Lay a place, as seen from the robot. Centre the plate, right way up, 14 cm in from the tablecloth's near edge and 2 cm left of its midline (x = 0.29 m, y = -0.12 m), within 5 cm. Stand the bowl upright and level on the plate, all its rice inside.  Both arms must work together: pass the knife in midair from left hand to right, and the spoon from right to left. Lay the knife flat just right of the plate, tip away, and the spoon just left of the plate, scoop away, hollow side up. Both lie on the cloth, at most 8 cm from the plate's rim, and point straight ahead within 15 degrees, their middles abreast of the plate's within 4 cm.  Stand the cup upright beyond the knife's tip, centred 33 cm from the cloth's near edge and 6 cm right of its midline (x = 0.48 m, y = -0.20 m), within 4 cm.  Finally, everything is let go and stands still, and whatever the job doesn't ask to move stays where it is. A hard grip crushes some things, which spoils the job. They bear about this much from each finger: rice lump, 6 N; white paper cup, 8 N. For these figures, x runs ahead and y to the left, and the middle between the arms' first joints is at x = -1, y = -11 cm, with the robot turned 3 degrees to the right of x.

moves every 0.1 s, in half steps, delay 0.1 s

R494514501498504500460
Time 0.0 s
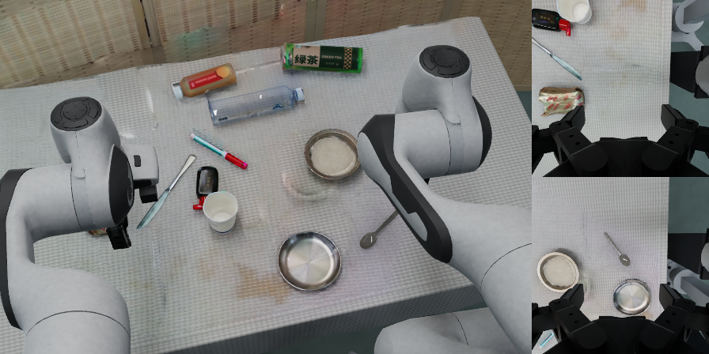C562 R563768395500600501517501401085e581683277 L438771370501600496519496402085e458683257

R488528499496510501460
R475556501491518502460
R463584500487526503460
R463582500487524503471
R461592500485526503481
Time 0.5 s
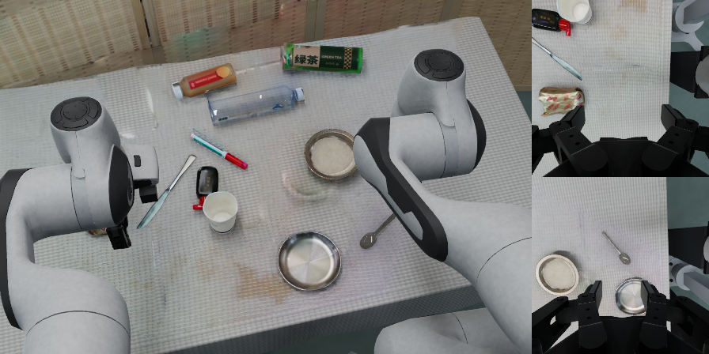C562 R561772395500600500510500400040e580682279 L438771370501600496519496402085e458683257

R459596501485528505490
R454600502485532505500
R453606500483534504500
R451610500483534504500
R451610500481534504500
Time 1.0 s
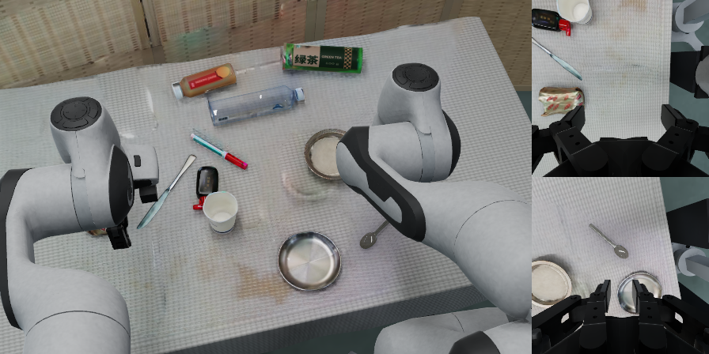C562 R555787395498600493493493400026e577678290 L438771370501600496519496402085e458683257

R451610500480534506500
R451610500480534506500
R451608500482534506500
R449610499483534504500
R447608499483534504500
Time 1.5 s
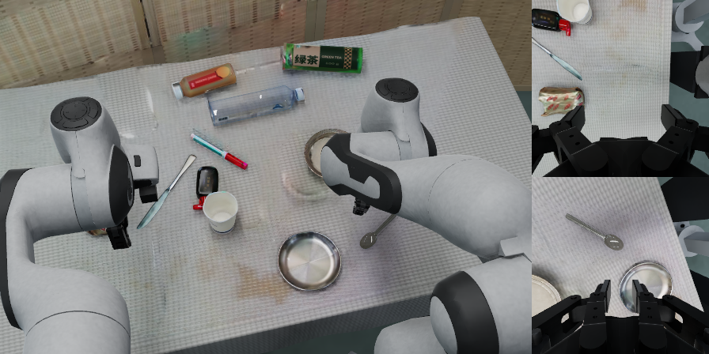C562 R548804395493599486475484405026e574676307 L438771370501600496519496402085e458683257

R449604499483534504500
R459578499485526503500
R463568502487522503500
R464560506487520503500
R464554506489520504500
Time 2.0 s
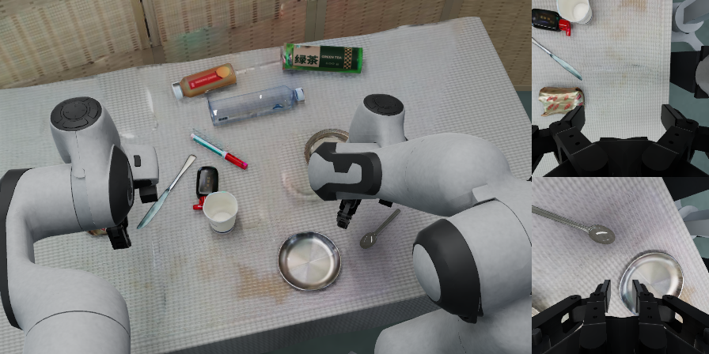C562 R542818394489597480461477411026e571676323 L438771370501600496519496402085e458683257

R466552505489518502500
R469548503491516502500
R475538503493512503500
R477532503493510503500
R477530503493510503500
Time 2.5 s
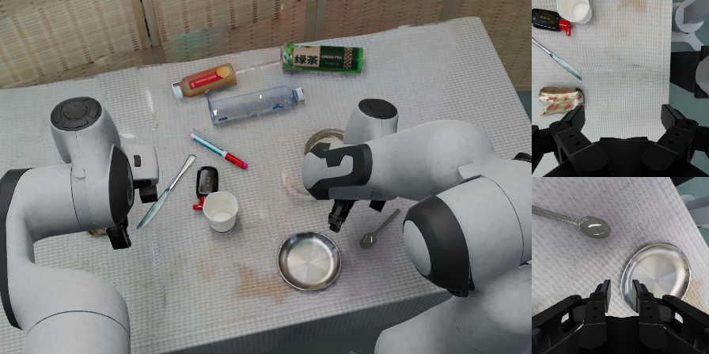C562 R539824395487597478454474415026e569678331 L438771370501600496519496402085e458683257

R477530503493512503500
R475532503493512503500
R475534501493512503500
R477532501496510501500
R481526502496508501500
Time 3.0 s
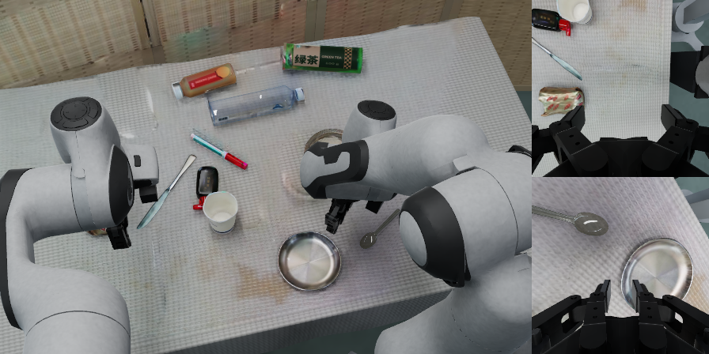C562 R538827395486596476451472417026e568679334 L438771370501600496519496402085e458683257

R484522501496506501500
R484518501496506501500
R485516501496506501500
R485514501498506502500
R487514501
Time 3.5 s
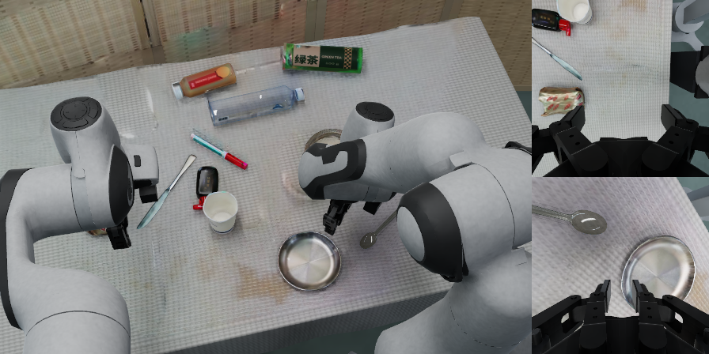C562 R537828395485596476450472418026e568679336 L438771370501600496519496402085e458683257

R489512502
R496508501
hold
hold
R502496500
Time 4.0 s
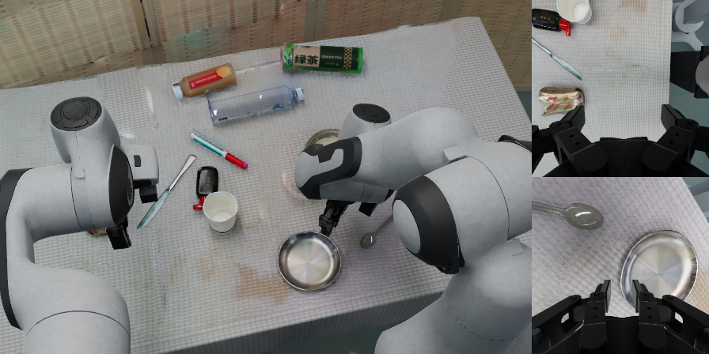C562 R535830395485596475448471419026e567680339 L438771370501600496519496402085e458683257

R502494498
R502494498
R502494498
R502494498
R502494498
R502494498
R502494498
R502494498
R502494498
R502496498
R503496497
R503498497
R503498495
R503500495
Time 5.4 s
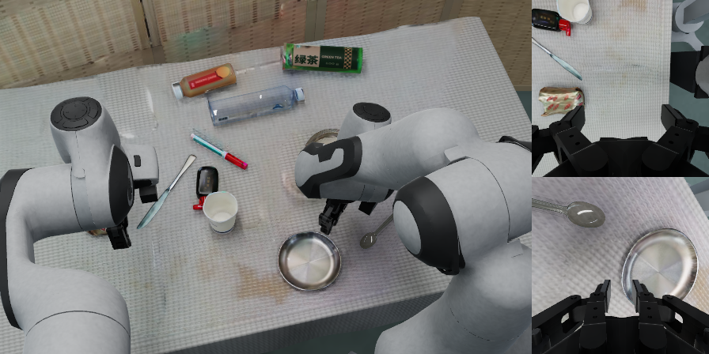C562 R535830396484596476448471419026e567680338 L438771370501600496519496402085e458683257

R503500495
R503500495
R503500495
R503500497
hold
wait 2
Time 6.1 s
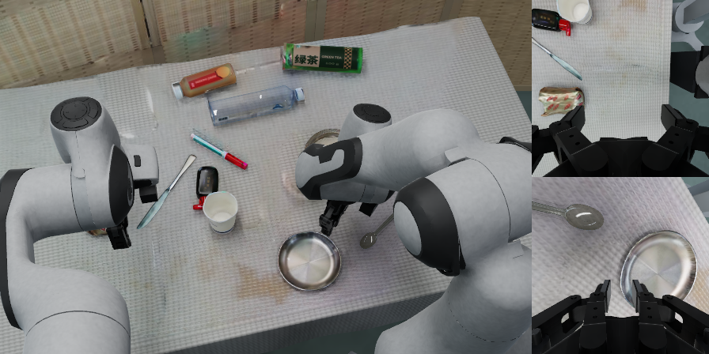C562 R536830395485596476448471419026e567680338 L438771370501600496519496402085e458683257

hold
R497514495
R495524493
R493530492
R489536494
R486540497
R484542499
R484544501
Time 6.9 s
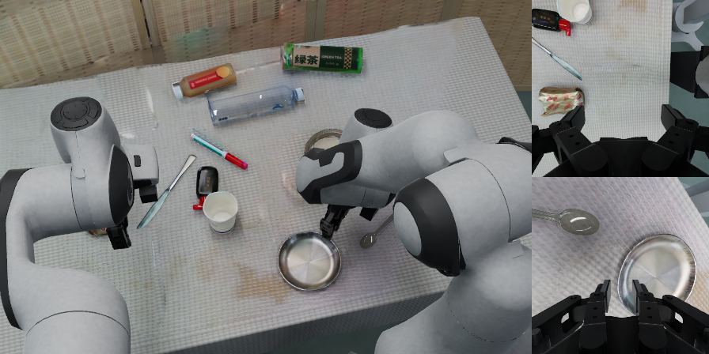C562 R536831393484596476447471420026e567680338 L438771370501600496519496402085e458683257

R484546501
R485546501
R485544501
R487538503
R487532505
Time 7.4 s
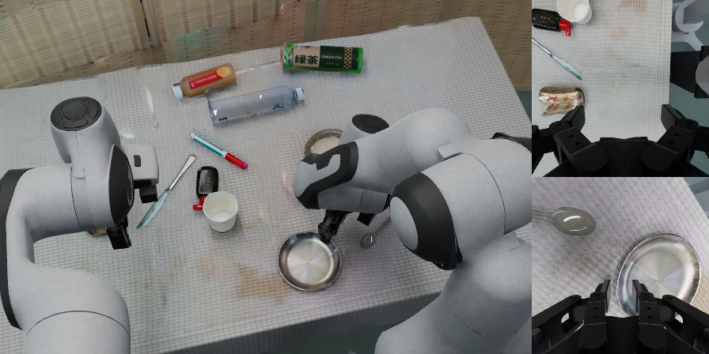C562 R535834392485596476447471420026e566681341 L438771370501600496519496402085e458683257

R487528505
R486526507
R489524506
R490518506
R492512508
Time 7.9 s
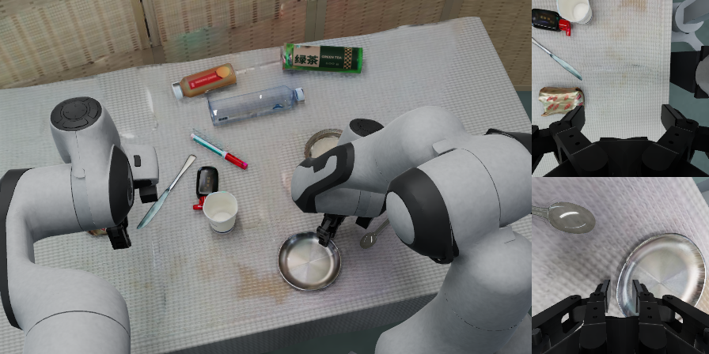C562 R535837391485596476448472419026e565682343 L438771370501600496519496402085e458683257

R494504511
R500500500
hold
hold
hold
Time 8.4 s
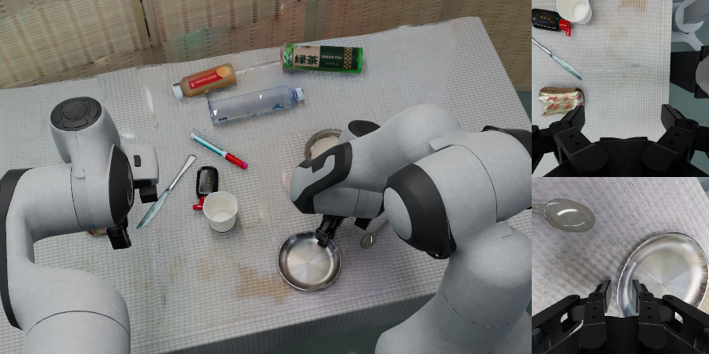C562 R534838391485596476448471419026e565683345 L438771370501600496519496402085e458683257

R500500500500500500474
R500500500500500500474
R500500500500500500475
R500500500500500500489
R504500499500500498490
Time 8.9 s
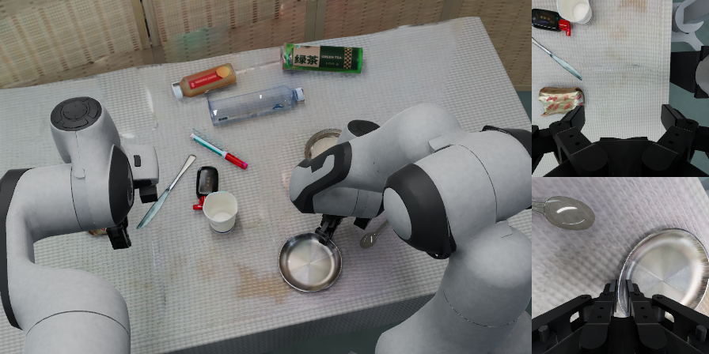C562 R534838392484596476449471419010e565683345 L438771370501600496519496402085e458683257

R504500499500500498490
R504500499500500498490
R504500499
R504500499
R504500499
R504500499
R504496499495500503490
R504490501489500506490
R503478503479500512490
R503468507469500518490
R501456516462500526491
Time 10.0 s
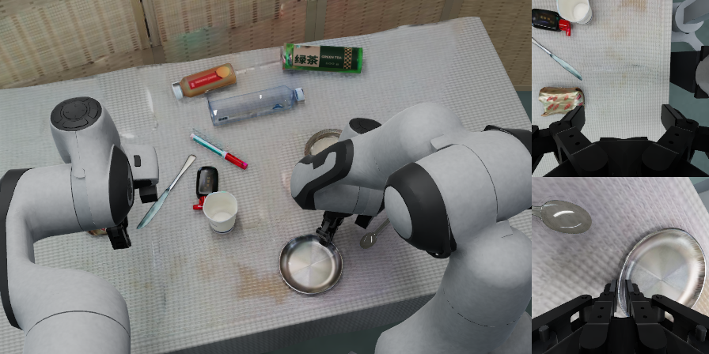C562 R534837390483594471449466421009e565683345 L438771370501600496519496402085e458683257

R497450522456500531491
R477454522458502534493
R457458519460502532494
R426474511470502526500
R403484502480500518500
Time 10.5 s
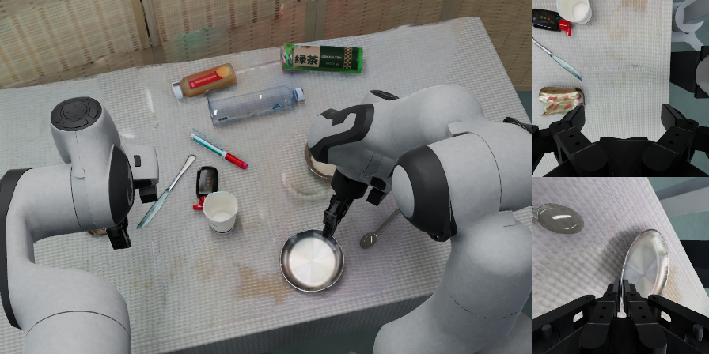C562 R534830391470581450455442432004e568685350 L438771370501600496519496402085e458683257

R391488495485500513500
R406484492490500510496
R414488492495500505496
R428490494500502502496
R435494498502504500496
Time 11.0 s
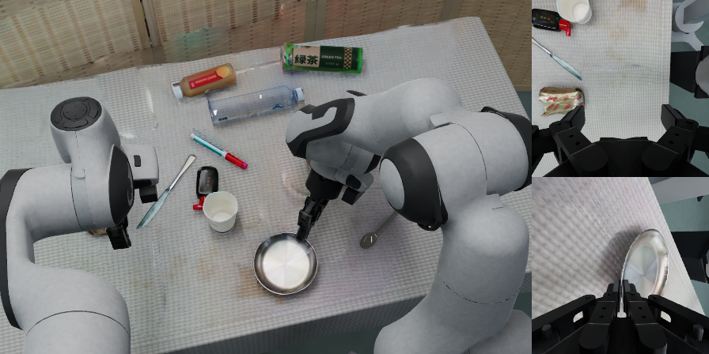C562 R519831389467576444460435435004e565689356 L438771370501600496519496402085e458683257

R443498500504506499496
R456494503502506500496
R469500503507506497496
R479502504510506494496
R481506502514506493496
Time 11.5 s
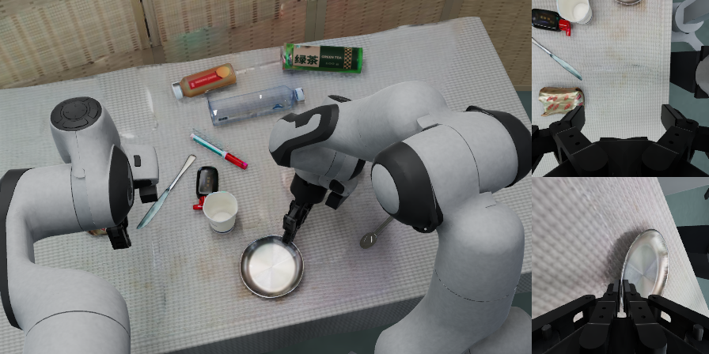C562 R513833389469579447459438433004e562689356 L438771370501600496519496402085e458683257

R484510501516506491496
R488506497514506493496
R491506496514506491496
R495506495514504491495
R495504495514504491495
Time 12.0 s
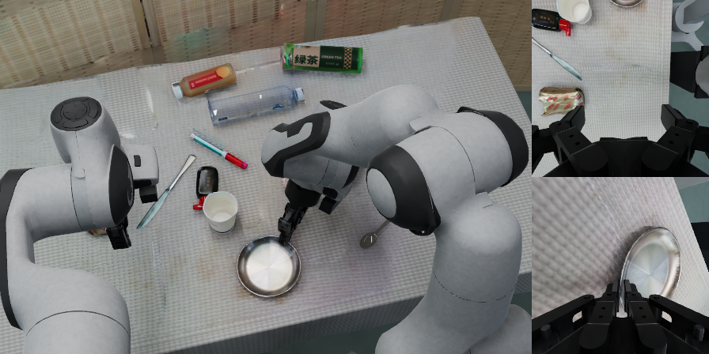C562 R511836390472583453457445429005e561689355 L438771370501600496519496402085e458683257

R495498493510504494494
R497492493505504495494
R499490494505504497494
R499490494503504497494
R499488494503504497494
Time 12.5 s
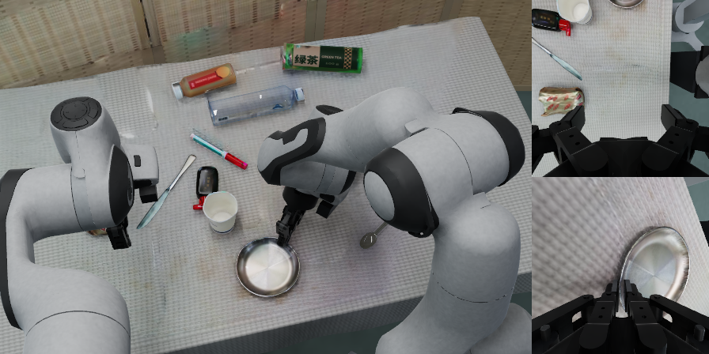C562 R510838390473586456456448427006e560689355 L438771370501600496519496402085e458683257

R499488494503504497494
R499488494503504497494
R499488494
R499488494503502497514
R499488494503502497510
R499488494503502497510
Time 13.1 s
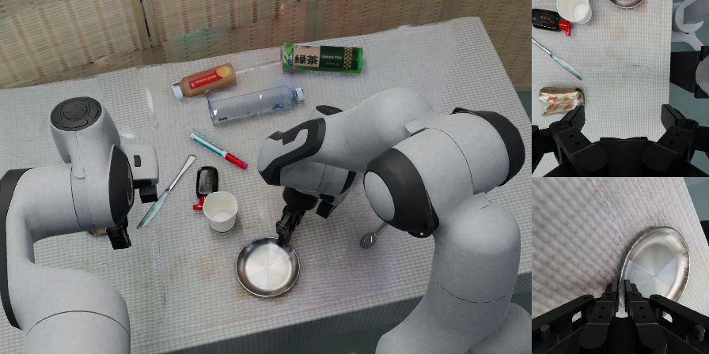C562 R510838390473586456455448427011e560689355 L438771370501600496519496402085e458683257

R501488494
R503486497
R502484498
R502484498
R502488498
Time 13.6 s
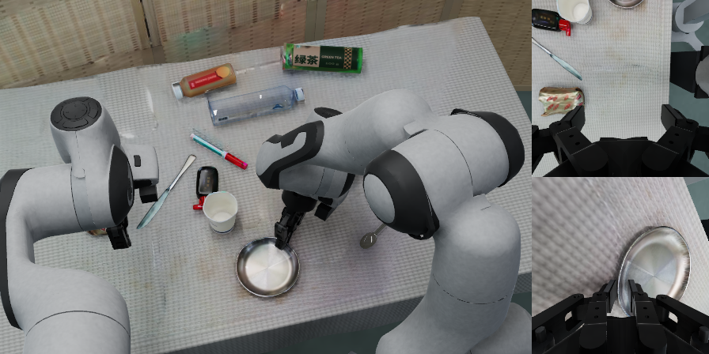C562 R510838389474587457453450427016e559689354 L438771370501600496519496402085e458683257

R502492498
R502494498
hold
R505486503 L501512513500494500460
R510472510 L505526524500490500460
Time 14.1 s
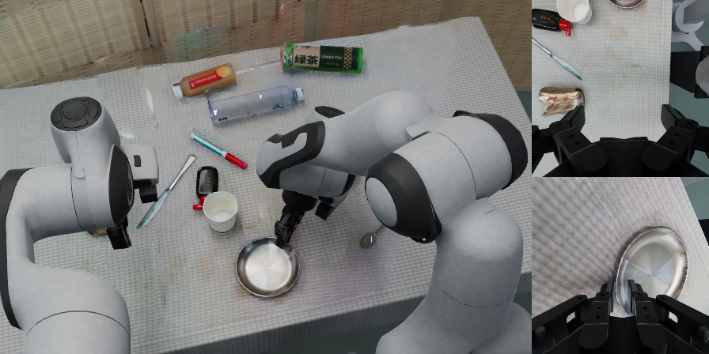C562 R510837389474587458453450427016e560688352 L438771370501600496519496402084e458683257

R517454526 L507546544500482500460
R524442538 L512570560498474500465
R526442542 L514576558496474499479
R527444555502500500500 L517586565495472497491
R530448562504500499500 L518588567495472497500
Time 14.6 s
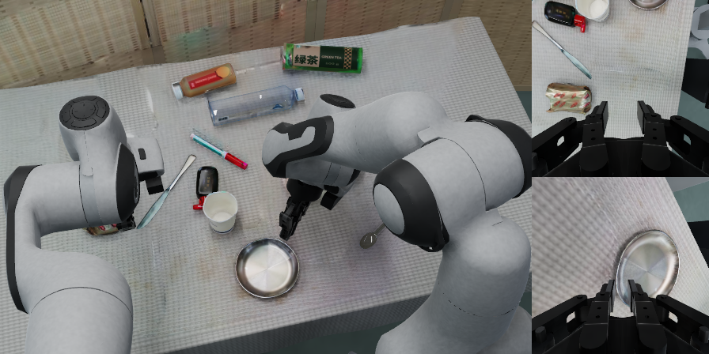C562 R513829392474587458453450427016e562685348 L438776377499600499528500404034e457680264

R532450568 L517588573495468497500
R524464558 L514568560495474497500
R527468565502500498515 L510566566495474497500
R531474572503498497515 L511568570497472497500
R537474582503498497515 L512574578497468497500
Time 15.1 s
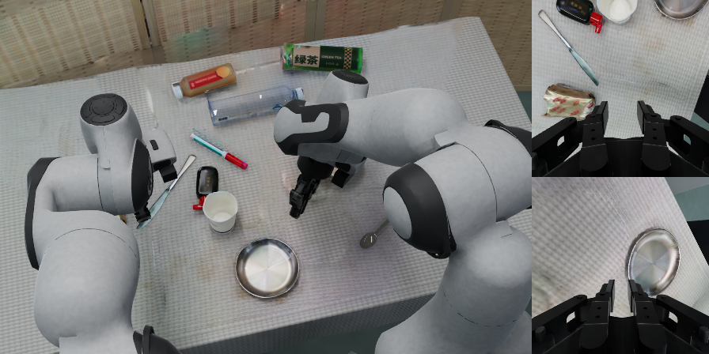C562 R518821401474588461453453426022e565683345 L440789387499600499542499409034e455676280

R530480570 L511566564497474495500
R533486575502500498500 L512572566497474495500
R536496579503500497500 L511574570497472495500
R540502589 L514580579497468495500
R532508577 L512568566497474497500
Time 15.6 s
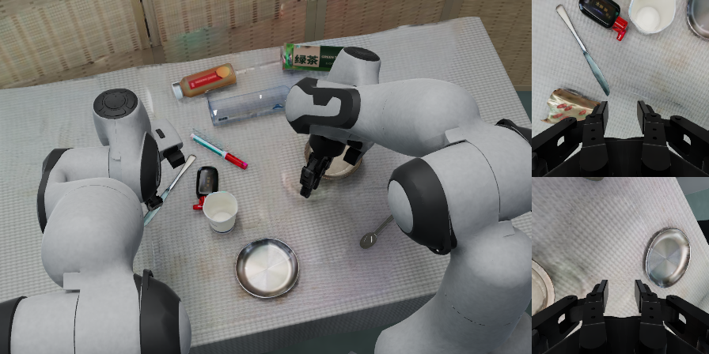C562 R525815412476590464451457424031e567683346 L442799397499600500556500417034e453676296

R533514583498498498500 L512572568497474497500
R534522589498496498500 L511576572497474497500
R538526598501496496500 L510582578498470500500
R531526584 L506570565498476500500
R532528587 L506576567498476500500
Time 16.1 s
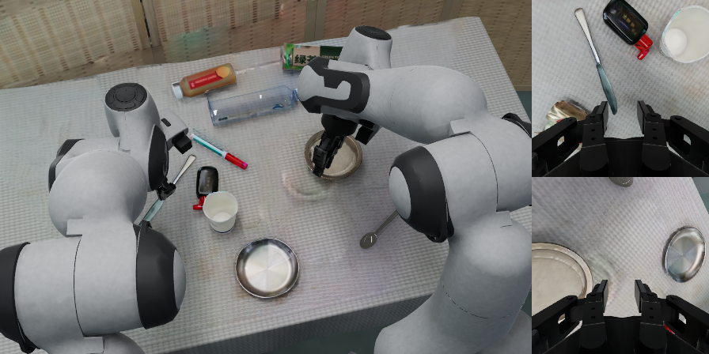C562 R532813424478592467450460423031e568685350 L444809408501600500569500427034e451678312

R536530590500496498500 L506580569498476502500
R540530597 L508584577498472502500
R533530583 L508572565498478502500
R536536588500494500500 L510574566498480502500
R539542592500492498500 L511574564498480502500
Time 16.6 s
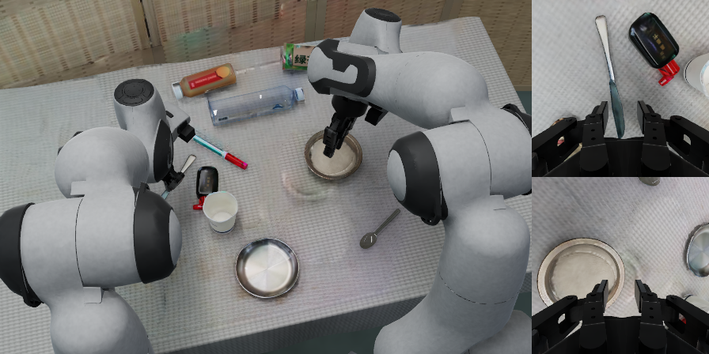C562 R538814436479593469448463423031e569689357 L445820418502600501579499439034e448683326

R542546597502492498500 L510572566497478503500
R534542581500492500500 L505560552497484503500
R531546574500492500500 L502552546499486504500
R529546566500492500500 L500544537499490504500
R527544563500492500500 L499538531499490504500
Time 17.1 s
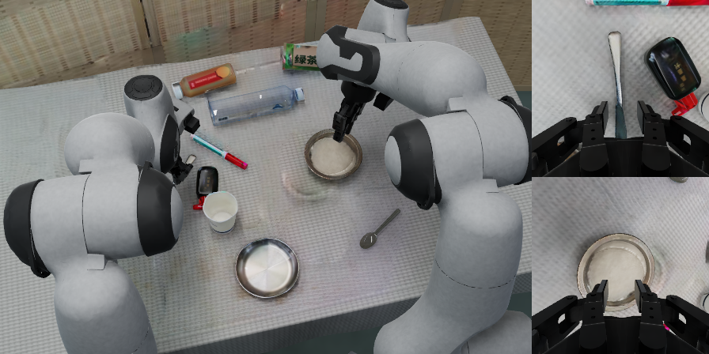C562 R544817447481594471447465423031e569694364 L447828426502600500585498447034e447689337

R524542558500492500500 L498534526499492504500
R522538552500492500500 L499532524499494504500
R517534543500490502500 L500528520499496504500
R515534536500490502500 L499524516
R515532534498492502500 L499522514
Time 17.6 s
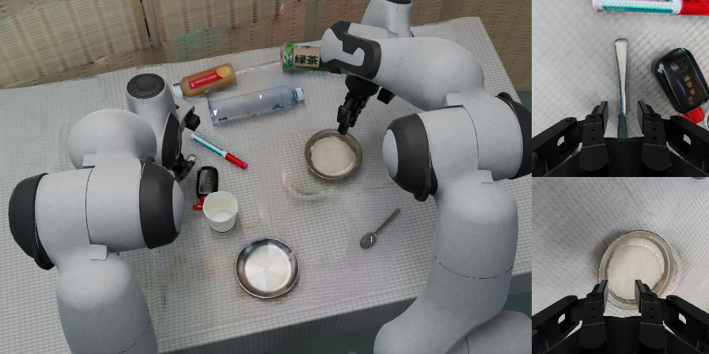C562 R547820453481594472447467422031e570698368 L448830428502600500587498450034e447692340

R517534534498492500500 L497520512
R517534536498492500500 L497520512
R516536538500492500500 L498520510
R515534534500492500500 L498518510
R512532529500492502500 L500514508
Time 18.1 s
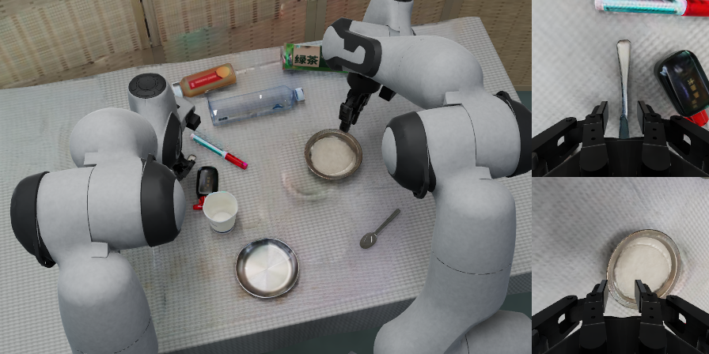C562 R548821455482594473447467422031e570700370 L447832429501600500587499451034e448692341

R511530525500492502500 L499508506
R509528523498492502500
R509526523498492502500 L498496500
R507526522498492502500 L498494498
R508526520500494500500 L501494496
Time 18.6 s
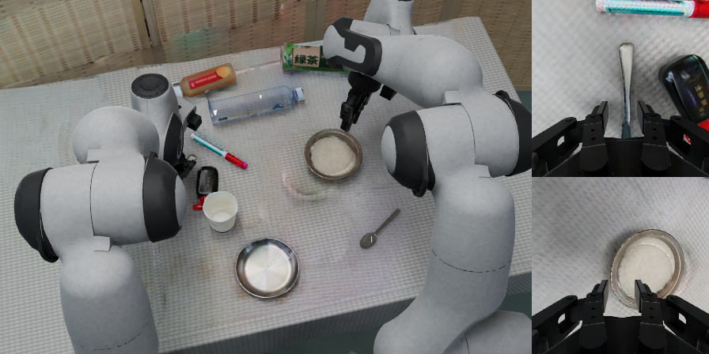C562 R549822457482594472448467422031e570701371 L447834431500600500587500451034e448694343

R504522517 L501494496
R502512511 L501494496
R499502506 L501494496
R498494502 L501494496
R498490498 L501494496
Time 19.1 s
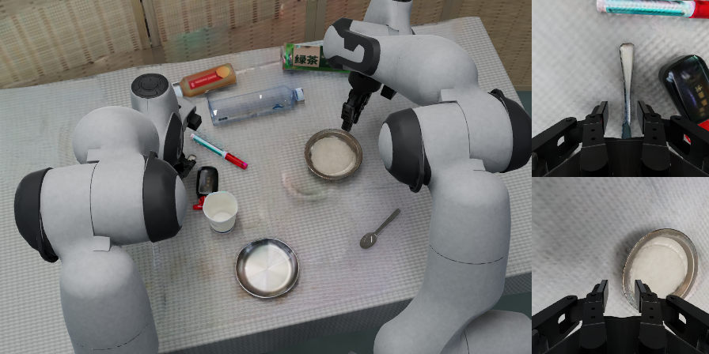C562 R550826459483594471449467421031e570705375 L447834431500600500587500451034e448694343

R499490494 L501494496
R500492492 L501494496
R500492492 L501494496
R500492492 L501496496
R500492492 L501496494
R500494492 L501498494
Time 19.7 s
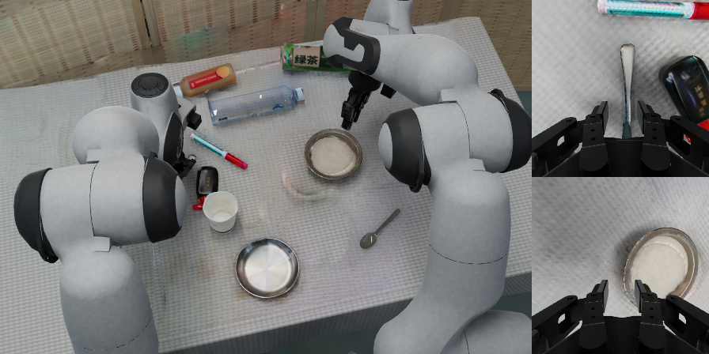C562 R550826460483594472449467420031e570705375 L447833431500600500587500451034e448694343

R500496492 L502500492
R500500492 L502500492
R500502492 L502500492
R499502494 L501500494
hold
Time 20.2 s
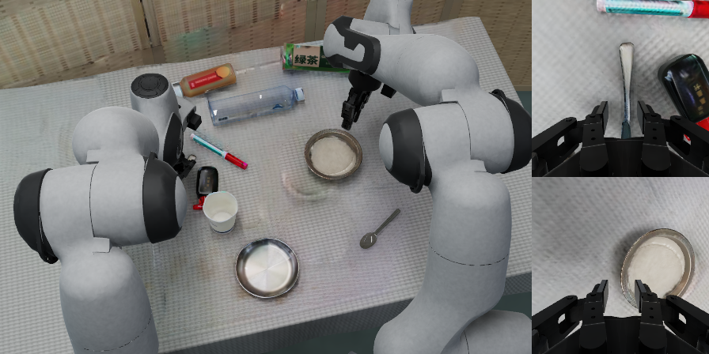C562 R550825459483594471450467420031e570704374 L447833430500600500587500451034e448694343

hold
hold
R501502504
R501502504
R500508502 L502504502
R498512498 L501506504
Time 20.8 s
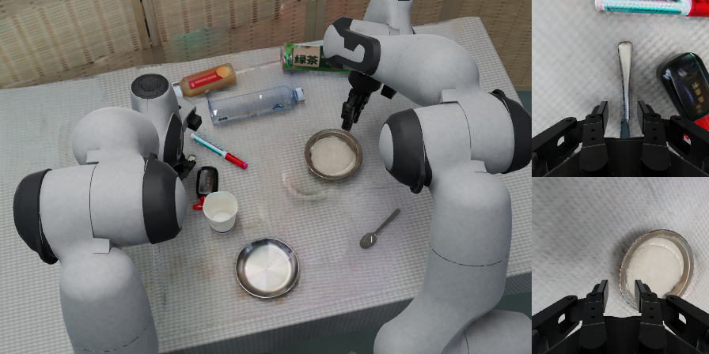C562 R550825458483594472450467420031e570704374 L447833430500600500587500451034e448693342

R497516493 L503510505
R498516491 L503512507
R495518493 L505514507
R495518493 L505516507
R495520495 L503518507
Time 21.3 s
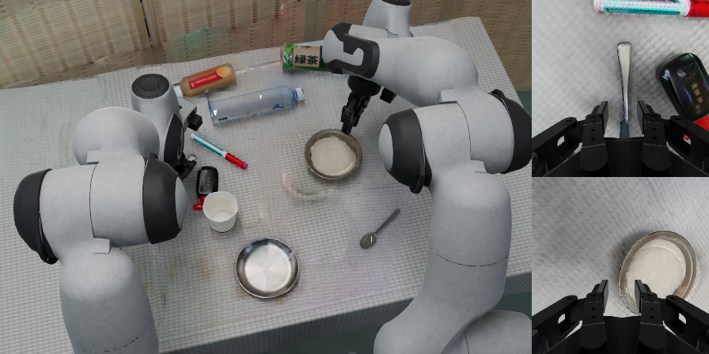C562 R549827457483594472449467420031e570704374 L448833430500600500587500451034e448693342

R495522495 L503520507
R493522494 L502522509
R493522496 L502524511
R492524498 L502526511
R492526498 L502530511
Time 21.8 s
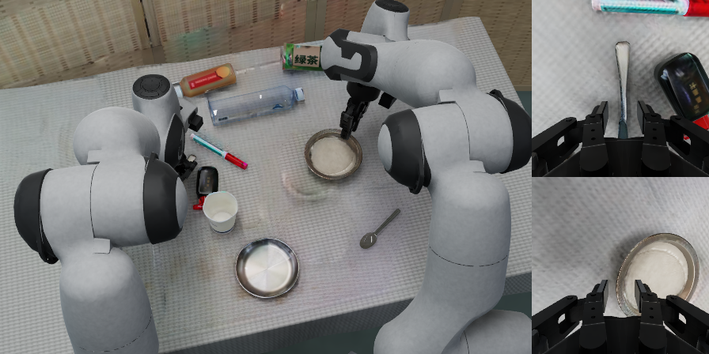C562 R549830455484595472449467420031e569704374 L448833430500600499587500451034e448693343

R492528500 L501534513
R492526500 L501534513
R493522505 L501536515
R492518507 L501536516
R492516508 L499536516
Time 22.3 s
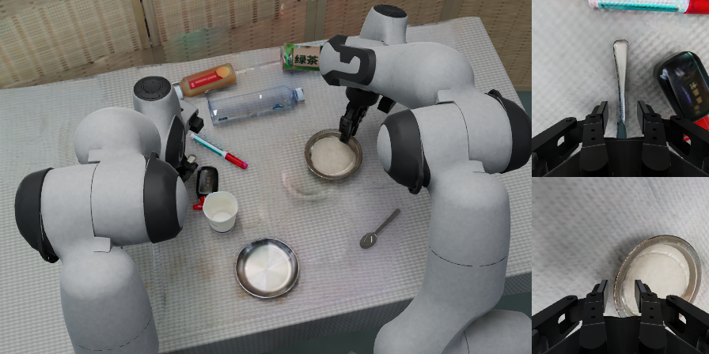C562 R549832454484595472449468420031e569704374 L448835429500600499587499451034e448694343

R492516508 L499536516
R492516508 L499534516
R492514508 L498534518
R494512509 L498534518
R494508509 L498534518
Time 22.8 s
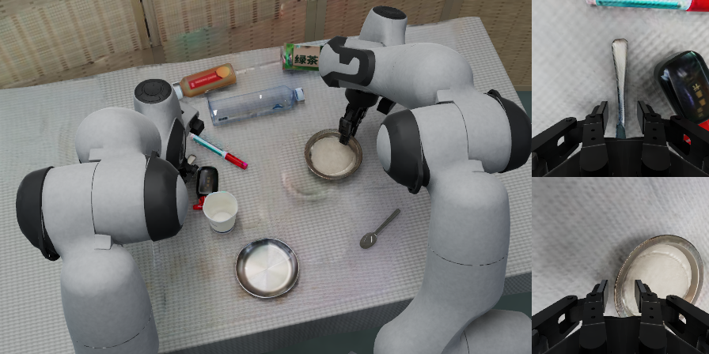C562 R549833454484595472449468420031e569704374 L449836429500600499587499451034e448695344

R495502511 L498536518
R495498511 L498538518
R496496509 L498540518
R497496503 L498542520
R498496498 L496544520
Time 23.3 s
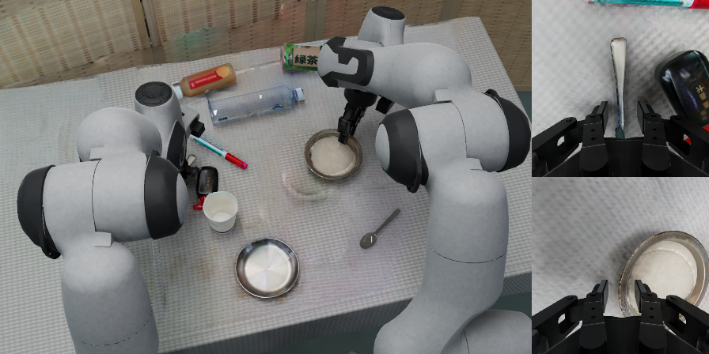C562 R548834456484595473449468420031e569705375 L449838429500600499587499451034e448696345

R499498496 L496546520
R499498494 L495546521
R500500500500500500500 L500500500
R500500500
hold
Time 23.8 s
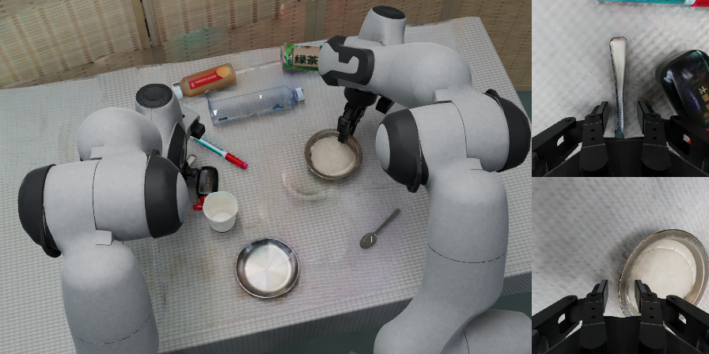C562 R548834455483595472449468420031e569705375 L449839428500600499587499451034e448696346

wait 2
L498500502
R500500500500500500469 L498500502500500500466
R500500500500500500469 L498500502500500500466
R500500500500500500469 L498498502500500500467
R500500500500500500484 L500502500498500500482
R500500500500500500488 L502502498498500500489
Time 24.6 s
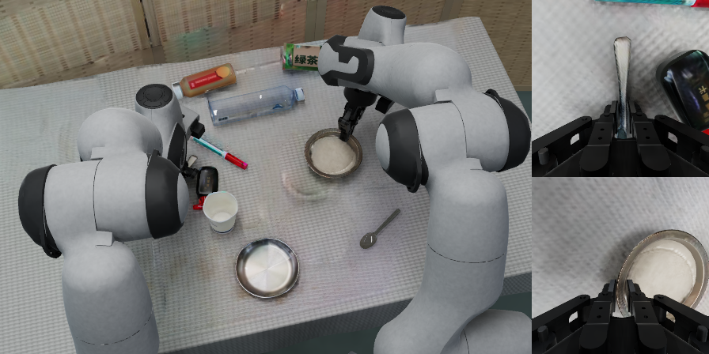C562 R548834456483595472449467420012e569705375 L449839429500600500587500451011e448696345

R500500500500500500488 L500502500498500500489
R500500500500500500488 L500502500498500500489
hold
hold
hold
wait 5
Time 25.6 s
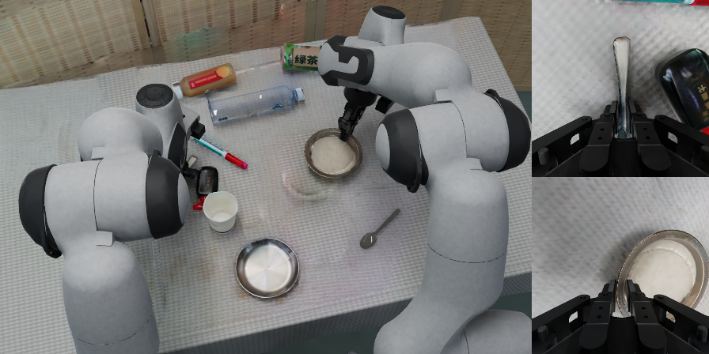C562 R548834456483595472449467420012e569705375 L449839428500600499587499451011e448696345

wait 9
L502502502
L503502503
L503502503
L503502503
hold
hold
hold
hold
hold
R500482500
R500464500
R484452478500492500490
R469438454500486500490
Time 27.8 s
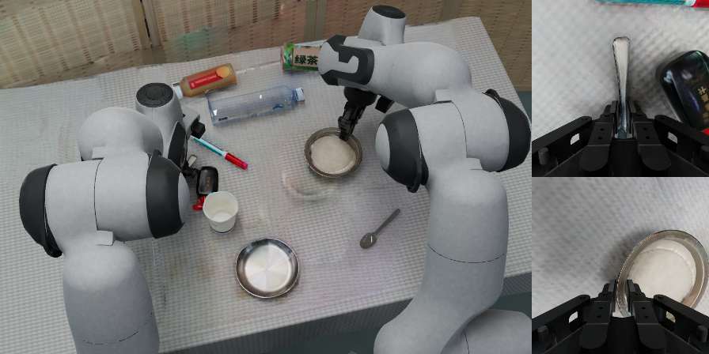C562 R548833456483595472449468420012e569705375 L449839429500600499587499451011e448696346

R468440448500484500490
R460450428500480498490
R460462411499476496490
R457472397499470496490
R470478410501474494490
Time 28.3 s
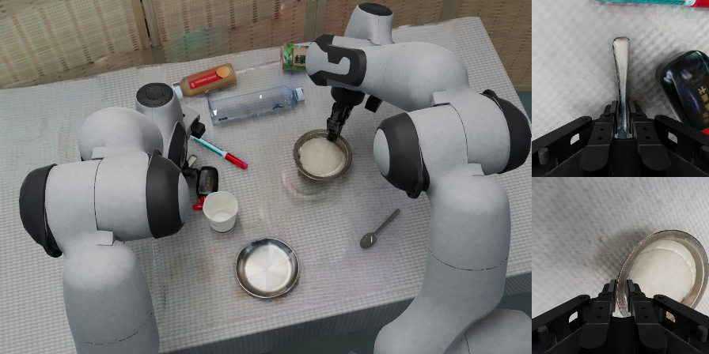C562 R539828450483594470457466416011e567701371 L449839429500600499587499451011e448696346

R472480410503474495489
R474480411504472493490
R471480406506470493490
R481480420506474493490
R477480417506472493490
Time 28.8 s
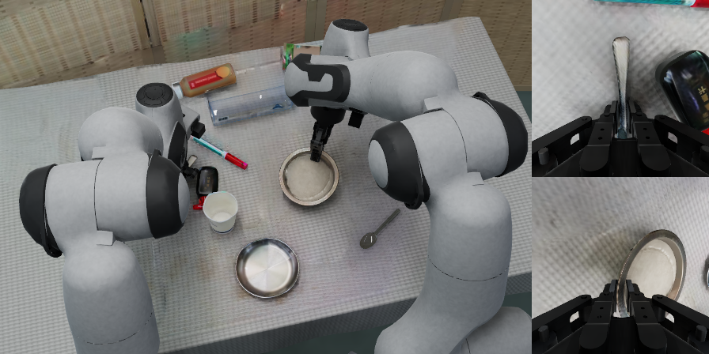C562 R529828437486593466470464412010e564697366 L449839429500600499587499451011e448696346

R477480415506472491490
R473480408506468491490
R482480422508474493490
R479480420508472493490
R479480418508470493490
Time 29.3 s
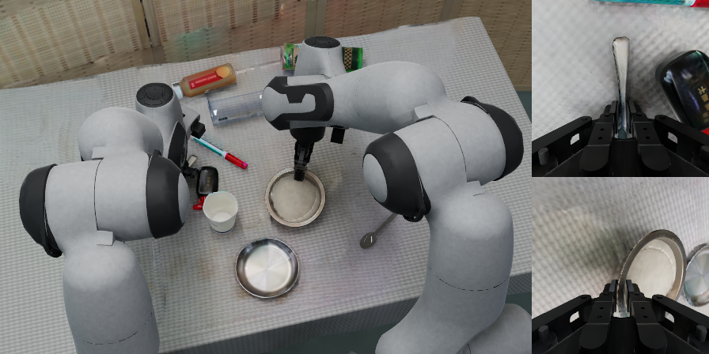C562 R519827424491593464482463409010e561693361 L449839429500600499587499451011e448696346

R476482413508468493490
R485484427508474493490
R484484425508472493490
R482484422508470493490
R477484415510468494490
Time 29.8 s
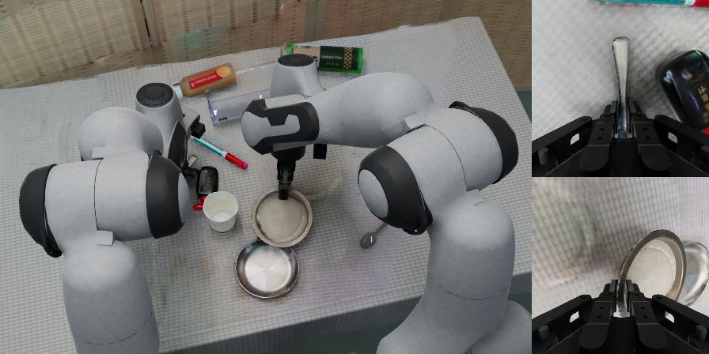C562 R510826412496593463495463407010e558690356 L449839429500600499587499451011e448696346

R485484429510474494490
R483484427510472494490
R484484425510472494490
R483484427510470494490
R493484439510474494490
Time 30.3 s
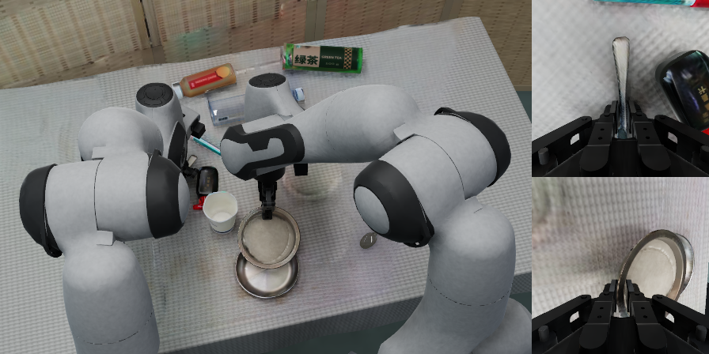C562 R501826400500593463508463407010e555689352 L449839429500600499587499451011e448696346

R501496449510478494490
R508506461509482496490
R513514468509484496490
R516516473509484496490
R518518481508488493490
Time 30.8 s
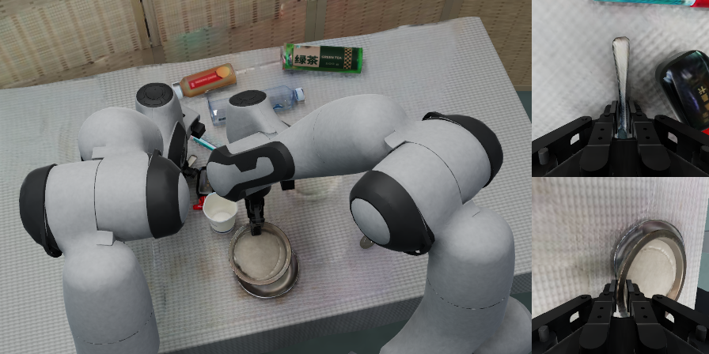C562 R496827392503593464517464408010e553688350 L449839429500600499587499451011e448696346

R519518488508490493490
R520520494507492495490
R519524496507492495490
R519528496507494495490
R519528496505492495490
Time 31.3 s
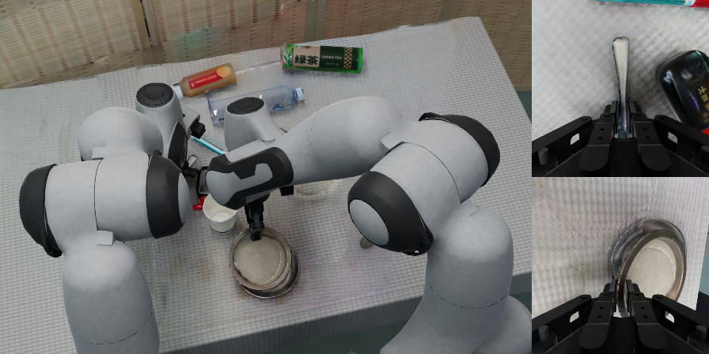C562 R495829390504593465519464408010e552688350 L449839429500600499587499451011e448696346

R519526496507492495490
R519526496507492495490
R519526496505492495490
R519526496505492495490
R519526496505492495490
R519526496505494495490
R519524496505494495490
R520522494505496495490
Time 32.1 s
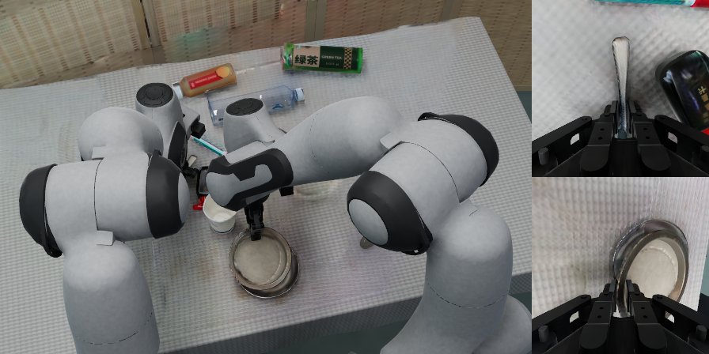C562 R495830390505594465520465408010e552689350 L449839429500600499587499451011e448696346

R520522494503496495490
R520520492503496495490
R520520492503496495490
R511510496499498496490
R502498500493500496490
R509502496487500495490
R514504491481500492490
R517506489477500491490
R519506490479500491490
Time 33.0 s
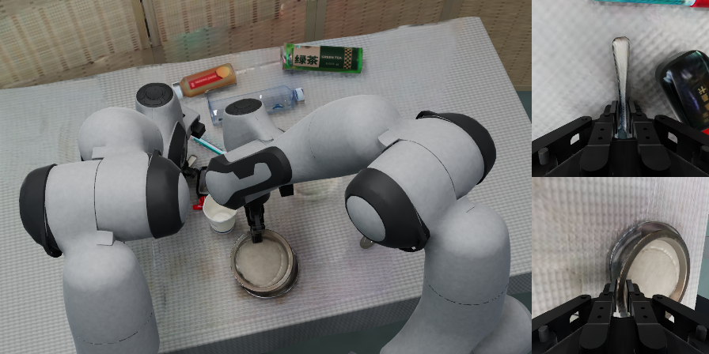C562 R496831389507592461519461410010e552690352 L449839429500600499587499451011e448696346

R516502493483500494490
R513502495485500495490
R511504494487500495490
R509508496488500497490
R507510497490498498490
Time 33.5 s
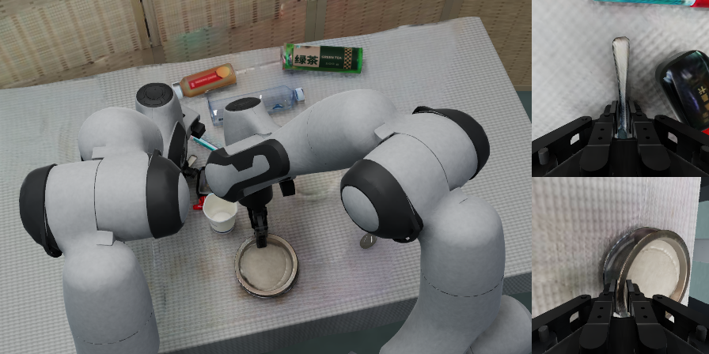C562 R499833387510588454517453414010e551692356 L449839429500600499587499451011e448696346

R507510497492498498490
R507508497494500499490
R507506497
R507506497
R507506497
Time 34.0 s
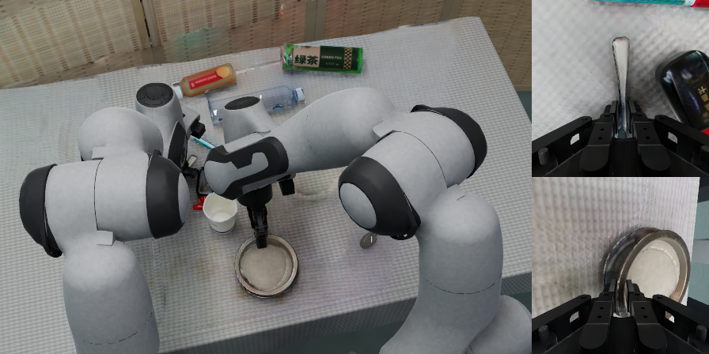C562 R499833387510587452517451415010e551693357 L449839429500600499587499451011e448696346

R507506497
R507506497
R504504499
hold
hold
hold
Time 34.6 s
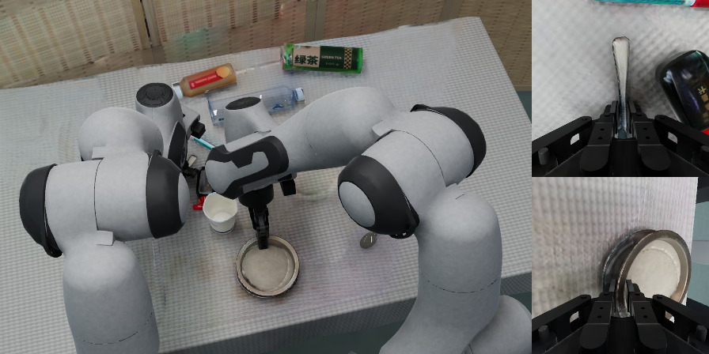C562 R499834387511586451516449415010e550694357 L449839429500600499587499451011e448696346

hold
R500500500498500502514
R500500500498500500513
R500500500500500500513
R498498500500500500506
R495496503
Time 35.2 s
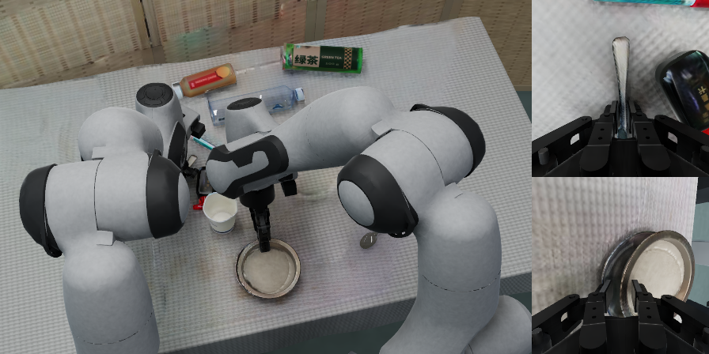C562 R500835387511586450516448416024e550694358 L449839429500600499587499451011e448696346

R495494505
R495494503
R495494503
R498496502
R498496500
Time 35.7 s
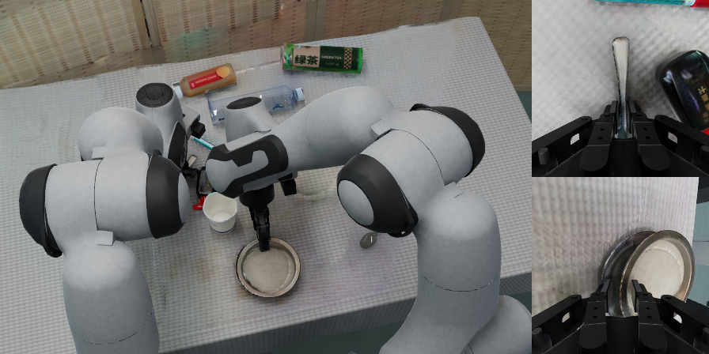C562 R500835387511586450517449416024e550694358 L449839429500600499587499451011e448696346

hold
R496482507
R495466515
R493440531 L500484500
R495416542 L500466500
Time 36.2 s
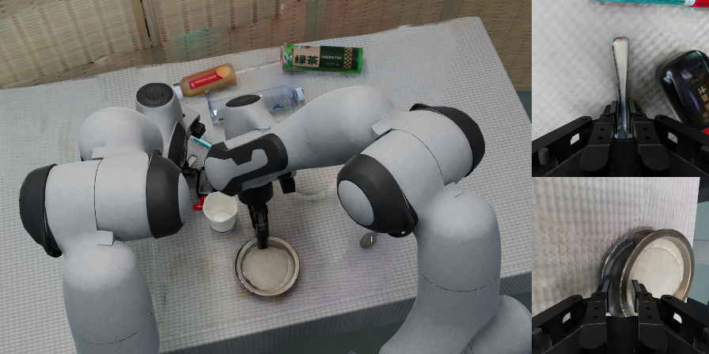C562 R499833389510586450517449416024e551694358 L449839429500600499587499451011e448696345

R503412542502492509500 L497440493500506500490
R511418535502484517500 L497416487500512500490
R521430527504476528500 L491402476500526500490
R525440516503472535500 L485394464500538500490
R528444510504470540500 L480398451500548500490
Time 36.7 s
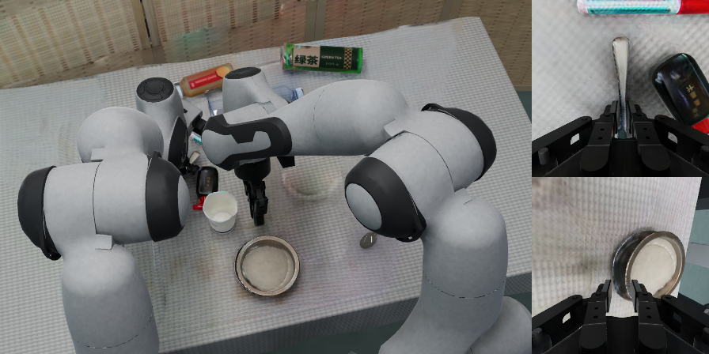C562 R497821397506588453529453417024e553691355 L450834430501600499583499444011e448694343

R532448505506468540500 L477406436500552502490
R533450501508468541524 L477412427500554502490
R531452501510468541524 L480416424499554504490
R531452501510466541524 L480416424499554504490
R530454502510466541512 L481416426499552504490
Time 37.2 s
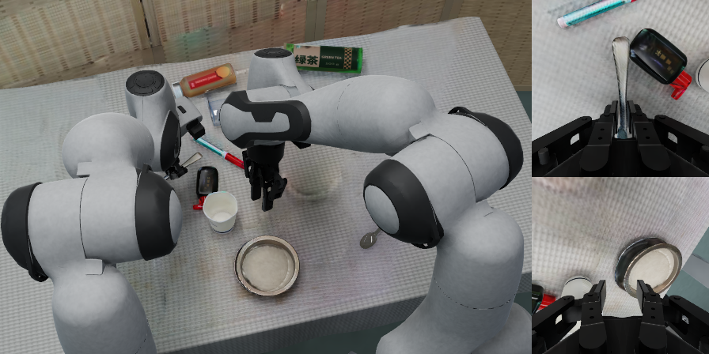C562 R499813402492589454557467425042e559687351 L448823425501600500559499420011e447687334

R530454502510468541500 L479416426499552504490
R530454502510468541500 L479418426499554504490
R529456500508470537500 L479420426499554504490
R528458496507472534500 L480422424499554504490
R525464489504476528500 L484424423499554504490
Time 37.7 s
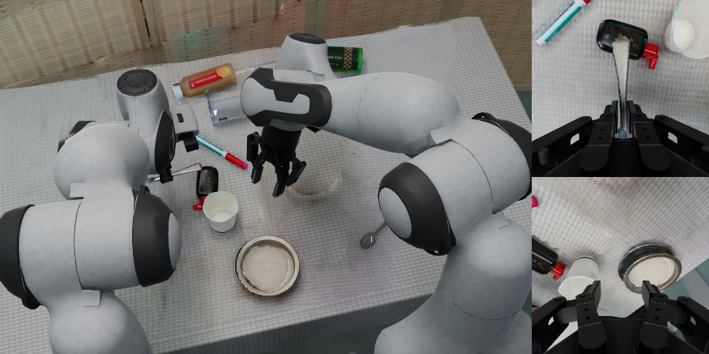C562 R502805407477587456578489439048e563684347 L446814418501600500528500404011e449682323

R521472486504482521500 L486428423499552504490
R516480481501488513500 L490432422499552504490
R513486478499494506500 L493436421499552504490
R511490476 L499442420502554502490
R511492478 L503446421502554502490
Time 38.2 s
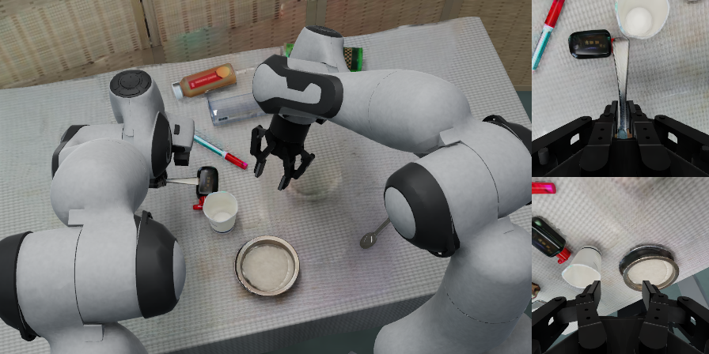C562 R503802409472585456584500446048e565683346 L446806411501600500493500400011e451678313

R511492480 L507450420501554504490
R512492480 L513454419501552504490
R512492482 L522458419501552504490
R511494486 L526462418501552504490
R508496490 L530468417499554504490
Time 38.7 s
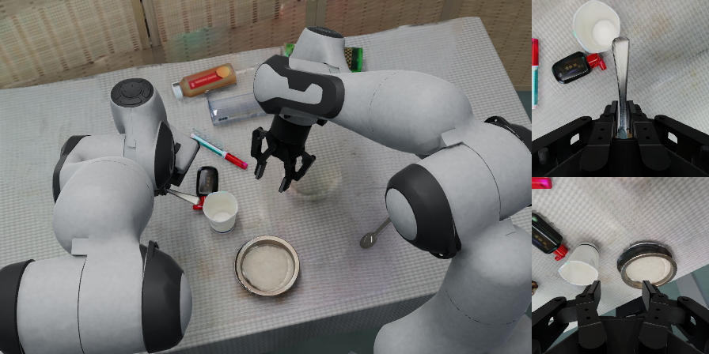C562 R504801407472584454585500447048e565683345 L449801404501600500459501409011e453676303

R503498495 L530470417500554502490
L532474417500554502490
L532476419502552502490
R497504503 L532480421502552502490
R497504503 L533480421502552502490
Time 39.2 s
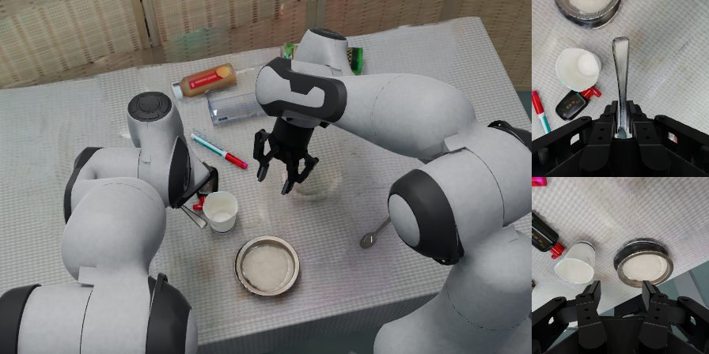C562 R505800406472585455585500447048e566682343 L457800395501600499429500429011e455675295

R497504503 L532484427502554502490
R497504503 L533486432502554500490
R497504503 L534488438502554500490
R497504503 L533492444502552500490
R497504503 L533496450502552500490
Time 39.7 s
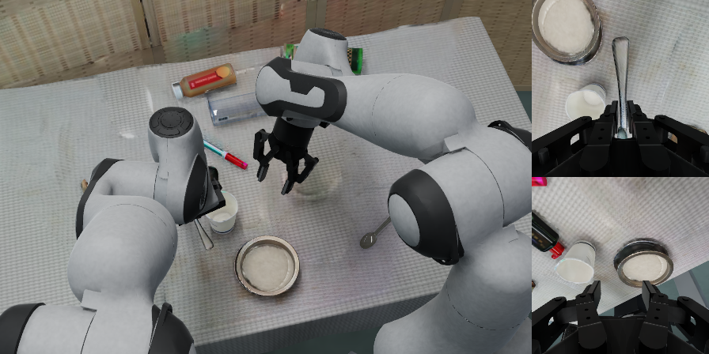C562 R505800406472585455585500447048e566682343 L466800388500600499409500459011e456675289

R497504503 L534498454504552501490
R497504503 L535502463504552501490
R497504503 L536504467504554501490
R497504503 L537508473504554501490
R497504503 L537512479502554500490
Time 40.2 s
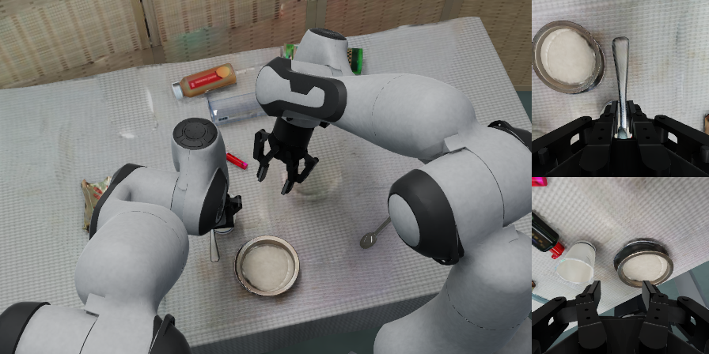C562 R505800406472585455585500447048e566682343 L475802385500600499400500492011e455675288

R497504503 L538518486502554500490
R497504503 L539526492500554500490
L539532498500554500490
L541534501498554502490
L538532504498550502490
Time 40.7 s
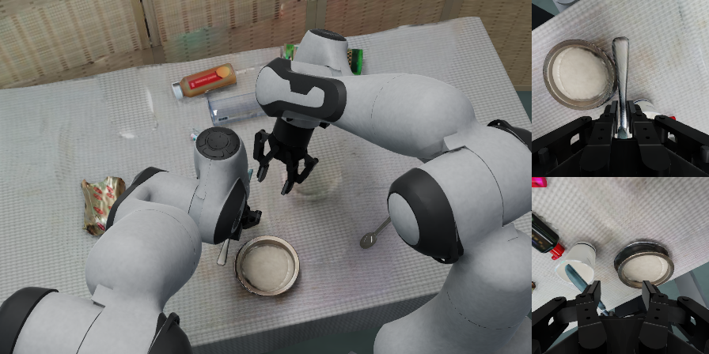C562 R505801406472585455584500446048e566682343 L484806384501600501404501527011e456675291

R498496502 L535526508498546502490
R498496502 L527520510500538502490
R498496502 L518514510499530504490
L507506506499518504490
L497500503499510504490
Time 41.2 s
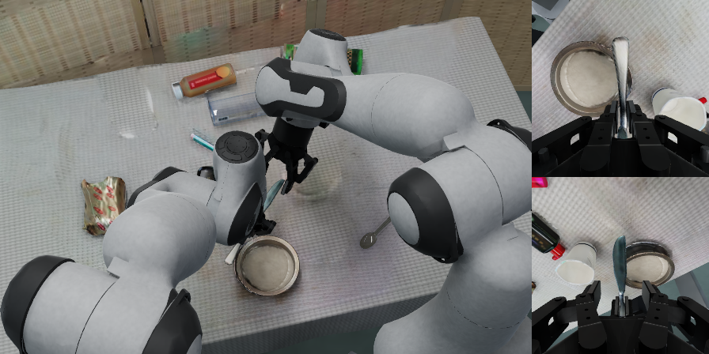C562 R504801406472585455585500447048e566682343 L492811385502600500414502551011e457676298

R498510498 L491496502501506504490
R497522493 L487494501
R496536491 L488494499
R496542491 L488494499
R498544489 L488494499
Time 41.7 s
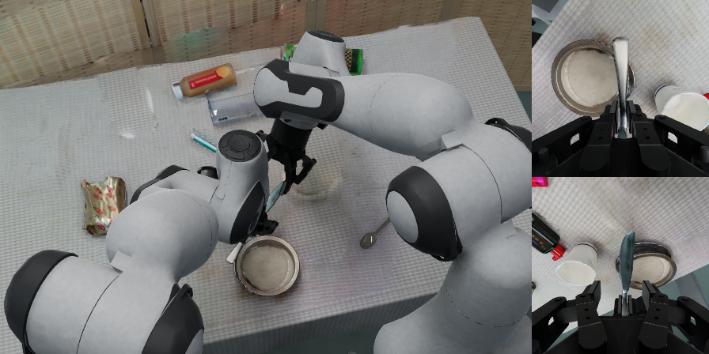C562 R504803406472585455585500447048e565683345 L492811385502600500415502553011e458676300

R501538488 L490494498
R503528486 L493494496
R503522486 L495494495
R503520486 L497494495
R503522486 L499494496
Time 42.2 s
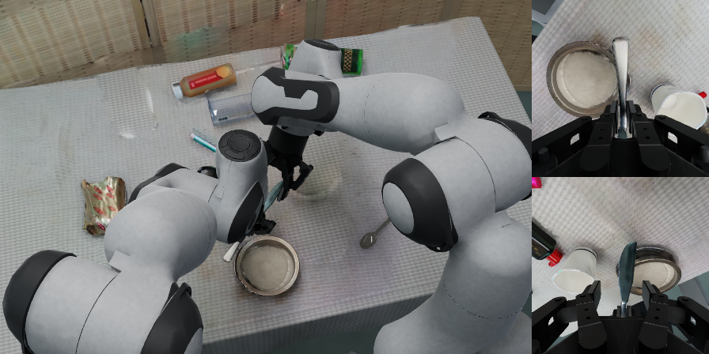C562 R502808405472584454585499447048e564684348 L491811386501600500416500555011e458676300

R503524486 L499494496
R505520487 L499494496
R505516487 L499494496
R506510489 L498494498
R506506491 L498496498
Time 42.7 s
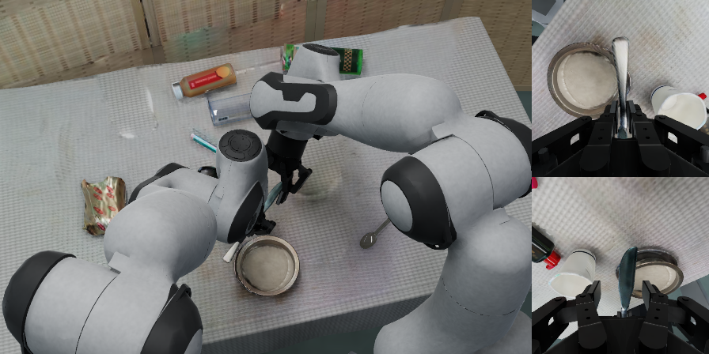C562 R502811405472584454585499447048e564685349 L491811385500600500416500554011e457676299

R506506491
R506506491
R506504491 L498504498
R506502491 L498504498
R503498495 L498504498
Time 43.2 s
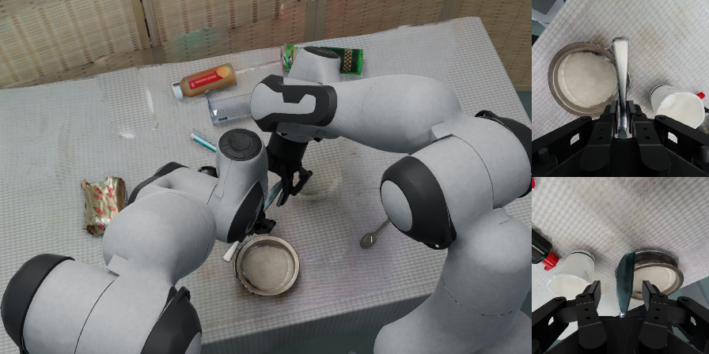C562 R502812404472584454585499447048e564685349 L491810385500600500416500554011e457676299

R503494497 L498504498
R502492498
R502492500
R504492501
R504494499
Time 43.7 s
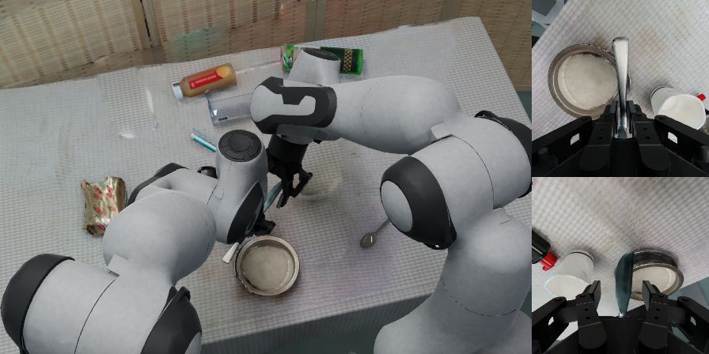C562 R502812404472584454585500447048e564685349 L491810385500600500416500554011e457676299

R504494499
R503498497
R502500498
hold
hold
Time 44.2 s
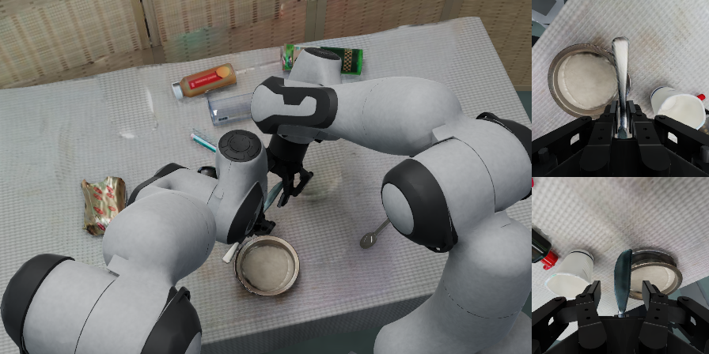C562 R503812404472585455585500447048e564684348 L491810385500600500416500554011e457676299

hold
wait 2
R498500500500500500460
R498500500500500500460
R500500500500500500460
R500500500500500500467
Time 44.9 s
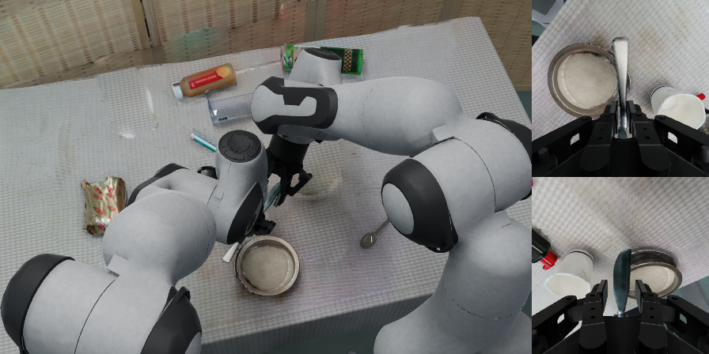C562 R503812403472585455585500447026e564684348 L491810385500600500416500554011e457676299

R500500502500500500481
R500500502500500500481
R500500502500500500481
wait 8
L500500500500500500515
L500500500500500500515
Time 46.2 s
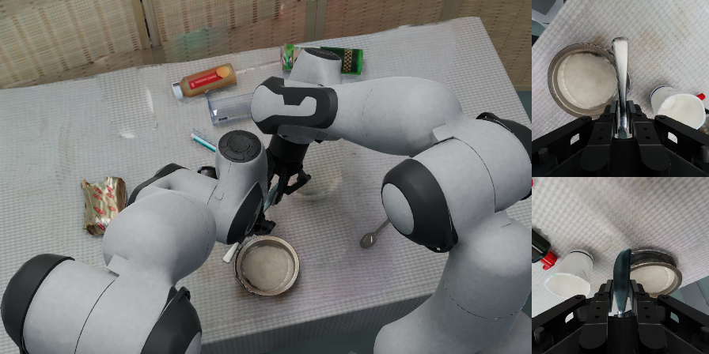C562 R503812403472585455585500447019e564684348 L491810385500600500416500554011e457676299

L500500500500500500515
L500500500500500500507
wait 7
L500482500
L500466500
L494454507494494499500
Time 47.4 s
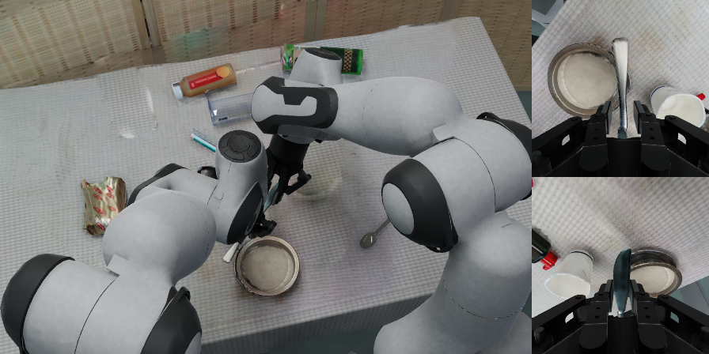C562 R503812404472585455585500447019e564684348 L491810385500600501416500554026e457676298

L489444512490486500500
R505506497500494500490 L481458522482474498500
R511510494500490500490 L475476531474462496500
R523518489500478500490 L469498540469456493500
R534526485498470498490 L469518550465452492500
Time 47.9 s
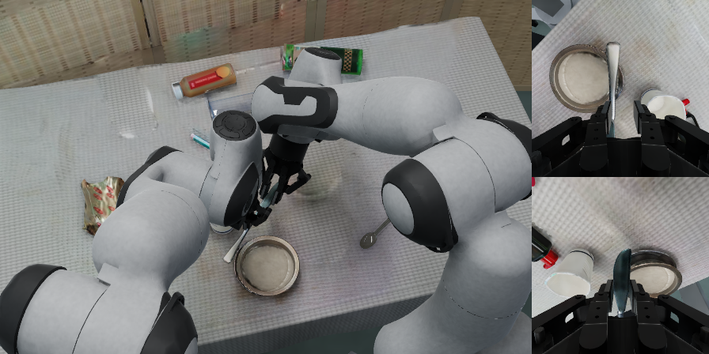C562 R503811404472585455586501448019e564684348 L487803387499600494410501544026e456676297

R548538478499458496490 L476530552463452490500
R558546476499452496490 L487536552461452490500
R562552477497446495490 L493534552459452489500
R567552476497446495490 L495530552461450490500
R568552478497444495490 L492526554461450490540
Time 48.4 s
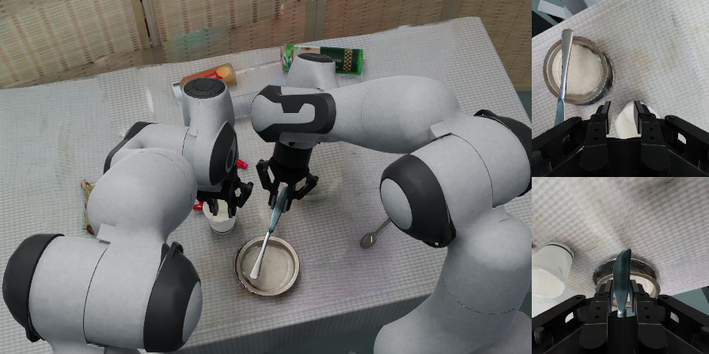C562 R509816400483585450596502471019e564686350 L479805393505597477402509516026e456678310

R568550478497444495490 L490524555463450490540
R566548478499444496490 L488524557463452490540
R566548478499446494490 L488524557463452490540
R558548480499450494490 L490528557463452490534
R551546480499454494490 L490530557464450488523
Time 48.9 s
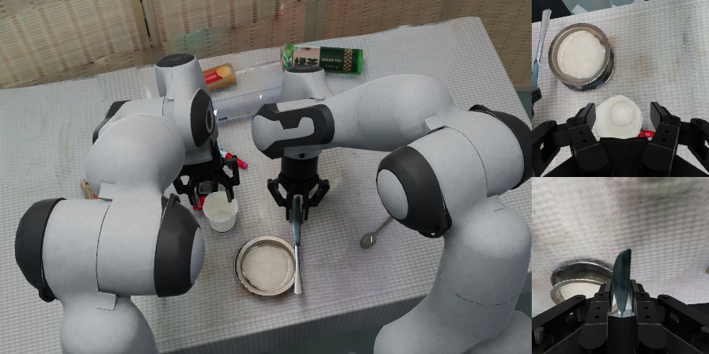C562 R518824397500585447600502504019e564688354 L473808400516591462402511484068e455683325

R540560484499468494490 L492532556464450488512
R533568489499480496490 L492534554466454488500
R526562493501488496490 L500528545472464490500
R524562495501492496490 L503528544473466490500
R521556498501492494490 L505524542475466491500
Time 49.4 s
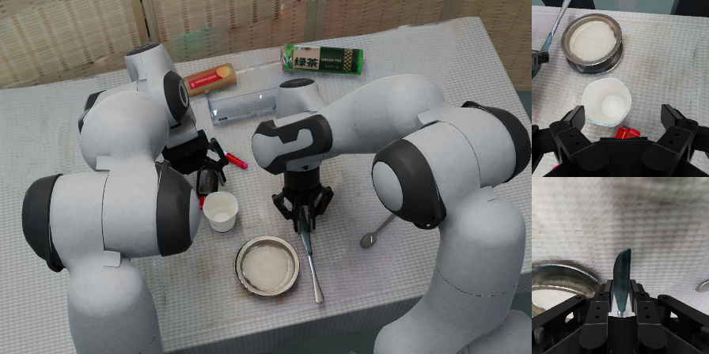C562 R522832394507584447598502517019e563691358 L468813406529583452410507457085e452690338

R520548500503492495490 L508522541478468489500
R518536500503494495490 L506520538480472489500
R516526501503494495490 L506520536482476490500
R518518502503494495490 L507518532484478490500
R518514504503494495490 L509516533484478490500
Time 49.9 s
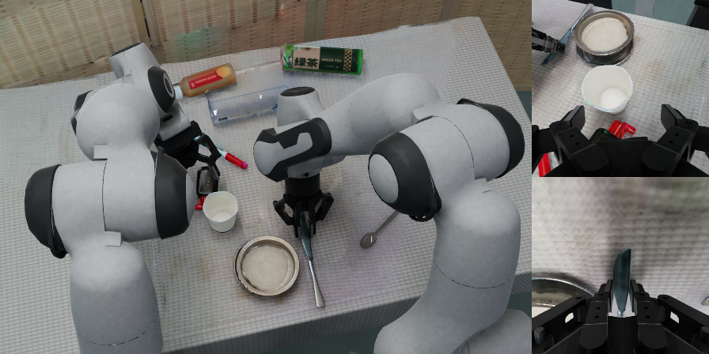C562 R523837394507584447598503518019e562693362 L465816410538577449418502442085e450696346

R518512504503494495490 L512512527488484489500
R518512504503494495490 L512512527488484489500
R514512501501496494490 L512512527488482489500
R509510498 L513510525490484490500
R503506497 L513508523494488490500
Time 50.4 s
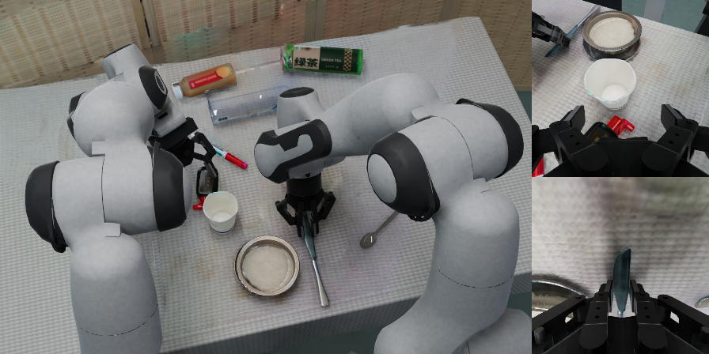C562 R524838394510585448598501520019e562694362 L464818411543573448424499435085e448699349

L514506521496492491500
L516502520496494491500
L518502520496496491500
L519502518496496491500
L515504518497496493500
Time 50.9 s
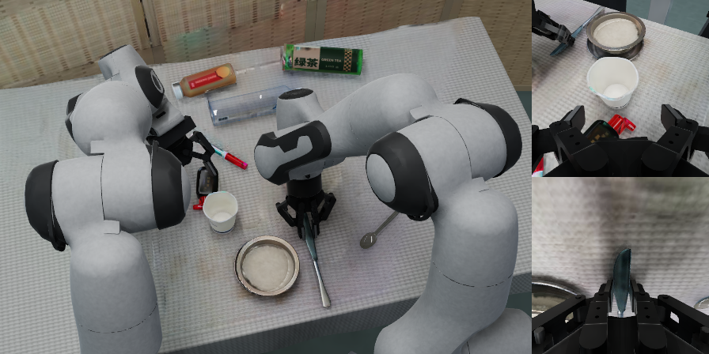C562 R525839394511585448598500521019e562694362 L465818412546572448425499433085e448701350

L508506512
L503504505
L502500500
hold
L502496498
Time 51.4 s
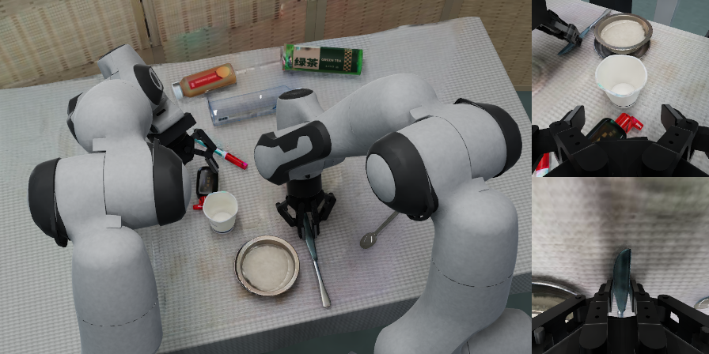C562 R525839394511585448598500521019e562694362 L466820414549570448427500432085e448703353

L503496497
L501496496
L499496496
L499496496
L498496498
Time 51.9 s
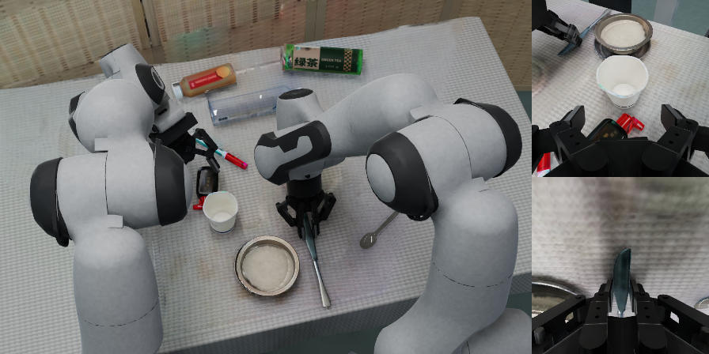C562 R525839394511585448598500521019e562694362 L466819415548570448426500432085e448703353

L499496496
L499496496
L499496496
L499496496
L499496496
L499498496
L499500494
L499500494
L499502496
hold
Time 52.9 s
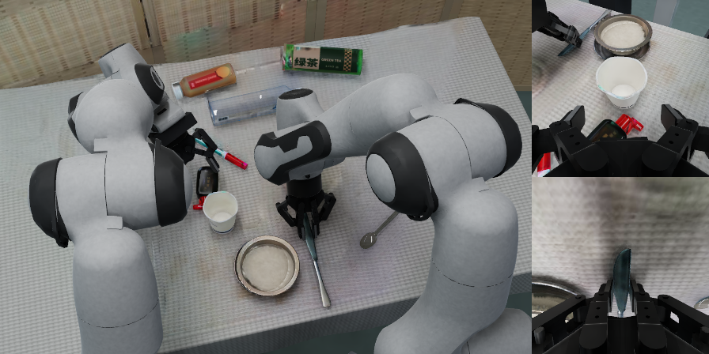C562 R525839394511585448598500521019e562694362 L466819414548570448427500432085e448703352

hold
hold
hold
R500500500500500500519
R500500500500500500519
R500500500500500500519
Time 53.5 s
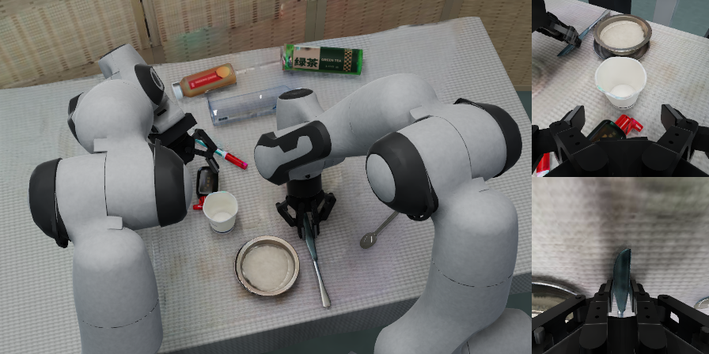C562 R525839394511585448598500521022e562694362 L466819414548570448426500432085e448702352

R498500500500502500513
hold
hold
hold
hold
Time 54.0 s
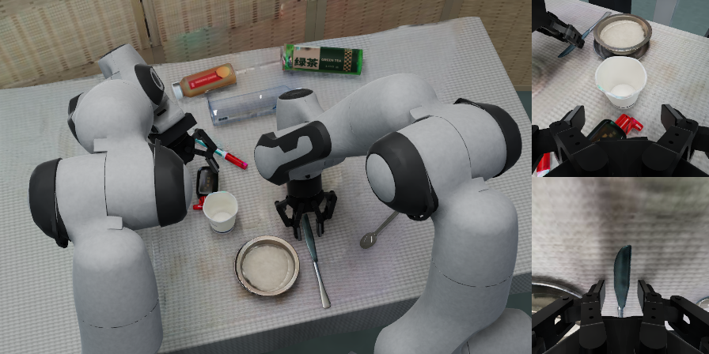C562 R525839394511585448598500521038e562694362 L466819414548570448426500432085e448702352

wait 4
R498486508 L510510494
R496470518 L516520485
R507458526502508498500 L528536473
R519448535504516499500 L539548463
R549452531509528498500 L548554457
R573458524513540497500 L551556456
R587466515515548497500 L547550461
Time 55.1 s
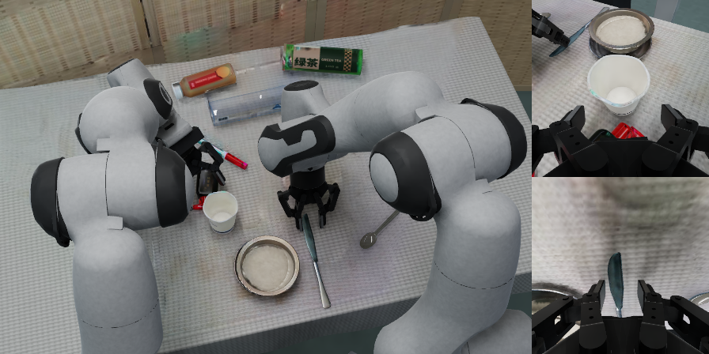C562 R527836400509586450599498513038e563693361 L470826409548570448426500432085e449702352

R591474503517552498500 L540542468
R591476497519554498500 L528526484
R587478494519554498500 L518514494
R585476496519554498500 L510504502
R585476496519554498500 L509502506
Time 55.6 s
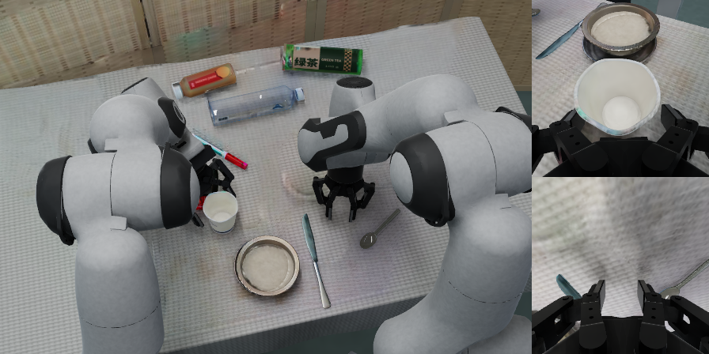C562 R544836404498591459598494482038e570688356 L475833403548570447426500433085e451702352

R584476498519554498500 L509500506
R584478500521554498500 L509500506
R580478499519552498500 L507500506
R572478497519548498500 L505502503
R558478496515540499500 L503502503
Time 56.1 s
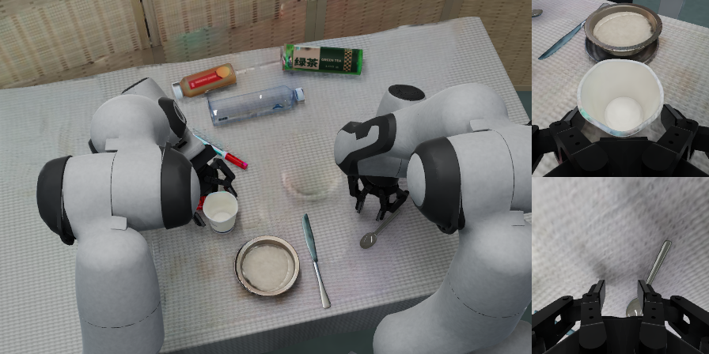C562 R560836406490595471588495452038e574685350 L476832404549570448427501432085e451702352

R546478496512534501500
R536478495510530500500 L497502503
R528480496510526502500 L495502503
R524480495510522502500 L495502503
R520480494508518502500 L498500502
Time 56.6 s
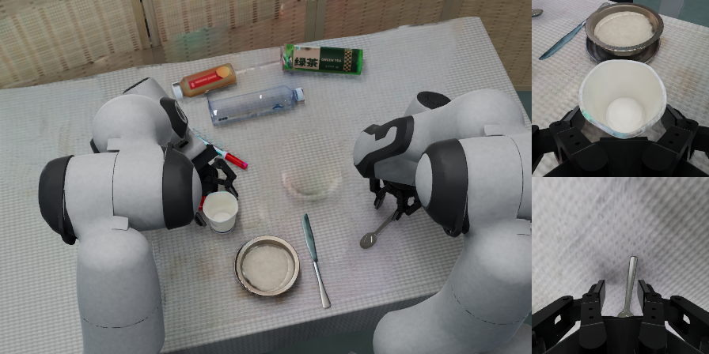C562 R569835407487597479577496437038e577683347 L476833404548570448427500432085e451702352

R518480494508516502500
R518478494508516502500
R518478494508516502500
R516478493506514501500
R510480492505510503500
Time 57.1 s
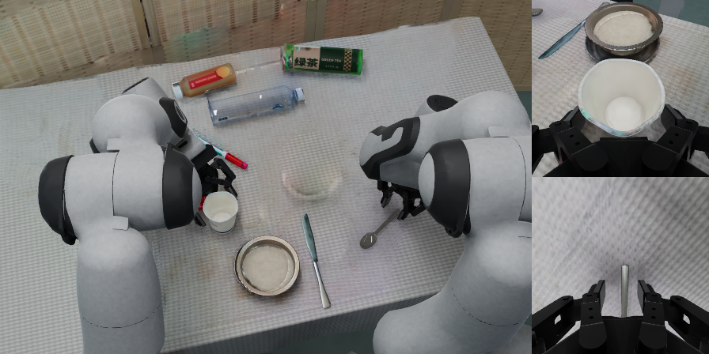C562 R573836408487598483572498431038e577683347 L476833404548571448427500432085e451702352

R504480491503508503500
R500480490503506503500
R500480490503504503500
R500480492503504503500
R500480492
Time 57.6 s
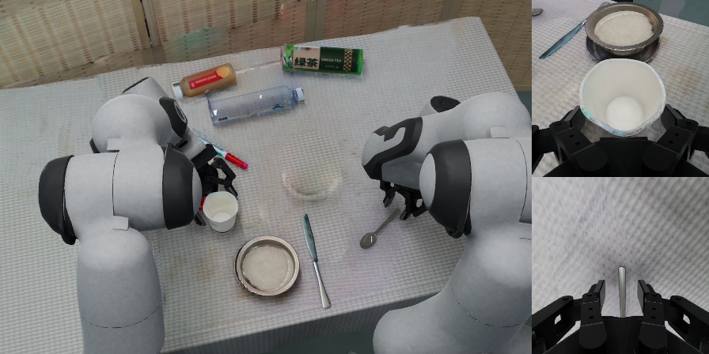C562 R574835408486598484570498429038e577682346 L476833404548571448427501432085e451702352

R501484494
R501490494
R501498496
hold
R500506502
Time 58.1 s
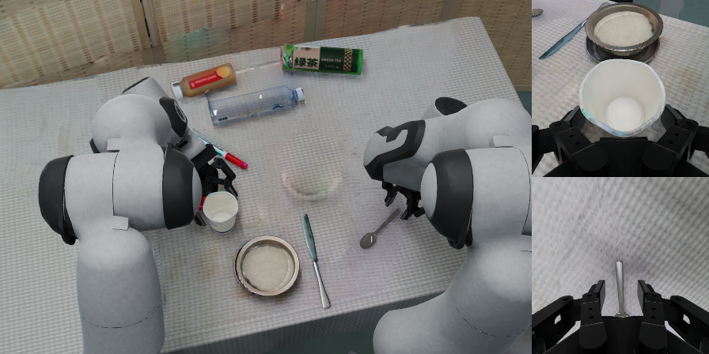C562 R574832407486598486569500427038e577681342 L476832404548570448426501432085e451702352

R499506504
R499506504
R497506503
R497506503
R497506503
R497506503
R497506503
R499506504
R499506504
R499504506
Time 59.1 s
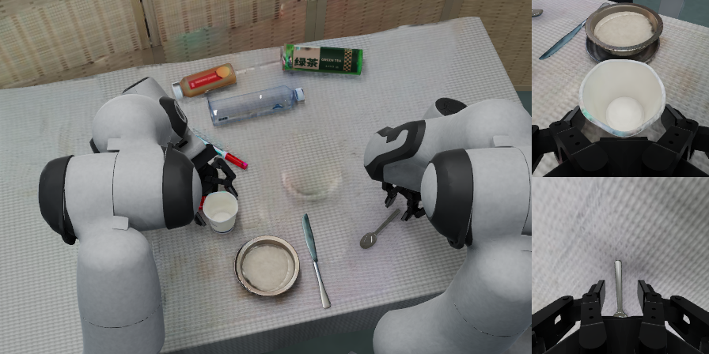C562 R574833406486598486570500428038e577681342 L476832404548570448426500432085e451703352

R499502506
R499500506
hold
hold
hold
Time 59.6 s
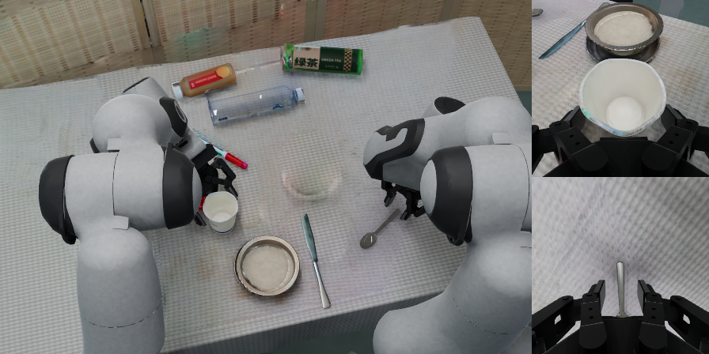C562 R574833407485598485570500428038e577681343 L476833404548570448426500432085e451703352

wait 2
R500504500
R500510502500496500500
R499512504
R497518505
R499522506500496500500
R498520508
R498522508
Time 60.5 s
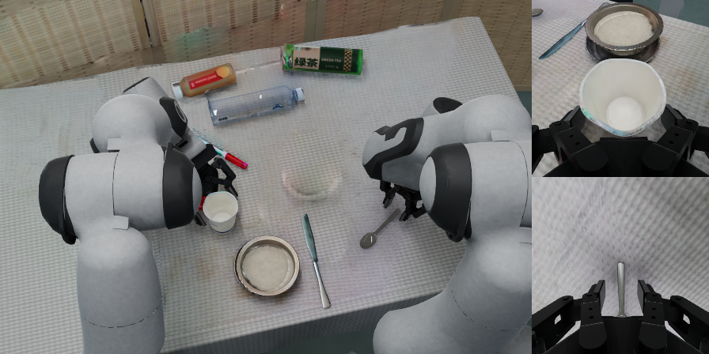C562 R573835407485598484571499430038e577682345 L476833404548570448426500432085e451703352

R498524508
R499522506
R497520505
R497518503
R497514505
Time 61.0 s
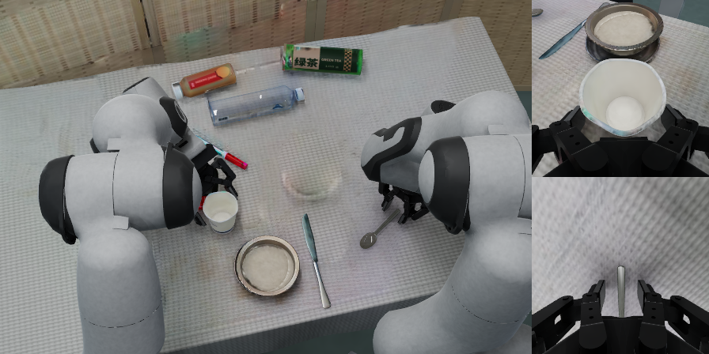C562 R573838407485597483571499430038e578684348 L476833404548570448426500432085e451703352

R499514506
R498512508
R498512508
R498514508
R498514508
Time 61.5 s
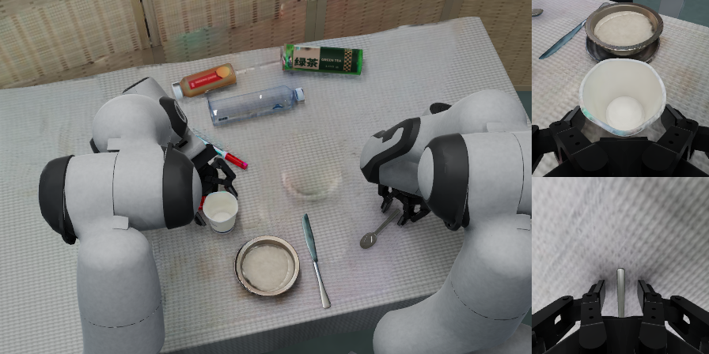C562 R573839407485597483571499430038e578684349 L476833404548570448426500432085e451703352

R500500500500500500500
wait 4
R500498500
R500498500500500500463 L500500500500500500481
R500498500500500500463 L500500500500500500481
R500498500500500500463 L500500500500500500482
R503502495500500500478
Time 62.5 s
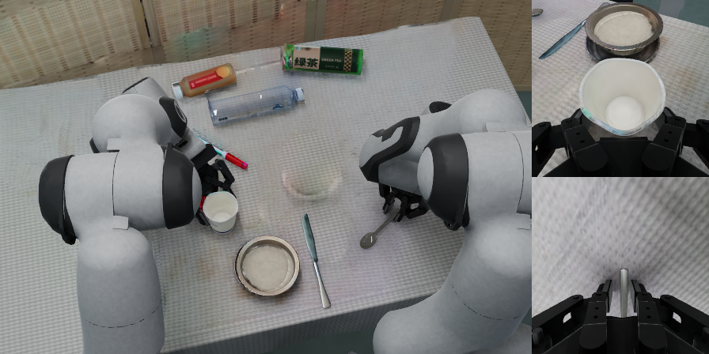C562 R572839407485597483572499430015e578684349 L476833404548570448426500432068e451703352

R504502493498500500492
R504502493500500500492
R504502493500500500492
R504502493
R504502493
R504502493
R504502493
R504494493 L501492494
R504486493 L501484488
R502468492 L501466488
R502450492 L501448488
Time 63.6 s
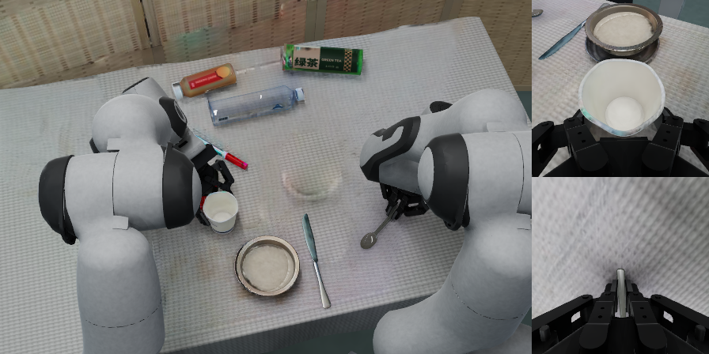C562 R573839407485597483571499430008e578684349 L476832404549570448426500432066e451702352

R501432496 L500432490
R502416500 L498420491
R504426501 L498436491
R506444499 L497456487
R507464495 L495476485501498506500
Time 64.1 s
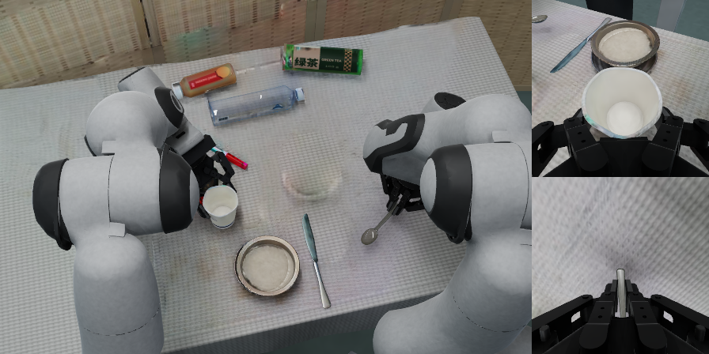C562 R572832407483597482572500430008e577682344 L477823405550569448426503433066e451699349

R508478492 L496490481499498506500
R506486489 L496494479499498506500
R506486489 L496494479499498506500
R506486489 L496492483499498506500
R506486491 L494492489
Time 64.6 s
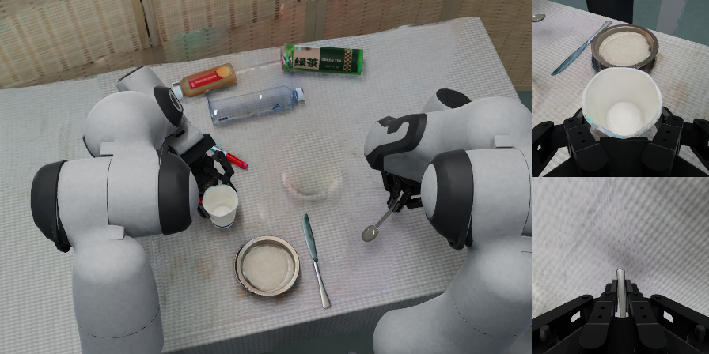C562 R572830408483597483572500430008e577681341 L477822403550569448426502432066e451698348

R506488493 L495494495
R503492497 L496498499
hold
L500504502
R500504502 L502506502
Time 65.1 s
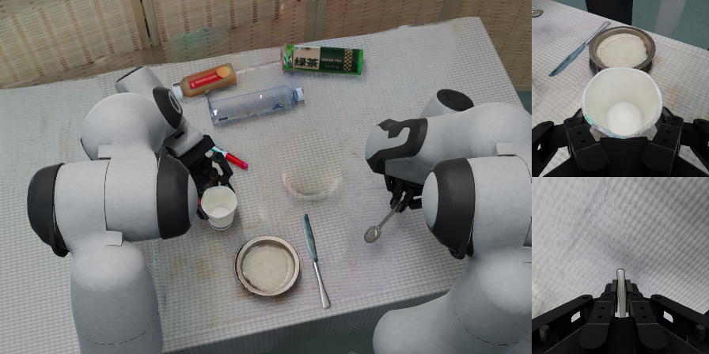C562 R573827406485598484571499430008e577679338 L476821402549570448427501432066e451696346

R500506502 L502506502
R498506502 L502506502
R498506502 L502504502
R498506502 L500504502
R498506502 L500504502
R498506502 L500504502
R498506502 L500504502
R500506502 L500504502
R500506502 L499504504
R500506502 L499504504
R499504504 L499504504
R501502504 L501504504
R501500506 L501502504
R500500508 L501500506
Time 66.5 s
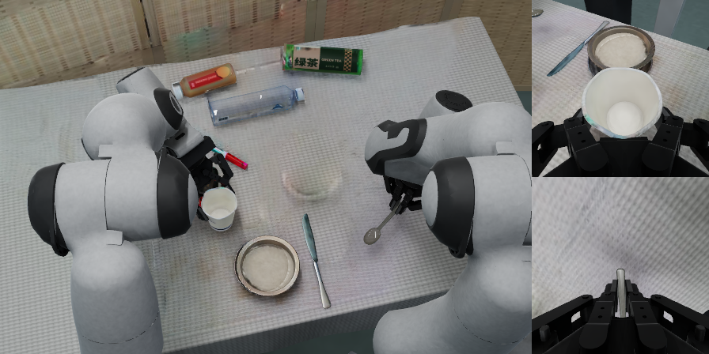C562 R573828406485597483572499430008e577680338 L476821402549570448427500432066e451696346

R500498508 L501498506
R500498508 L501498506
R501500506
R499500504
hold
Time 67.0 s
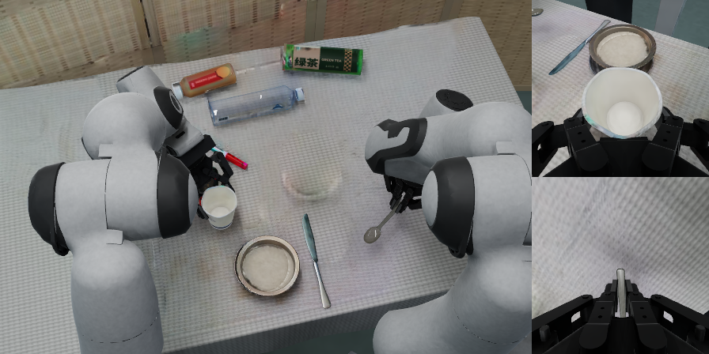C562 R573828406485597483572499430008e577680338 L476821403549571448427501432066e451696346

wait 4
L515498507500498500500
L531498519500494500500
L556498535500490500500
L575500549500484500500
L579504552500482498500
L583506559501480496500
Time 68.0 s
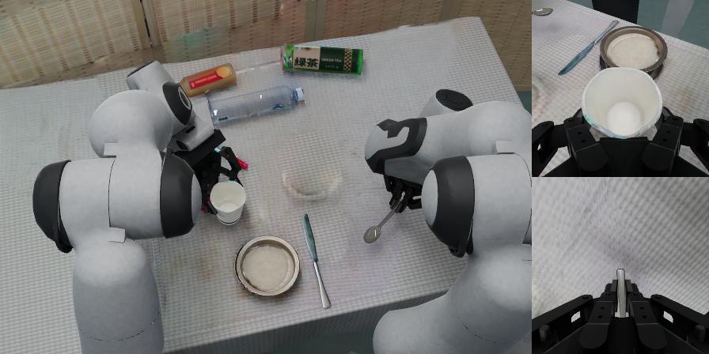C562 R573828406485597483572499430008e577680339 L482821406549571449429499430066e452698347

L585506561501478496500
L588506566503476497500
L570504556503478497500
L572504556503478495500
L574502557501478494500
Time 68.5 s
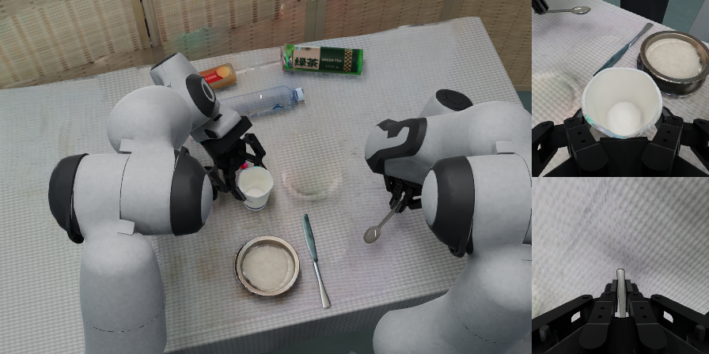C562 R573828406485597483572499430008e577680339 L496822415553571454436498424066e456701351

L575502559501478494500
L561502548501482496500
L550516542503484497500
L539526535503486497500
L532530530503486497500
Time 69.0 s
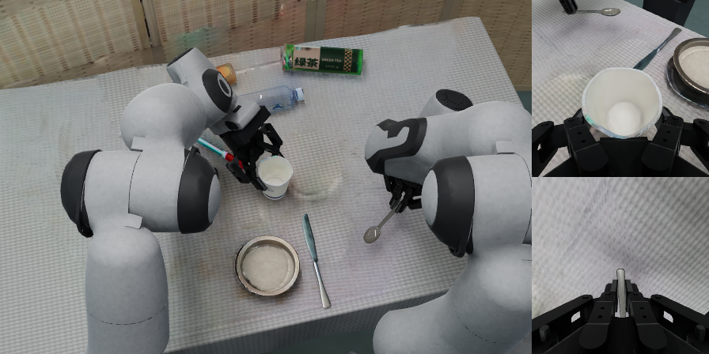C562 R573828406485597483572499430008e577680339 L506823422556571458441498419066e458705354

L527530526501488494500
L522526523501490494500
L516522520501490494500
L513518517503492497500
L513516515503492497500
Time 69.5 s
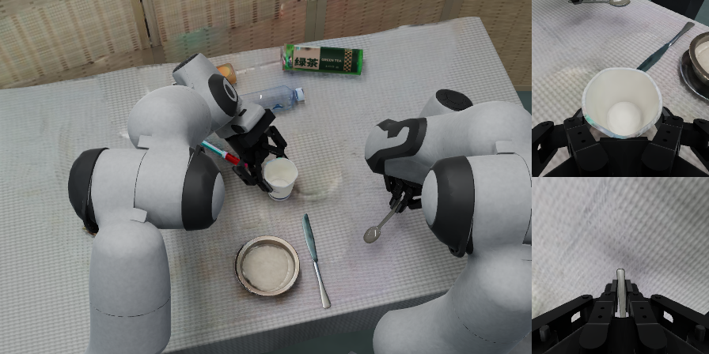C562 R573828406485597483572499430008e577680339 L508828424557571459443498418066e459708357

L513514515503492495500
L511514515503492495500
L511510515503492495500
L511506515503494495500
L511500515505494495500
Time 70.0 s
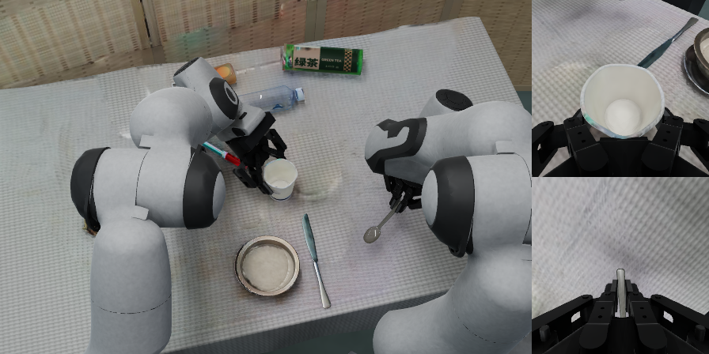C562 R573828406485597483572499430008e577680339 L508831424557571459444497417066e459710358

L511498515505494495500
L512496513505494495500
L510496512503494495500
L508498510503496495500
L505498505
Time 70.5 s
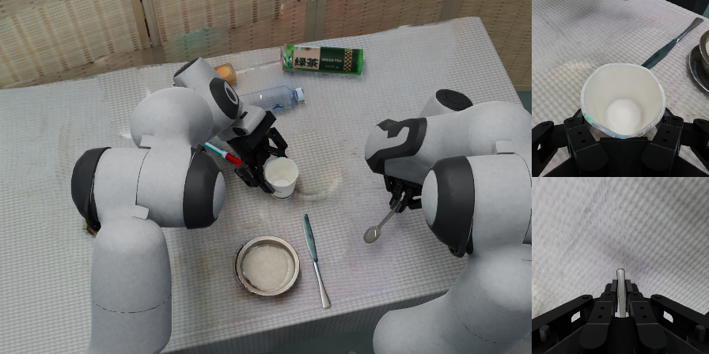C562 R573828406485597483572499430008e577680339 L510831425559571461446498416066e459710358

hold
hold
hold
hold
hold
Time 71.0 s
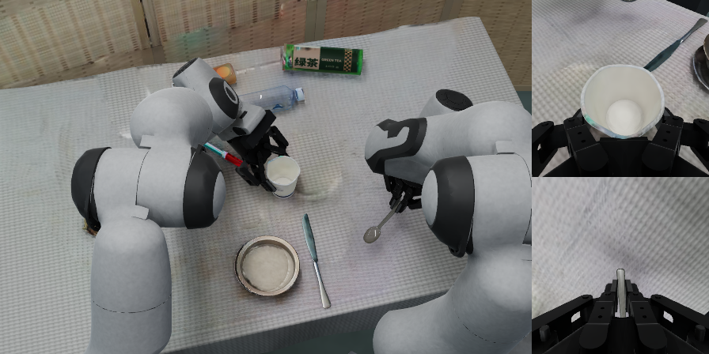C562 R573828406485597483572499430008e577680339 L510831426560570462446500416066e459710358

hold
L498502498500500500519
L498500500500500500519
L498500500500500500518
L498500500500500502506
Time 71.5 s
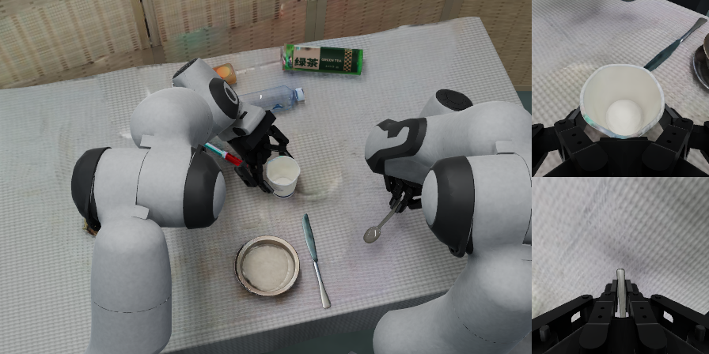C562 R573828406485597483572499430008e577680339 L510831426560570462446500416082e459710358

hold
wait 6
R488496499500506500492 L487494505
R474494498500512500492 L475488513
R448488495500522500492 L453474527
R426482492500530500492 L439460538
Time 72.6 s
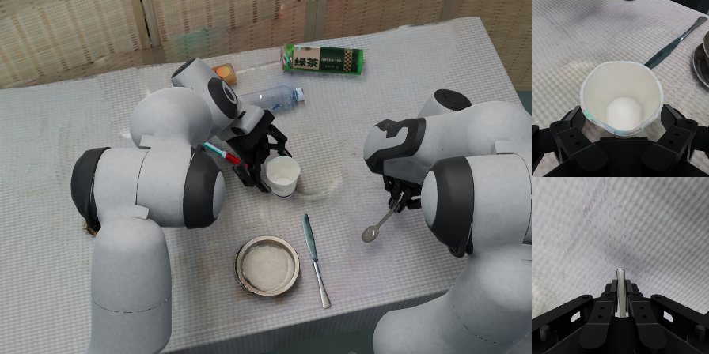C562 R571828407485597483569498428008e576680338 L509831427560571462447500415084e459710358

R411476487502536500492 L445438525500498500500
R404470481502540498492 L458422507500496502500
R423468479504534499492 L472424490
R429466476504532499492 L491412465497494505500
R434464475504534499492 L501406447496490507500
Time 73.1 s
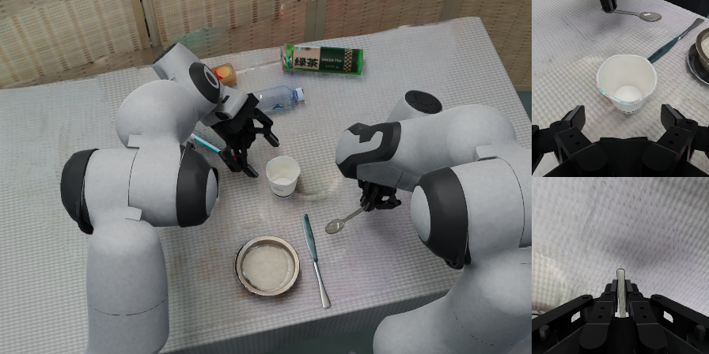C562 R555826407482597486552498415008e573679337 L502823432562571466449502414084e456708356

R436466476504534499492 L507404432498488508500
R429466476504536499492 L503410413498486508460
R427466476504536501492 L497418401500484508460
R429468476502534500492 L492430396500482508460
R431468477502534498492 L476448393501482506465
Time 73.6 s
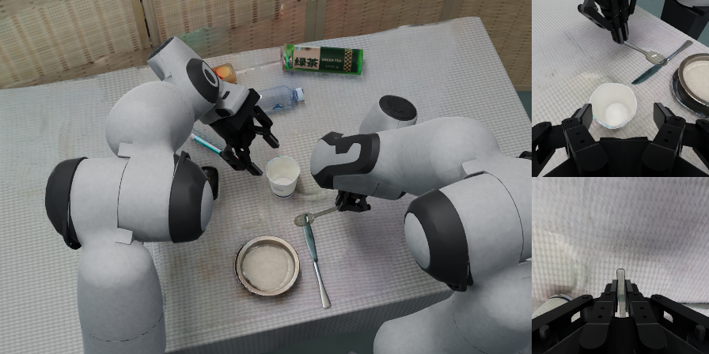C562 R540822405480598491532498405008e569678331 L502809424561573469454500411062e456696345

R431468479504536499492 L465462390501480506480
R433470479504534499492 L455472394501480504491
R427468478504536499492 L442472408501480504500
R425468478504540499492 L433466420501482504500
R435470480504534501492 L440464438503484503500
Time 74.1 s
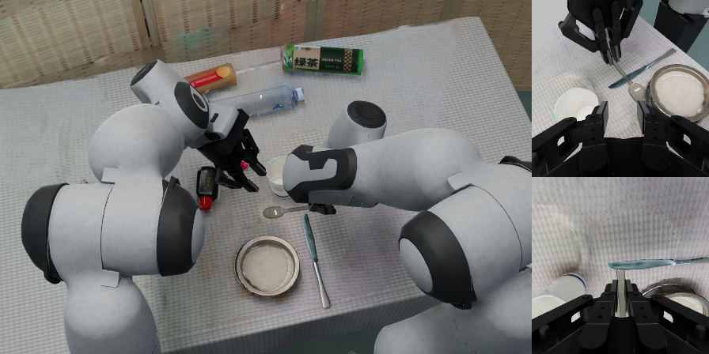C562 R525819403479598496510498401008e567677327 L496805409561575475463499407034e455685330

R433468479504536501492 L449466454504488501500
R430466481502538500492 L457468462504490501500
R440468485502534500492 L468476468502492500500
R433468488502532498492 L479482473
R430468493504532499492 L489488477
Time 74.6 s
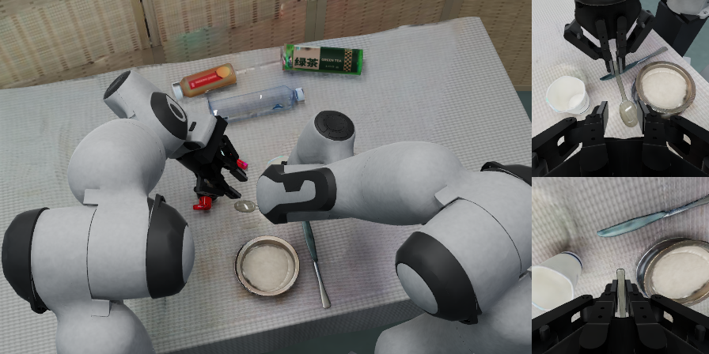C562 R511815399479598501486498401008e564677324 L487801405561576480469500405034e453681321

R439470497505528497492 L494490478
R449474497505524497492 L496490481
R473482500503514497492 L496490481
R493488505503506497492 L496490483
R505492507 L500502482
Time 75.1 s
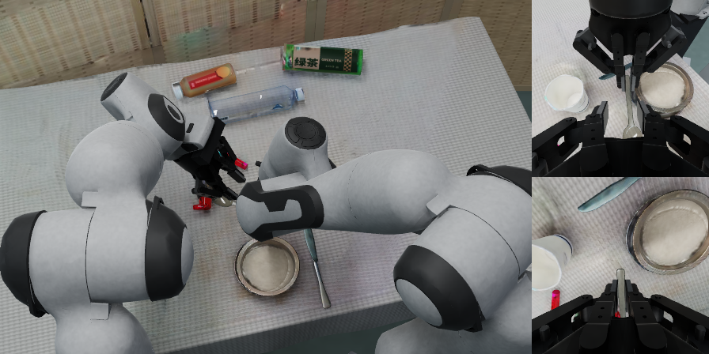C562 R499812397479598505470498405008e563677323 L486801404562576480470499405034e452681320

R508492508 L505514485
R510492508 L510526490
R510492508 L513534495
R508494508 L516536499
R509494506 L516534501
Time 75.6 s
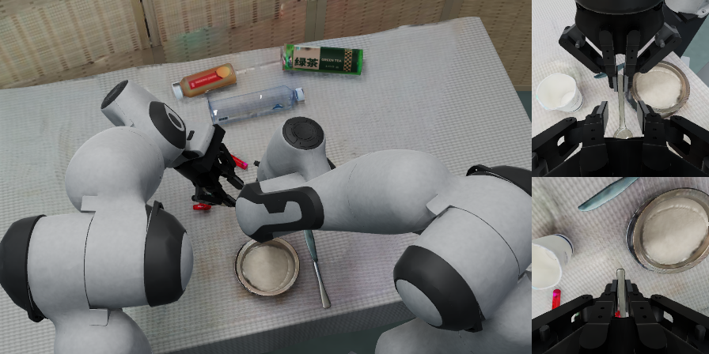C562 R499812398480598506470499405008e563677323 L486803401561577481471499404034e452680319

R507494504 L515530505
R506496501 L514530509
R504496499 L514532511
R503498497 L516536512
R503500497 L516540510
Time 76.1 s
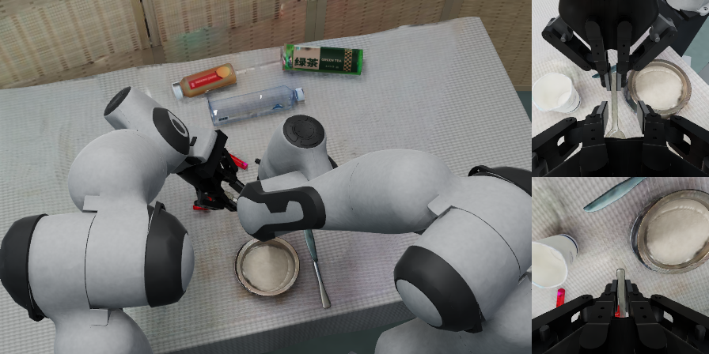C562 R500811399480598507470500405008e563677322 L487805399561577481471499404034e453680319

R503500495 L516536512
R503502497 L514530511
R503502497 L514526513
L512522513
L511520515
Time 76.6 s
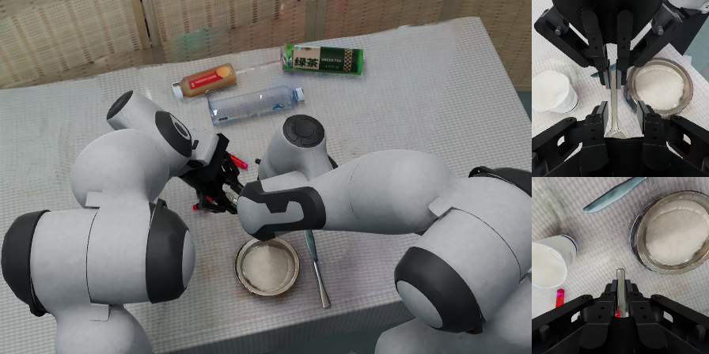C562 R500811398480598506470500405008e563677322 L488807399561577481471499404034e453681320

L511520515
L512518513
L510514512
L507508514
L504500511
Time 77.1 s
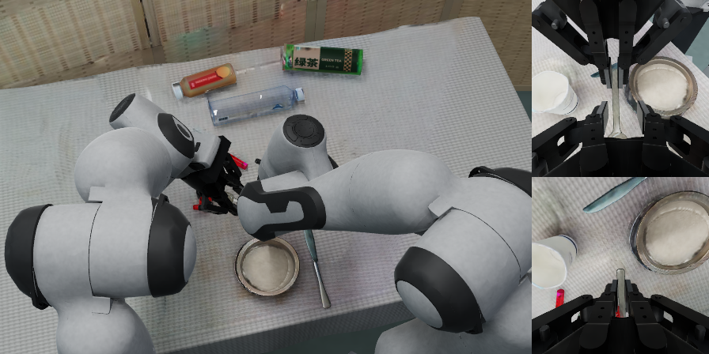C562 R500811398480598506470500405008e563677322 L489810400562576481471500404034e453682323

L500496508
L500494502
L498494498
L499496494
L497496493
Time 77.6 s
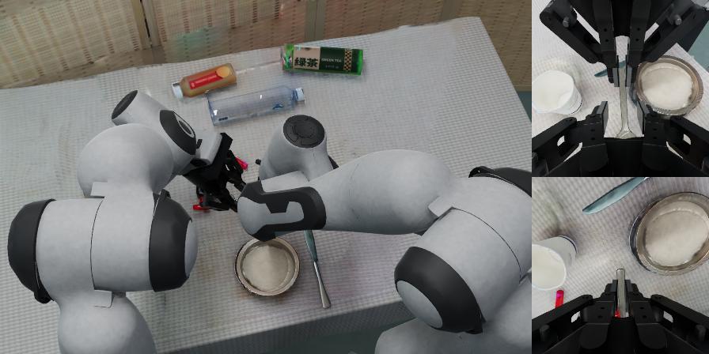C562 R500811398481598506470500405008e563677322 L490810402562576481470500405034e453682324

L497496493
L497496493
L497496493
L499496494
L497496493
L497496495
L497496495
L499496496
L499496496
L501496496
L499496496
L499496496502500500466
L501498496502500502466
L500498498502500502467
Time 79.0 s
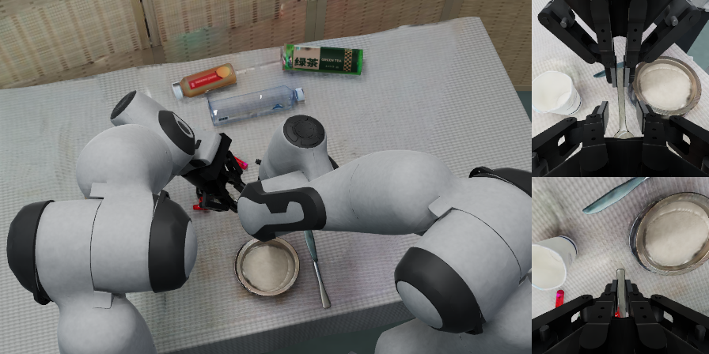C562 R500811398481598506470500405008e563677322 L489810401562576481470500405025e453682324

L500500500500500502482
L500502500500500500494
L500504500500500500494
L500504500500500500494
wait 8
R500500502500500500518
R500500502500500500518
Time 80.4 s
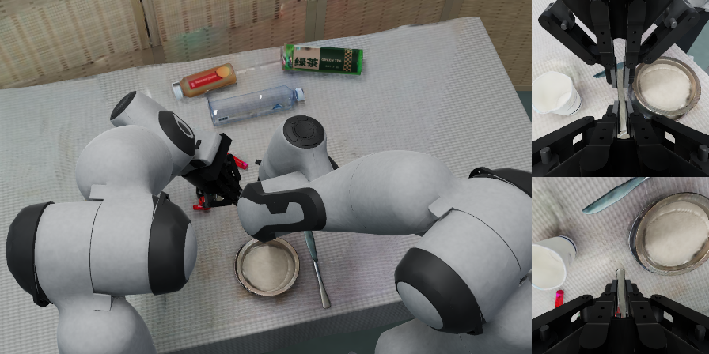C562 R500811398481598506470500405008e563677322 L489809401562576481470500404007e453682323

R500500502500500500518
R498500500500500500510
L501498504
L501496506
L501496506
L501496506
L501496506
L501496506
L501496504
R500486498 L501498504
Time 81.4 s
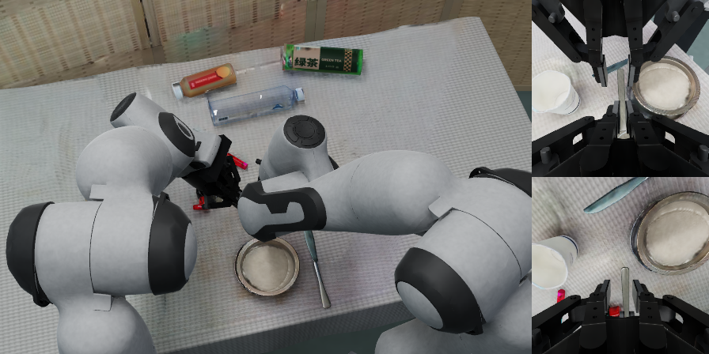C562 R500811398480598507470500405026e563677322 L489810400562577481470500404007e453682323

R505472497
R521450498
R536430502
R561428509 L499502496498506500494
R581434515 L496504491498510500494
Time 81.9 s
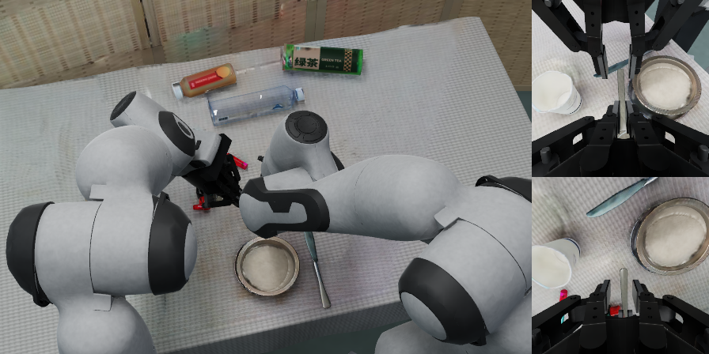C562 R503807399482598506470500405026e564676318 L489810401562577481470501404006e453682323

R585448514 L495506487498512500494
R591462514499500504540 L488512479498518502494
R592468512499500506540 L484518472497526503494
R586472510497500505540 L478522469497530503494
R587470513497500505540 L470530459495538503494
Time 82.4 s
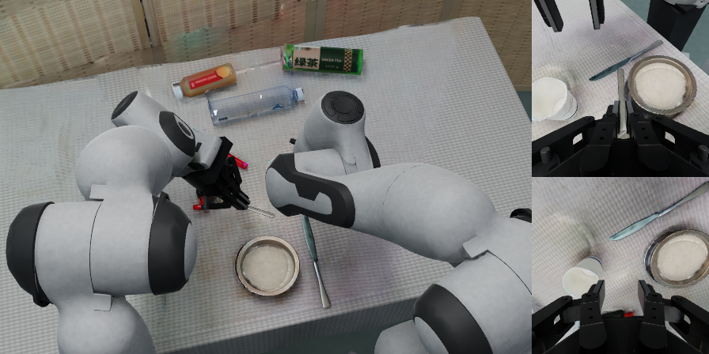C562 R519799403483598507470502405045e569676308 L489810399561576478463502407006e453682324

R587466513499500506534 L464536451495546503494
R562472507499498506522 L467534462495538503494
R550476505501498504510 L463536461495540503494
R541480501 L462536459495546505494
R527484498 L458538450495552505494
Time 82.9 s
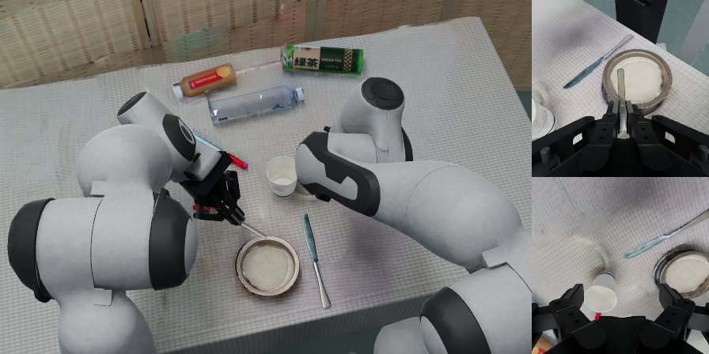C562 R532795406482598507469501405085e571676304 L486813391554577465443503418006e453683325

R519488496 L456540447495556505494
R511490494 L457542446495556505494
R508492493 L459542446495558505494
R506492493 L461542444495558505494
R506492493 L463542445495560505494
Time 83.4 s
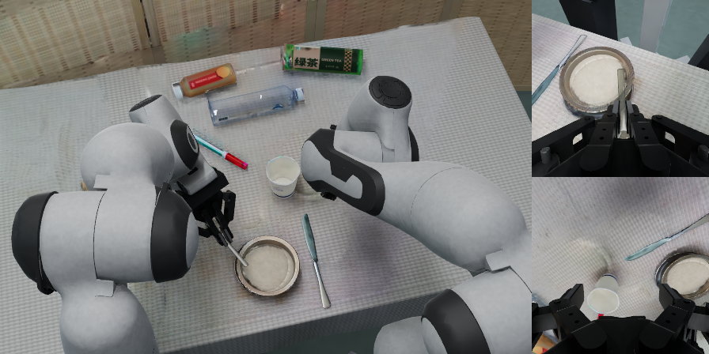C562 R534794407481598507469501405085e571676302 L480818381540577450420502440006e453684328

R505492495 L463542443495560505494
R505494497 L464542441495560505494
R502496498 L467542446495554505494
L468542450497550505494
L471548463497536505494
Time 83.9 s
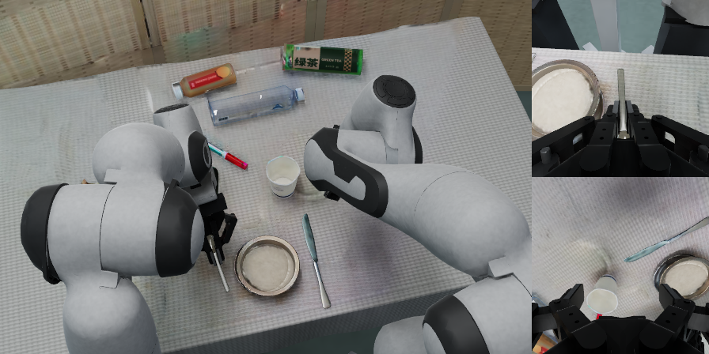C562 R535793406481598507470501405085e572676301 L475824373521577439405502470006e455686331

R494502499 L475554474499524506494
R496502501 L480554481499514506494
R496502501 L479552485499510506494
L482546488499508506494
L484542490499508506494
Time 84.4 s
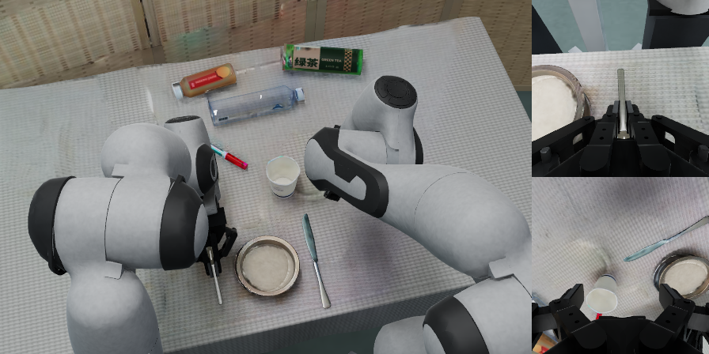C562 R535793406481598507470501405085e572676301 L474830369515576437402502479006e456688334

L483538492499508506494
L485536493499508506494
L485534495499508506494
L485532495499508506494
L485526495499508506494
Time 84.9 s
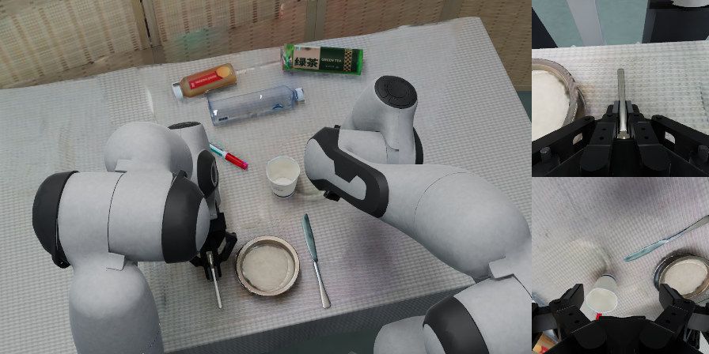C562 R535793406480598507470501405085e572676301 L473834368515576437402502480006e456689337

L486520497499508506494
L486516497499506506494
L486514499499506506494
L486514499499506506494
L490514500499506504494
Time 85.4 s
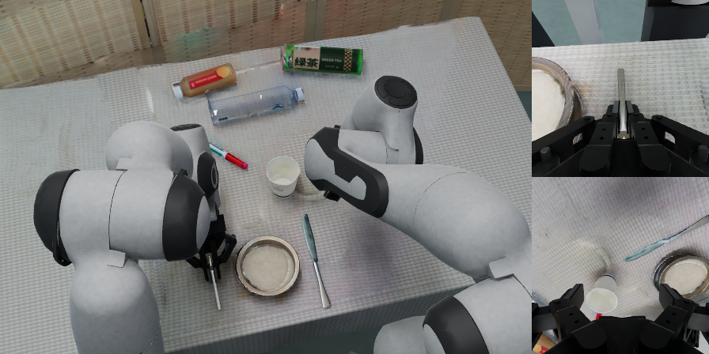C562 R535793406480598507470501405085e572676301 L473836368513576437402502481006e456690338

L494512501
L498508502
L500504502
L500504502
L500504502
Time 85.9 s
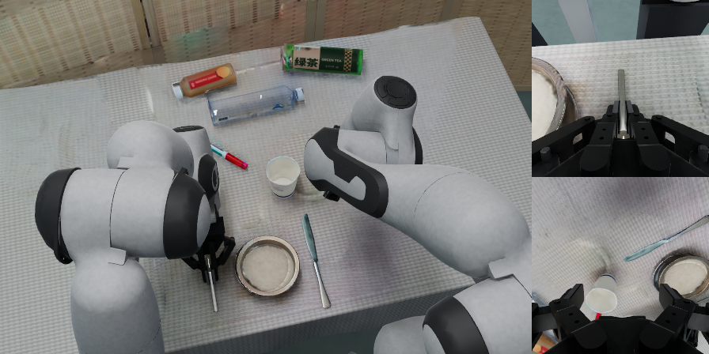C562 R535793406480598507470501405085e572676301 L472837368511576436401501483006e456691339

L500504502500498502515
L500504502500498502515
L500504502500498502515
L500502502500498502505
hold
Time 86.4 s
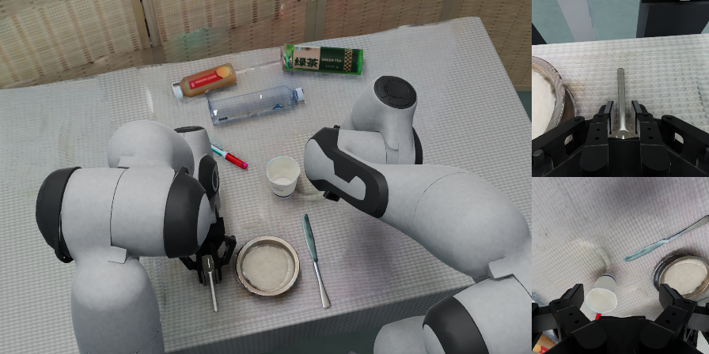C562 R535793406480598507470501405085e572676301 L472838368511576436401500483021e456691339

L500494502
L500494502
L500496502
L500496502
L500496502
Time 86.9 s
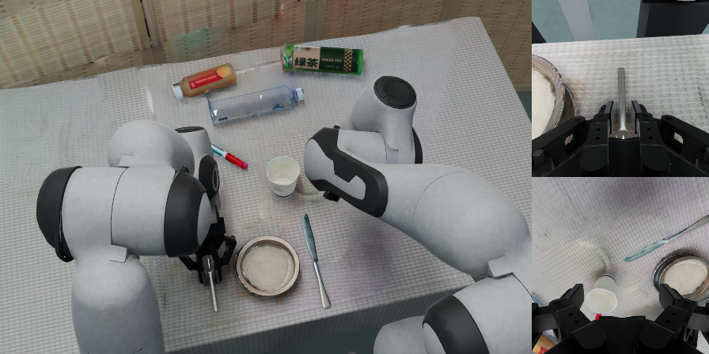C562 R535794406481598507470500405085e572676301 L472838368511576436401500483021e456691340

L500496502
L497484512
L496472518
L487444524
L478418528
L463386521500500500540
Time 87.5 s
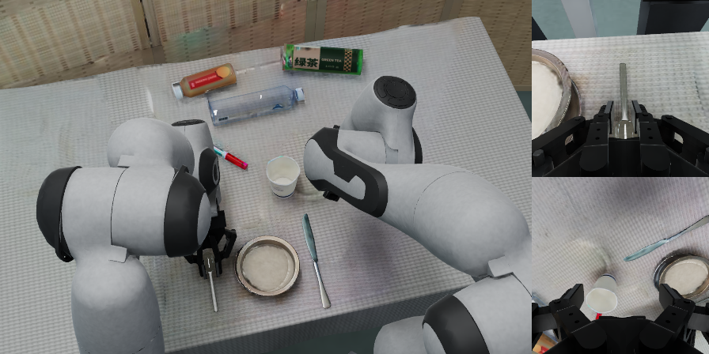C562 R535794406480598507470501405085e572676301 L471835372510576436401499483021e456691339

L451360510500500498540
L445354498502498498540
L446358492502498498540
L456386486503500497540
L467410485501500496528
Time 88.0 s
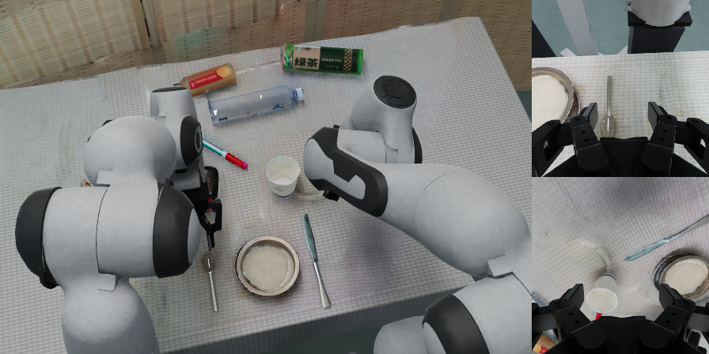C562 R535794406480598507470501405085e572676301 L463814376510576436402498482063e454685329

L481446484499502496516
L491472484499502494505
L497488485499504494500
L499492484499504494500
L499492484499504494500
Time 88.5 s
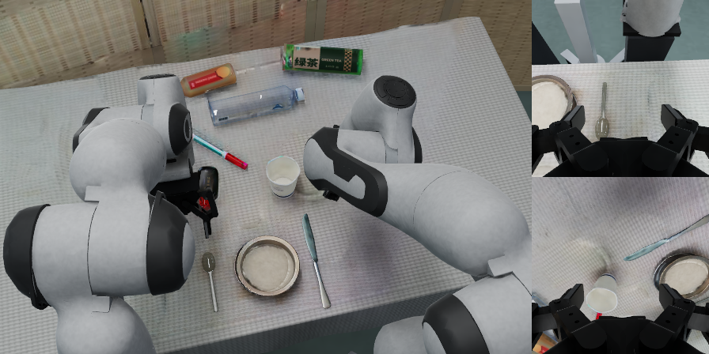C562 R535794406480598507470501405085e572676301 L460806376510577437402497481085e453682323

L498492483499504494500
L499492485499502494500
L499494487
L498494489
L502496492
L504496493
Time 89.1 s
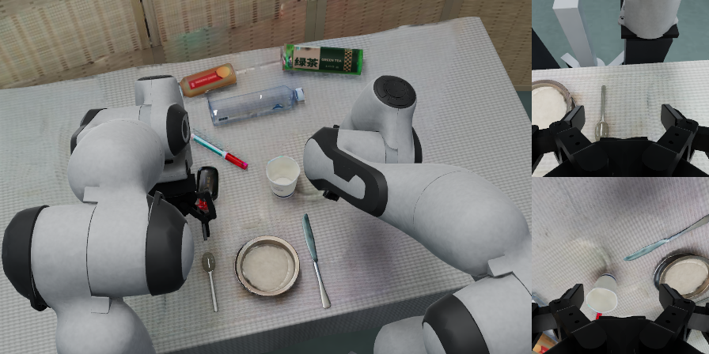C562 R535794406480598507470501405085e572676301 L460806375510576436401499483085e452681322

L505498497
L506500499
L506502501
L505502503
L505504503
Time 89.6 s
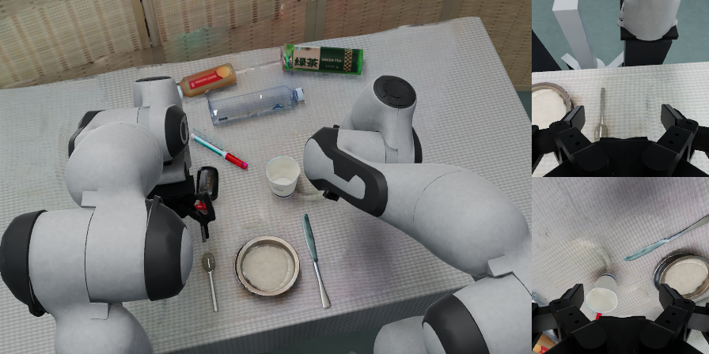C562 R535794406480598507470501405085e572676301 L459805374511576436401500483085e452681321

L505504503
L505504503
L505504503
L503504505
L502504502
L502502502
hold
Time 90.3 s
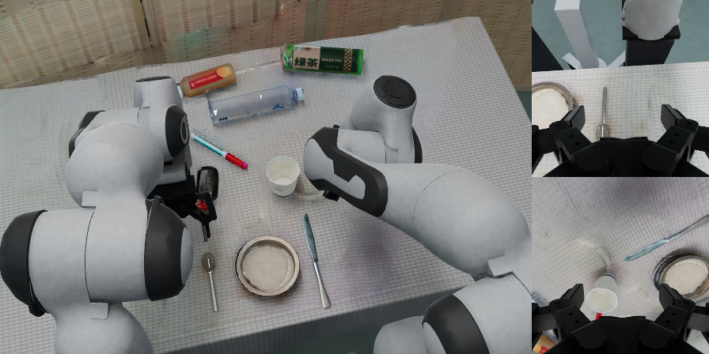C562 R535794406480598507470501405085e572676301 L460805374511577437402500483085e452681321

hold
hold
hold
hold
hold
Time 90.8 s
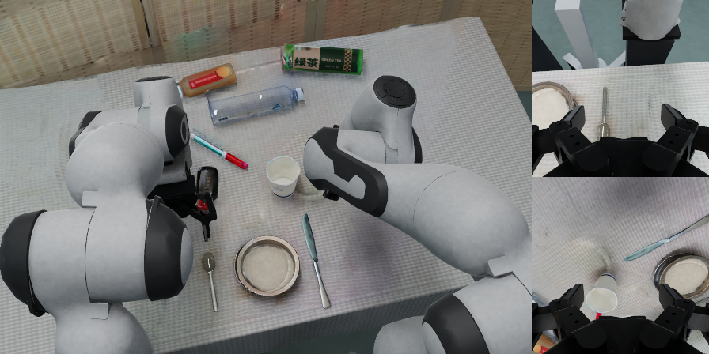C562 R535794406480598507470501405085e572676301 L460805374511577437402500483085e452681321

hold
hold
hold
hold
hold
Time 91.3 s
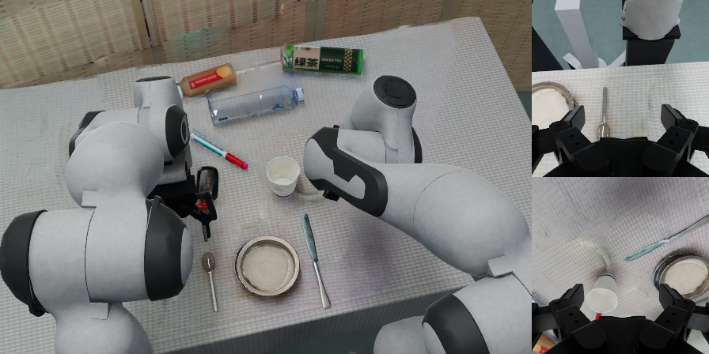C562 R535794406480598507470501405085e572676301 L460805374511577437402500483085e452681321

done
